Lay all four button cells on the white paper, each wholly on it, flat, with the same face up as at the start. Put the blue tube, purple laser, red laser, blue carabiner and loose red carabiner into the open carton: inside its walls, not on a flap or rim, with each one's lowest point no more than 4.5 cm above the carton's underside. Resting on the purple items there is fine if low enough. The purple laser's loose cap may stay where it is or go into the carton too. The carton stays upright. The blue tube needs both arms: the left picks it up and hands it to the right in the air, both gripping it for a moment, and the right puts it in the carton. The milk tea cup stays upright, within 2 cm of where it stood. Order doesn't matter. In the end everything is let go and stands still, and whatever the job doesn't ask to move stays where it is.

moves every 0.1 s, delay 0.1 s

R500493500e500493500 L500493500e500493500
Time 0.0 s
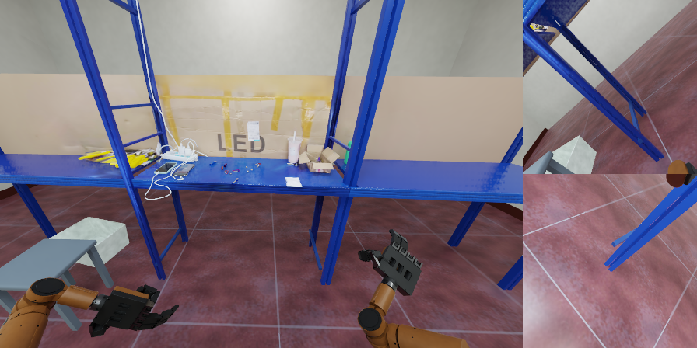C525 R627665396485571569402496482150e628633287 L373696366473543586596506528151e359638275 E500524

R500486500e500486500 L500486500e500486500
R500483500e500483500 L500483500e500483500
R500483500e500483500 L500483500e500483500
R500482500e500482500 L500483500e500482500
R500482500e500482500 L500482500e500482500
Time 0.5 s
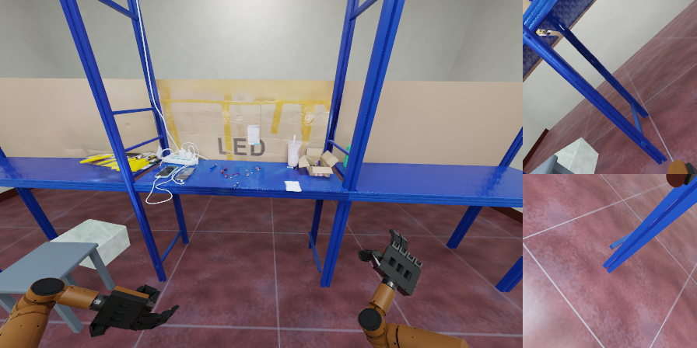C525 R630666396485571569402496482150e632636287 L377697367473543586596506527151e363640275 E500524

R500483500e500483500 L500482500e500483500
R500483500e500483500 L500483500e500483500
R500483500e500483500 L500483500e500483500
R500482500e500482500 L499482500e500482500
R500482500e500482500 L499483500e500482500
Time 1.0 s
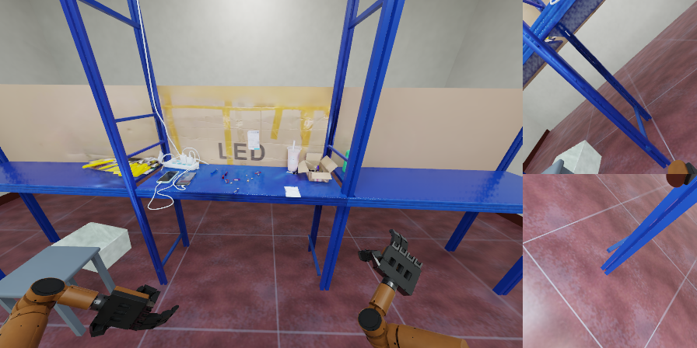C525 R629668399485571569402496483150e630638290 L376699371473543586596506527151e361643280 E500524

R500483500e500483500 L500483500e500483500
R500483500e500483500 L500482500e500483500
R500483500e500483500 L500482500e500483500
R500483500e500483500 L500483500e500483500
R500482500e500483500 L500483500e500482500
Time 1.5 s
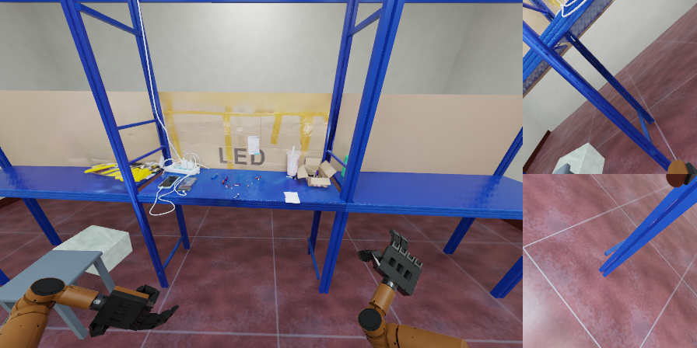C525 R630670392485571569402496482150e631639283 L376700363473543586596506527151e362644271 E500524

R500482500e500482500 L500483500e500482500
R500483500e500483500 L500483500e500483500
R500483500e500483500 L500483500e500483500
R500483500e500483500 L500483500e500483500
R500483500e500482500 L500482500e500482500
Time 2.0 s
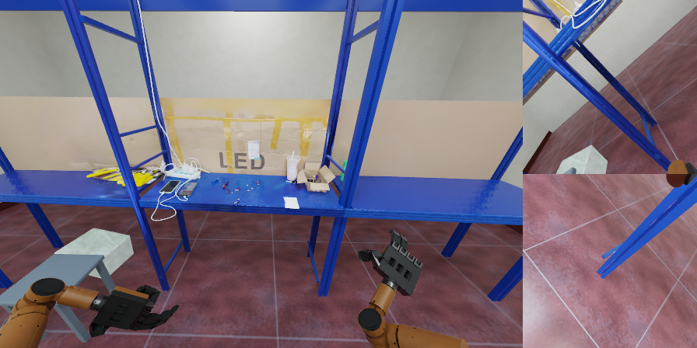C525 R629663399485571569402496483150e630633290 L376694370473543586596506527151e361637278 E500524

R500483500e500482500 L500482500e500482500
R500482500e500483500 L500483500e500483500
R500482500e500483500 L500483500e500483500
R500483500e500483500 L500483500e500483500
R500483500e500483500 L500483500e500483500
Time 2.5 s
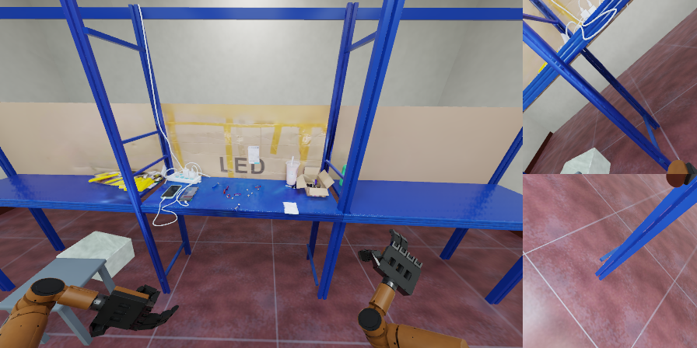C525 R632666394485571569402496483150e633636285 L379697366473543586596506527151e364640274 E500524

R500483500e500483500 L500482500e500482500
R500483500e500482500 L500482500e500482500
R500482500e500483500 L500483500e500483500
R500482500e501483500 L500483500e500483500
R501483500e500483500 L500483500e500483500
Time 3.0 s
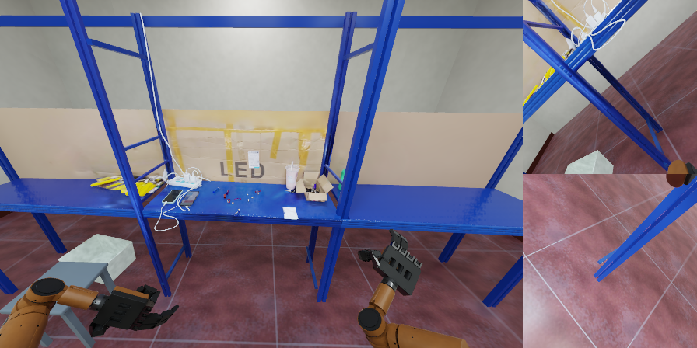C524 R630665398484571569402496482150e632635289 L377696367472543586596506528151e363640276 E500524

R500483500e500482500 L500482500e500482500
R500483500e500482500 L500482500e500482500
R500482500e500483500 L500483500e500483500
R500483500e500483500 L500483500e500483500
R500483500e500483500 L500483500e500483500
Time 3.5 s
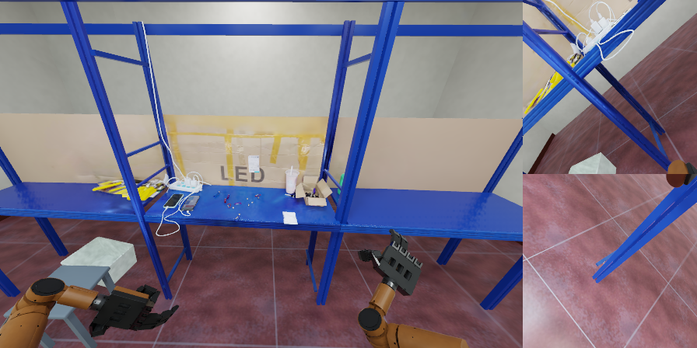C525 R629664394485571569402496483150e630634285 L376695365473543586596506527151e361638274 E500524

R500482500e500483500 L500483500e500482500
R500482500e500482500 L500482500e500482500
R500483500e500483500 L500482500e500483500
R500483500e500483500 L500483500e500483500
R500483500e500483500 L500483500e500483500
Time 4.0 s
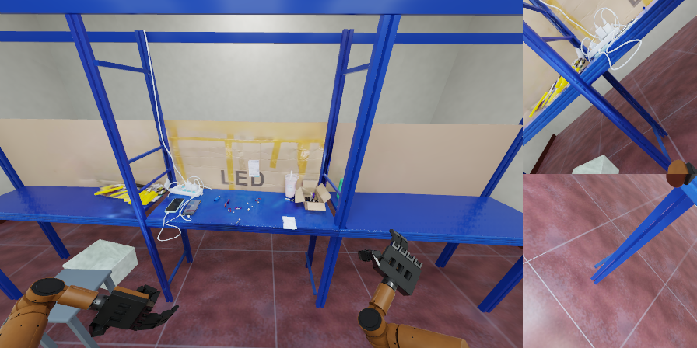C525 R630664394486571569401496484150e629634285 L376695368474543587596506526151e360639277 E500524

R500483500e500482500 L500483500e500482500
R500483500e500482500 L500483500e500482500
R500483500e500484500 L500483500e500484500
R500490500e500491500 L500490500e500491500
R500497500e500497500 L499497500e500497500
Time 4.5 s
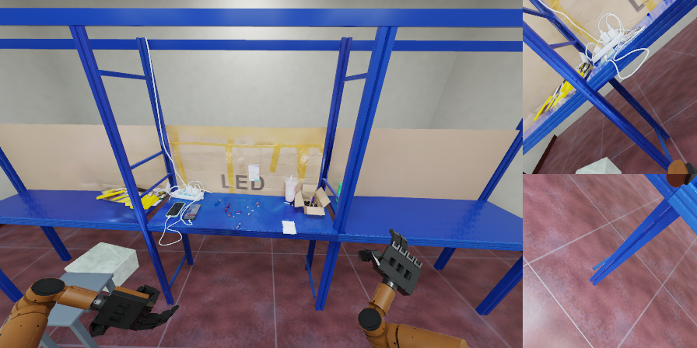C525 R629666401485571569402496482150e630636291 L376697371473543586596506527151e361641280 E500524

Re500500500 Le500499500
Re500500500 Le500499500
Re500500500 Le500499500
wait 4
R498499497500499500460 L505500501501502501460
R495499495500498499460 L510501502501505502460
R491499491499496498460 L520501504502509503460
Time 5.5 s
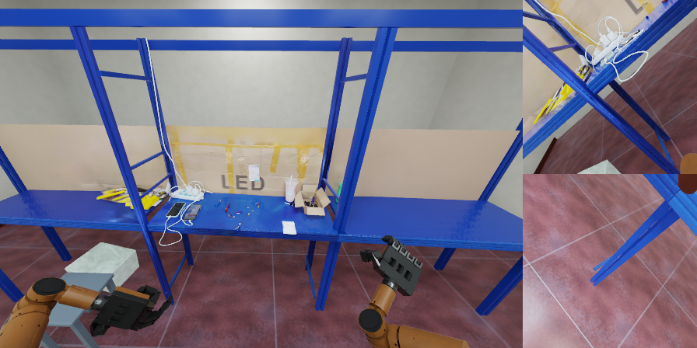C525 R628666400484571569402497481110e632636289 L378698372475541588597507524111e361641281 E500524

R488498488499495498460 L529501505503513505460
R482497483499492498469 L537501505504518507465
R477497478498490497469 L542500506506521508465
R475497474498489496500 L546499505508525510500
R473496473498488496500 L550498503509528512500
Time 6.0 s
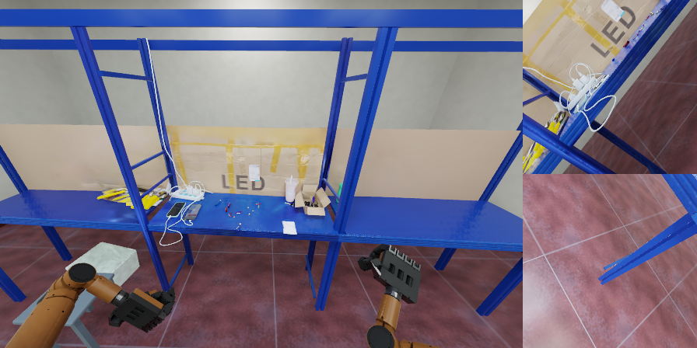C524 R621662384478574564406501466039e641634276 L403696371506530595597522487037e365636286 E500524

R472496472498488496500 L549497501511531513500
R471496472498488496500 L549496499513534514500
R472496472497488496500 L544496498514536516500
R472496472497488496500 L540495497515537517500
R471496471498488496500 L533494498517538518500
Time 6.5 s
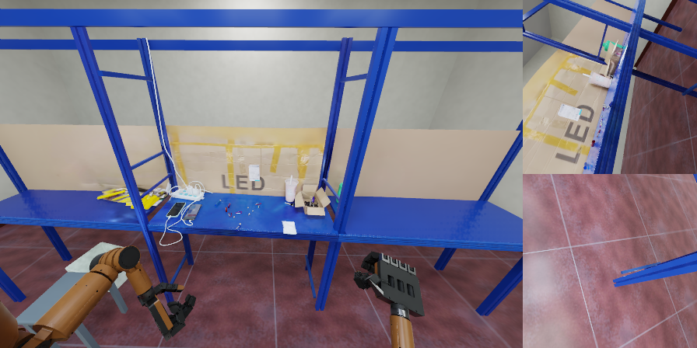C524 R604659368470579554417506444039e650632267 L428694370561517578559556442037e367631299 E500524

R471496471498488496500 L527493498518540520500
R472496472498488496500e514494496 L519492501518540522500
R472495472498488496500e514494498 L512491505519540522500
R471495472498487496500 L504488509520539524500
R471496472498487496500 L499486513520538525500
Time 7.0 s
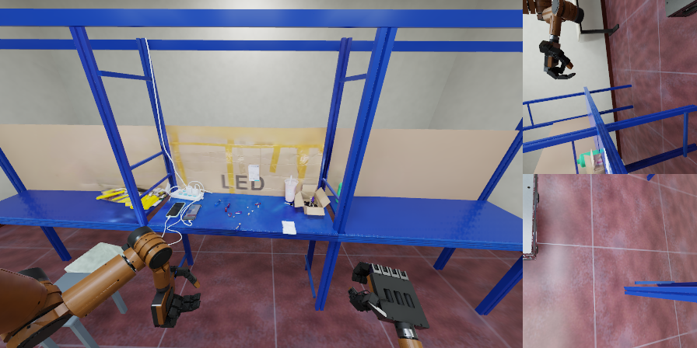C524 R588657353465583543434510426039e656630263 L437690371591534522479586453037e369622313 E500524

R471496473498488496500 L494482518519536525500
R471495472497488496500 L490479521520534526500
R472495472497488496500 L488475525520531527500
R472496472498488496500 L486471527520529527500
R471496472498488496500 L487467527519526526500
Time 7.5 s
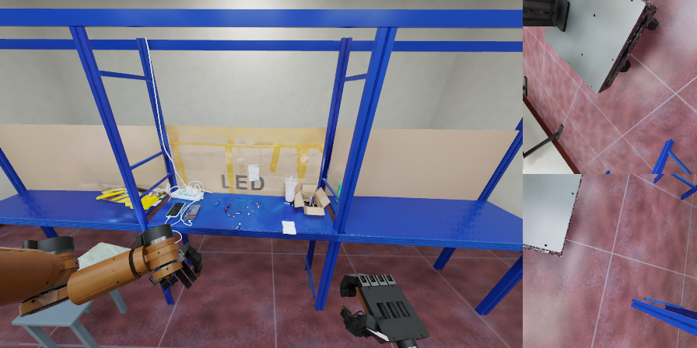C524 R571655337464588530454511412039e660627261 L431678383563577489425564518037e369611324 E500525

R471495473498488496500 L487465526518523525500
R471495473498488496500 L489464525517520524500e496475517
R471495472498488497500 L491464523516518522500e497475517
R474495474498489497500 L493465520515515520500
R476496477498490497500 L494468516514512518500
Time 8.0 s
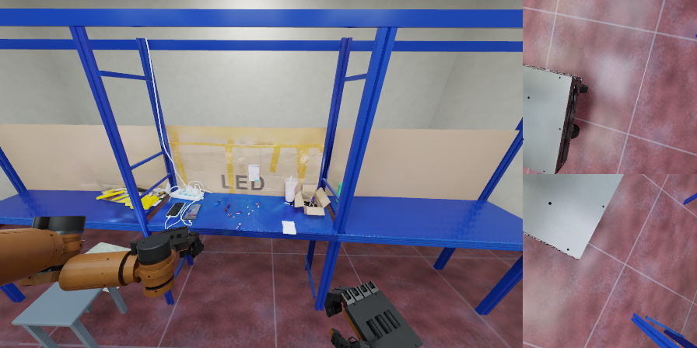C524 R555652322466592518477510403039e661627261 L424659396519598502422514561037e367599332 E500525

R481497483498492498500 L496473512511510514500
R486497487499494498500 L497478509508508511500
R490498491499496499500 L498485506506505507500e500486507
R493499494499498499500 L499490504504503504500e502487507
R497499497 L500495502502502503500
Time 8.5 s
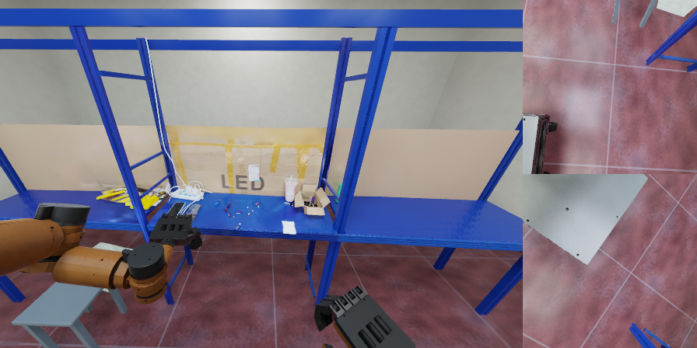C524 R548651315468594512487509401039e660627261 L423648401501599515430490571037e366593335 E500525

hold
hold
hold
E529607
E529607
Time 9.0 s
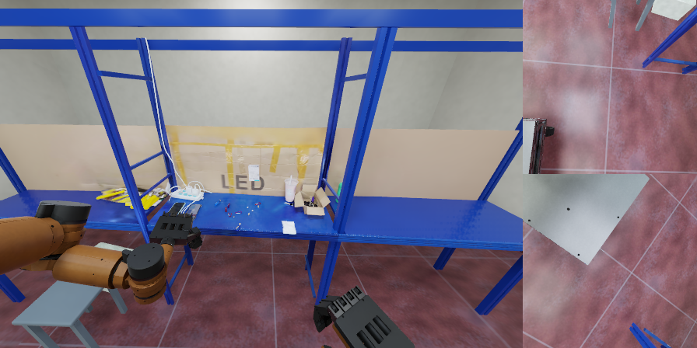C524 R548651315467594512487508401039e660628261 L423648401501599516431489571037e366592336 E501529

E509559
E500513
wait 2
B505499500
B510498500
B514498500
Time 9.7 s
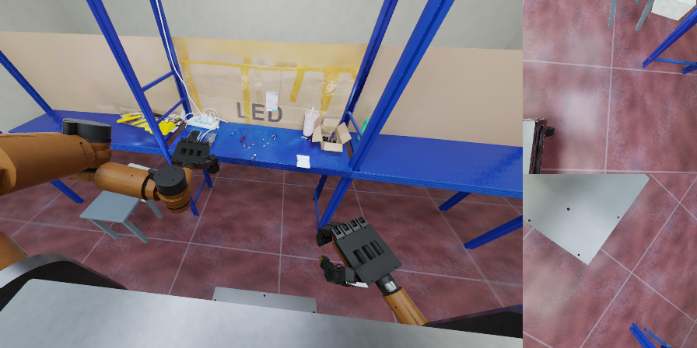C547 R553651307469594515478508403039e659628243 L437649404502599516438489578037e374593346 E506546

B518497500
B520496500
B521496500
B521496500
B521496500
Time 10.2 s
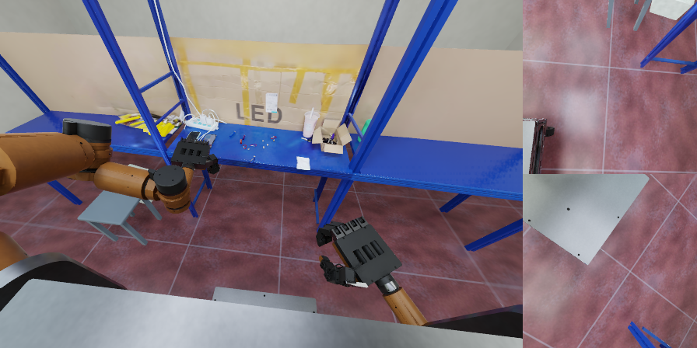C547 R556651312469594515479508403039e663628249 L439648408502599516437489577037e377592348 E506546

B521496500
B521496500
B521495500
B521495500
B521495500
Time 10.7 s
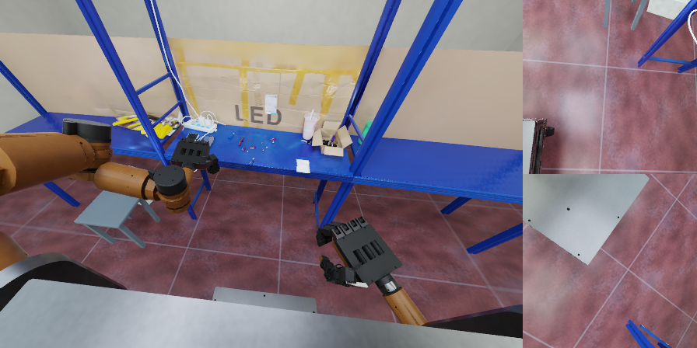C546 R553650305469594516477508403039e658626240 L437647404502599516438489578037e374591345 E506546

B521496500
B521496499
B521496499
B521496500
B521495500
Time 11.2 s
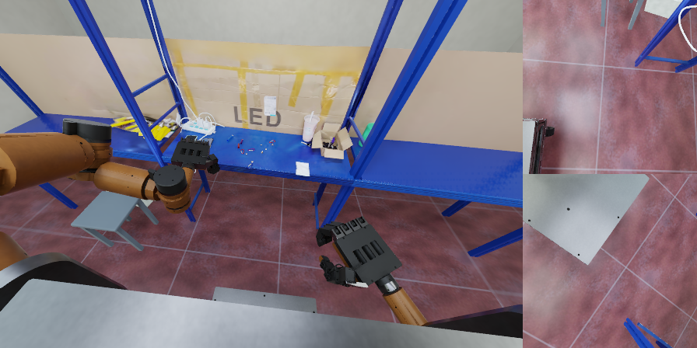C546 R551650310469594515477508403039e657626245 L435647408502599516438489578037e372591349 E506546

B521495500
B521495500
B521496500
B521496500
B521496500
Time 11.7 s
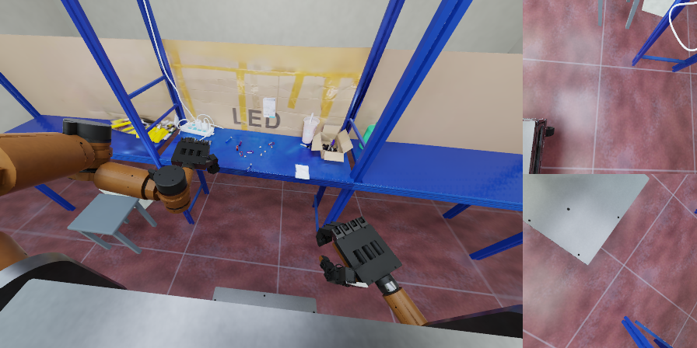C546 R553649313469594515478508403039e660625249 L436646409502599516437489577037e374590350 E506546

B521496500
B521495500
B521495500
B521495500
B521496499
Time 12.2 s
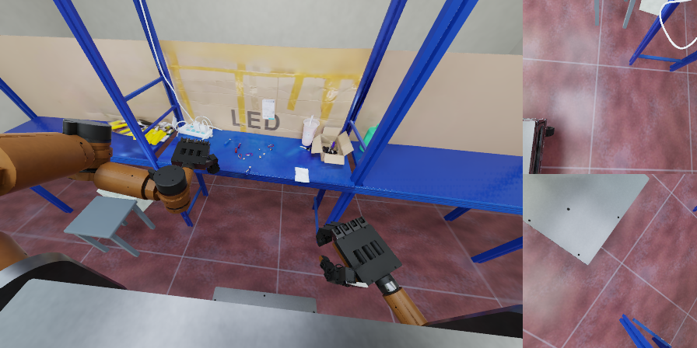C546 R552654308469594515478508403039e658630244 L435651405502599516438489577037e373595346 E506546

B521496499
B521496500
B521496500
B521496500
B521495500
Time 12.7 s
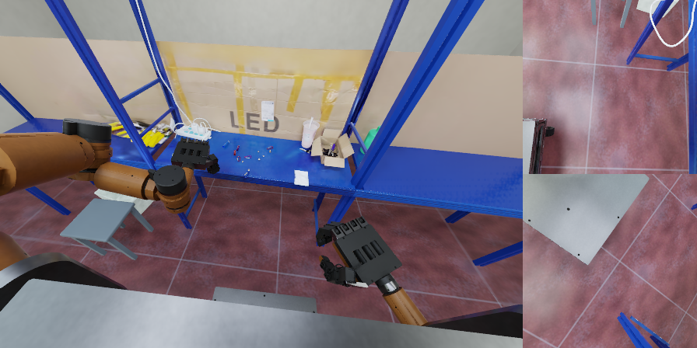C546 R556652308469594515477508403039e662628243 L440649406502599516438489578037e378593347 E506546

B521495500
B521495500
B521496500
B521496500
B521496500
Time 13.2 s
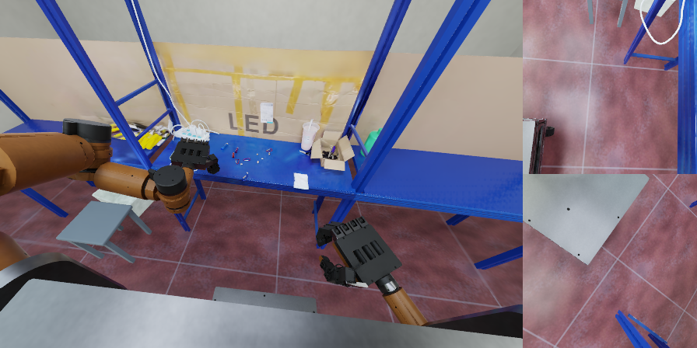C546 R552649309469594515477508403039e658626244 L437646407502599516438489578037e374591349 E506546

B521496500
B521496500
B521495499
B521495499
B521495500
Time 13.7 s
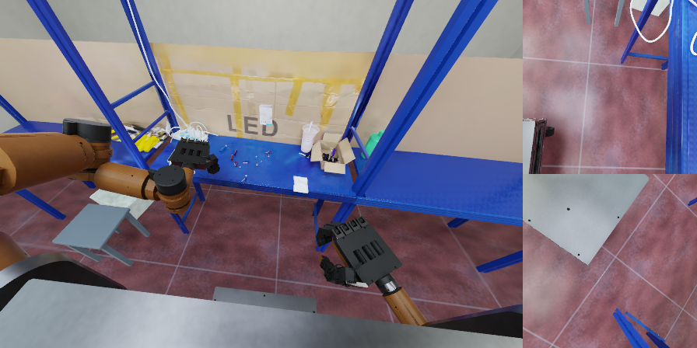C547 R555650309469594515479508403039e662627246 L438647405502599516437489577037e376592346 E506546

B521496500
B521496500
B521496500
B521496500
B521495500
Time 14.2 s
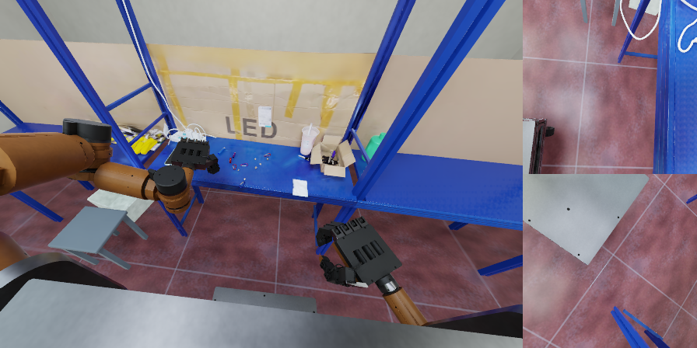C546 R554648315469594515479508402039e661624252 L436645410502599516436489576037e374589350 E506546

B521495499
B521495499
B521496500
B521496500
B521496500
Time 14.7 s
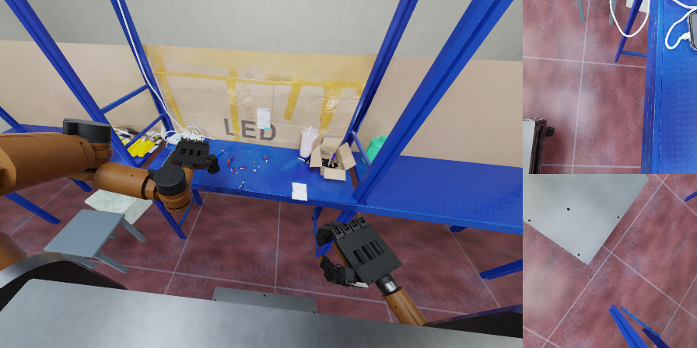C546 R548652312469594515478508403039e655628248 L431649409502599516437489577037e369593350 E506546

B521496500
B521496500
B521495499
B520495499
B521495500
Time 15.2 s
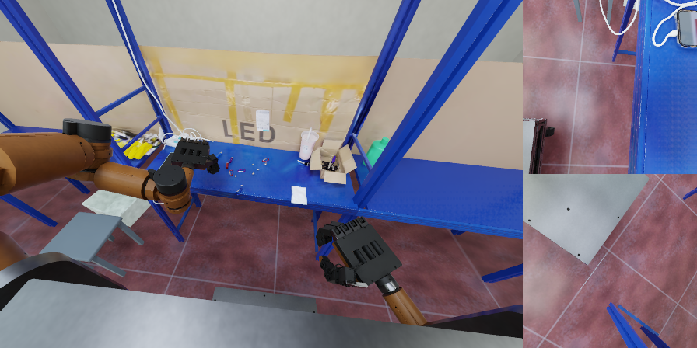C545 R551647307469594515478508403039e657624243 L434645404502599516438489577037e372589345 E506546

B521496500
B521496500
B521496500
B521496499
B521496499
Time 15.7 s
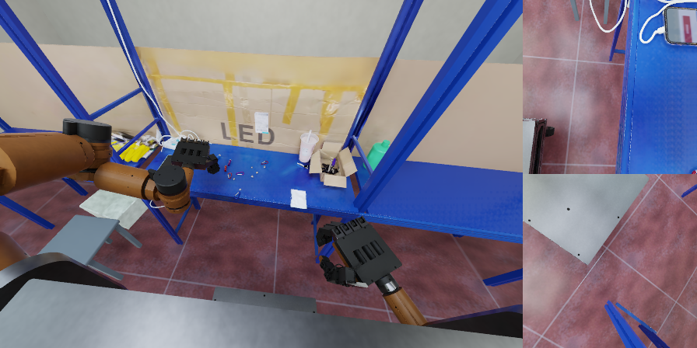C546 R550648310469594515478508403039e657624245 L434645407502599516438489578037e372589349 E506546

B521495500
B521495500
B521495500
B521496500
B521496500
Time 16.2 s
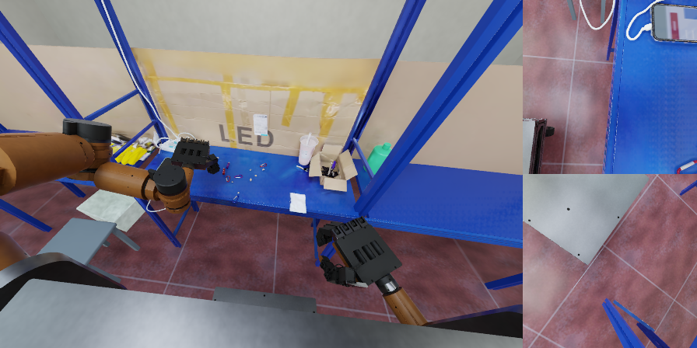C546 R555648307469594515478508403039e662624243 L439645405502599516438489578037e376589346 E506546

B521496500
B521496500
B521495499
B521495499
B521495500
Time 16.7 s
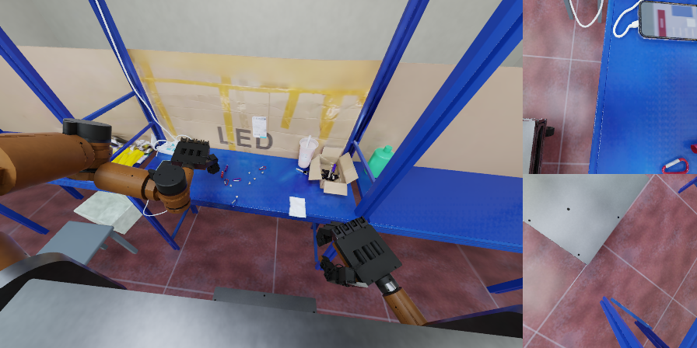C546 R555650308469594515478508403039e661627243 L439647405502599516438489578037e376592347 E506546

B521496500
B521496500
B521496500
B521496500
B521496499
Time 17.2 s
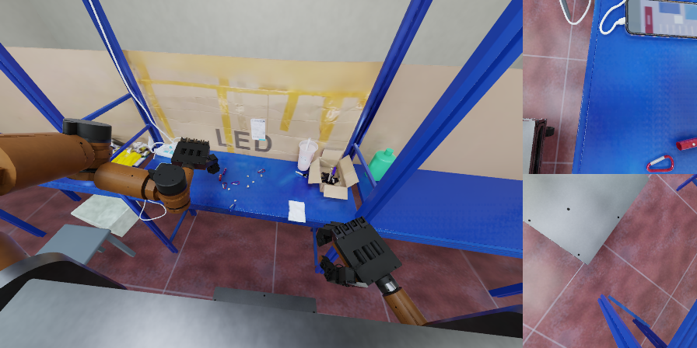C546 R552651306469594516477508403039e658627241 L437648405502599516439489578037e373592347 E506546

B521496499
B521495500
B521495500
B521495500
B521496500
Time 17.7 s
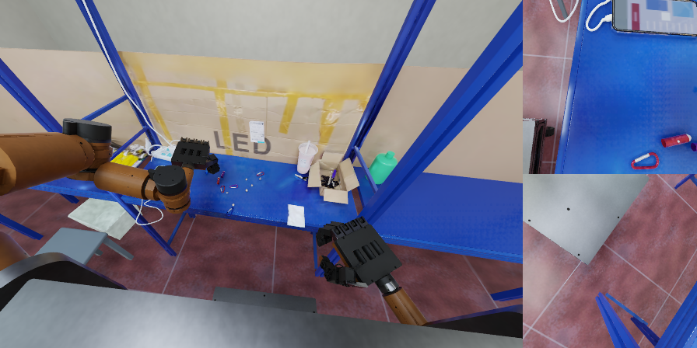C546 R553652304469594515478508403039e659629239 L437649401502599516438489578037e374594342 E506546

B521496499
B516496500
B511497500
B506498500
hold
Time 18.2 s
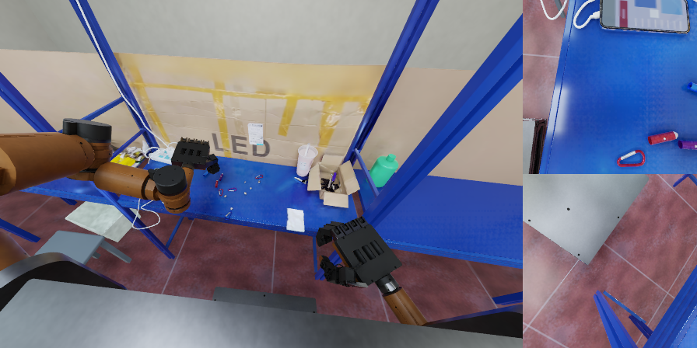C546 R556647306469594515477508403039e663624241 L440644404502599516438489578037e378589345 E506546

hold
hold
L497500504499497500500
L493501508499493500500
L485502516500487500500
L479503523500481501500
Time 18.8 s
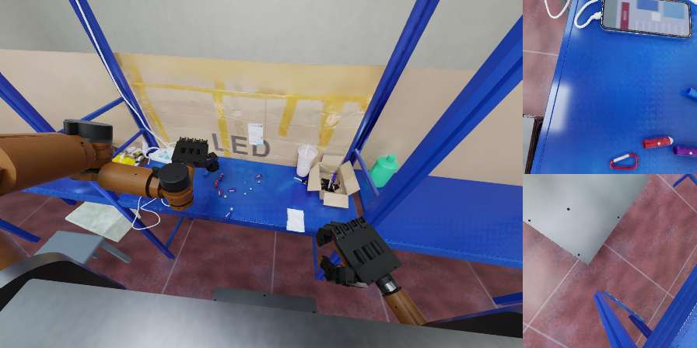C546 R556647306469594515477508403039e663624241 L436645408500599515429489570037e382590344 E506546

L478503525500480501500
L479504525500480500500
L485503517500486500500
L492501509500492500500
L497500505500496500500
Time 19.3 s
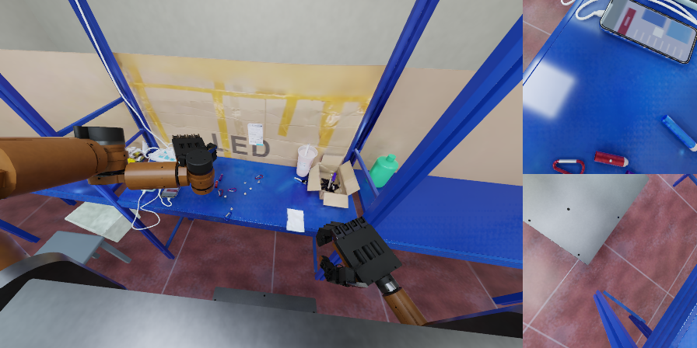C546 R556647306469594515477508403039e662624241 L427647419494599514412488545037e392592343 E506546

hold
hold
hold
L500504500
L500509500
L500519499
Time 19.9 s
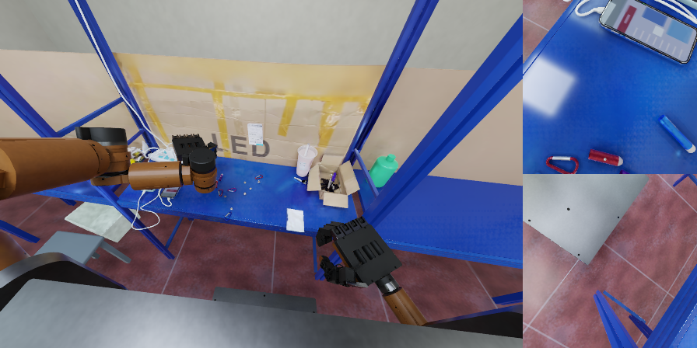C546 R556647306469594515477508403039e662624241 L427649419494599514411488545037e395594341 E506546

L500527499
L500529498
L500530498
L500531499
L500530498500500501500
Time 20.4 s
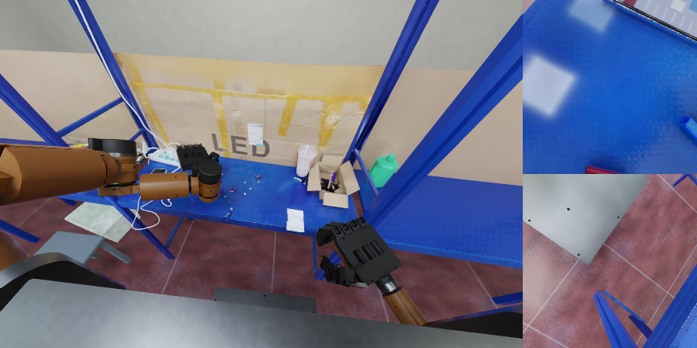C546 R556647306469594515477508403039e662624241 L427664419495599515411489545037e400600336 E506546

L500524498
L500520498
L500512499
L500505499
L500502500
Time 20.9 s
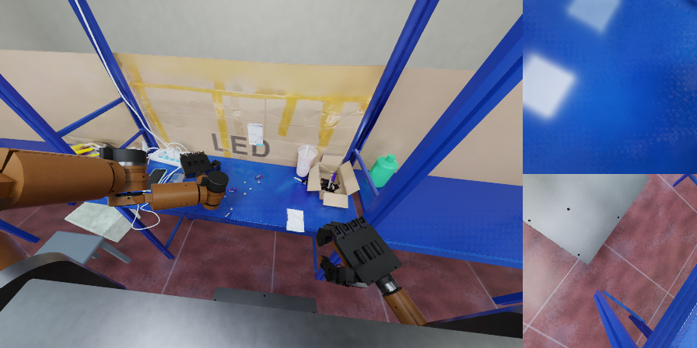C546 R556647306469594515477508403039e662624241 L427673419494599515411488545037e407604330 E506546

L500502500
hold
hold
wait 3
L500501500
hold
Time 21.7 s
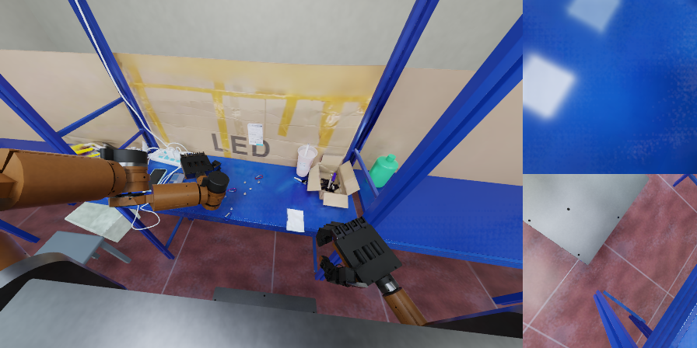C546 R556647306469594515477508403039e662624241 L427674419494599515411488545037e407604330 E506546

hold
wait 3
L500501500
L500502500
hold
hold
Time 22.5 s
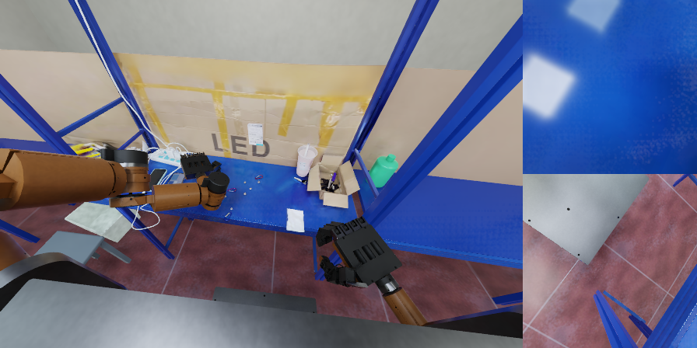C546 R556647306469594515477508403039e662624241 L427674419494599515411488545037e408604330 E506546

hold
hold
hold
L500501500
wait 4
L498499501
L496499503
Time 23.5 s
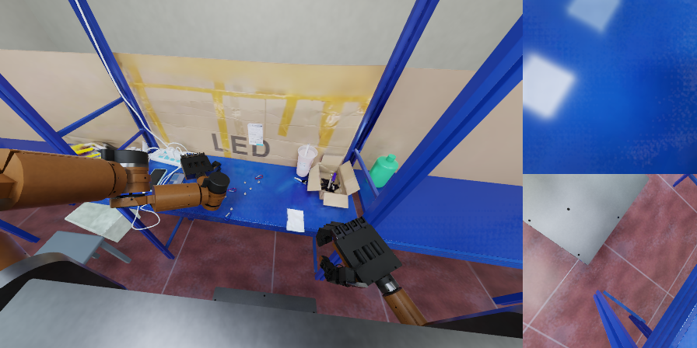C546 R556647306469594515477508403039e662624241 L427675419494599515411488545036e408604329 E506546

L497500502501500500493
L500501501501500500493
L500502500500500500494
L500501500500500500494
hold
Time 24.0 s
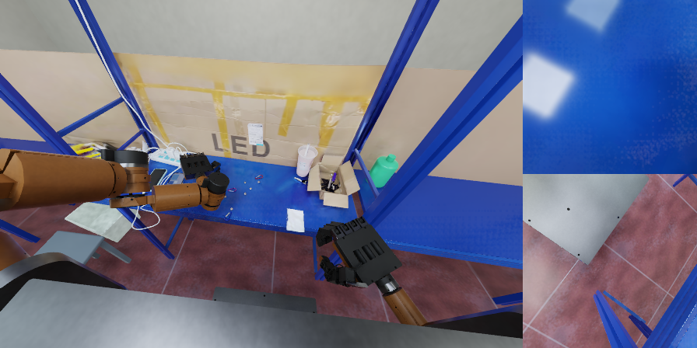C546 R556647306469594515477508403039e662624241 L426675419494599515411487545023e408604329 E506546

hold
L500500500500500500494
L500500500500500500494
hold
hold
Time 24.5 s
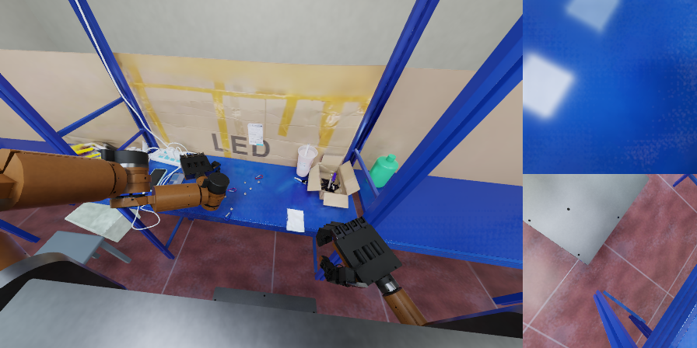C546 R556647306469594515477508403039e662624241 L426675419494599515411487545017e408604329 E506546

hold
hold
L500498500
L500497500
L500494500
L500490500
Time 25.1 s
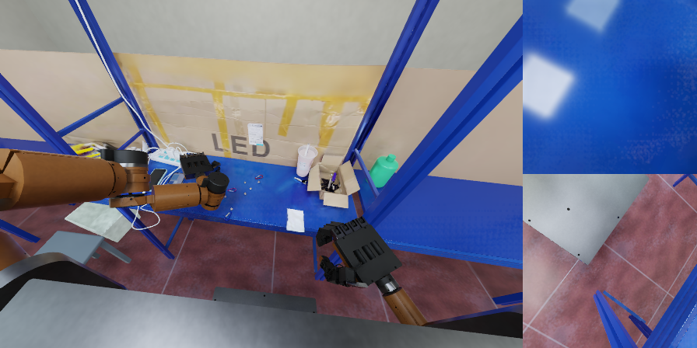C546 R556647306469594515477508403039e662624241 L426674419494599515411487545017e407604330 E506546

L500487501
L499486501
L499486501
L500487501
L500493500
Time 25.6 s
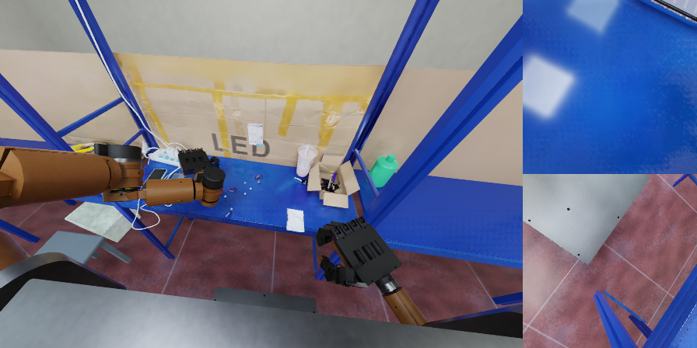C546 R556647306469594515477508403039e662624241 L426666419494599515411487545017e401602334 E506546

L500498500
hold
hold
R497499505500499501500 L500492500
R494499510499499501500 L501483499
R489497521498499502500 L510476495502504501500
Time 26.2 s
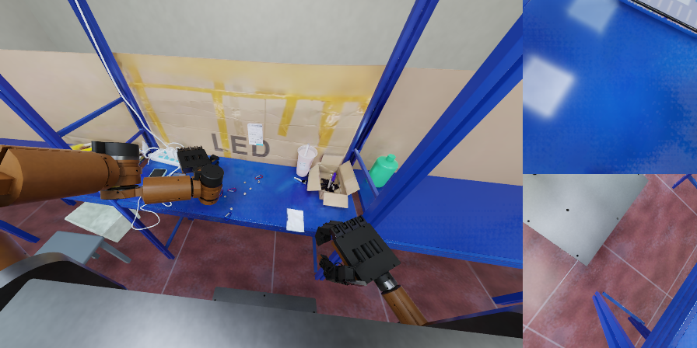C546 R554647309467594514478507403039e660625245 L427661419493599516412487546017e399601336 E506546

R483495530496499504500 L518471491503508501500
R478494539495499504500 L531479483506515503500
R475493545495499505500 L544488477509520504500
R474491546496499505500 L550493471509522505500
R474492546495498504500 L553494469509523506500
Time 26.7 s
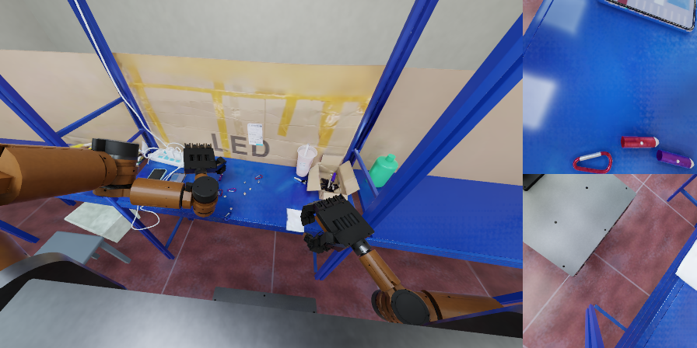C546 R543645329460592504481496402039e652628256 L446652408494595530430474567017e396600336 E506546

R474492547495498505500 L554495468509523506500
R474491547495499505500 L554495469510524505500
R474492546495499505500 L554495469510524505500
R474491545495498505500 L553495469509523506500
R474492546495498504500 L553494469509523506500
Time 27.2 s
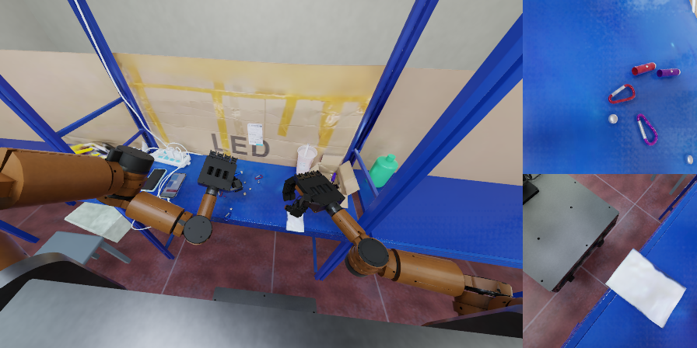C546 R527642357451587491486482403039e637626277 L479649389504586550474453584018e400603333 E506546

R474492546495499505500 L553494469510523506500
R478492541496499504500 L550495472509522505500
R481493535497499503500 L545495475508520505500
R487496524498499502500 L531496482506513503500
R492497514 L518497489504508501500
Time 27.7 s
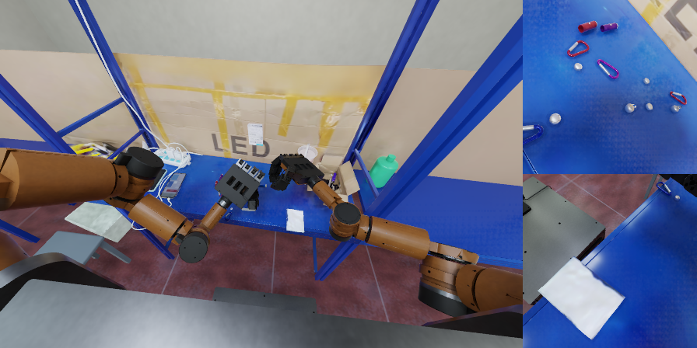C546 R517639374446583484489475404039e628621290 L501646377516580558506440580018e404602333 E506546

R496498506 L508499495502504501500
R499499501e502496506
Re503497505
hold
hold
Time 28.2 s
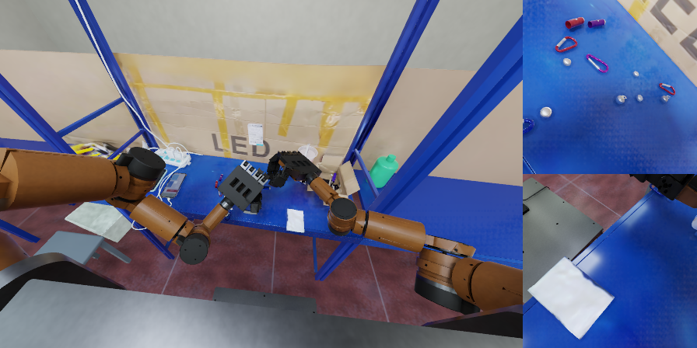C546 R517639376446583485489475404039e627619293 L503646375517579559509439579018e405602332 E506546

hold
hold
hold
R498504499
R496508499
R493514498
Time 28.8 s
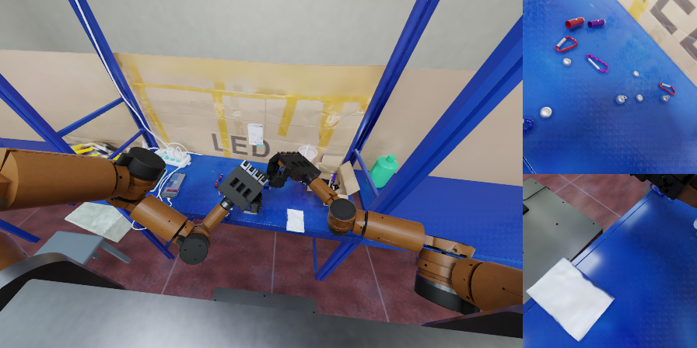C546 R516641376446583484489475404039e626619293 L503646375517579559509439579018e405602332 E506546

R490520497
R492516498
R496511499
R498505500e500496505
Re502497505
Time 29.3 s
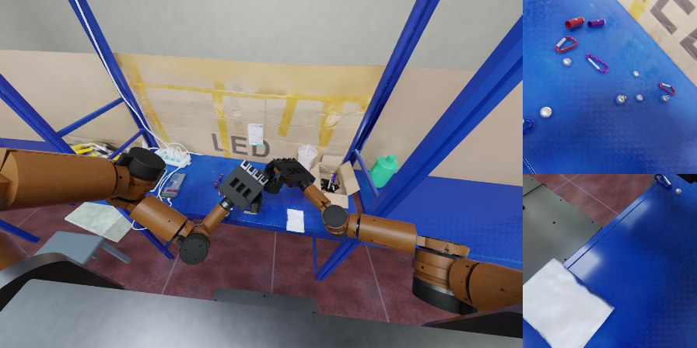C546 R512648375446583484489475404039e623618293 L503646375517579559509439579018e405602332 E506546

R500500500500500500491
R500500500499500500491
hold
hold
hold
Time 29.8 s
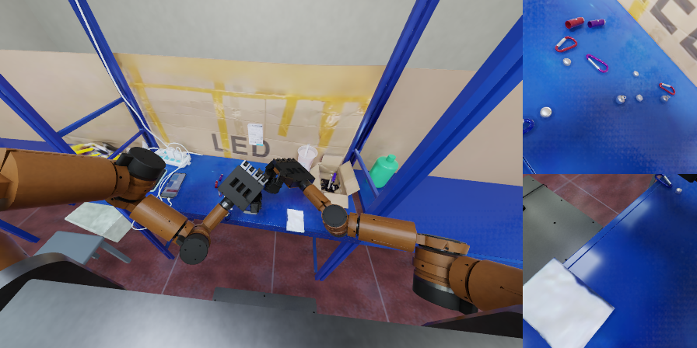C546 R512648375446583484489474404029e624618294 L503646375517579559509439579018e405602332 E506546

R500500500500500500494
R500500500500500500494
hold
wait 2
R500500500500500500494
R500500500500500500494
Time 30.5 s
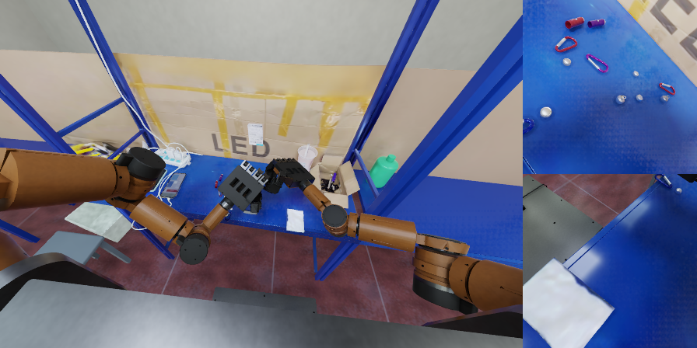C546 R512648375446583484489474404019e624618294 L503646375517579559509439579018e405602332 E506546

hold
hold
hold
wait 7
L500499500500500500511
L500499500500500500511
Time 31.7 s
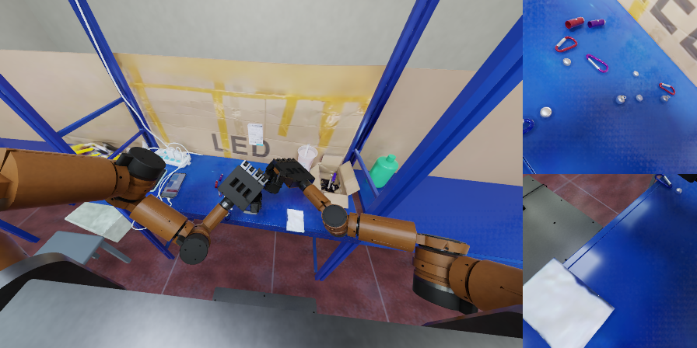C546 R512648375446583484489474404017e624618294 L503646375517579559509439579026e405602332 E506546

hold
hold
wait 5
L494496497
L488491495
L480486494
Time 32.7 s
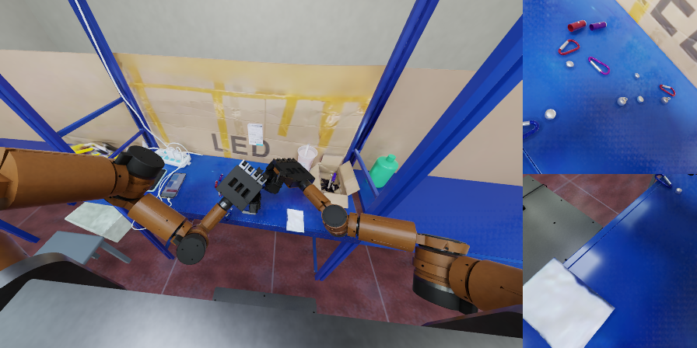C546 R512648375446583484489474404017e624618293 L500644374517579559509439579028e402599335 E506546

L473482493
R505500495500501500500 L466479504
R510499490501502499500 L461478514
R521500478501504497500 L470484513
R530500469501507496500e523514477 L481489509
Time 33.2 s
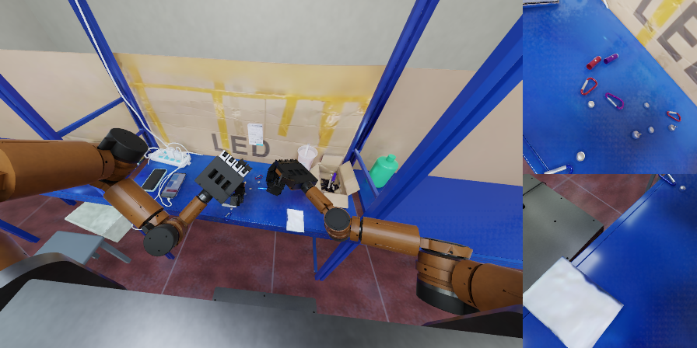C546 R517647370449585488485477404017e628621288 L483634377517579559509439579028e390591343 E506546

R535500462500508497500e525514472 L491494505
R538501457501507495500 L498499502
R540501457501508495500
R540500457501509495500
R539501457501509495500
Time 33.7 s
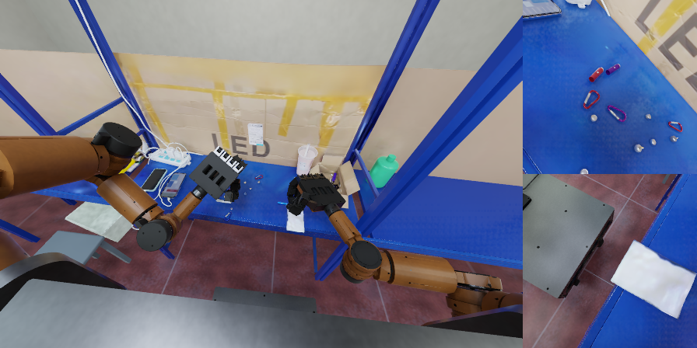C546 R539647348456590499466483407017e640628270 L481632378517579559509439579028e387589345 E506546

R539501457501508495500
R540501457502508495500
R540501457502508495500
R540501457501508495500 Le496503499
R539501458501508495500 Le495503499
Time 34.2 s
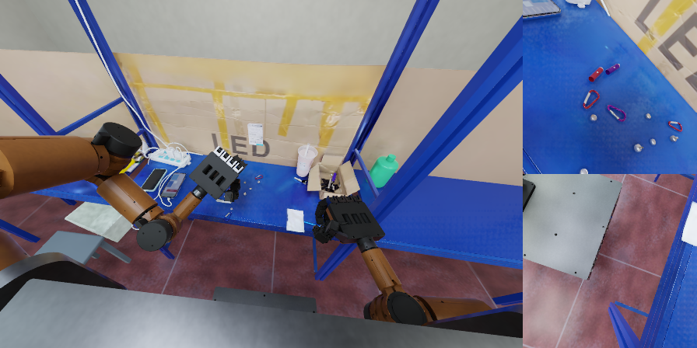C546 R562646324466594509450490414017e649629248 L481632378517579559509439579028e387589345 E506546

R539501458501508494500
R540501457501509494500
R536501461501508495500
R531501466501506496500
R522501476501504497500
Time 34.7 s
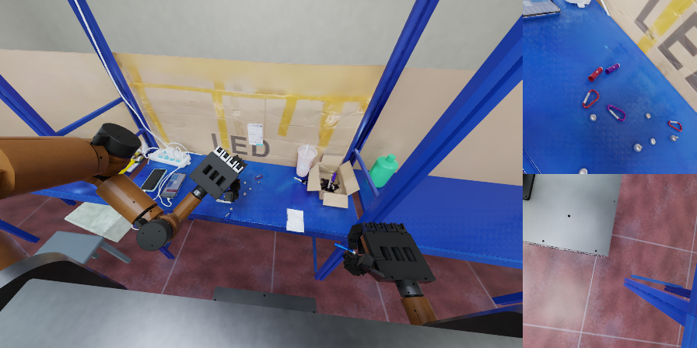C546 R583646303478596517437499423017e656625232 L481633378517579559509439579028e386590345 E506546

R513501486500503498500
R506500493e501496490
Re501497494
hold
hold
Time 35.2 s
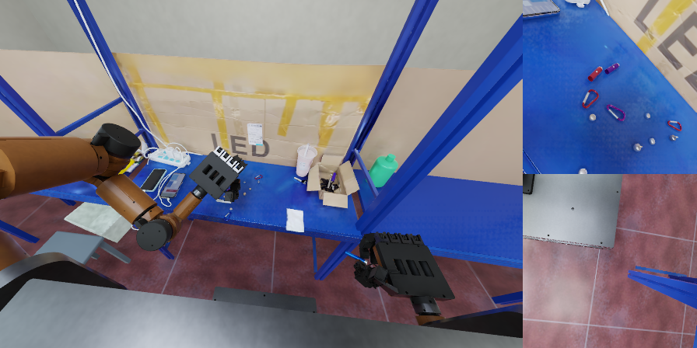C546 R586646299480596517435500424017e657622227 L481633378517579559509439579028e384590344 E506546

hold
B499504505
B498509510
B496513514
B495517517
B494519519
B493520520
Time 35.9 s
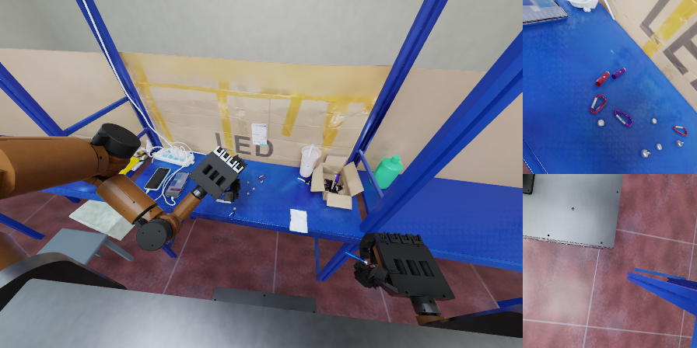C546 R582648301480596517435500424017e654624229 L476635379517579559508439579028e381592344 E506546

B493521520
B493521521
B493521521
B493521521
B493520521
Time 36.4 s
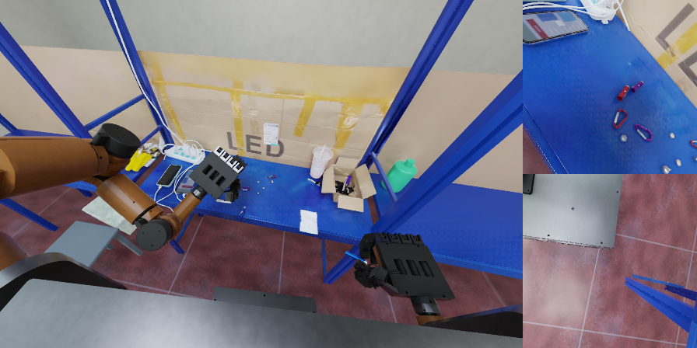C546 R579648299480596517435500424017e652624227 L474635377517579559508439579028e379592343 E506546

B493520521
B493520521
B493520521
B493521521
B493521521
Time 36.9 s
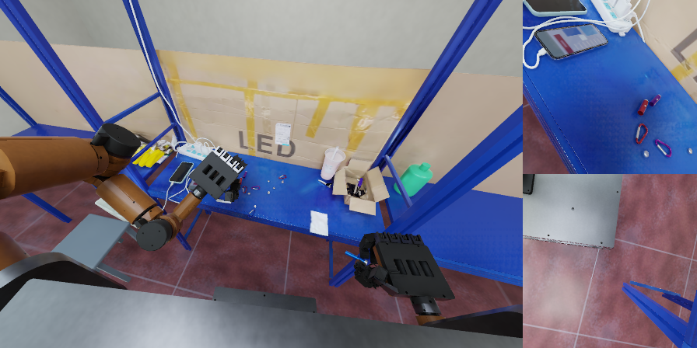C546 R579647302480596517435500424017e651624230 L474634381517579559509439579028e378591347 E506546

B493521522
B493521521
B492521521
B492521522
B493521521
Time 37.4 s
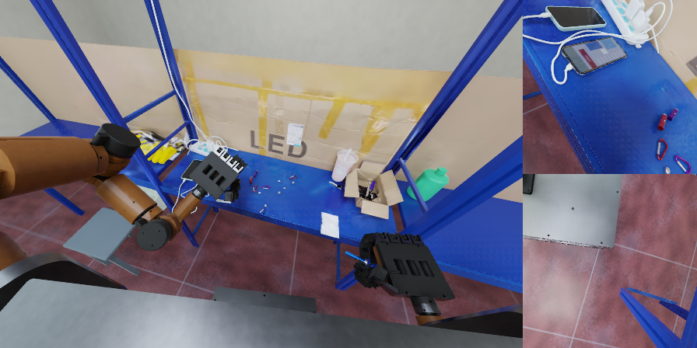C547 R580647297480596517435500424017e652623225 L474633375517579559508439579028e379590341 E506546

B493521521
B493520522
B493520522
B493520521
B493521521
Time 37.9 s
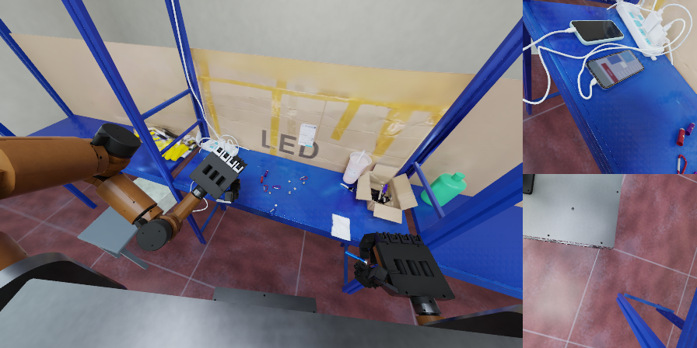C546 R583646301479596517437500423017e656622230 L476633377516579560507439579028e381590341 E506546

B493521521
B493521521
B493521522
B493521522
B493521522
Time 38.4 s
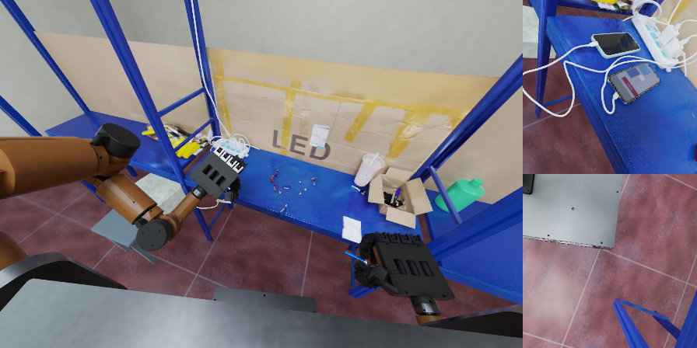C546 R582649304480596517436500423017e655625232 L476635381517579559508439579028e381592346 E506546

B493521522
B493521521
B493521521
B493521521
B493521521
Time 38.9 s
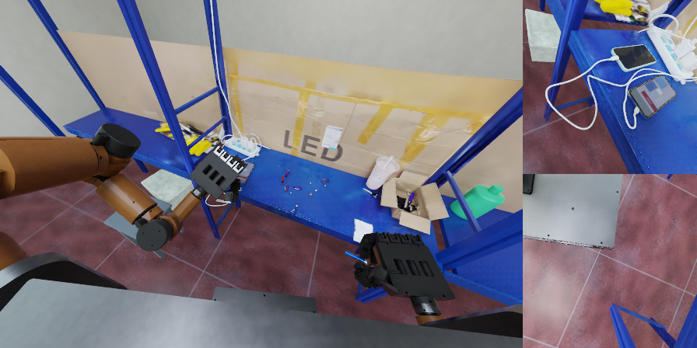C546 R579648304480596517436500424017e652624232 L473634381517579559508439579028e378591347 E506546

B494521521
B494521521
B494521522
B493521522
B493521522
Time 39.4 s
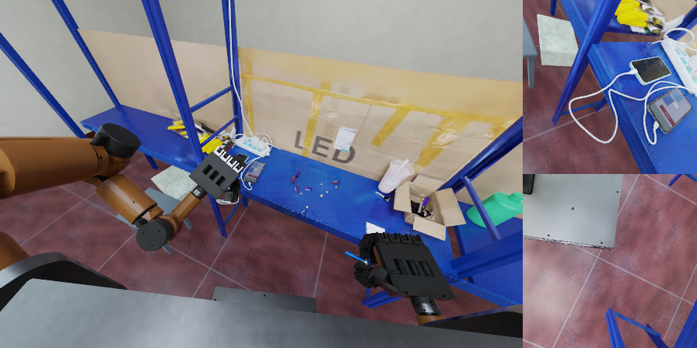C546 R582647301480596517435500424017e654623230 L476633380517579559508439579028e381590346 E506546

B493520521
B493520521
B494520521
B494521521
B494521521
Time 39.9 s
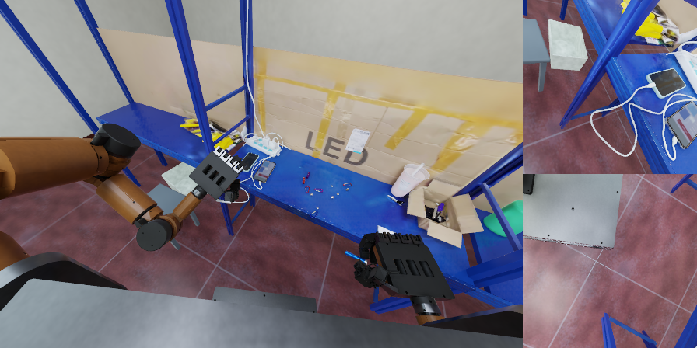C546 R580647301480596517436500423017e653623229 L473633378516579560508439579028e378590342 E506546

B493521522
B493521522
B493521522
B493521521
B494521521
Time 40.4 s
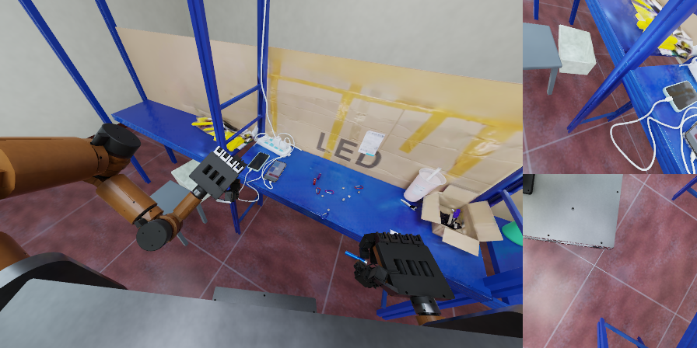C546 R586649304479596517437500422017e660625234 L479636380516579560507439579028e384593344 E506546

B494521521
B494521521
B494521521
B494521522
B493521522
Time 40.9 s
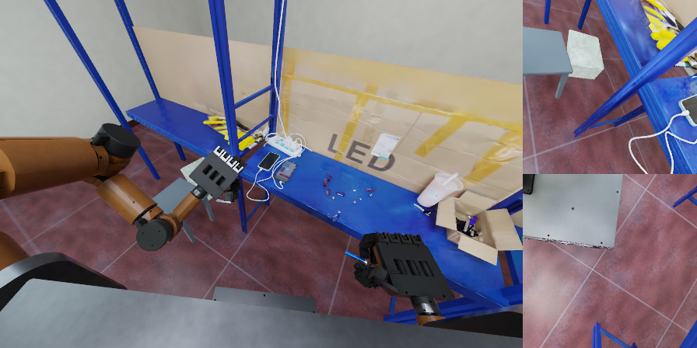C546 R581648298480596517435500424017e654624227 L475635376517579559508439579028e380592342 E506546

B493521521
B493521521
B494521521
B494521521
B494521522
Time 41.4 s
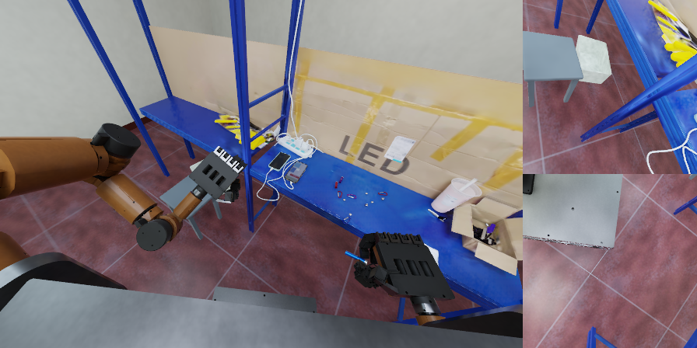C546 R578653301480596517435500424017e651629229 L473640379517579559508439579028e378597345 E506546

B494521522
B494521522
B494521521
B494521521
B494521521
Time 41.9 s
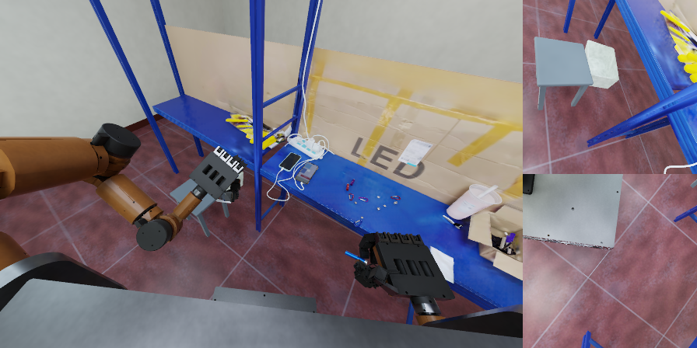C546 R581652301480596517436500423017e655628230 L475638378516579559508439579028e380596344 E506546

B494521521
B494521521
B494521522
B494521522
B494521522
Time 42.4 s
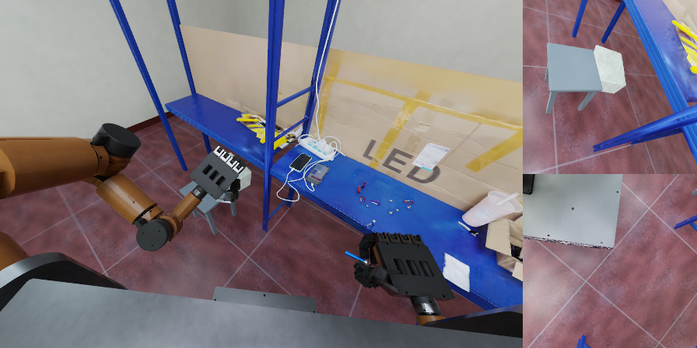C546 R581649303479596517436500423017e654625232 L474635380516579560507439579028e379592344 E506546

B494521521
B494521521
B494521521
B494521521
B494521521
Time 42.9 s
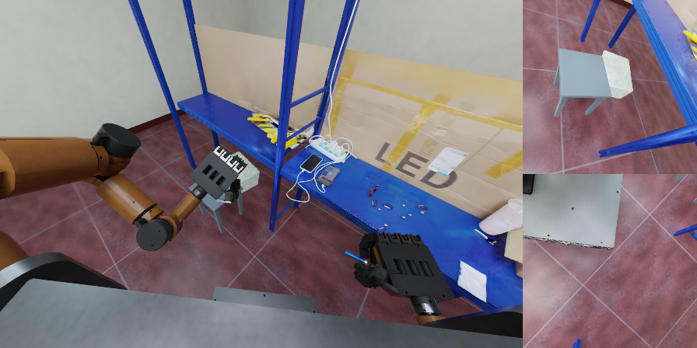C546 R581651302480596517436500423017e654627231 L474637379516579560508439579028e379594344 E506546

B494521522
B494521522
B494521522
B494521522
B494521521
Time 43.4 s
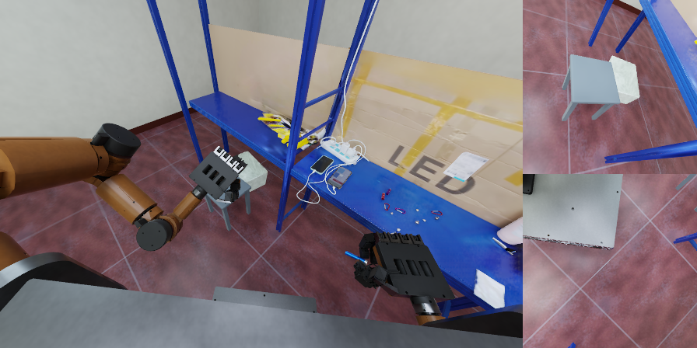C546 R580648302479596517436500423017e654624230 L473634378516579560507439579028e380591343 E506546

B496517516
B497512511
B498507507
hold
hold
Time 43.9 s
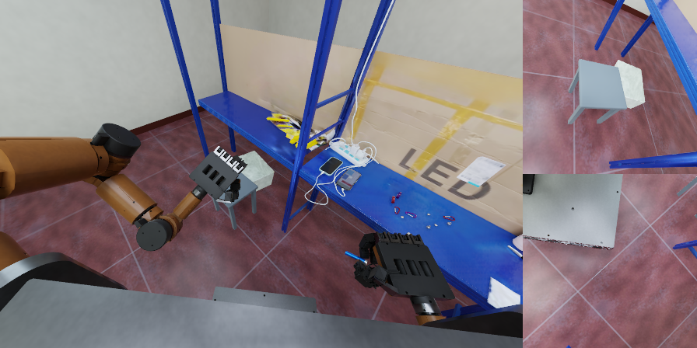C546 R586649299480596517435500424017e658625227 L481636378517579559509439579028e386593345 E503545

hold
hold
hold
E214486
E214486
E262495
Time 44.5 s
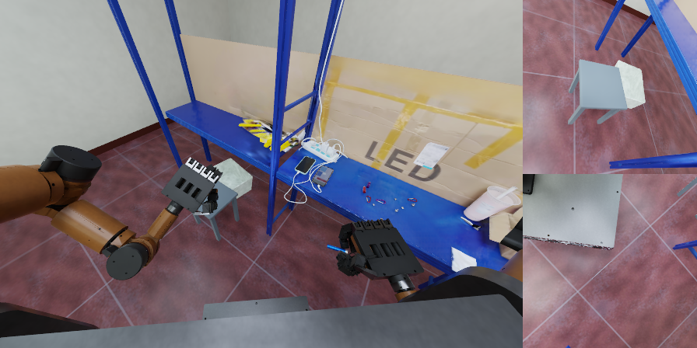C544 R570647316477596514449500414017e654623257 L453634376507579561495439579028e365591326 E487544

E332499
E403499
E475500
hold
hold
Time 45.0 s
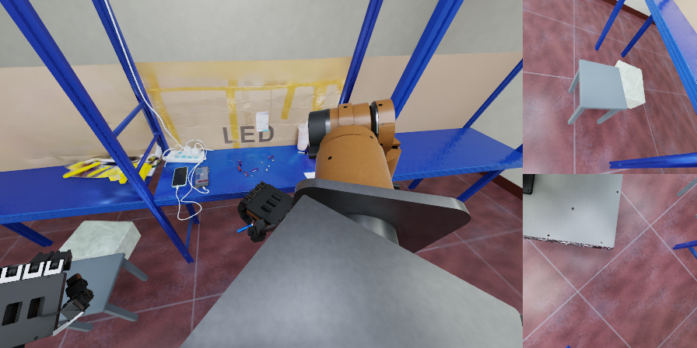C543 R488646339474596492528500404017e588622360 L365633293460579547439439550028e342590195 E449543

R499501508500501500500
R499501516500503499500
R498501533500508498500
R497503547500511498500
R497503557500513498500
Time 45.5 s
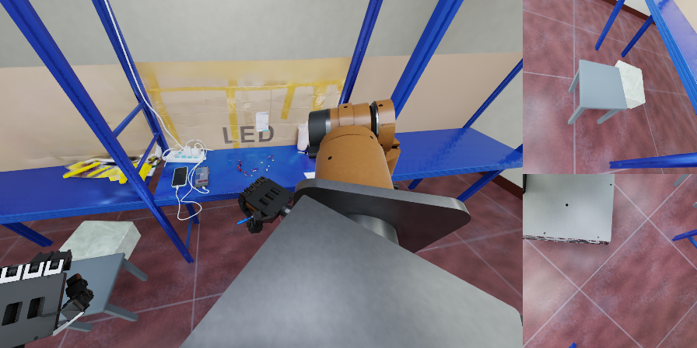C543 R488648353476597495518499402017e588622363 L365633293460579547439439550028e342590195 E449543

R496503564500514498500
R497503566500515498500
R498502566500515498500e497500507
R501502565500515498500e498500507
R505503566500515498500
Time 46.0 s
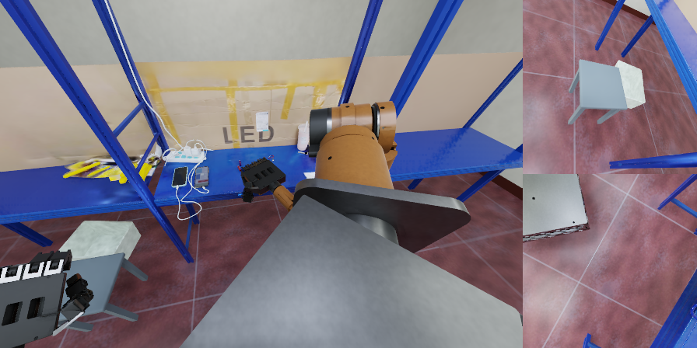C543 R487650389481598501488498401017e586622370 L365633293460579547439439550028e342590195 E449543

R509501564500514498500
R514501564500514497500
R520501562500514497500
R526499560500513498500
R533498557499512498500
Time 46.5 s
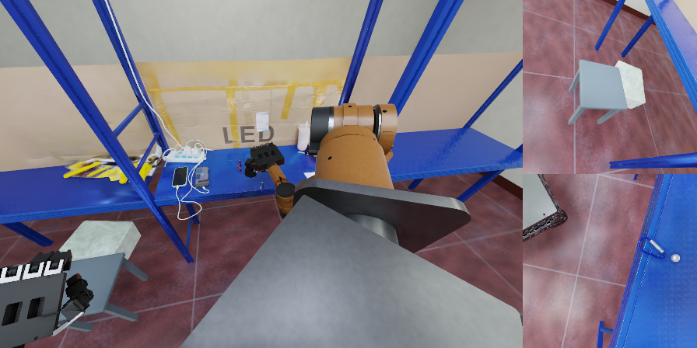C543 R497651424486599504462499407017e587619378 L365633293460579547439439550028e342590195 E448543

R538498554499511497500
R543498549499510497500
R549497544499509497500e528479506
R554496539500508497500e534474503
R557496535499507498500
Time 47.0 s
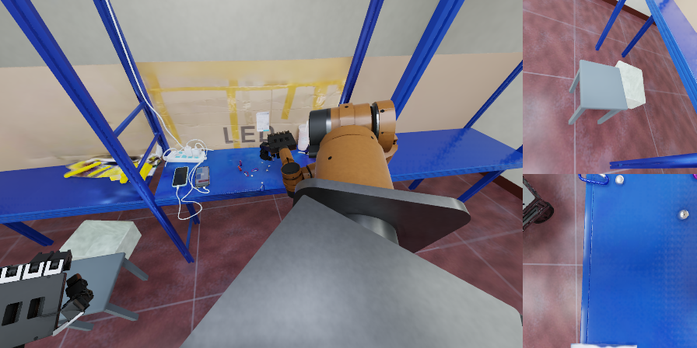C543 R522650450492600504446499416017e600607384 L365633293460579547439439550028e342590195 E449543

R559496531499505497500
R561495528499505497500
R563495525499505497500
R564495523499504497500
R564495523498504497500
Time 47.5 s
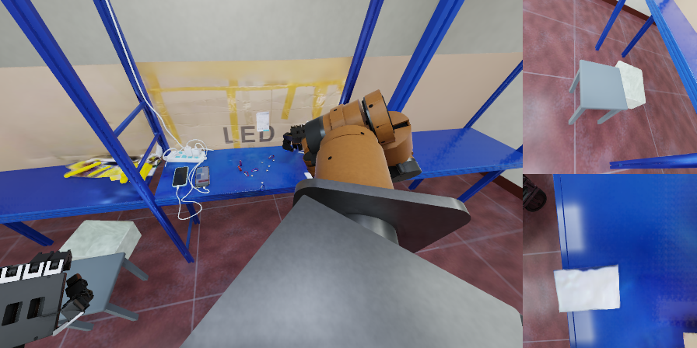C543 R555648465495600502438499421017e618585383 L365633293460579547439439550028e342590195 E449543

R564495523499504496500
R564494523499504496500
R564494523499505497500
R558495521499504497500
R552496519499503497500
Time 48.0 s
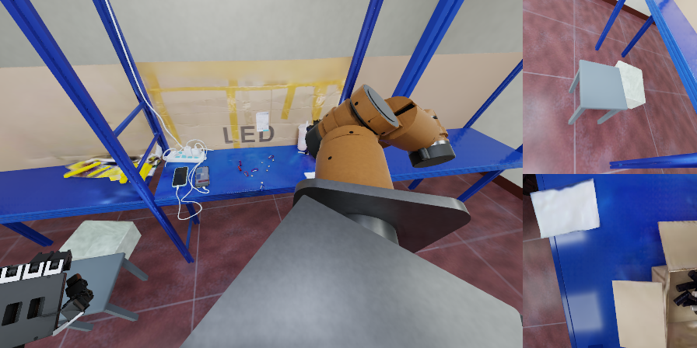C543 R589645477500600499432499426017e627566379 L365633293460579547439439550028e342590195 E449543

R535496513
R521497507500502499500
R510499503
hold
hold
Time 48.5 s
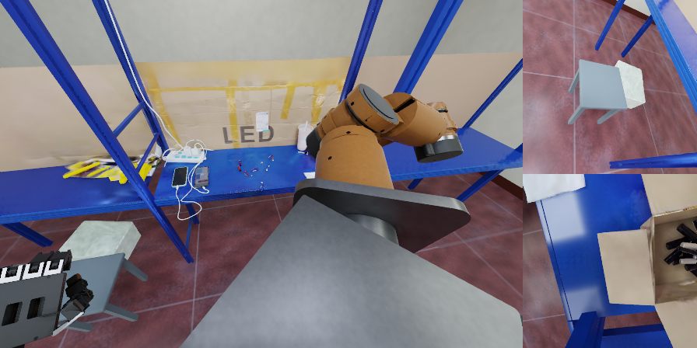C543 R599644481501600499430500428017e628561378 L365633293460579547439439550028e342590195 E449543

hold
R502502506
R505503511500500499500
R509506521500501497500
R512509530500502497500
R509515528500502498500
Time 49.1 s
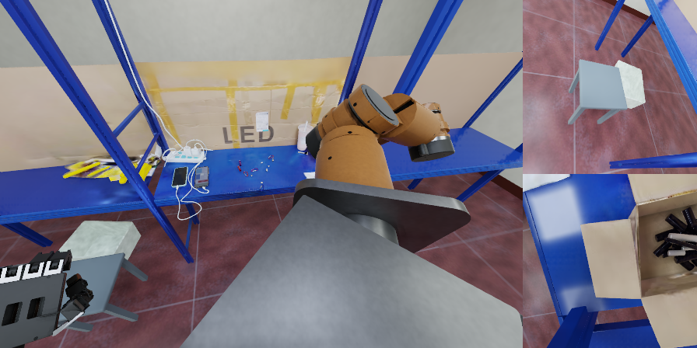C543 R604648491505600499429503430017e625566383 L365633293460579547439439550028e342590195 E449543

R506520522500501498500
R502525514
R499529507
R499523503
R499515502
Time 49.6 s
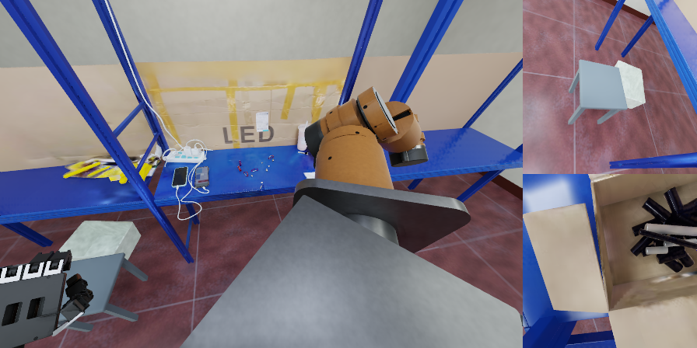C543 R605660497506600499428504430017e621575388 L365633293460579547439439550028e342590195 E449543

R500507501
hold
R500500500500501500513
R500500500500501500513
hold
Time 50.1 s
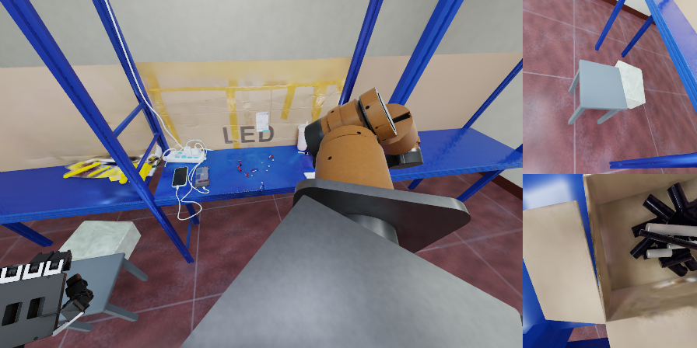C543 R605662497506600499428503431029e620577388 L365633293460579547439439550028e342590195 E449543

hold
hold
hold
hold
hold
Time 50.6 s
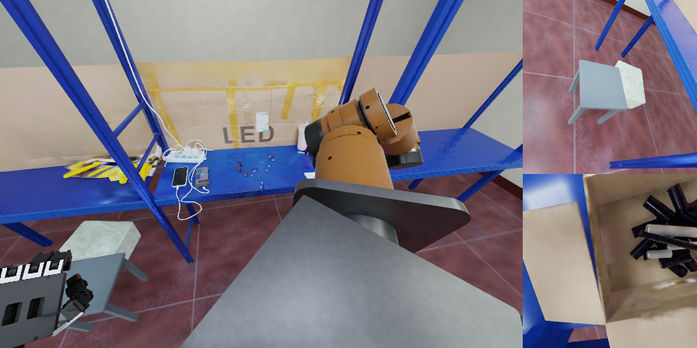C543 R605662497506600499428504431029e620577388 L365633293460579547439439550028e342590195 E449543

hold
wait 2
R500493500
R500486500
R500474499
R499465498
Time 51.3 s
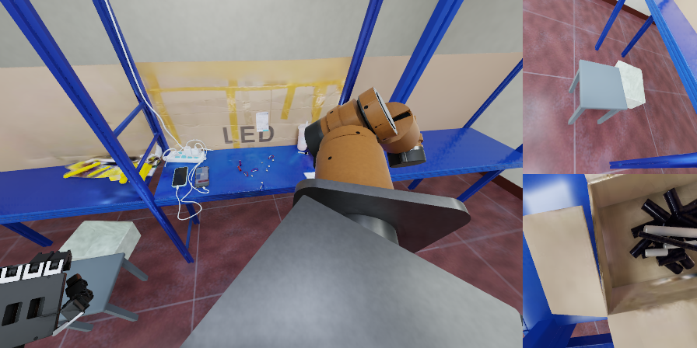C543 R605655497506600498428503431029e622573387 L365633293460579547439439550028e342590195 E449543

R495472489500499501500
R492481480
R486488467500498502500
R478493457500497503500
R470499461500493502500
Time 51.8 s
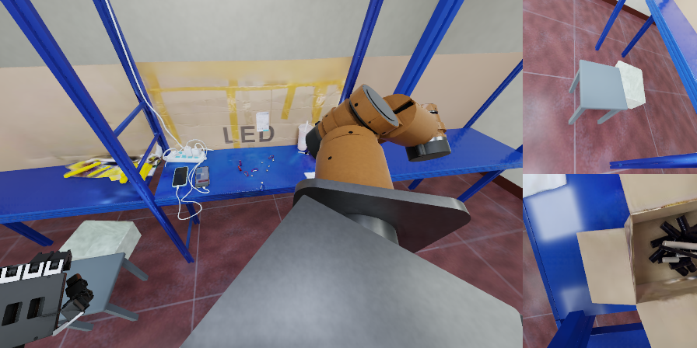C543 R596645481503600499432501427029e627564381 L365633293460579547439439550028e342590195 E448543

R460503467500490502500
R453506477499487501500
R446510485499484501500
R445511488501487501500
R445511489501490501500
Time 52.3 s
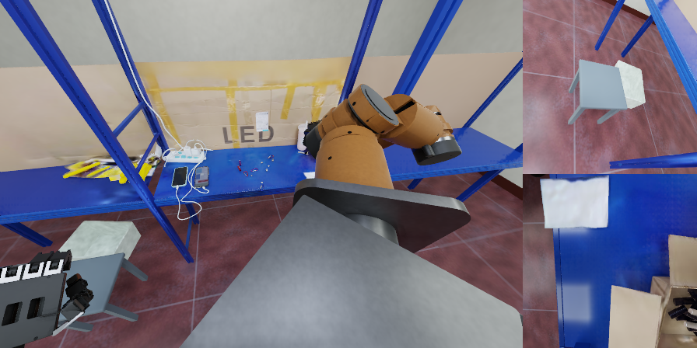C543 R571649471501600500450501413029e625570380 L365633293460579547439439550028e342590195 E448543

R443513488501496501500
R443514488502502501500
R441517488503510503500
R441519488504516503500
R438520487504522504500
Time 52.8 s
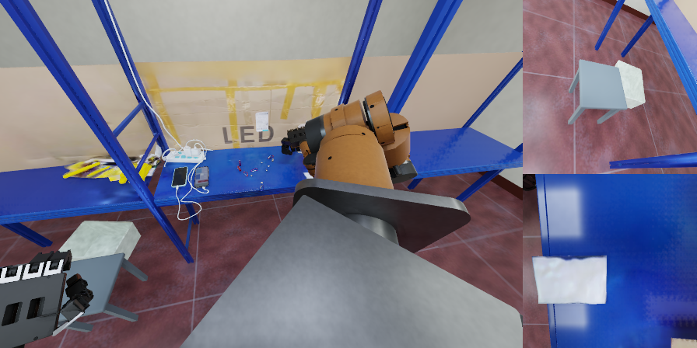C543 R541658465502600505441505420029e604599383 L365633293460579547439439550028e342590195 E448543

R440521488504527504500
R443519488504525504500
R449516489504523502500
R465511493502516501500
R477506496501509501500
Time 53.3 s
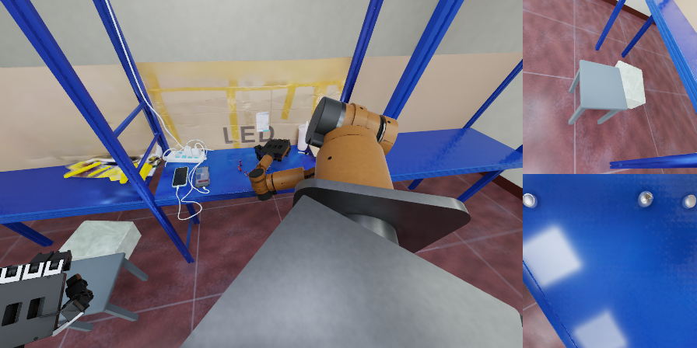C543 R515667459502599512412507454029e558627380 L365633293459579547439439550028e342590195 E448543

R490503498501505501500
R497501499
hold
hold
hold
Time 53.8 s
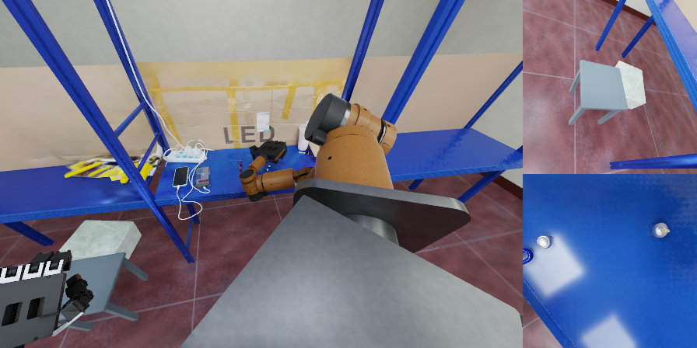C543 R514668459502599513409507458029e550628379 L365633293460579547439439550028e342590195 E448543

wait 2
R505504498
R509508495
R507514496
R504518498
R503512498
R501505499
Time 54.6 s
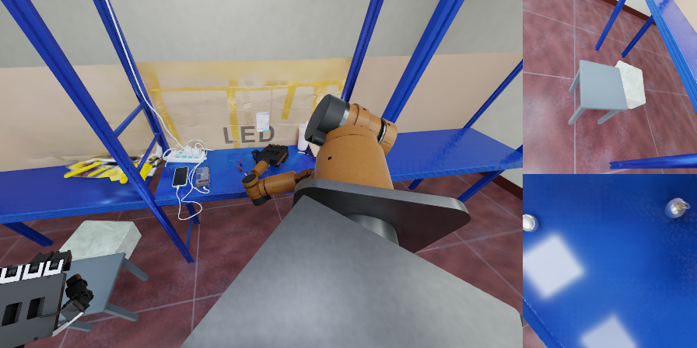C543 R516675457502599513409507458029e551629377 L365633293460579547439439550028e342590195 E448543

R500503500
R500502500
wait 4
R500501500
R500502500
hold
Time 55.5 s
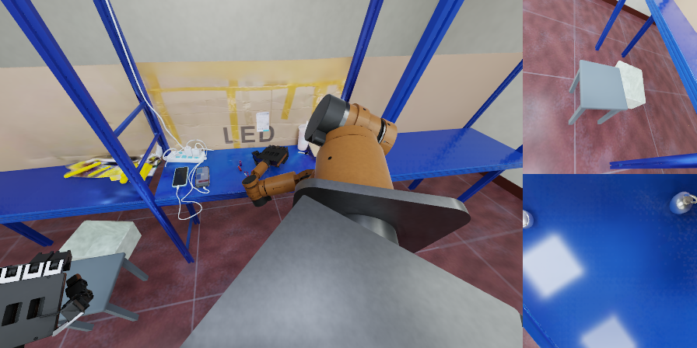C543 R516676457502599513409507458029e551629377 L365633293460579547439439550028e342590195 E448543

hold
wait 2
R499501500499500499495
R499501499499500499495
hold
hold
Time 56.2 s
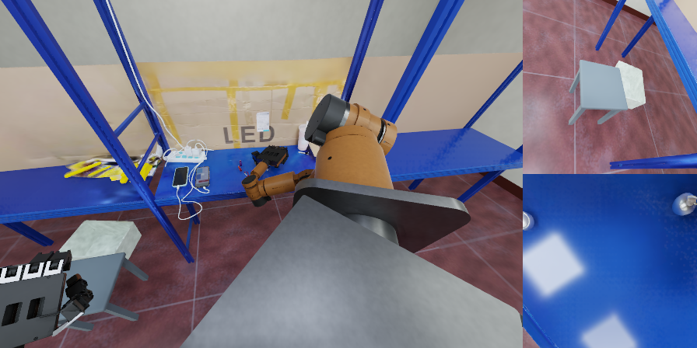C543 R516676457503599512409507458023e550629377 L365633293460579547439439550028e342590195 E448543

R500500500500500500495
R500500500500500500495
hold
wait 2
R500499500
R500498500
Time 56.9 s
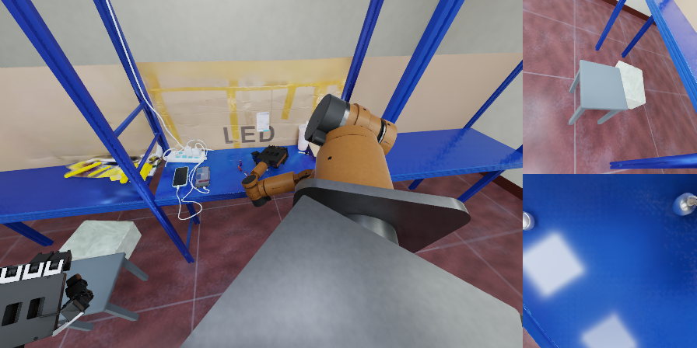C543 R516676457503599512409507458018e550629377 L365633293460579547439439550028e342590195 E448543

R500494500
R500490500
R500488500
R500487500
R500487501
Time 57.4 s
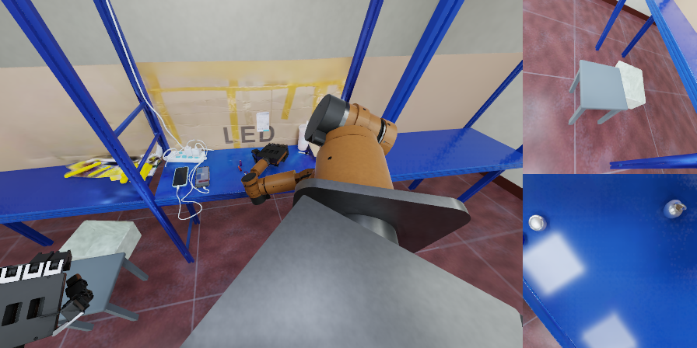C543 R516671457503599512409507458018e551629378 L365633293460579547439439550028e342590195 E448543

R500493501
hold
hold
hold
R505500497500498500500
R511500494500495500500
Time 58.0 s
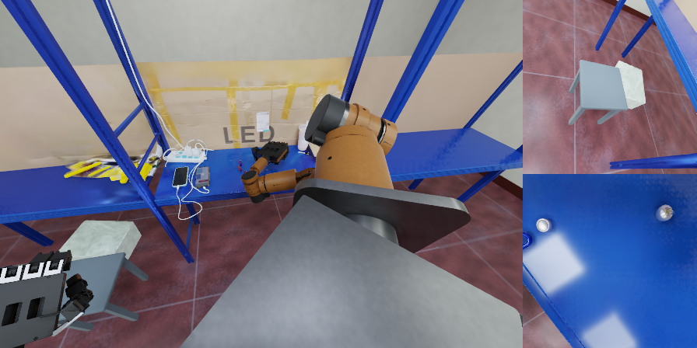C543 R517669456502599512411507456018e561627377 L365633293460579547439439550028e342590195 E448543

R524501489500491499500
R535501484500487499500
R546501479499483499500
R554502475499480498500
R557502474500480497500
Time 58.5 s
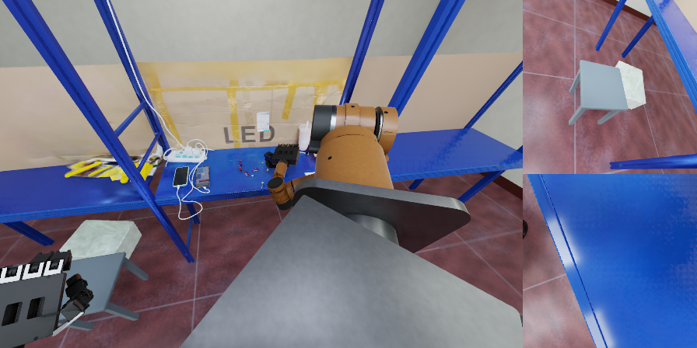C543 R536669447498599512426507433018e589618373 L365633293460579547439439550028e342590195 E448543

R559502474500480497500
R558502474500480497500
R558502474500480496500
R556502476500480496500
R554501477500481496500
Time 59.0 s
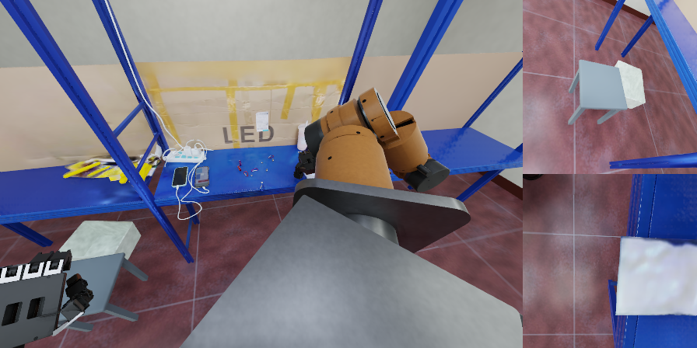C543 R568669431495599512461509408018e621586371 L365633293460579547439439550028e342590195 E448543

R542502482500485497500
R532503487500489497500
R519508492500494498500
R509513497
R502510499
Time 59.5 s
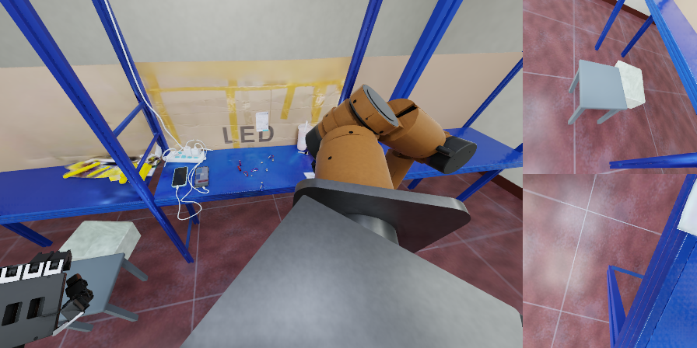C543 R580673426497599511475510404018e625576372 L365633293460579547439439550028e342590195 E448543

R500505500
R500502500
R500502500
hold
hold
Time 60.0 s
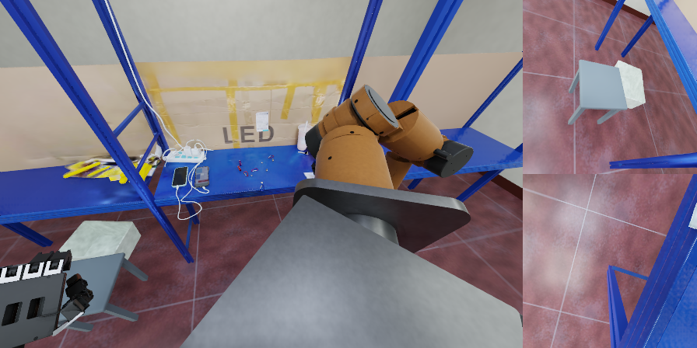C543 R580674426497599511475510404018e625579371 L365633293460579547439439550028e342590195 E448543

R500500500500499500507
R500500500500499500507
hold
hold
hold
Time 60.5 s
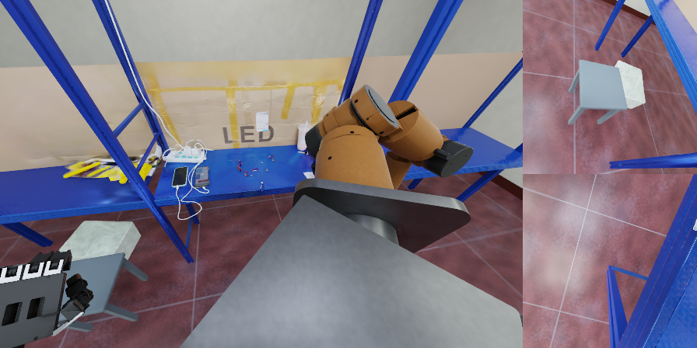C543 R580674426497599511476510404025e625577372 L365633293460579547439439550028e342590195 E448543

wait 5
R499492500
R498484501
R490482506500501500506
R482482510500502500506
R467490517500503501500
R455498523500504502500
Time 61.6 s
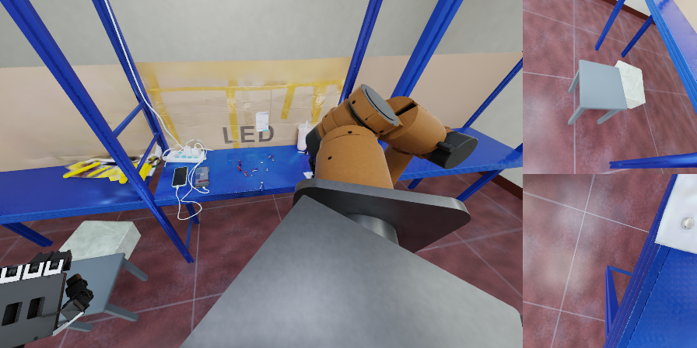C543 R572667431498599511473510404030e624576375 L365633293460579547439439550028e342590195 E448543

R447499527500505503500
R444500529500505502500
R442500528499505502500
R442499528499505503500
R442499529500505503500
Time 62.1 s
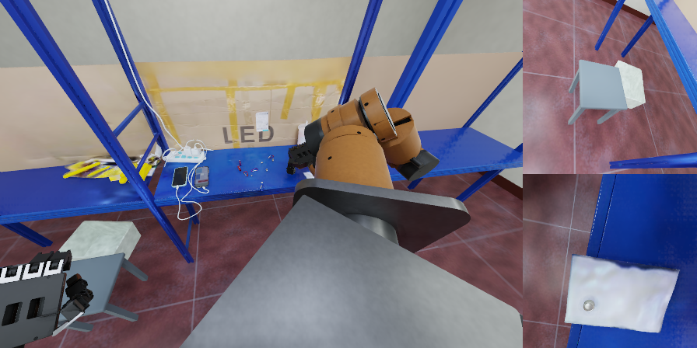C543 R539668448497599511462509408030e611594383 L365633293460579547439439550028e342590195 E448543

R442500529500505503500
R442499528500505503500
R443499529500505502500
R446499526500504503500
R450499524500504502500
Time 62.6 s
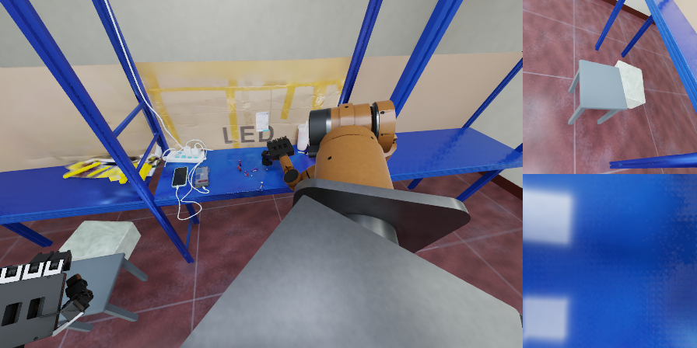C543 R510668464495599511454508412030e591611389 L365633293459579547439439550028e342590194 E448543

R465500517500503501500
R479499509
R491500504
R497500501
hold
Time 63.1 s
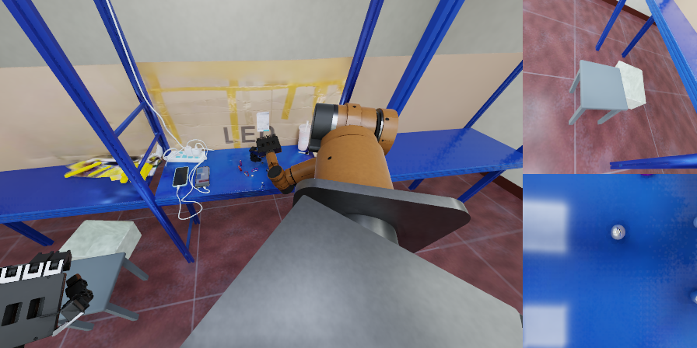C543 R502668468495599511452507413030e580617390 L365633293460579547439439550028e342590195 E448543

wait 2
R504504499500501501500
R507509497
R506515498
R503518499
R501512499
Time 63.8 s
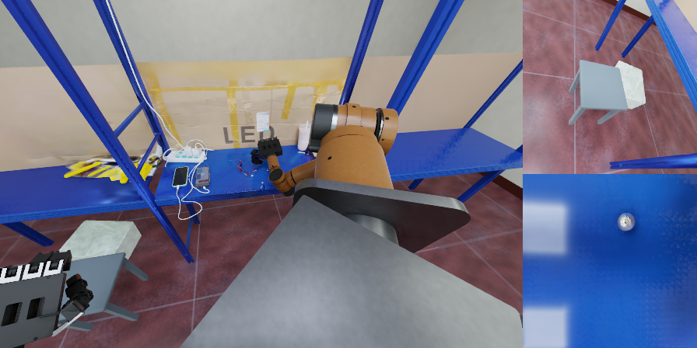C543 R504674467494599511451507413030e580617389 L365633293460579547439439550028e342590195 E448543

R500505500
R500503500
R500502500
hold
hold
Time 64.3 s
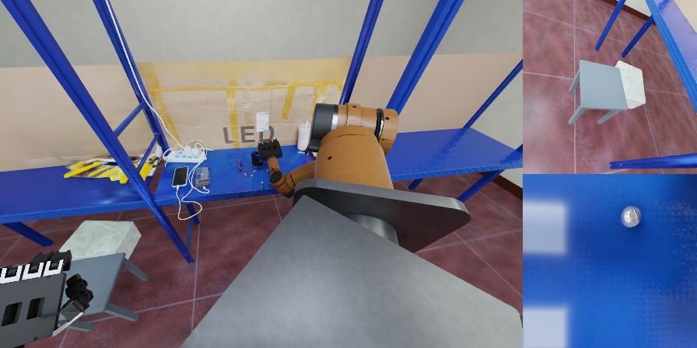C543 R504675467494599511451507413030e579618389 L365633293460579547439439550028e342590195 E448543

hold
hold
R500501499499500500495
R500502499499500499495
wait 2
R500500500500500500494
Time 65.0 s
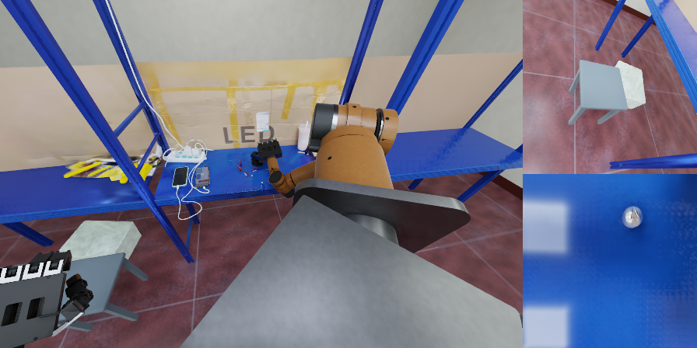C543 R504676467494599511451507413024e579618389 L365633293460579547439439550028e342590195 E448543

R500500500500500500494
hold
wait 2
R500499500
R500498500
R500494500
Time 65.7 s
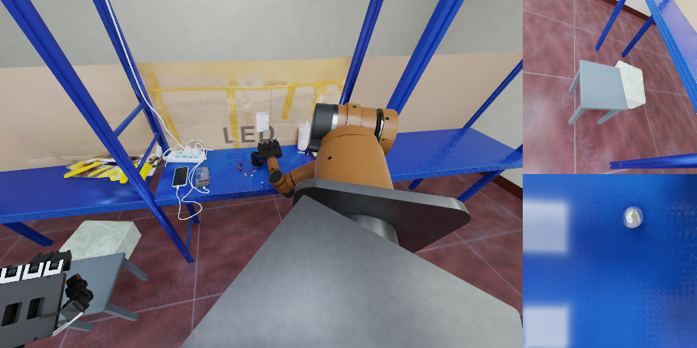C543 R504676467494599510451506413018e580618389 L365633293460579547439439550028e342590195 E448543

R500490500
R500487501
R500486501
R500487500
R500493500
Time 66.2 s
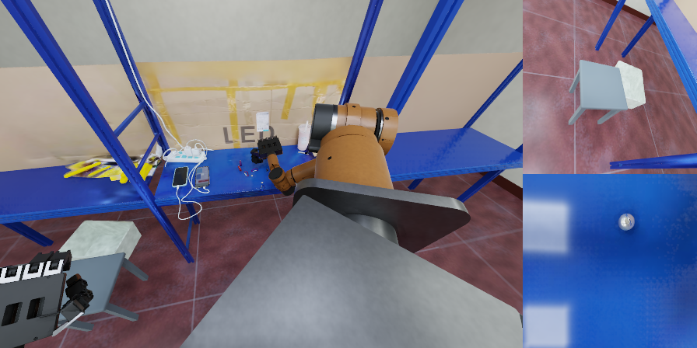C543 R504669467495599510451507413018e581617390 L365633293460579547439439550028e342590195 E448543

hold
hold
hold
R506500498
R512500495500499500500
R525501491500497499500
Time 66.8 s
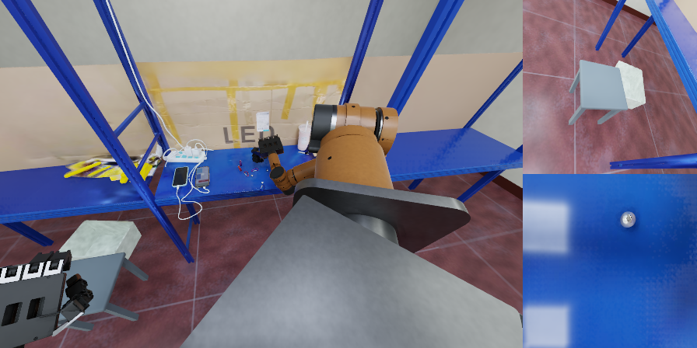C543 R508669465494599510452506412018e589612389 L365633293460579547439439550028e342590195 E448543

R536501487501496499500
R547501483501495499500
R555502480500494498500
R558502480500494497500
R558502480501494497500
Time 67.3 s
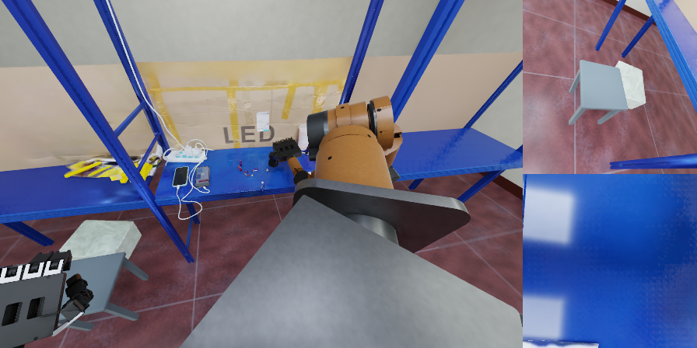C543 R532669456494599511461508408018e606599386 L365633293460579547439439550028e342590195 E448543

R558502480501494497500
R558502480500494497500
R556502480501495497500
R554502481501495497500
R542503485500495498500
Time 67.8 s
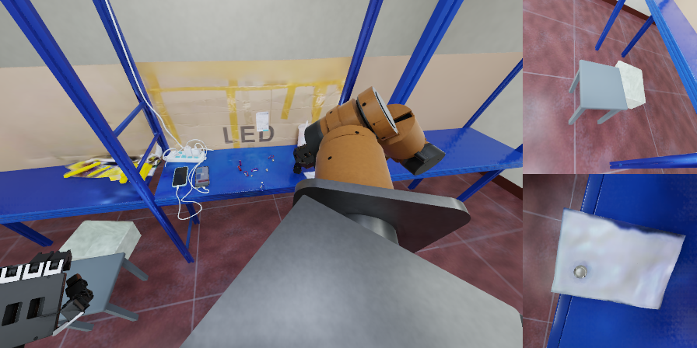C543 R562669445495599512472510405018e620582382 L365633293460579547439439550028e342590195 E448543

R532503489500497498500
R518508493
R508514497500499499500
R503510499
R500505500
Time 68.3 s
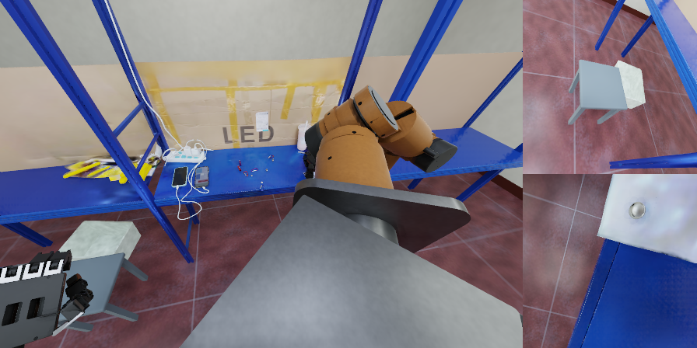C543 R571674441497599512475510404018e622579379 L365633293460579547439439550028e342590195 E448543

R500503500
hold
hold
hold
R499500500500500500507
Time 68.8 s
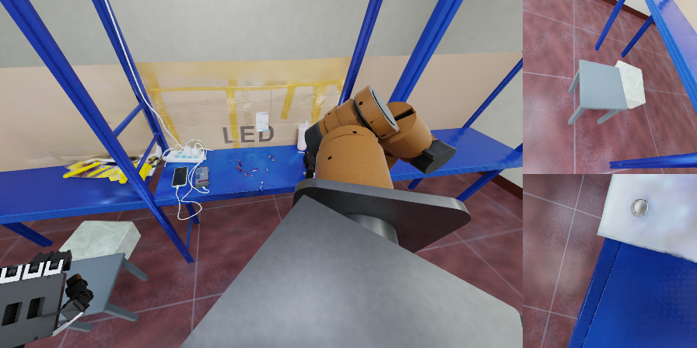C543 R571674442497599512475510404018e622580379 L365633293460579547439439550028e342590195 E448543

R500500500500500500507
hold
hold
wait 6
R499493500
R498486499
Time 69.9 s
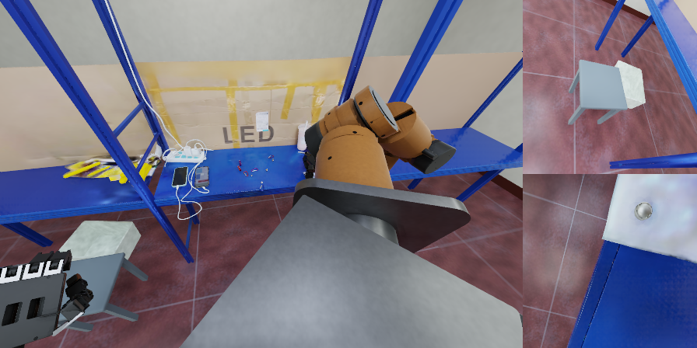C543 R571672441497599512475510404024e622580378 L365633293460579547439439550028e342590195 E448543

R491483497500504501506
R483481496500508501506
R467489491500513501500
R455498487500518502500
R445500485500521504500
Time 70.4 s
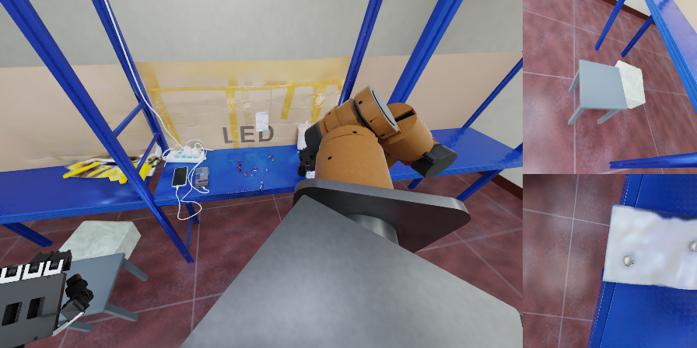C543 R555667437501599514452512413030e613594373 L365633293460579547439439550028e342590195 E448543

R440501483500522504500
R437502482499522505500
R438502483499522505500
R436502484500523505500
R437502484500523503500
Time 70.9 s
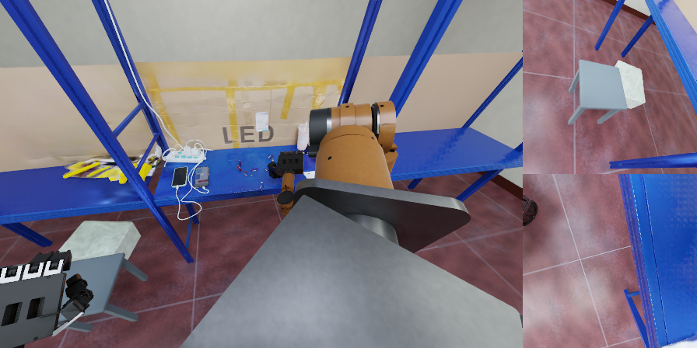C543 R527668429502599513421510439030e580624363 L365633293460579547439439550028e342590195 E448543

R442501485500520503500
R449500487500518503500
R465499491500512501500
R477499494500507501500
R490500498500503501500
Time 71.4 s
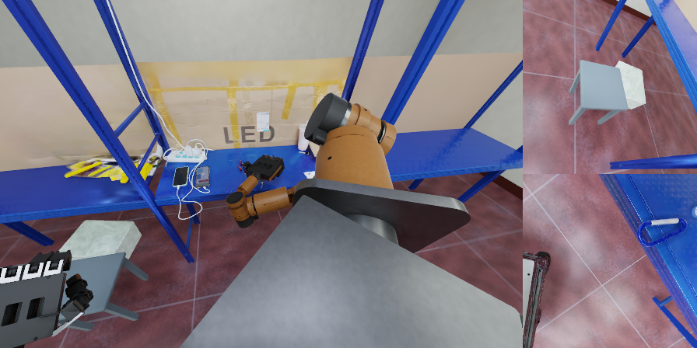C543 R505668423503599513407507465030e541632359 L365633293460579547439439550028e342590195 E448543

R497500500
hold
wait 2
R502505498
R504509496
R504514497
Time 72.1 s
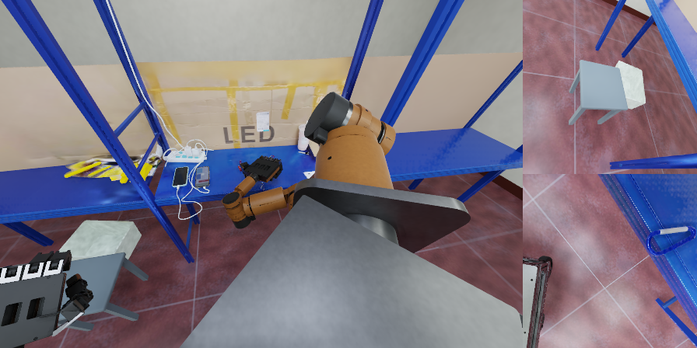C543 R504670422502599513407507464030e538631358 L365633293460579547439439550028e342590195 E448543

R502518499
R501512499
R501505499
R500503500
R500502500
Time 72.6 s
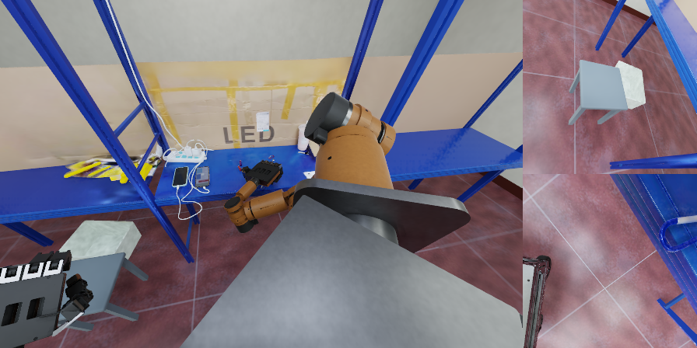C543 R505675422503599513407507465030e537632356 L365633293460579547439439550028e342590195 E448543

hold
hold
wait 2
R499502500500501499495
R499503500499501499495
hold
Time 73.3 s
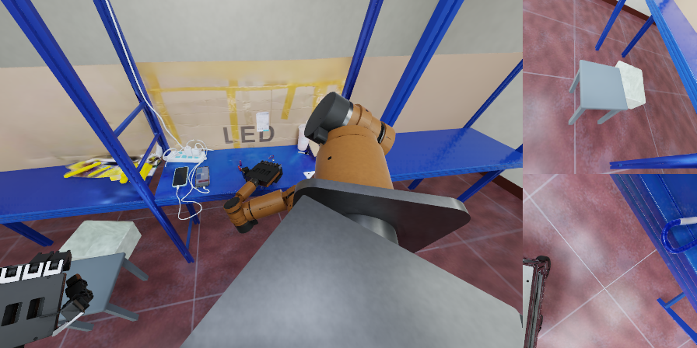C543 R505676422503599512407507465024e537631356 L365633293460579547439439550028e342590195 E448543

hold
R500500500500500500494
R500500500500500500494
hold
hold
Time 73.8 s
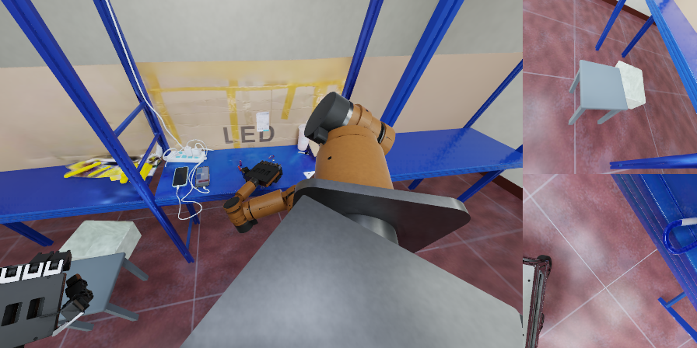C543 R505676422503599512407507465018e536631357 L365633293460579547439439550028e342590195 E448543

hold
R500499500
R500498500
R500494500
R500490500
R500488500
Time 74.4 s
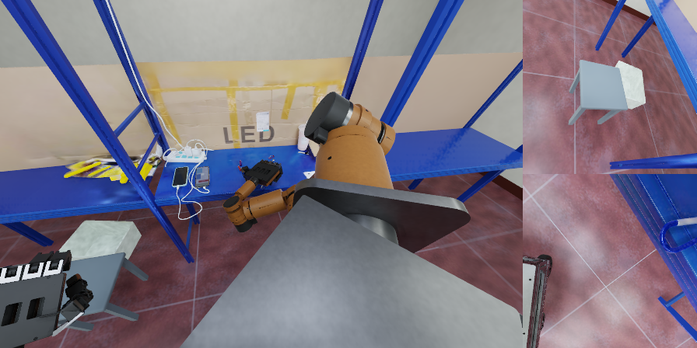C543 R505674422504599512407507465018e537631357 L365633293460579547439439550028e342590195 E448543

R500486500
R500487500
R499494500
R499499501
hold
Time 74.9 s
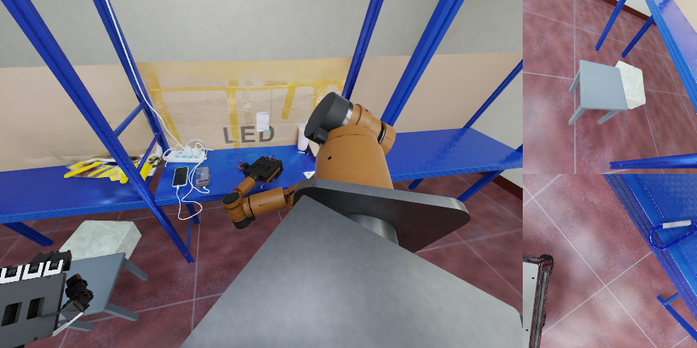C543 R505669422503599512407507465018e541632358 L365633293460579547439439550028e342590195 E448543

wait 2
R506500500500498500500
R512500501500495500500
R526500502501490499500
R538500502501486498500
R550501503501482498500
R557501504501478498500
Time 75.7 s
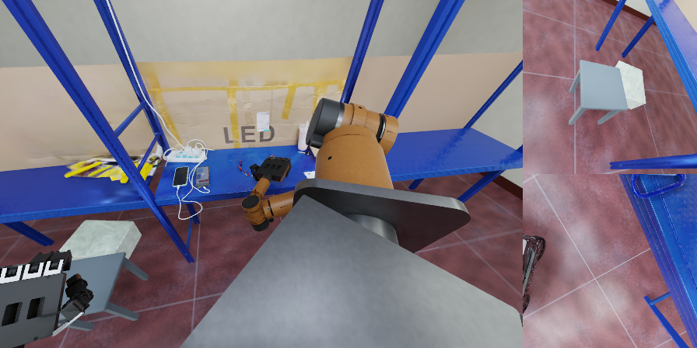C543 R520669423501599514417509444018e567628359 L365633293460579547439439550028e342590195 E448543

R562501503501478496500
R562500503501478496500
R562500504501478496500
R562500504501478495500
R560500504501478495500
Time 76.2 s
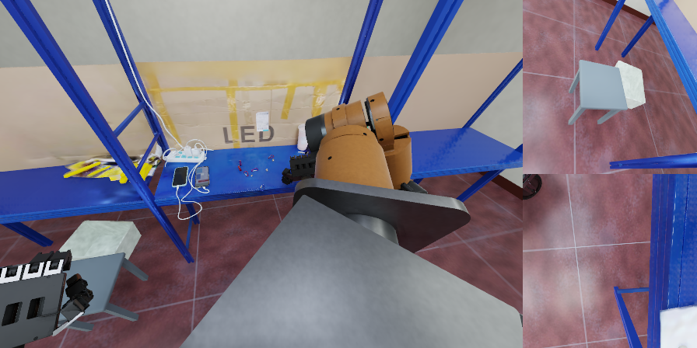C543 R552669425498599516449513415018e612603365 L365633293460579547439439550028e342590195 E448543

R557500504501479496500
R546501504501484495500
R534503503501489496500
R519508501501493498500
R509512501500497498500
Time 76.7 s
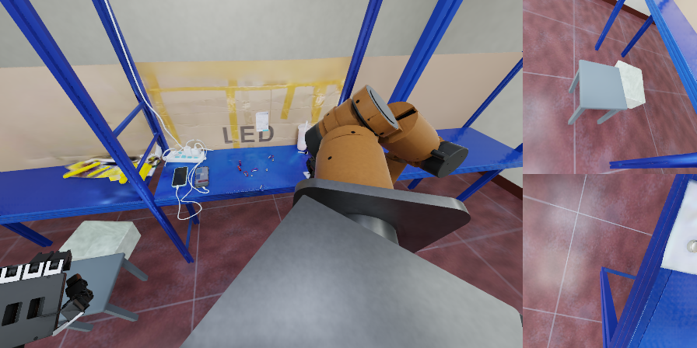C543 R573671427498599517475516405018e623581373 L365633293460579547439439550028e342590195 E448543

R503509500
R501505500
R500503500
hold
hold
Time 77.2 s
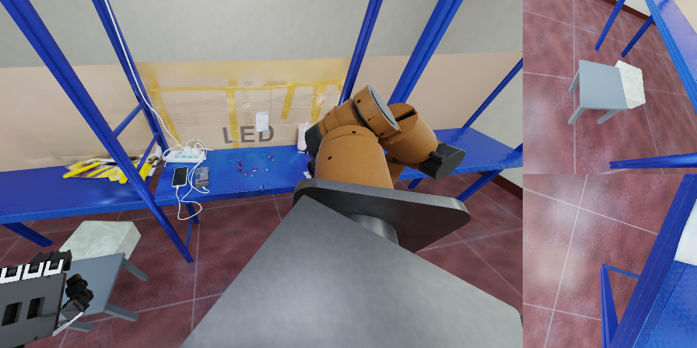C543 R574674427498599516475515404018e623582372 L365633293460579547439439550028e342590195 E448543

hold
R500500500500500500507
R500500500500500500507
hold
hold
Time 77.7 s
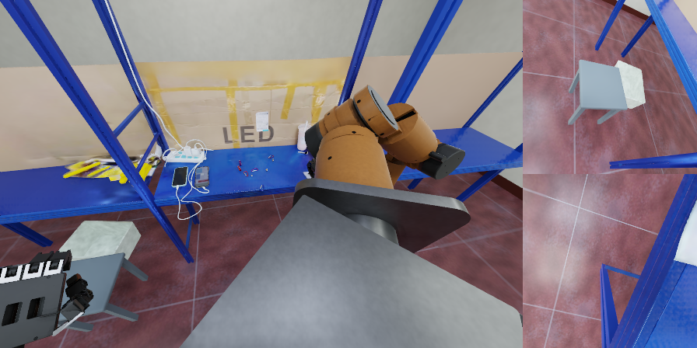C543 R574674427498599516475515404024e623582373 L365633293460579547439439550028e342590195 E448543

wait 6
R499493500
R498485500
R488483502500500501506
R478483503500500501506
R462491505
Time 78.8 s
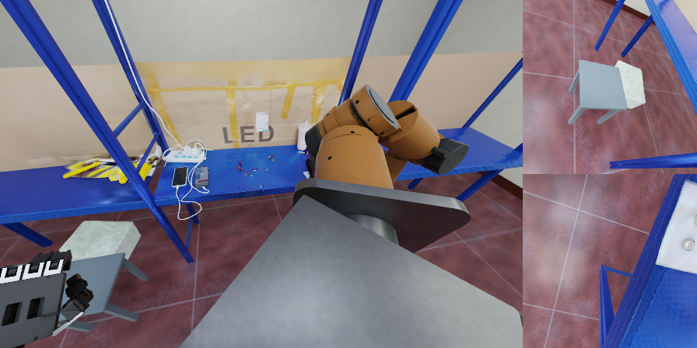C543 R569667427498599517475515404030e622581375 L365633293460579547439439550028e342590195 E448543

R449499507499501501500
R441500507498501503500
R438499507498501503500
R438499508498501503500
R437500508498501503500
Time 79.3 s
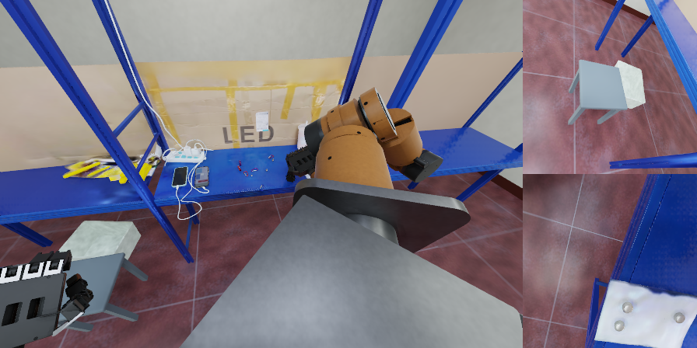C543 R538667432496599514473512404030e614594379 L365633293460579547439439550028e342590195 E448543

R437500508
R437500507499501503500
R437500507498501503500
R437500508498501503500
R442499507
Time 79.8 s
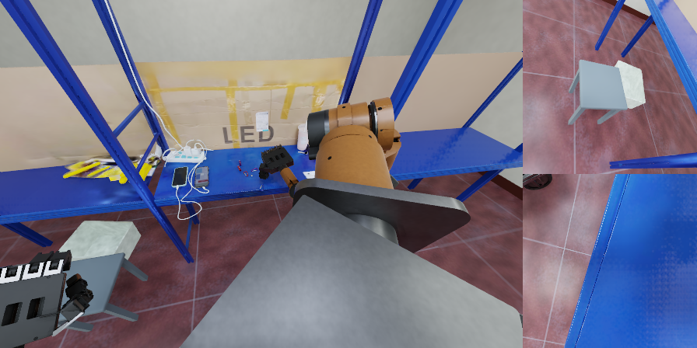C543 R504668436494599511471509405030e595612381 L365633293460579547439439550028e342590195 E448543

R447499506
R463499504499500502500
R477499502
R490500502
R498499501
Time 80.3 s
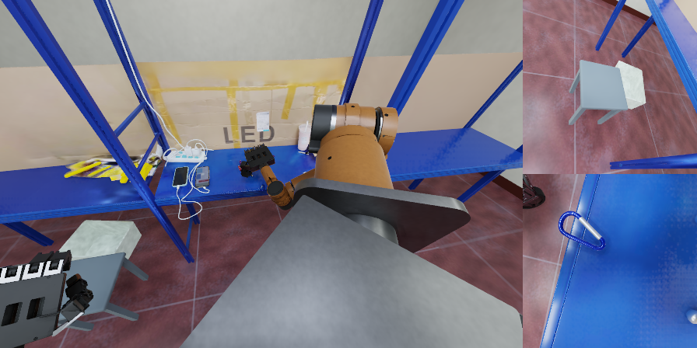C543 R486668438492599510471507405030e580621382 L365633293460579547439439550028e342590195 E448543

hold
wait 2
R504505499500504500500
R507509498500507500500
R504515498500504500500
R502520499500502500500
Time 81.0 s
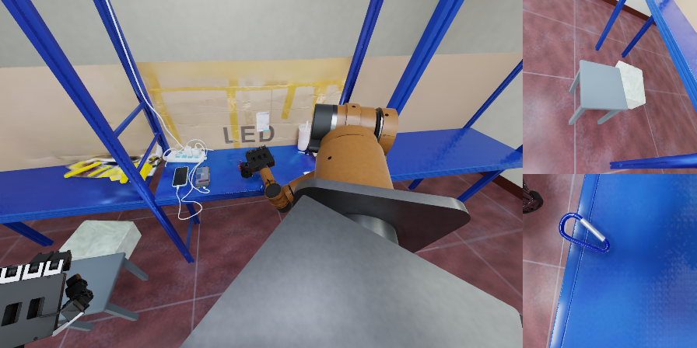C543 R488672438492599510465507407030e577623380 L365633293460579547439439550028e342590195 E448543

R502513499
R500505499
R500502500
R500502500
hold
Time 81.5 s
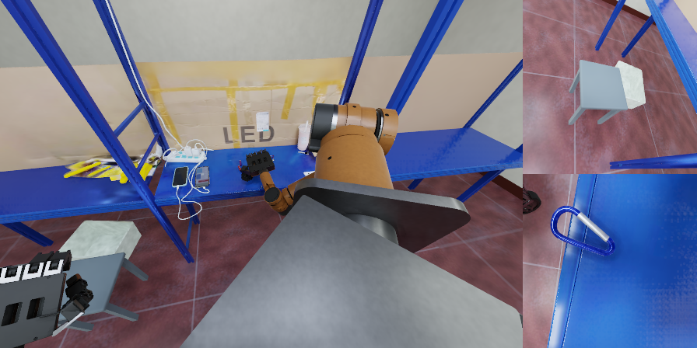C543 R489676438492599511464507407030e576624378 L365633293460579547439439550028e342590195 E448543

hold
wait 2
R500500500499500499495
R500501500499500499495
hold
hold
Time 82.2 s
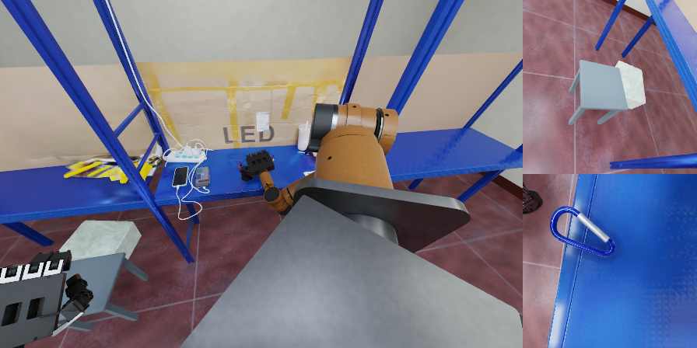C543 R489676438493599510464507407024e576624378 L365633293460579547439439550028e342590195 E448543

R500500500500500500494
R500500500500500500494
hold
hold
hold
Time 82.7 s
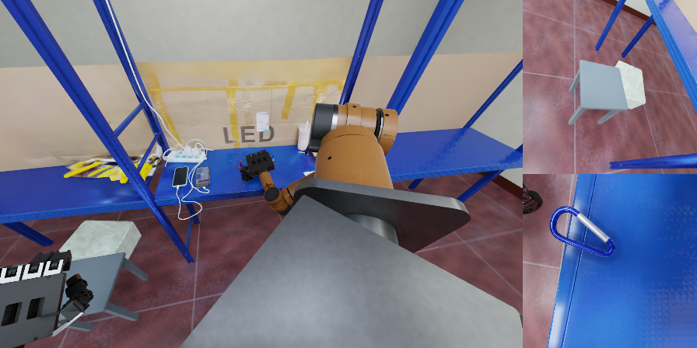C543 R489676438493599510464507407018e576624378 L365633293460579547439439550028e342590195 E448543

R500499500
R500498500
R500493500
R501489500
R500488500
R500487500
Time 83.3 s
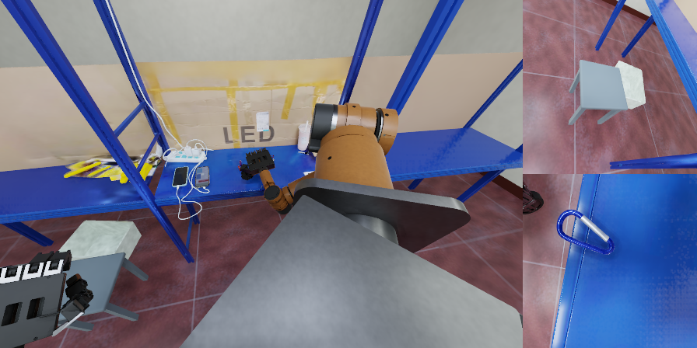C543 R489671438493599510464507407018e577624379 L365633293460579547439439550028e342590195 E448543

R500487500
R500494500
hold
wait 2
R505499500
R511499500
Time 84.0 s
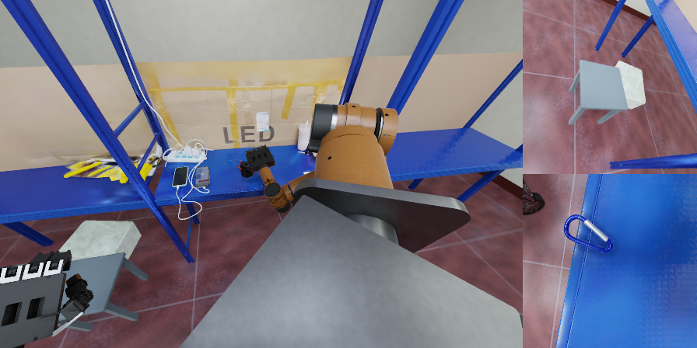C543 R490669438493599510464507407018e580622380 L365633293460579547439439550028e342590195 E448543

R523500501501499499500
R533500501
R544501501501499499500
R552501501501498499500
R555501501501498498500
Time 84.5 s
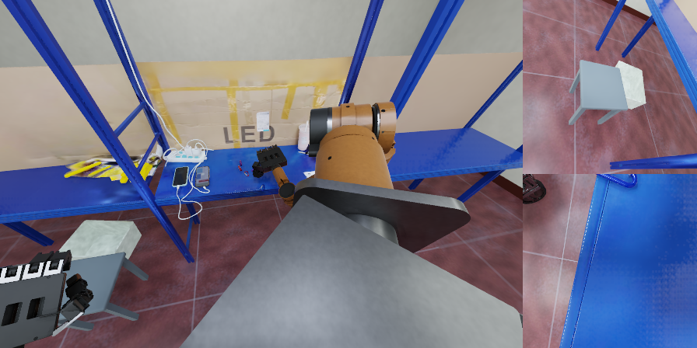C543 R512669438493599511466508406018e597611380 L365633293460579547439439550028e342590195 E448543

R556501501502498497500
R557501502502498497500
R556501502501498498500
R556500501502498498500
R557500501502498497500
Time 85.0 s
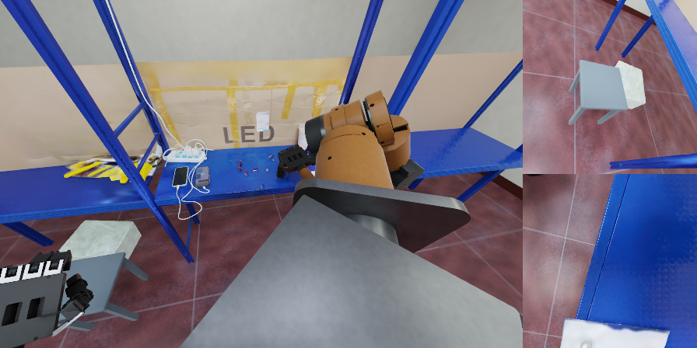C543 R540669438494599514470512405018e613594380 L365633293460579547439439550028e342590195 E448543

R556501501501498497500
R556501501501498498500
R553501501502498498500
R549500501502498497500
R537502501
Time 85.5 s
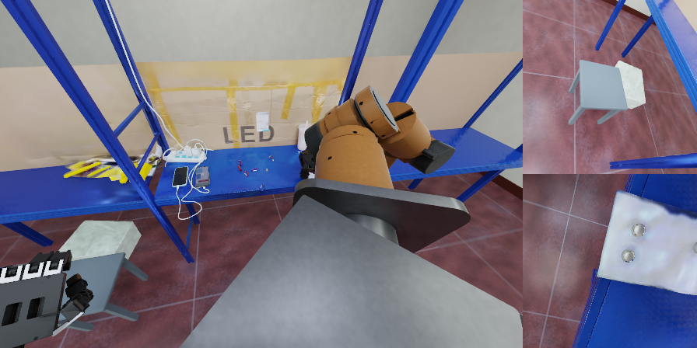C543 R570669439497599516474515405018e621581379 L365633293460579547439439550028e342590195 E448543

R528503501
R516508500501499499500
R507512500
R502509500
R500505500
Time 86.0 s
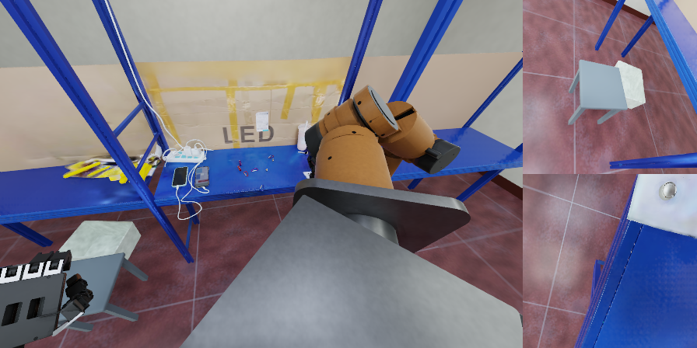C543 R577673439498599517475516404018e622580377 L365633293460579547439439550028e342590195 E448543

R500502500
R500501500
hold
hold
R500501500500500500507
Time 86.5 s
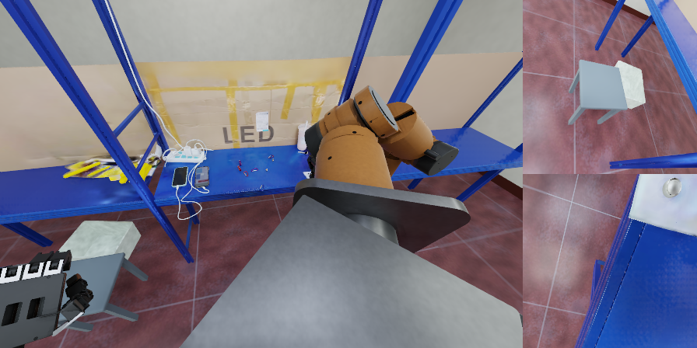C543 R577674439498599517475516404018e622581377 L365633293460579547439439550028e342590195 E448543

R500501500500500500507
R499500500
hold
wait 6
R499493499
R499486499
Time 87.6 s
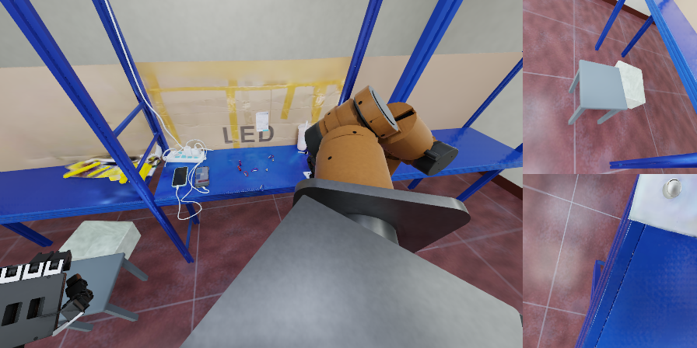C543 R576672439498599517475516404024e622580378 L365633293460579547439439550028e342590195 E448543

R490482496499499499521
R481480492498498497521
R467487486497496496505
R455495481497494495500
R448496478497494495500
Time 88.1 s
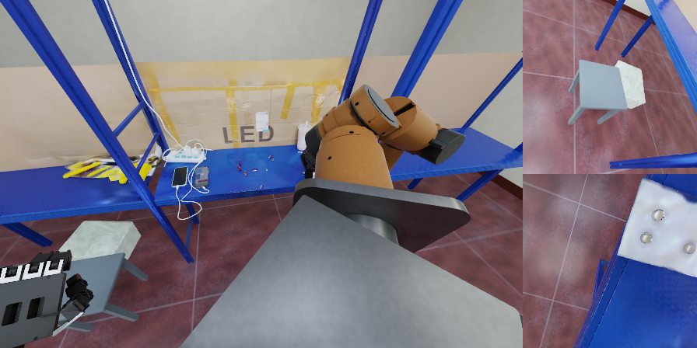C543 R562665433504599514482514403045e622575381 L365633293460579547439439550028e342590195 E448543

R445496477496494495500
R444496476496494495500
R444496476496494494500
R443496476495494495500
R443495477496494496500
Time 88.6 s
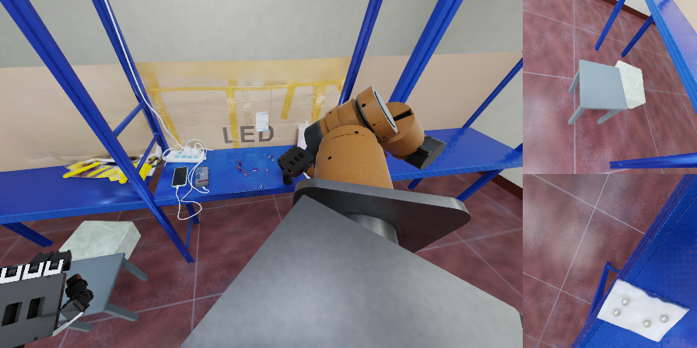C543 R532664420517598508496508400045e615586384 L365633293460579547439439550028e342590195 E448543

R443496477496494495500
R443496476496494495500
R447495477496494496500
R451496479496495497500
R466497486497497498500e474530489
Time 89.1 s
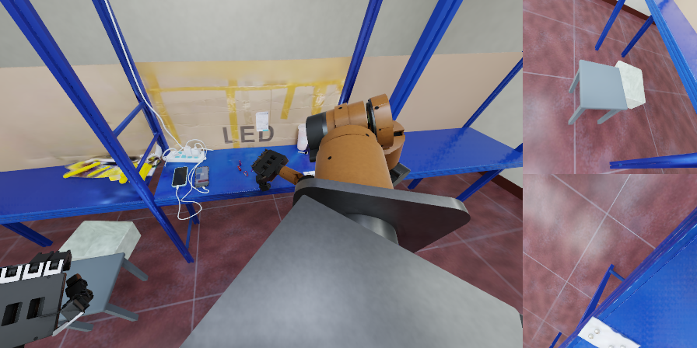C543 R504662408528596504508502400045e602606383 L365633293460579547439439550028e342590195 E448543

R479497491498498499500e484519490
R491499496
R497500499
hold
hold
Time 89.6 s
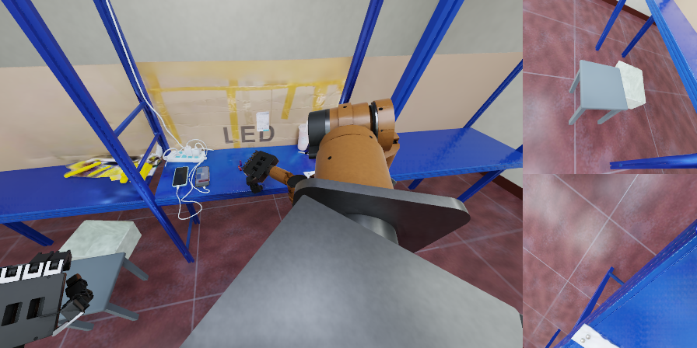C543 R498661406529596503510500400045e596612380 L365633293460579547439439550028e342590195 E448543

hold
R501500500503499502479
R501501501506499504479
R503504502510498506500
R503505501513496508500
R504505501514496507500
R504505502514496508500
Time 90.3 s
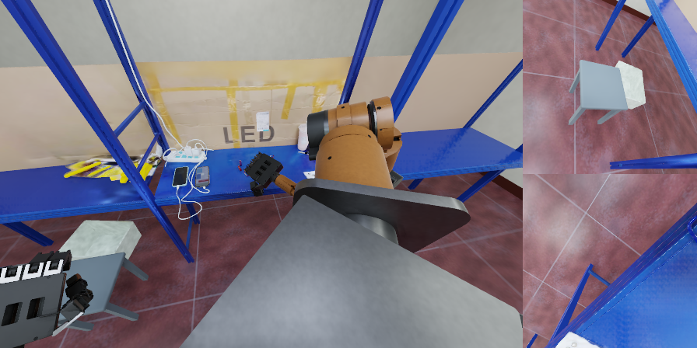C543 R499663406515596524513522403023e598611380 L365633293460579547439439550028e342590195 E448543

R503505502514496508500
R503505502514496507500
R502505501514496508500
R502505502514496509500
R502505502514496509500
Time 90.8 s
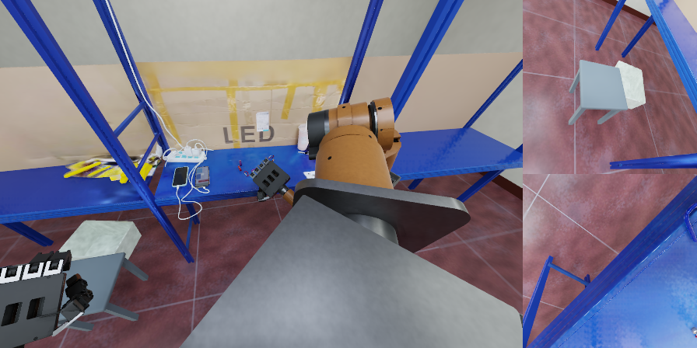C543 R500665407495587549514549414023e595614378 L365633293460579547439439550028e342590195 E448543

R502505501514496508500
R501505501513497508500
R501505501513497508500
R501509500508498505500
R500513500504499501500
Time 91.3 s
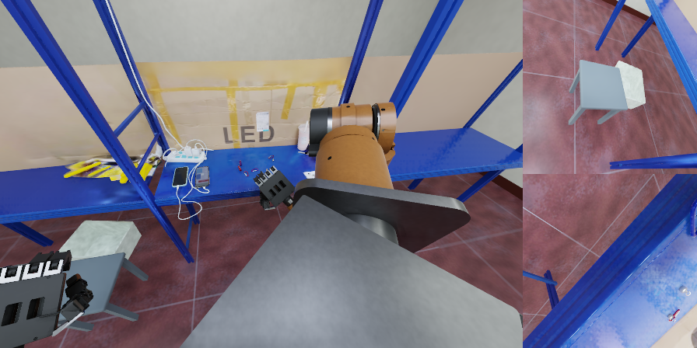C543 R501669408480571567510570429023e585622373 L365633293460579547439439550028e342590195 E448543

R500511500503499501500
R500509500
R499508500
R499506503
R499504506
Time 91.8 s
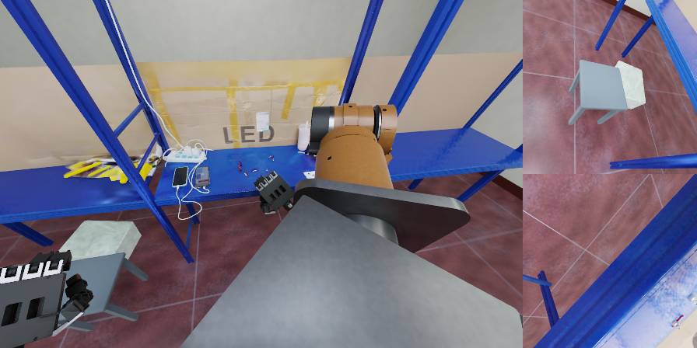C543 R501674409479570568510571430023e580625370 L365633293460579547439439550028e342590195 E448543

R499503507
R498502507
R499501504
hold
R500501500500500500494
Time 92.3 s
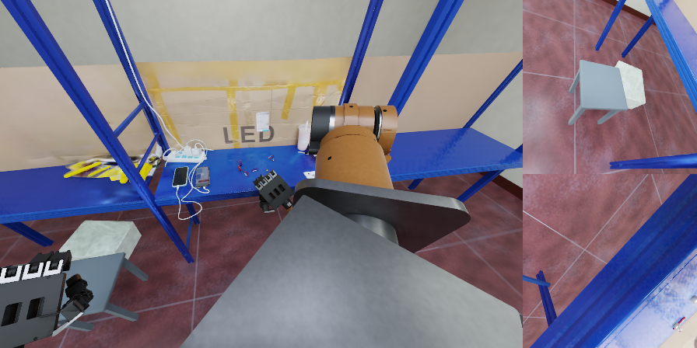C543 R501674411479570568510571430023e578625370 L365633293460579547439439550028e342590195 E448543

R500502500500500500494
R500502500500500500495
R500502500500500500495
R500500500
R500498500
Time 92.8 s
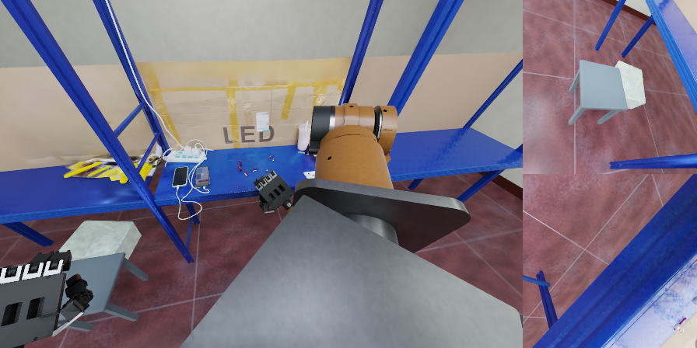C543 R501675411479570568510571430011e579625370 L365633293460579547439439550028e342590195 E448543

R500497499
R500496499
R500493500
R500492500e511496501
R500490499e512495501
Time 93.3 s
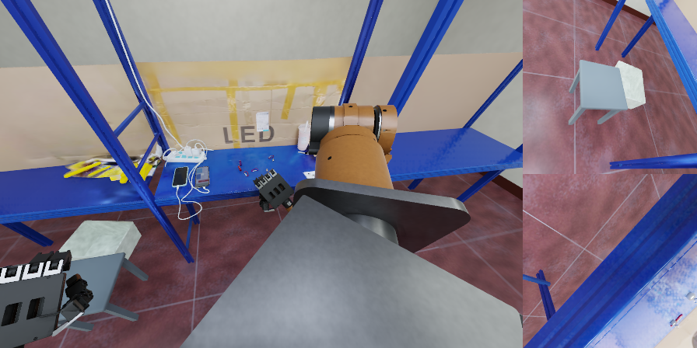C543 R500672411479570568511571430011e581624371 L365633293460579547439439550028e342590195 E448543

R502487501
R501491500
R500491500
R500488500
R500487500
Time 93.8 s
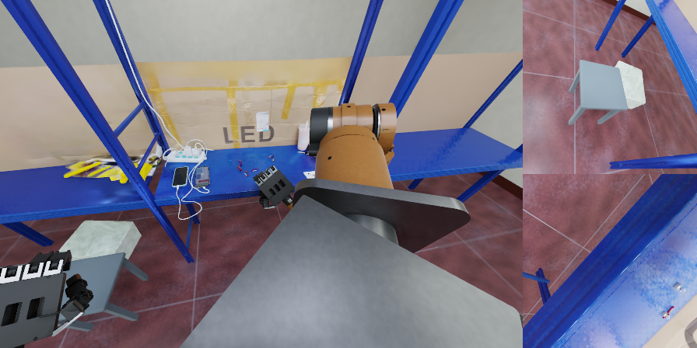C543 R501666411479570568510571430011e586621373 L365633293460579547439439550028e342590195 E448543

R500489500
R500495500
hold
hold
hold
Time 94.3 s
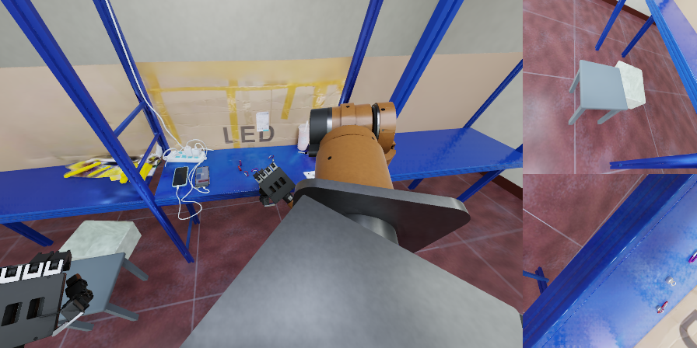C543 R501663411479570568510571430011e589619376 L365633293460579547439439550028e342590195 E448543

R502494501499501500500
R504488502
R514489511496503500500
R523492519493506499500
R534492527491509499500
R543491534489512499500
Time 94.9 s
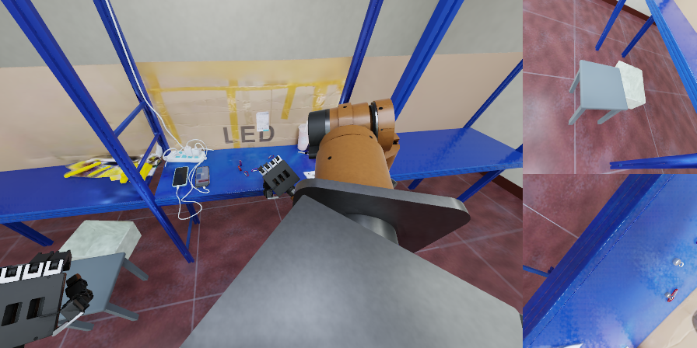C543 R511657419486577562503563422011e598611379 L365633293460579547439439550028e342590195 E448543

R546490536488512498500
R547490536487512499500
R547490537487513499500
R547490537488512498500
R547490536488512499500
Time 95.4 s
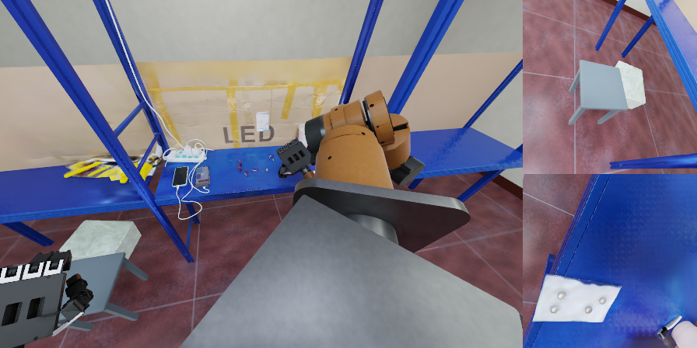C544 R537652440501591542484542411011e613592383 L365633293460579547439439550028e342590195 E448543

R547490536488513499500
R548491535489513500500
R549491534490513501500
R550492533490514501500
R551493533490515502500
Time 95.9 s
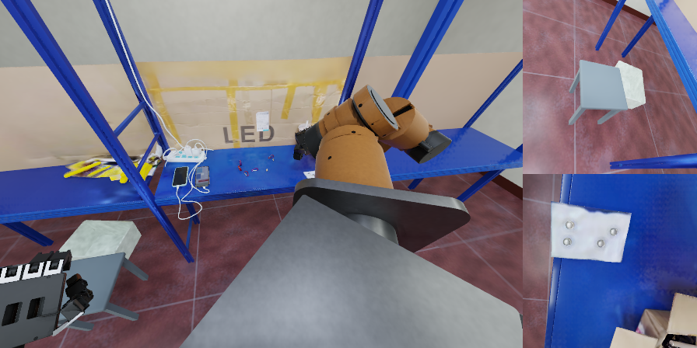C544 R564648459507598519459521411011e621570387 L365633293460579547439439550028e342590195 E448543

R551493532491515503500
R552493530492515504500
R551494531493515503500
R551495533493515503500
R543500540495511501500
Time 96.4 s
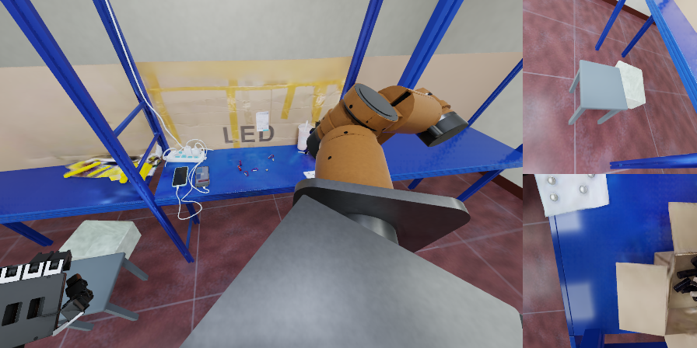C544 R592645476502600501433502425011e622556389 L365633293460579547439439550028e342590195 E448543

R536505547498507498500
R524509542499505498500
R515512535500503498500
R507522523
R502531512
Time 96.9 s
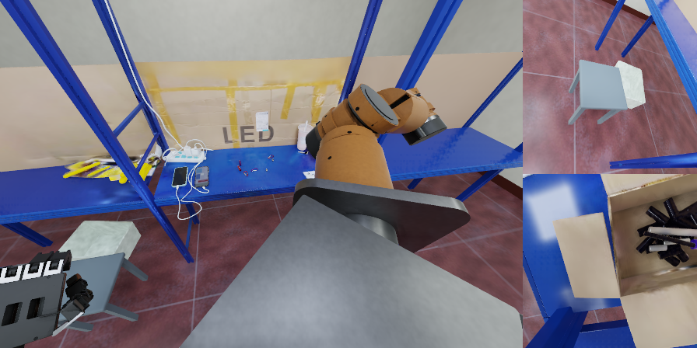C543 R605655497505600498428503431011e618561395 L365633293460579547439439550028e342590195 E448543

R500526506
R499518503
R500509501
R500502500
R500501500500500499519
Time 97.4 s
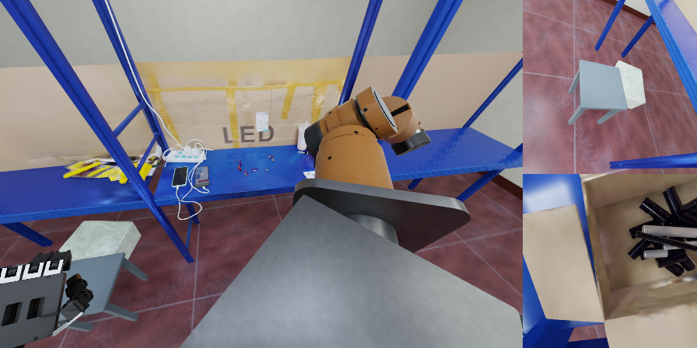C543 R605661498505600498427503431011e617569396 L365633293460579547439439550028e342590195 E448543

R500500500500500499519
hold
hold
hold
hold
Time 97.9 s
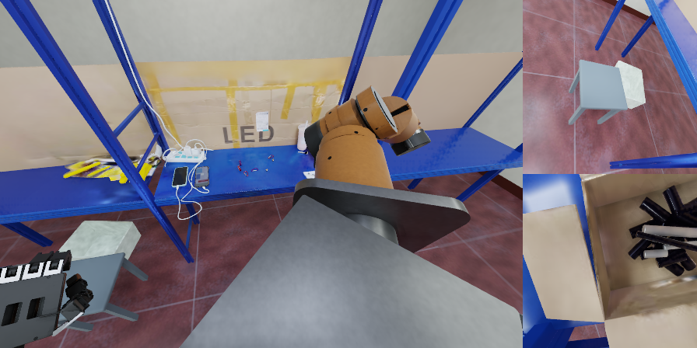C543 R605661498506600498428503431029e617568396 L365633293460579547439439550028e342590195 E448543

hold
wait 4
R500493500
R500485500
R500474498500500500516
R499466496500500500516
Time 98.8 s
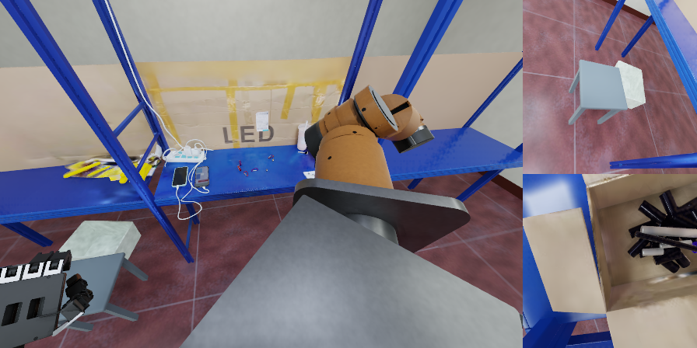C543 R605654498506600498427503431041e618563395 L365633293460579547439439550028e342590195 E448543

R494474485500499501500
R490484475
R483491463500497502500
R475494453500495504500
R465500461499492503500
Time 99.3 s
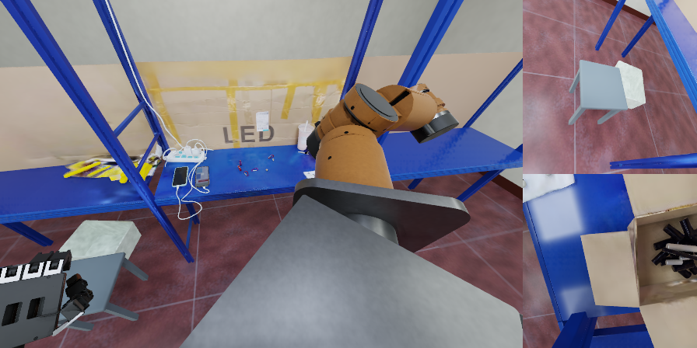C544 R596645481502600499431501427045e621554391 L365633293460579547439439550028e342590195 E448543

R455505472499489502500
R448508480500485501500
R443511486501483500500
R442511490501481499500
R442511492500479499500
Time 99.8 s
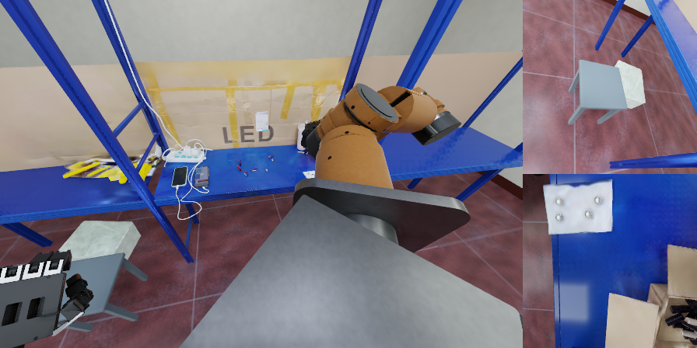C544 R563650470502600500460500408045e618556395 L365633293460579547439439550028e342590195 E448543

R443512495500475496500
R443512498501471494500
R450511502502471492500
R456510505502470490500
R458510507502470490500
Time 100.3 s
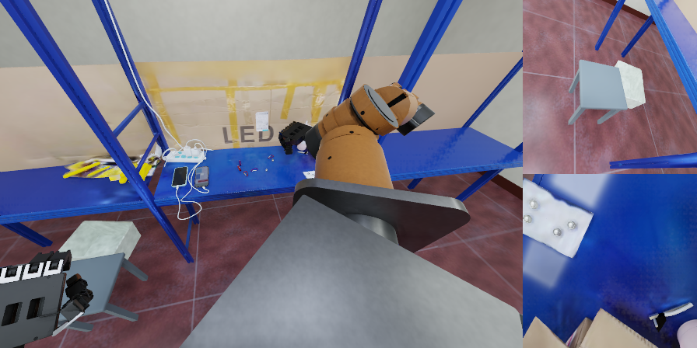C543 R537657469513599504510502401045e607556407 L365633293460579547439439550028e342590195 E448543

R459509508503470490500
R463508508503473491500
R466507508502476492500
R475504506502483495500
R484500506503490497500
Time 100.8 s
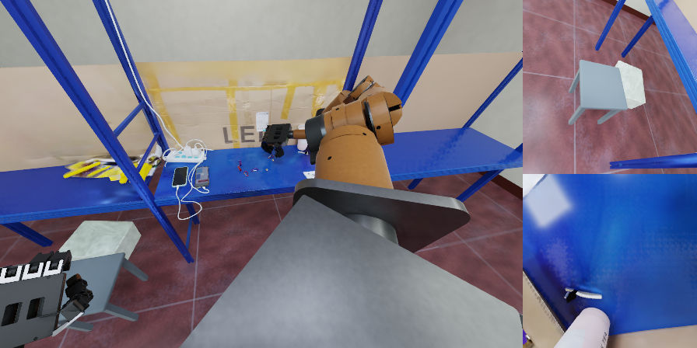C543 R517662472524596516556500417045e592555418 L365633293459579546439439550028e342590194 E448543

R493501502501495498500
R498499502
hold
hold
hold
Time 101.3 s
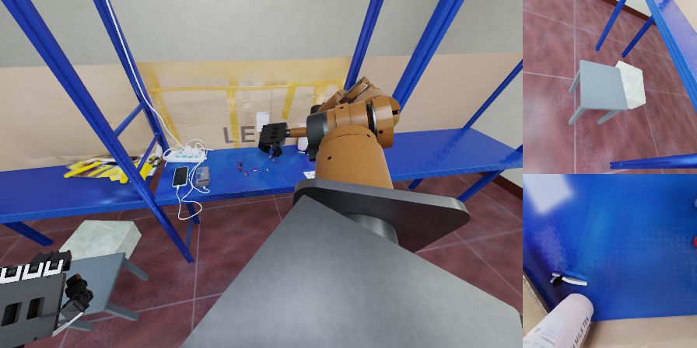C543 R517662473524596517558500419045e590557419 L365633293460579547439439550028e342590195 E448543

R505503504
R510506507
R516510511
R520513515
R512516510
R504519504
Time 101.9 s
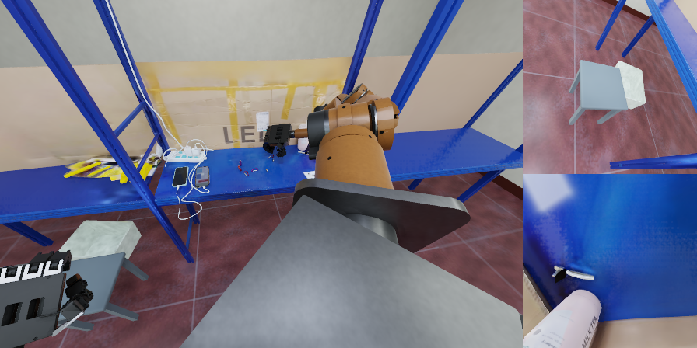C543 R524668478524595517558500419045e590562418 L365633293460579547439439550028e342590195 E448543

R501514501
R500508500
R500506500
R500505500
R504502499
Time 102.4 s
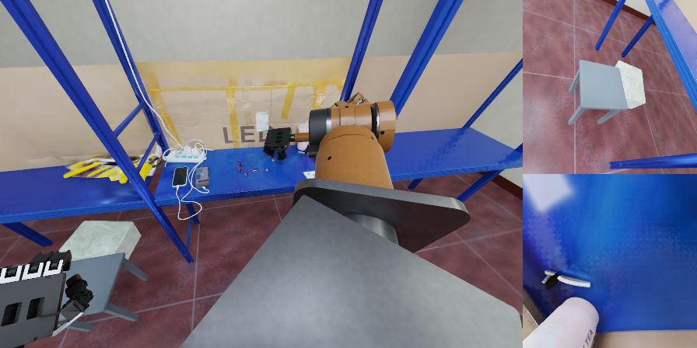C543 R525673479524595517558500419045e590568418 L365633293460579547439439550028e342590195 E448543

R508500499
R514501500
R519501499
R518500497
R515501495
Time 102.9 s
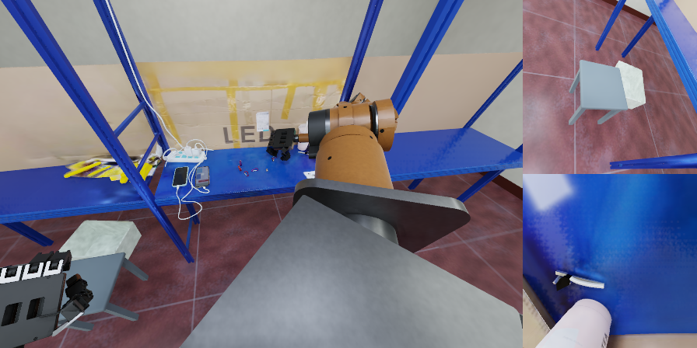C543 R532673478524596517558500419045e592568417 L365633293460579547439439550028e342590195 E448543

R511501493
R508500491
R508500484
R507501478
R504501473
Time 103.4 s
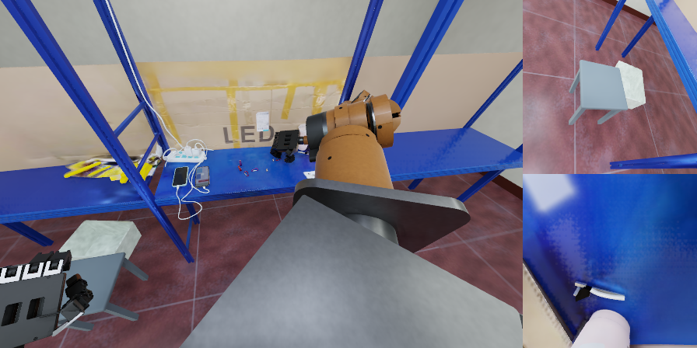C543 R536673471524595518558500419045e595564415 L365633293460579547439439550028e342590195 E448543

R502500470
R501500469
R501501468
R501501468
R500501467
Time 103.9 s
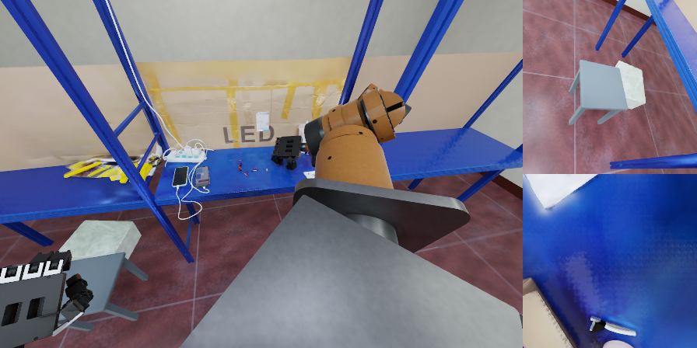C543 R537673454524595518558500419045e599560413 L365633293460579547439439550028e342590195 E448543

R500500467
R500500468
R500501468
R500500468
R500500468
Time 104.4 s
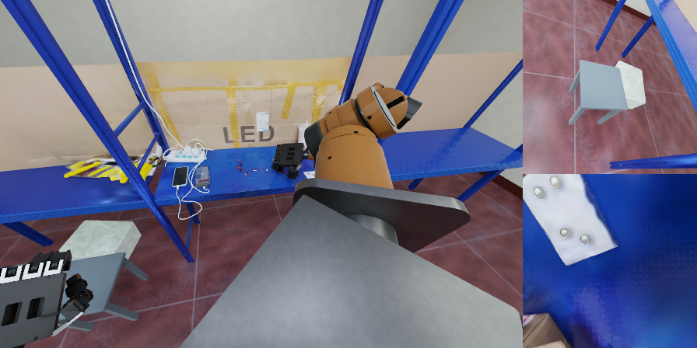C543 R536673436524595518558500419045e604558410 L365633293460579547439439550028e342590195 E448543

R500501469
R501500469
R502500467
R503501472
R504501476
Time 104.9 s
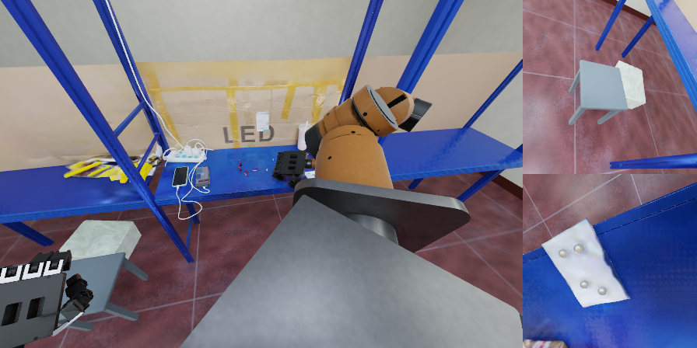C544 R537673420524595518558500419045e608560406 L365633293460579547439439550028e342590195 E448543

R504500483
R502500490
R501493495499500501485
R500486498499501501485
R495490498502506502500
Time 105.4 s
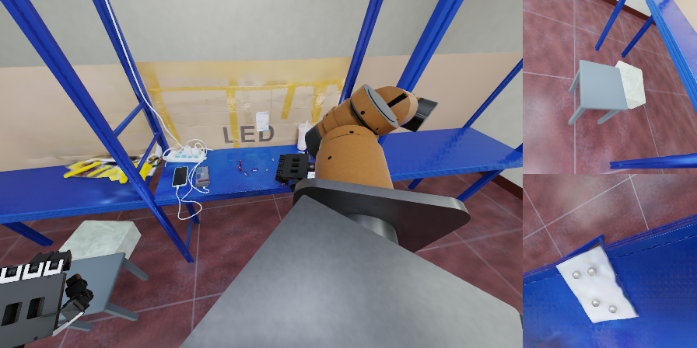C544 R537669414523596517556501417029e612563400 L365633293459579547439439550028e342590195 E448543

R490494496503510505500
R484495493503515508500
R481497492505519509500
R479498490505520511500
R479497490504520511500
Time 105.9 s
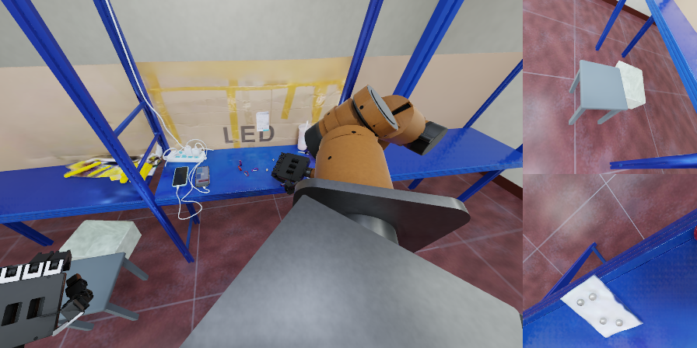C544 R529667412515597521530516406029e618576388 L365633293460579547439439550028e342590195 E448543

R484498492502515508500
R489499495502510505500
R495500498501505502500
R498501498
hold
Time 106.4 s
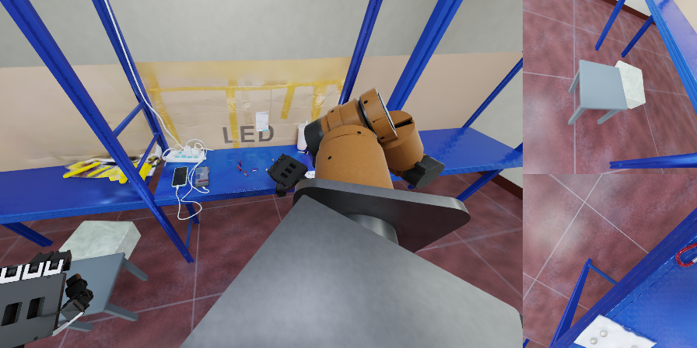C544 R524667409511597522513520403029e617593374 L365633293460579547439439550028e342590195 E448543

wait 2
R502500502503499502494
R504500503507498504494
R507501504511497505500
R509502505513497507500
R510502505514497508500
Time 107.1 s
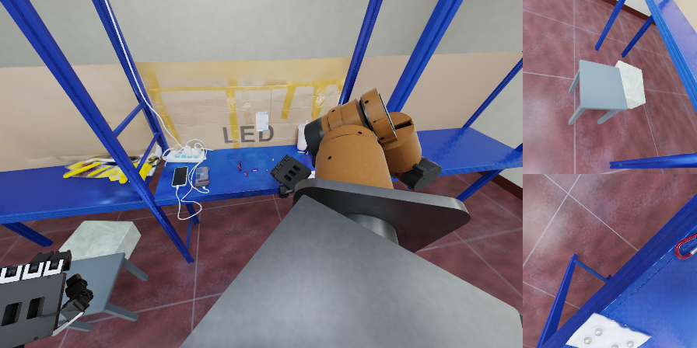C543 R527667411501593537514537408023e615597373 L365633293460579547439439550028e342590195 E448543

R509502505515496507500
R509502506515496507500
R509502506515497508500
R509503506514497507500
R508503505514497507500
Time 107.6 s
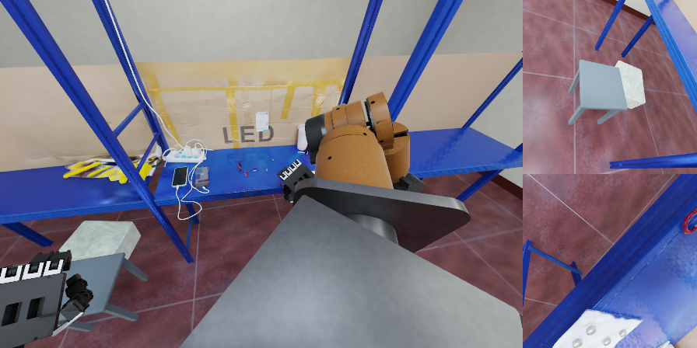C543 R533667414482575563512565425023e605609369 L365633293460579547439439550028e342590195 E448543

R505508504509498504500
R501513502504499501500
R501511501503500501500
R500509500
R500508500
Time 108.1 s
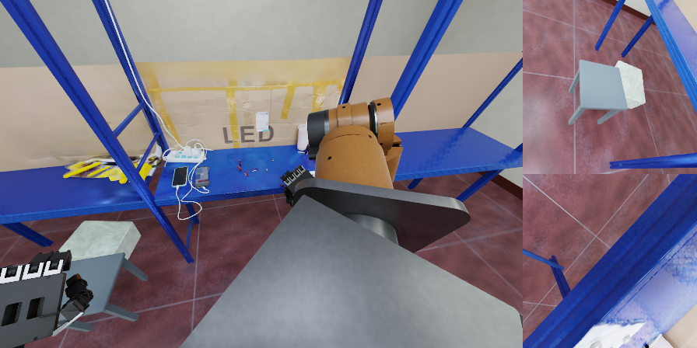C543 R534672415479570568511571430023e597618366 L365633293460579547439439550028e342590195 E448543

R500506501
R499505503
R499503503
R499502502
R500501501
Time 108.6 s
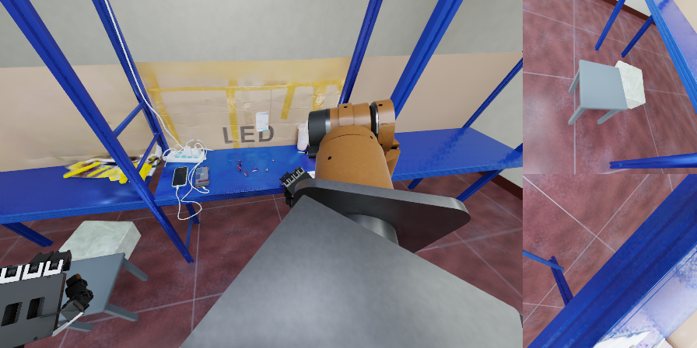C543 R534675416479570568511571430023e594620365 L365633293460579547439439550028e342590195 E448543

hold
R500501501500500500495
R500502501500500500495
R500502500500500500494
R500502500500500500495
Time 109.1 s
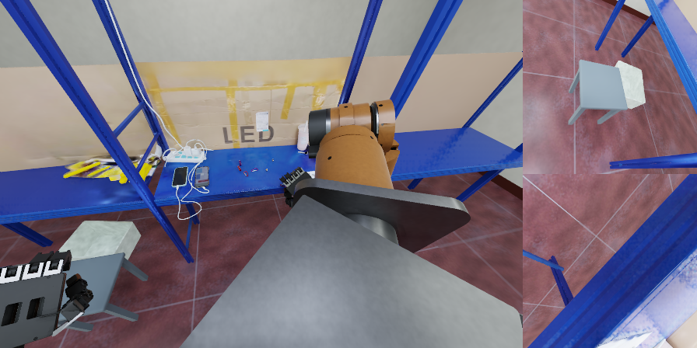C543 R534675417479570568511571430012e593621365 L365633293460579547439439550028e342590195 E448543

R500500500
R500498500
R500497500
R500496499e508497496
R500494499e511495496
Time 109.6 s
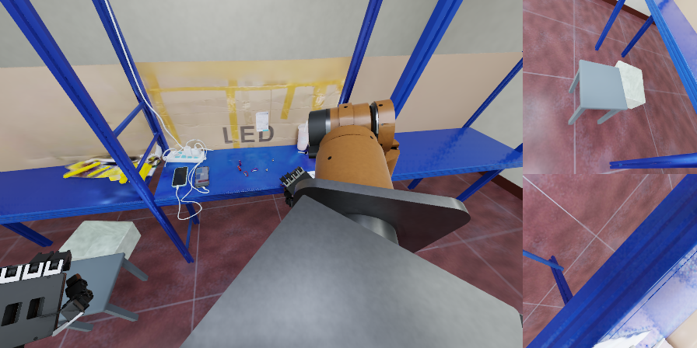C543 R533674416479570568511571430011e595619365 L365633293460579547439439550028e342590195 E448543

R502491502
R501489500
R500487500
R500491500
R501491500
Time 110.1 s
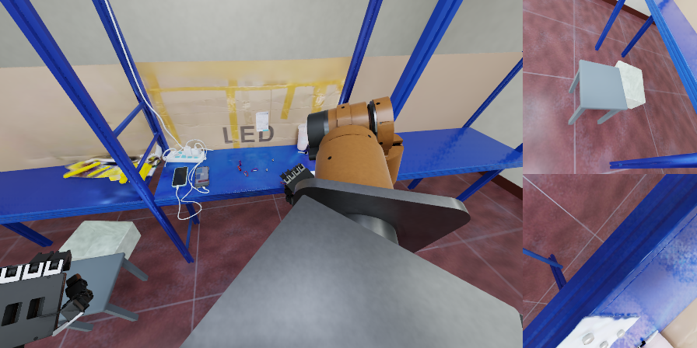C543 R534668416479570568511571430011e601615366 L365633293460579547439439550028e342590195 E448543

R500488500
R500487500
R501489500
R501495500
hold
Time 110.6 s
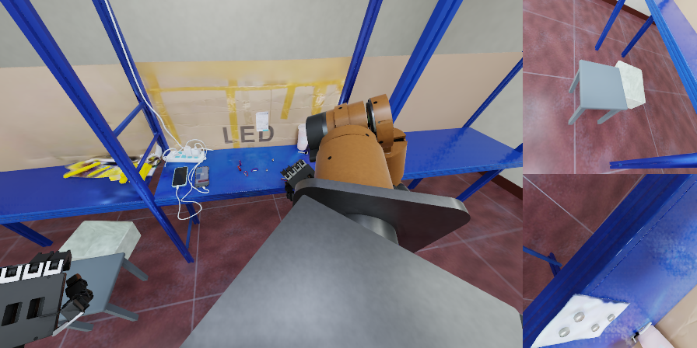C543 R534663416479570568511571430012e606611367 L365633293460579547439439550028e342590195 E448543

Re501501495
Re501501495
hold
hold
hold
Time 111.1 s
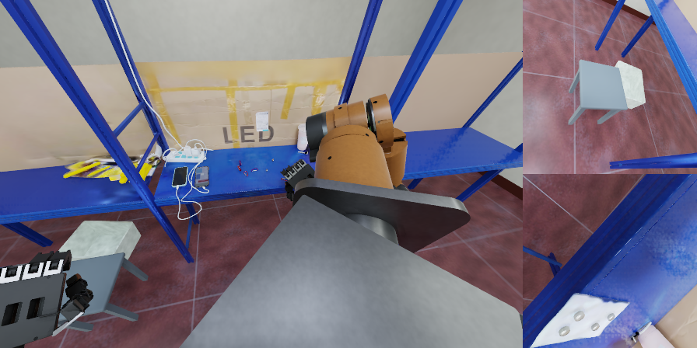C543 R534663416479570568511571430012e606611366 L365633293460579547439439550028e342590195 E448543

hold
hold
hold
hold
R501494501499501500500
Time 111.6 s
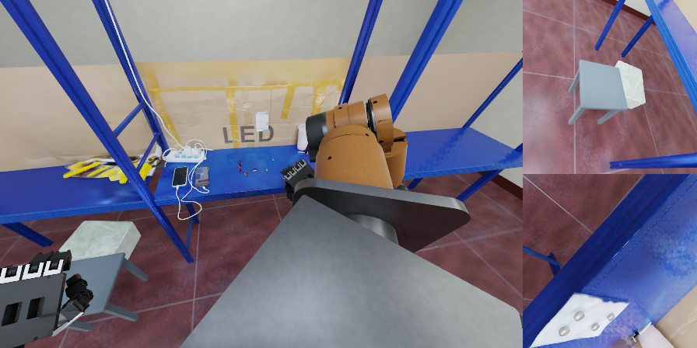C543 R534663416479570568511571430012e608609366 L365633293460579547439439550028e342590195 E448543

R502488503
R509488515494505500500
R515488525489510500500
R522486536485515499500
R528485546481518498500
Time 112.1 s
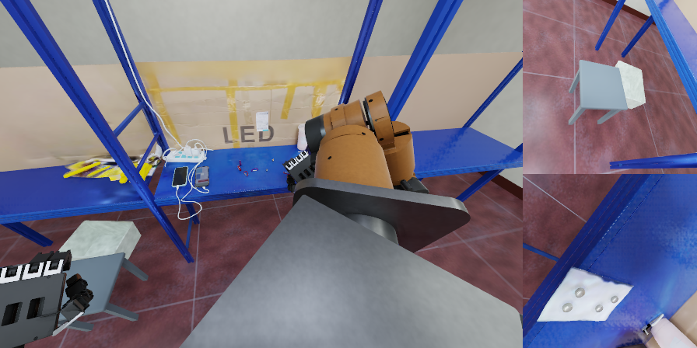C544 R540656428490581558499558419012e615599367 L365633293460579547439439550028e342590195 E448543

R531484547481518499500
R532484547482519499500
R535485546483519500500
R538486543485518502500
R542488540487517503500
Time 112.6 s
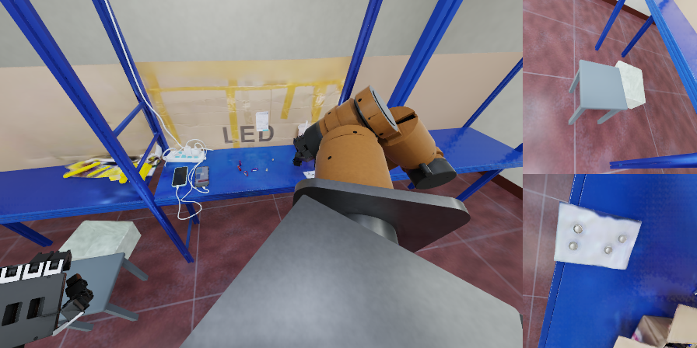C544 R560649454507596526466527410012e625580370 L365633293460579547439439550028e342590195 E448543

R545490537488517503500
R548492535490516503500
R549493533492515505500e504475509
R550494533492515504500
R549495534493514503500
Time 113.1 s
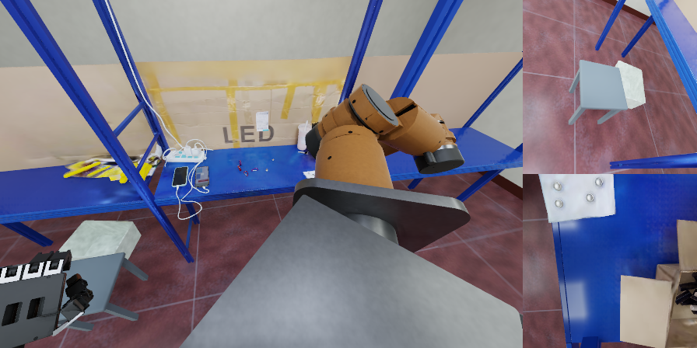C544 R587646473503600504438505422012e628568375 L365633293460579547439439550028e342590195 E448543

R541500540496511501500
R534505546497508498500
R523509542499504498500
R515512536501502498500
R508522523
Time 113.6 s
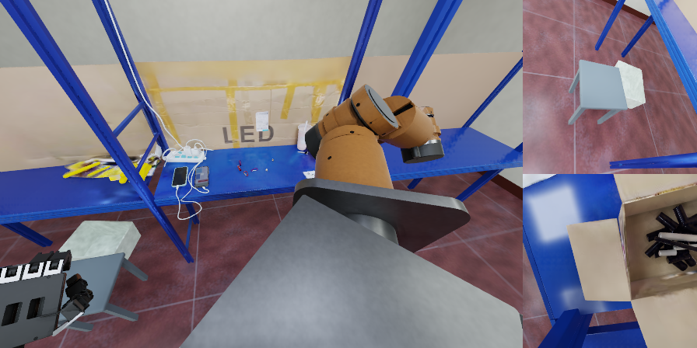C544 R605652495505600499428503431012e624570384 L365633293460579547439439550028e342590195 E448543

R501530512
R500525506
R499518503
R500509501
hold
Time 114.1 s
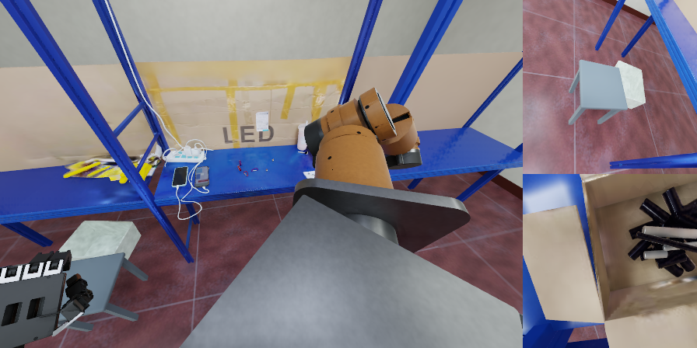C543 R605661498505600499428503431012e620578388 L365633293460579547439439550028e342590195 E448543

R500500500500500499518
R500500500500500499518
hold
hold
hold
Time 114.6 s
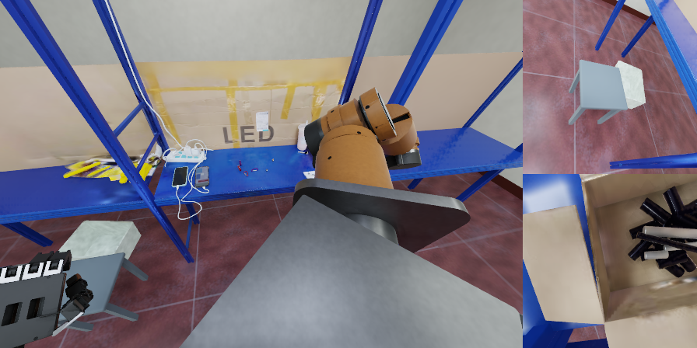C543 R605661498506600499428503431029e620578388 L365633293460579547439439550028e342590195 E448543

hold
hold
hold
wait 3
R500492500
R500484500
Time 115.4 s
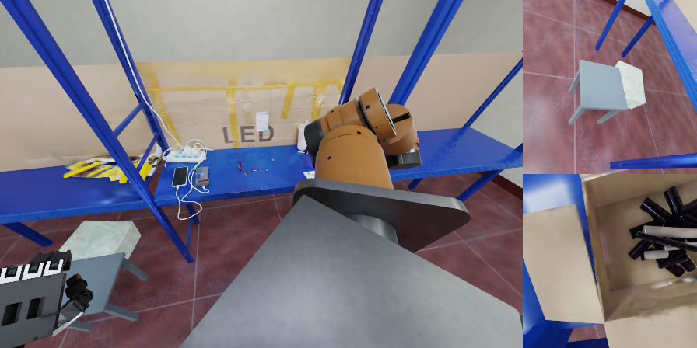C543 R605660498506600499428503431029e621576387 L365633293460579547439439550028e342590195 E448543

R499474498500500500507
R498465496500500501507
R493474483500499502500
R489485470
R480491460500497502500
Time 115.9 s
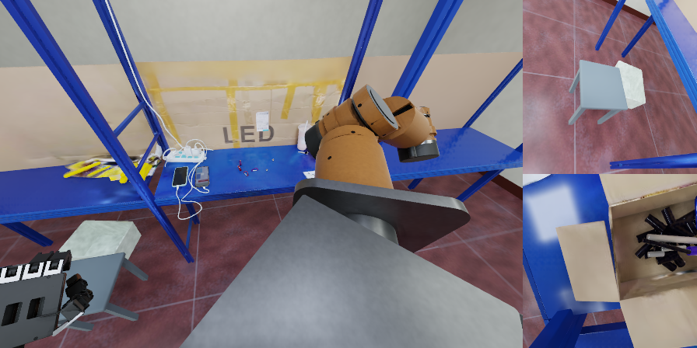C544 R600646488504600499429502430035e626566382 L365633293460579547439439550028e342590195 E448543

R471495453500494504500
R461500462499490502500
R451504474499486501500
R444506481500484501500
R441507485501482501500
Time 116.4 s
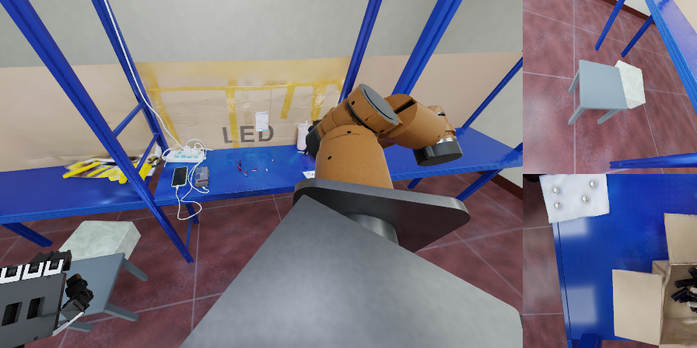C544 R573647472500600500449500414035e627564379 L365633293460579547439439550028e342590195 E448543

R440506483501480501500
R442505480501479500500
R444504475501477500500
R446503471502475500500
R449502468503474500500
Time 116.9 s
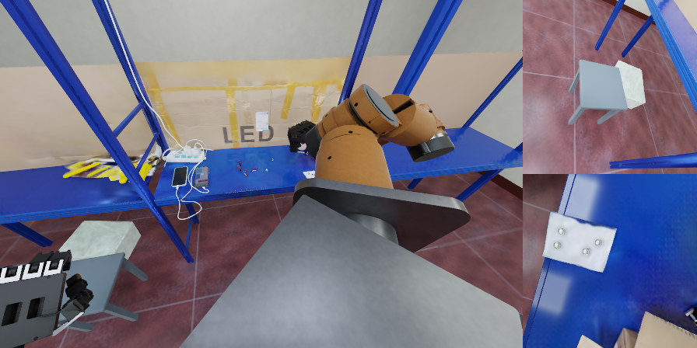C544 R544649460498600502487502401035e623564386 L365633293460579547439439550028e342590195 E448543

R451501465503473500500
R452501464503472499500
R452500463503471499500
R455500466503473500500
R459500469503476500500
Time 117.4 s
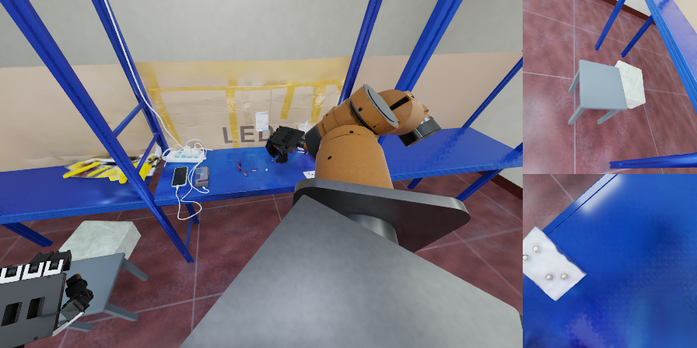C544 R517649439496600505540506409035e616560398 L365633293460579547439439550028e342590194 E448543

R471500479502484500500
R483500489502490500500
R492500494501495500500
hold
hold
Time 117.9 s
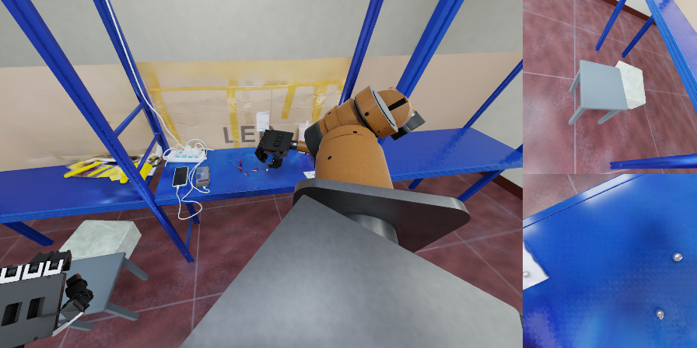C544 R508649433495600507555509417035e609560406 L365633293460579547439439550028e341590195 E448543

hold
B505499501
B510498502
B515497502
B519496502
B521496502
B521496503
B521496503
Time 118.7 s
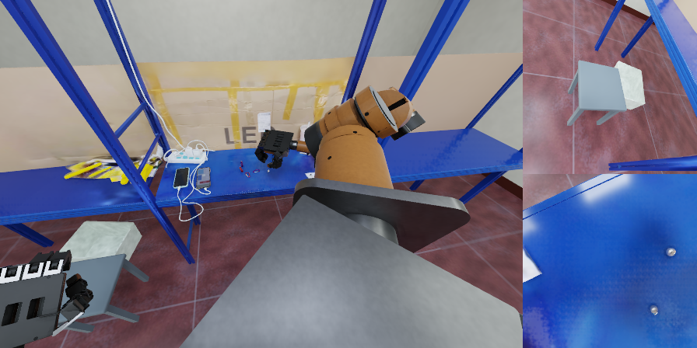C543 R507651436495600507555509417035e610562409 L365635296459579547439439550028e342592198 E448543

B521496503
B521495503
B521495503
B522495503
B522496503
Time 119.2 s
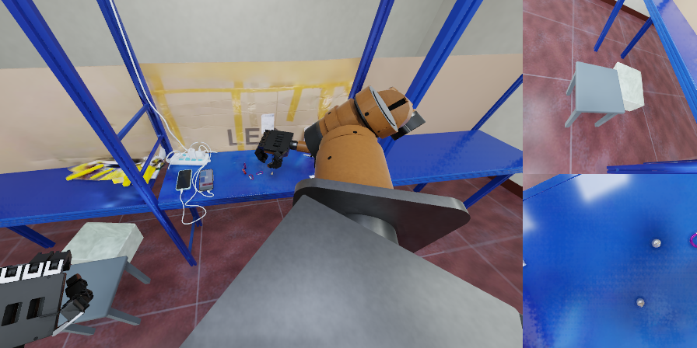C544 R507652433495600507555509417035e609563406 L364636293460579547439439550028e341593195 E448543

B522496503
B522496504
B521496504
B521496503
B521496503
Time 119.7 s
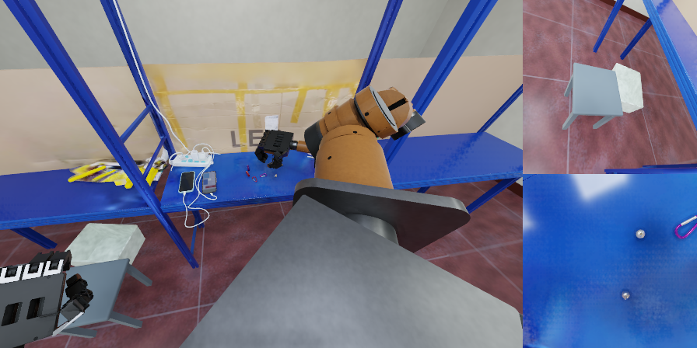C544 R506652434495600507556509417035e608563407 L364636294459579546439439550028e341593196 E448543

B521495503
B521495504
B521495504
B522496503
B522496503
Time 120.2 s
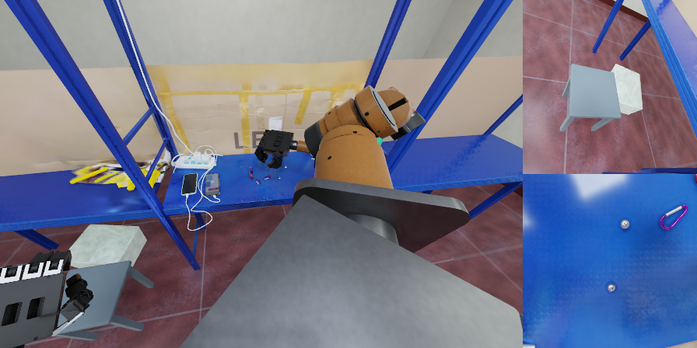C543 R511655433495600507555509417035e613565405 L368638294460579547439439550028e344596195 E448543

B522496503
B521496503
B521496503
B521496504
B521495504
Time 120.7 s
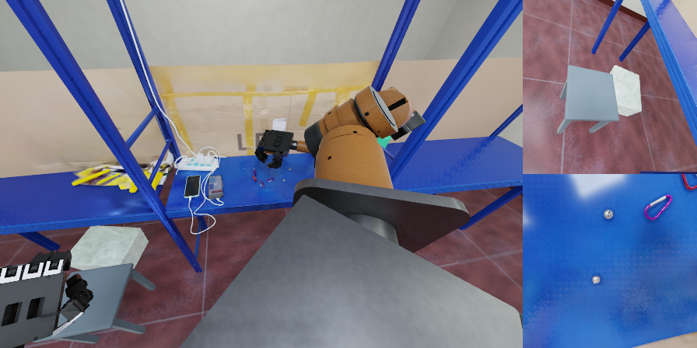C544 R509653434495600507555509417035e612563407 L367636294459579547439439550028e344593196 E448543

B521495504
B522495503
B522496503
B522496503
B522496503
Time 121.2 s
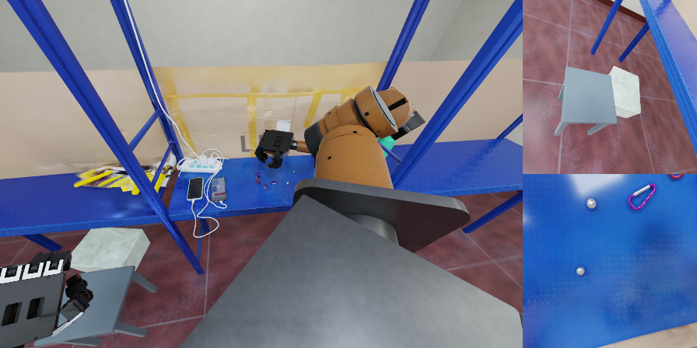C543 R504651430495600507556509418035e607561404 L363634289459579546438439549028e341592190 E448543

B517497503
B512498502
B507499501
hold
hold
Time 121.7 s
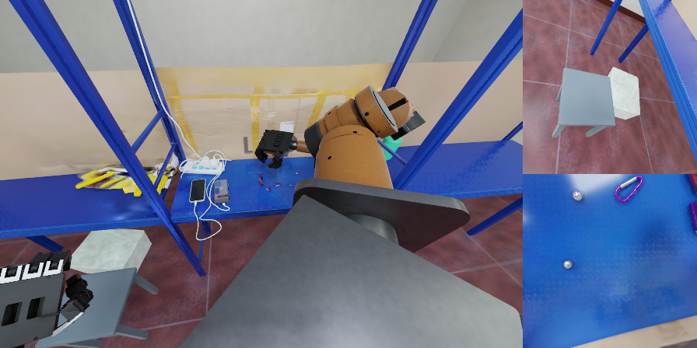C543 R509652436495600507556509417035e609562410 L366635295459579546439439550028e343592197 E448543

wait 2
R498502500499496500500
R496504499499493501500
R493509499499485502500
R490514498497478503500
R488515500498477503500
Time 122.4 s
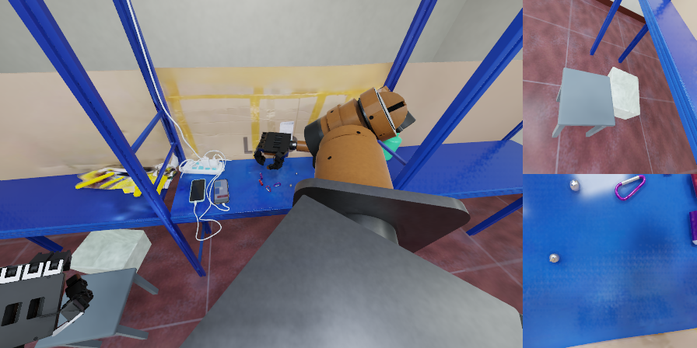C543 R506656434491600500573507432035e603565414 L366635295459579546439439550028e343592197 E448543

R487514500498477503500
R490509502500484503500
R493505503501492502500
R497503500500496501500
hold
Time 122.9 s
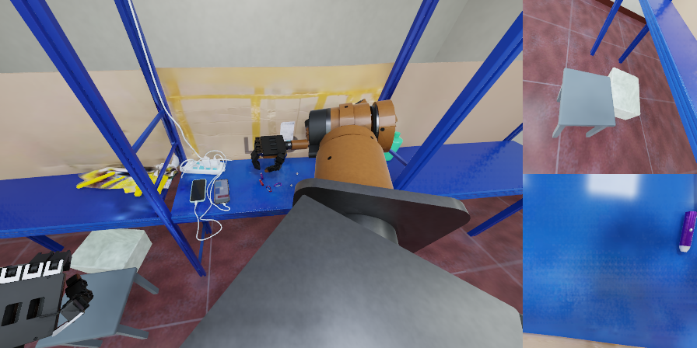C543 R502661434487599495588509453035e593576419 L366635295459579546439439550028e343592197 E448543

Re496497502
Re496497502
hold
hold
hold
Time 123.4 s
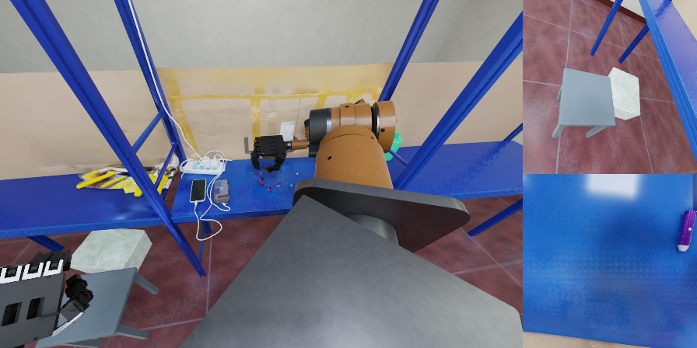C543 R502661434487599495588509453035e592576419 L366635295459579546439439550028e343592197 E448543

hold
hold
hold
R500506500
R500512501
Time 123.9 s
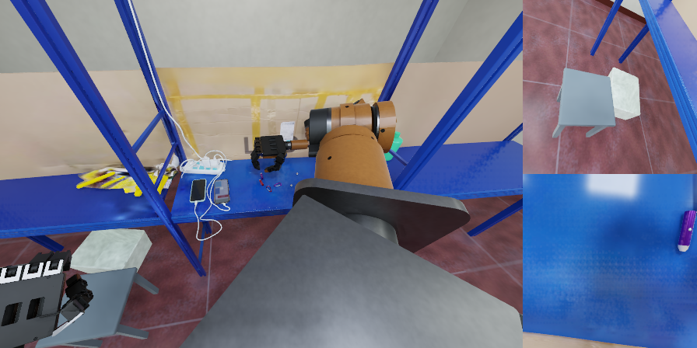C543 R502663434487599495588509453035e592577419 L366635295459579546439439550028e343592197 E448543

R499507500
R499507500
R500512500
R500514500e490509501
R500514500e489508501
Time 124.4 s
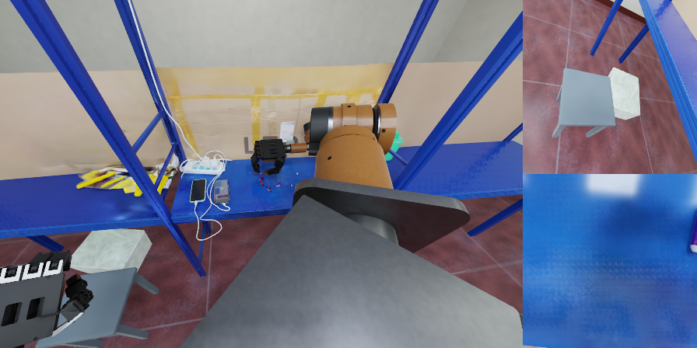C543 R502668434487599495588509453035e590582418 L366635295459579546439439550028e343592197 E448543

R500510499
R499510500
R500513500
R500513500
R500509500499501500500
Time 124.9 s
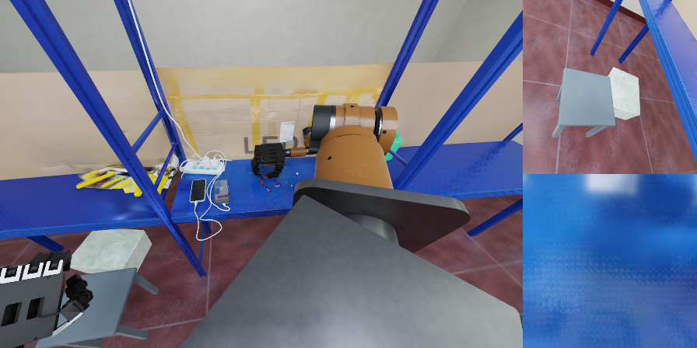C543 R502674434487599495588509453035e586588418 L366635295459579546439439550028e343592197 E448543

R499506500
R500506500
R500505499
R500504499
R500502500e495499502
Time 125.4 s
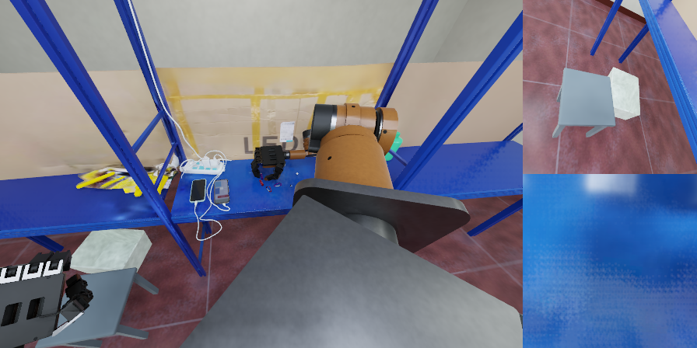C543 R502677434487599494587509452035e584591417 L366635295459579546439439550028e343592197 E448543

Re495497503
R501502500500499499494
R500502500500500500494
R500501500501500500495
R500502500500500500495
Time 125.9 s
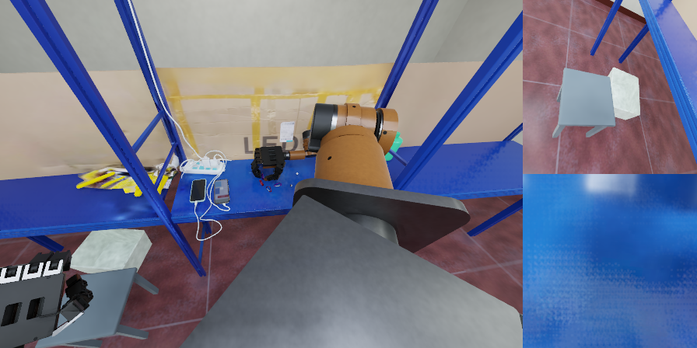C543 R502678434487599495587509452025e583591417 L366635295459579546439439550028e343592197 E448543

hold
hold
R501501499500500499495
R501499500500500499495
hold
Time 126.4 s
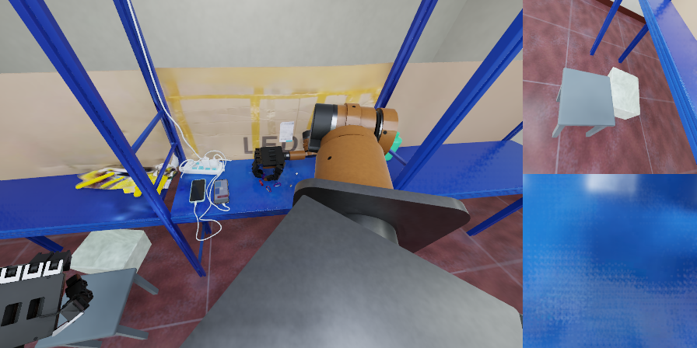C543 R502678434488599495587508452017e583591417 L366635295459579546439439550028e343592197 E448543

hold
hold
hold
R500499500
R500498500
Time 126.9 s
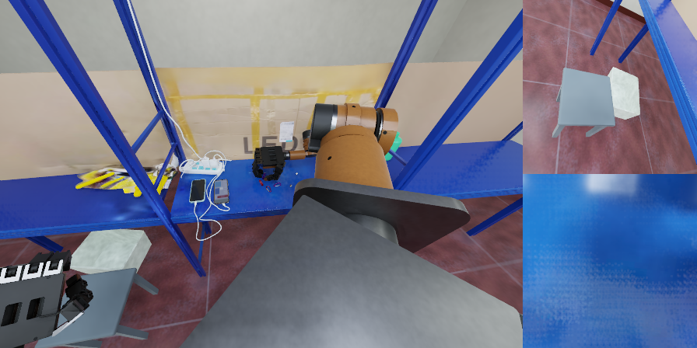C543 R502677434488599494587508452018e584590417 L366635295459579546439439550028e343592197 E448543

R500494500
R500490500
R500488500
R500487500
R501486500
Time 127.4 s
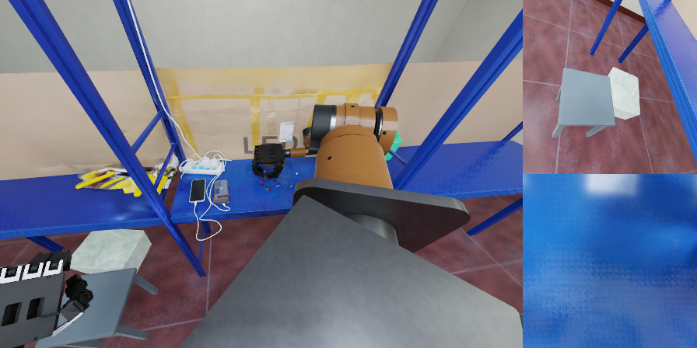C543 R502671434488599494587508452018e585585419 L366635295459579546439439550028e343592197 E448543

R501486500
R500493500
hold
hold
hold
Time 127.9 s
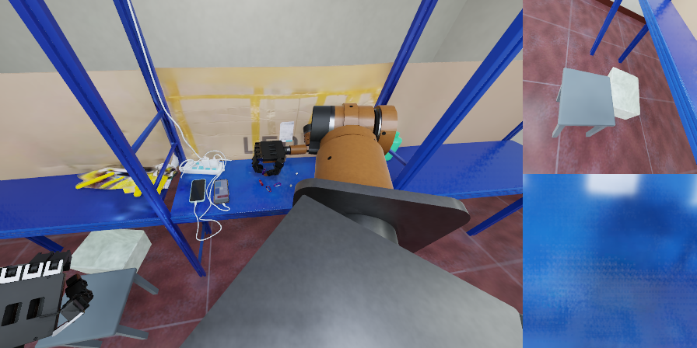C543 R502668434488599494587508452018e588578420 L366635295459579546439439550028e343592197 E448543

R501492500
R503485500
R514483500500506500500
R524482501500512499500
R543488500499519497500
R557493500499526497500
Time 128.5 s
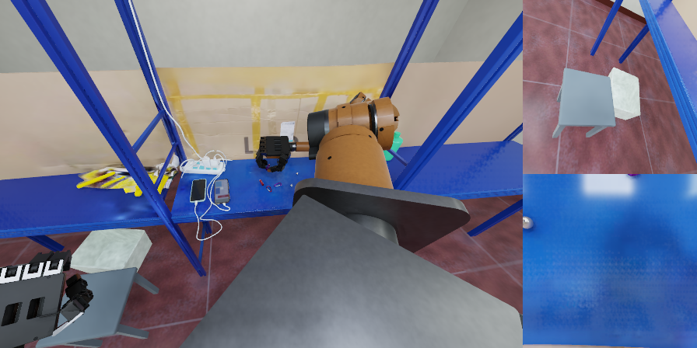C543 R512660435488599498577508437018e596568418 L366635295459579546439439550028e343592197 E448543

R562495500499528497500
R564494500499529497500
R564494500498529497500
R563494500498529497500
R563494501499530497500
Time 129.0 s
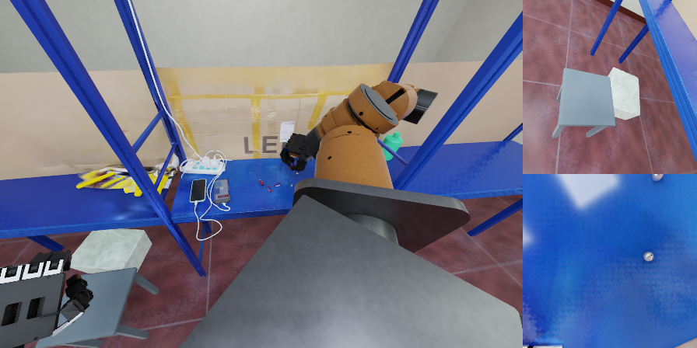C543 R547656436493600503531505405018e611556406 L366635295459579546439439550028e343592197 E448543

R563494501500530497500
R562493501500529498500
R561493501499528498500
R561493503499526498500
R560493505499525499500
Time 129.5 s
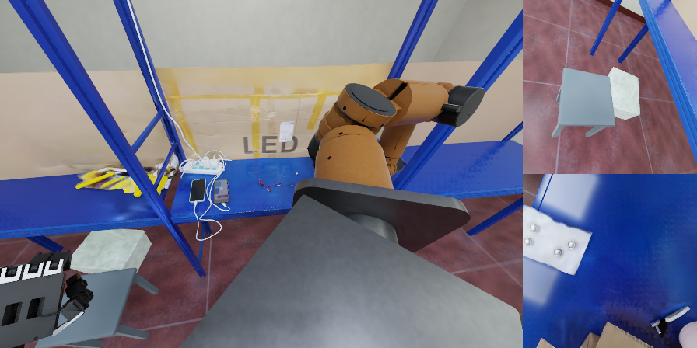C543 R581652438500600505477504403018e623551390 L366635295459579546439439550028e343592197 E448543

R561493507499523499500
R561493508498521500500
R561494510498519499500
R560494511498518499500
R558495515499516500500
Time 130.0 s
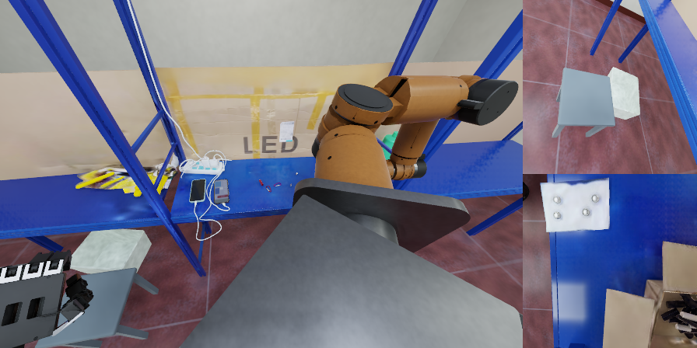C543 R618648444501600500437501422018e626544382 L366635295459579546439439550028e343592197 E448543

R555496518499515499500
R545501529499511498500
R535506540500506497500
R524512537500503497500
R515516531500502498500
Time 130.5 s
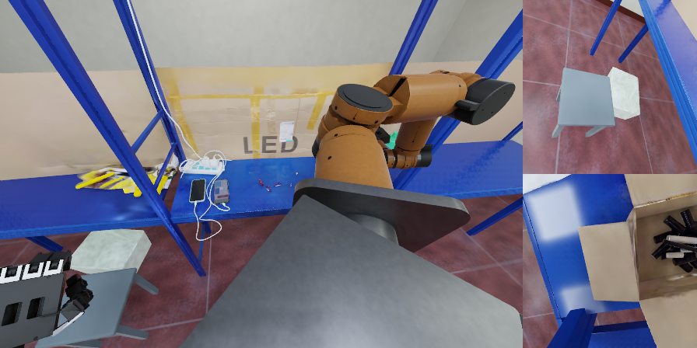C543 R638651459505600499426503432018e626546384 L366635295459579546439439550028e343592197 E448543

R507525520
R501533510
R499528505
R498520503
R499510501
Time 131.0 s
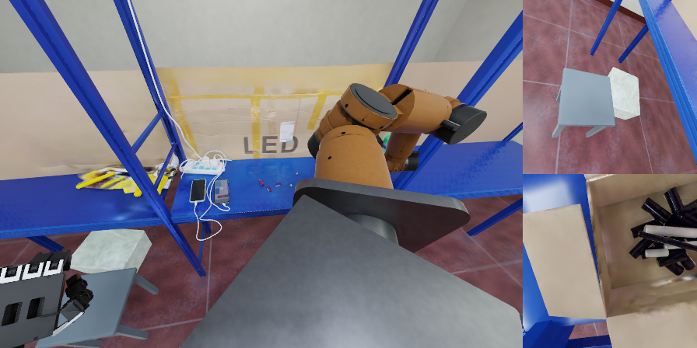C543 R640664466506600499426504433018e626558386 L366635295459579546439439550028e343592197 E448543

hold
R500500500500500500512
R500500500500500500512
hold
hold
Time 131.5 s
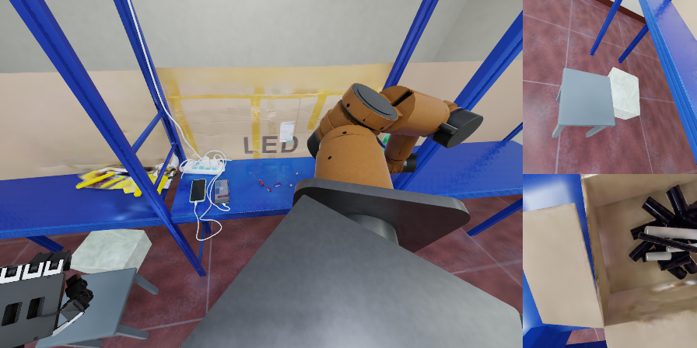C543 R640665466506600499426504433029e626560386 L366635295459579546439439550028e343592197 E448543

hold
hold
hold
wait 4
R500492500
R500483500
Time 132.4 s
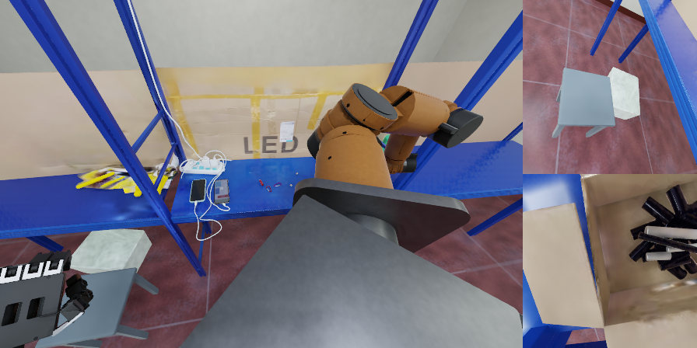C543 R640664465506600499426503433029e626557386 L366635295459579546439439550028e343592197 E448543

R500471498
R499463497
R494471486500499500507
R489481475500499501507
R480489463500498503500
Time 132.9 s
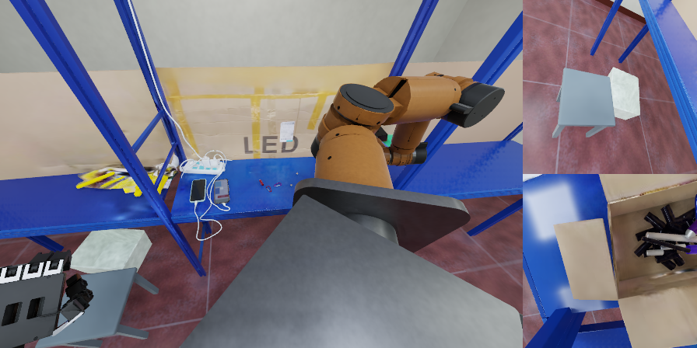C543 R637649459505600499426503432036e625545385 L366635295459579546439439550028e343592197 E448543

R472494453500495503500
R461501462500491502500
R452505473500488502500
R444508482500485502500
R440511489500483501500
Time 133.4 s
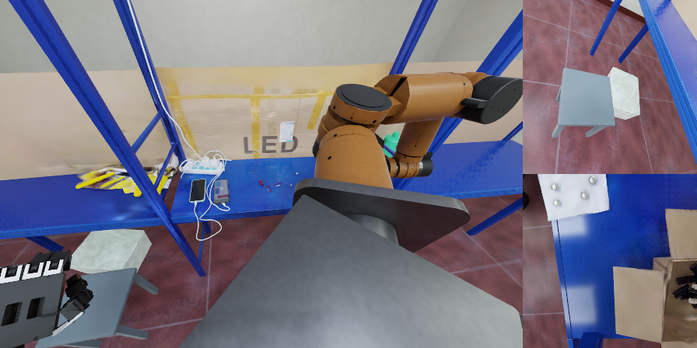C543 R613650441501600500442501419036e627545380 L366635295459579546439439550028e343592197 E448543

R438511491500487501500
R438511491501492501500
R437510491502498502500
R436510492502502502500
R435510493502508502500
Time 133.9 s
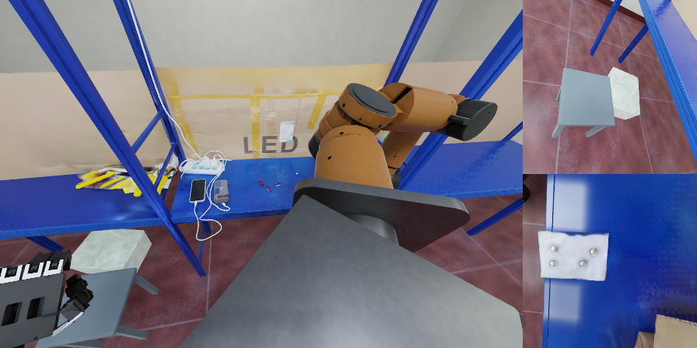C543 R579656437502600503452503412036e623567382 L366635295459579546439439550028e343592197 E448543

R434509493502514502500
R432509493502516504500
R432510493503517504500
R431510493503517504500e419597482
R430510493503517504500e406578481
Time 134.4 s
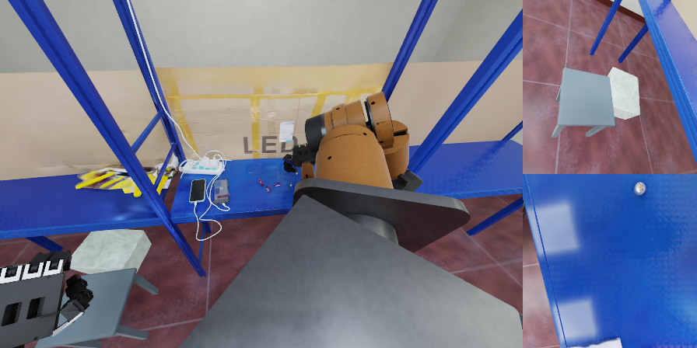C543 R544661433503600508427508432036e599612375 L366635295459579546439439550028e343592197 E448543

R432509493503518503500
R432508494503517502500
R436508494503516502500
R442507494502515501500e410506482
R460505496501510501500e438500484
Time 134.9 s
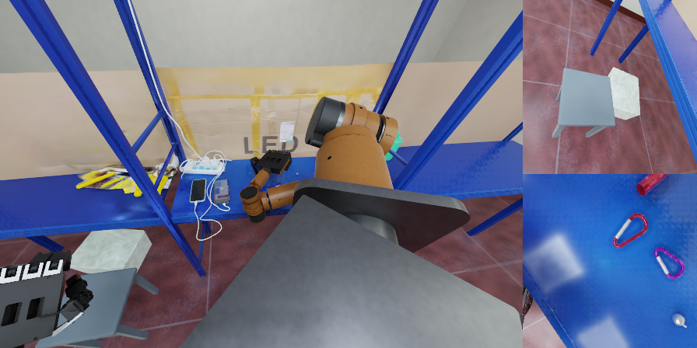C543 R510666430505599513409510460036e553634369 L366635295459579546439439550028e343592197 E448543

R476504496501506501500
R489501499501503500500
R497500500
hold
hold
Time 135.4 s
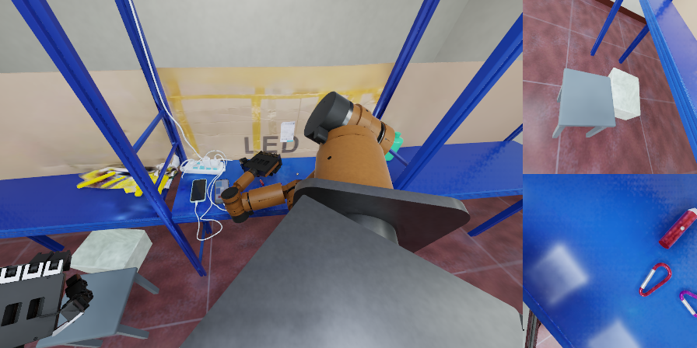C543 R505667429504599513407509465036e538633365 L366635295459579546439439550028e343592197 E448543

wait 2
R500505496
R500510493
R501509494
R501510496
R500513496
R500513496
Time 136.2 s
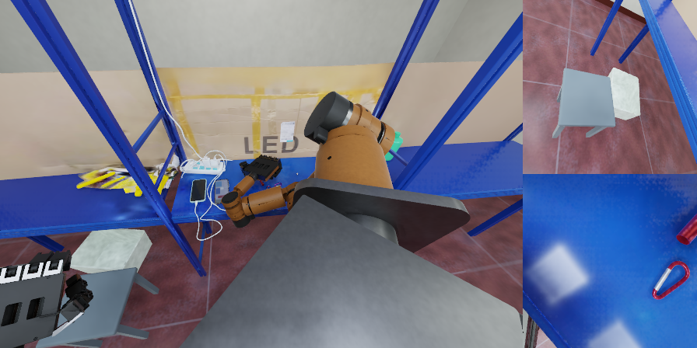C543 R504673426504599514407509465036e537633362 L366635295459579546439439550028e343592197 E448543

R500511496
R501508498
R501507500
R500505500
R500503500
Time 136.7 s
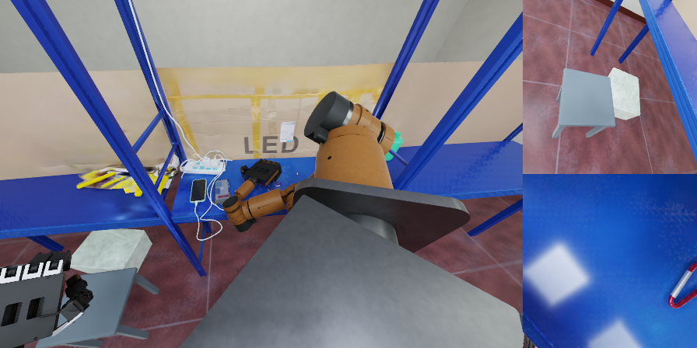C543 R505677426504599513407509465036e536633361 L366635295459579546439439550028e343592197 E448543

hold
R500501500
R500501500499501500494
R500502500499501500494
R500502500500500500495
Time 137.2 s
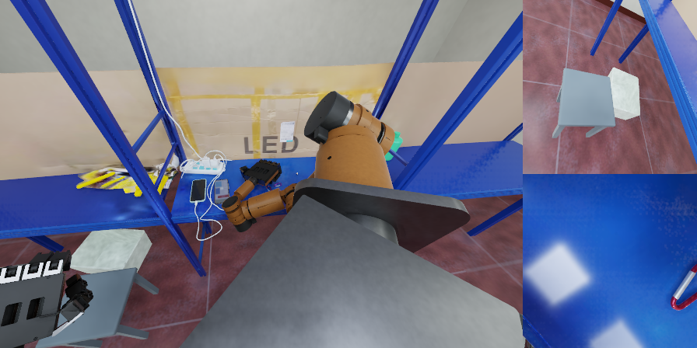C543 R505678426505599513407509465028e536633361 L366635295459579546439439550028e343592197 E448543

R500501499500500500495
hold
hold
R500500500500500500495
R500500500500500500495
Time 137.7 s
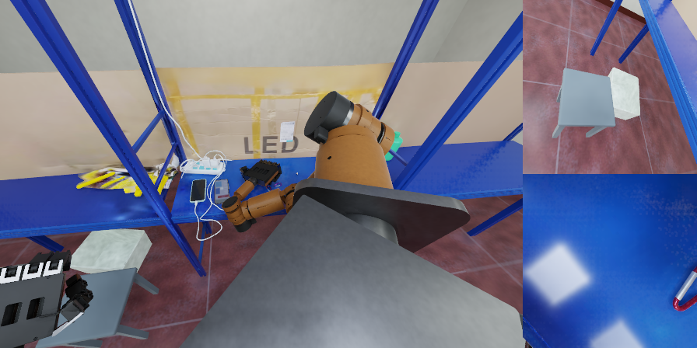C543 R505678426505599513407509465019e536633360 L366635295459579546439439550028e343592197 E448543

hold
hold
hold
hold
R500499500
R500498500
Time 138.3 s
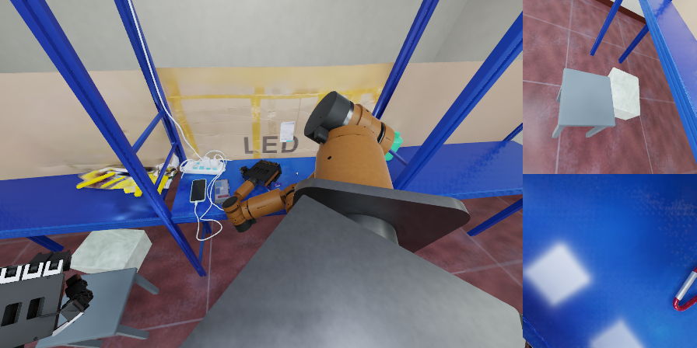C543 R505678425505599513407509465018e536633361 L366635295459579546439439550028e343592197 E448543

R500494501
R500490501
R500488500
R500487500
R500487500
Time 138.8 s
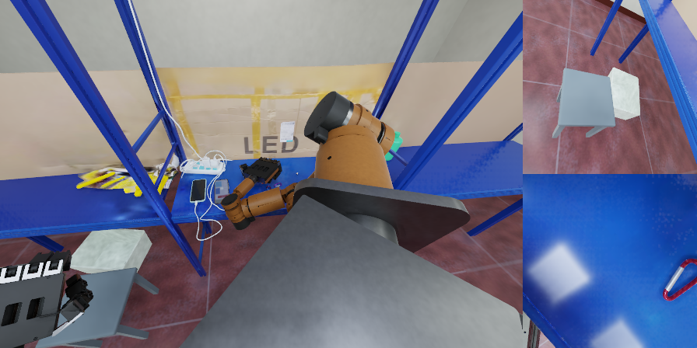C543 R505672426505599512407509465018e537633362 L366635295459579546439439550028e343592197 E448543

R500487500
R499493501
hold
hold
hold
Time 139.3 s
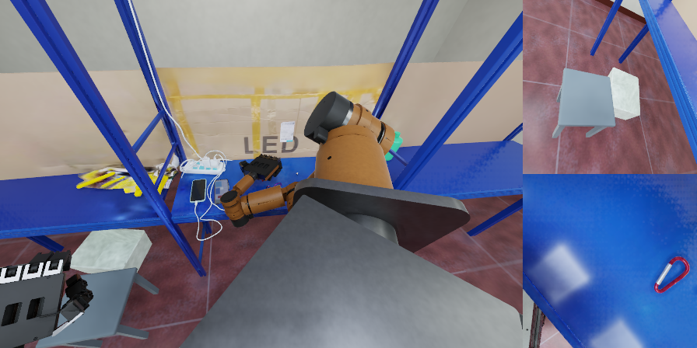C543 R504669426505599513407509465018e539633363 L366635295459579546439439550028e343592197 E448543

hold
R501492500
R502485500
R512483502500496500500
R521481503500493500500
R537486505499489500500
R550492508498486499500e581500495
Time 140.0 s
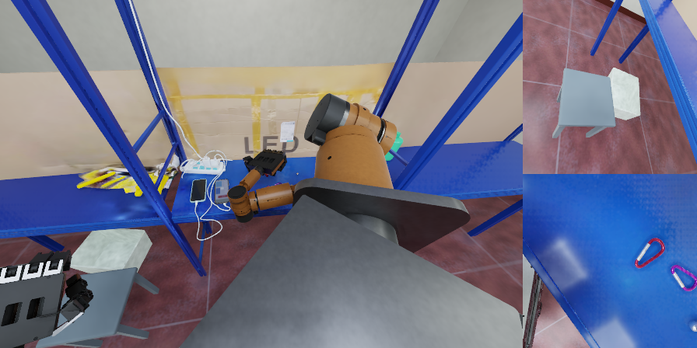C543 R514660427503599512411508455018e555632365 L366635295459579546439439550028e343592197 E448543

R558494508498485499500e592489491
R562494507498484499500
R562493508498484498500
R563493508498484498500
R564492507498484497500
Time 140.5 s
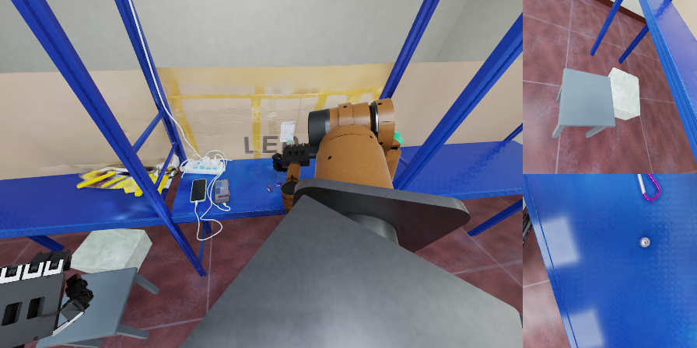C543 R546656432499600509430506429018e603612366 L366635295459579546439439550028e343592197 E448543

R564492507498484496500
R564492508498485496500
R565492509498486496500
R564493509499490496500
R563493509499493496500
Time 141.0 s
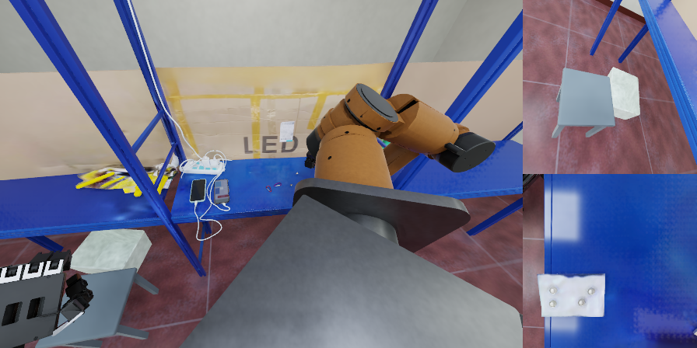C543 R582652437500600505452504412018e630563371 L366635295459579546439439550028e343592197 E448543

R562493510498499498500
R562493511498504498500
R560493511498509499500
R560493512498513499500
R558493512498515499500
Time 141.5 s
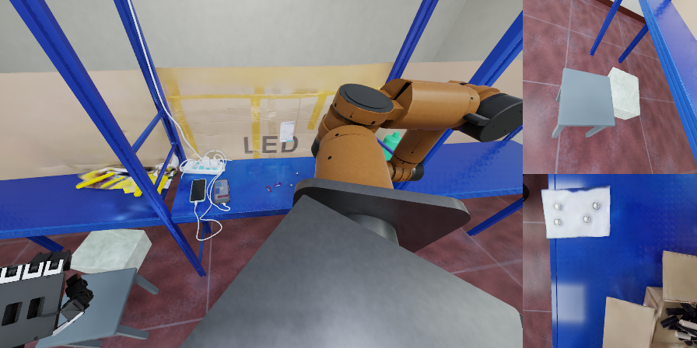C543 R613649442500600501442501419018e630546372 L366635295459579546439439550028e343592197 E448543

R558494513498516499500
R552500519499512498500
R547506525500509497500
R533513525500505497500
R521519521500502497500
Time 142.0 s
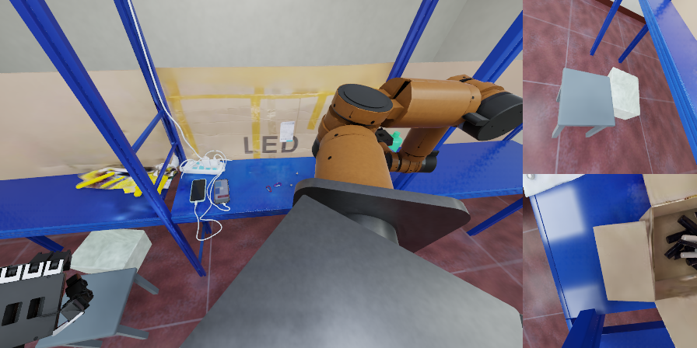C543 R640651453505600498426502433018e630546373 L366635295459579546439439550028e343592197 E448543

R510527514
R502534508
R499527504
R499518502
R500509501
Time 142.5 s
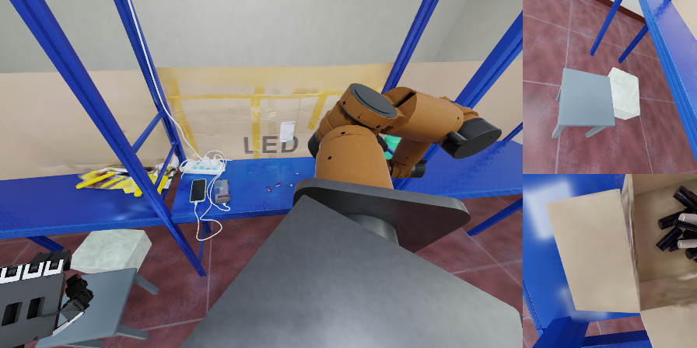C543 R642665457506600499425503433018e630559375 L366635295459579546439439550028e343592197 E448543

R499502500
R500500500500500500512
R500500500500500500512
hold
hold
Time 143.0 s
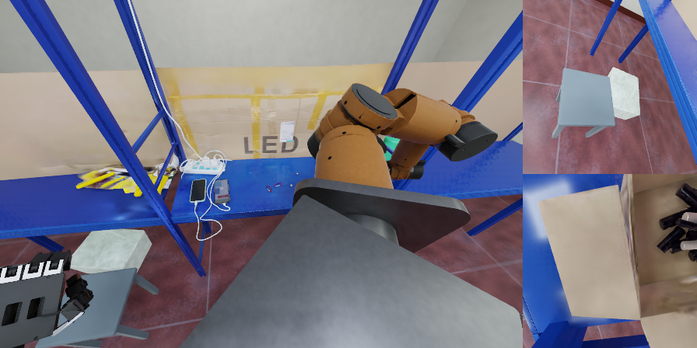C543 R642665458506600499425503433029e630561375 L366635295459579546439439550028e343592197 E448543

hold
hold
hold
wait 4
R500492500
R500483500
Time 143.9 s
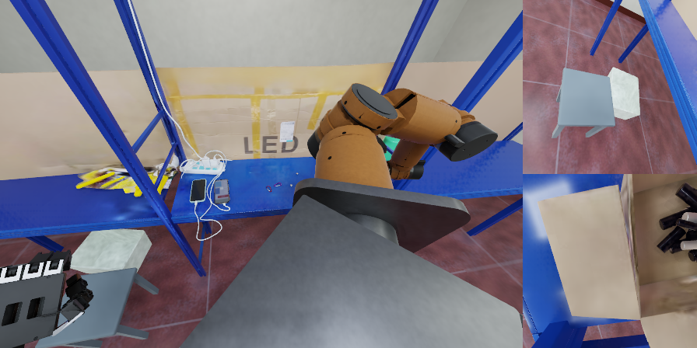C543 R642664457506600499425503433029e630559375 L366635295459579546439439550028e343592197 E448543

R499469502502500498500
R498458504504500497500
R493465510509500493500
R488475516515499488500
R488486514513499492500
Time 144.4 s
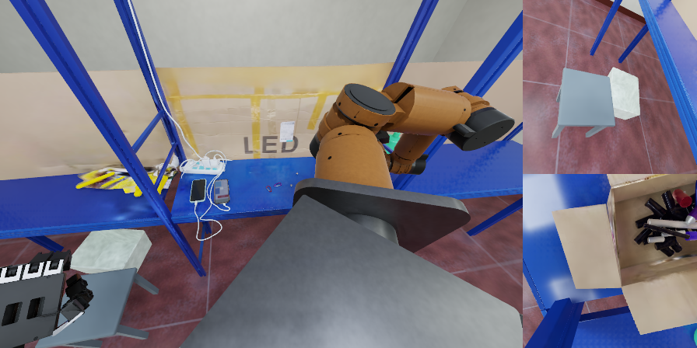C543 R639646462519597514428523435029e630553374 L366635295459579546439439550028e343592197 E448543

R491493509508500495500
R495496504504500497500
hold
hold
hold
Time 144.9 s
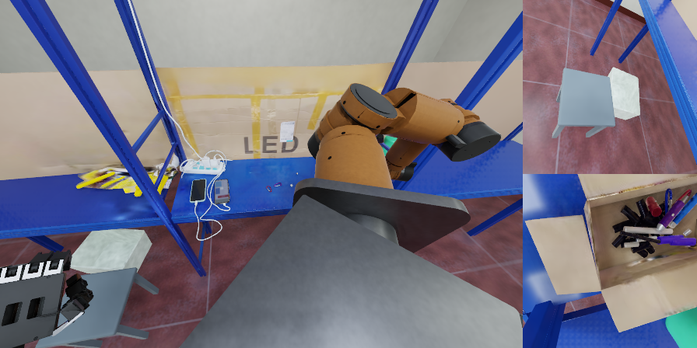C543 R637644464523595521429531436029e631559373 L366635295459579546439439550028e343592197 E448543

hold
hold
hold
hold
hold
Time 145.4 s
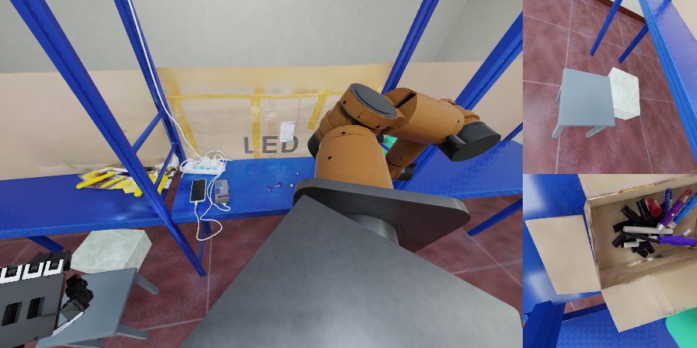C543 R637644464523595521429531436029e631559373 L366635295459579546439439550028e343592197 E448543

hold
hold
hold
hold
hold
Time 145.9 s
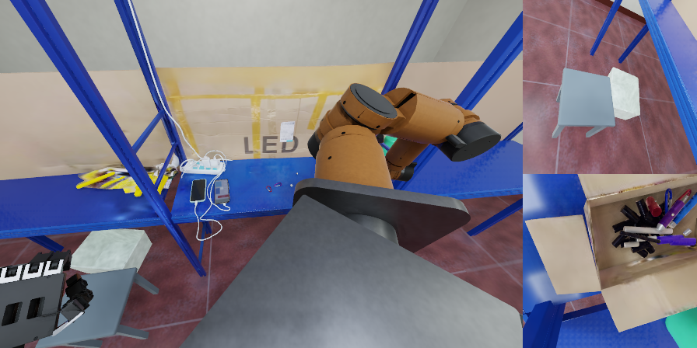C543 R637644464523595521429531436029e631559373 L366635295459579546439439550028e343592197 E448543

done
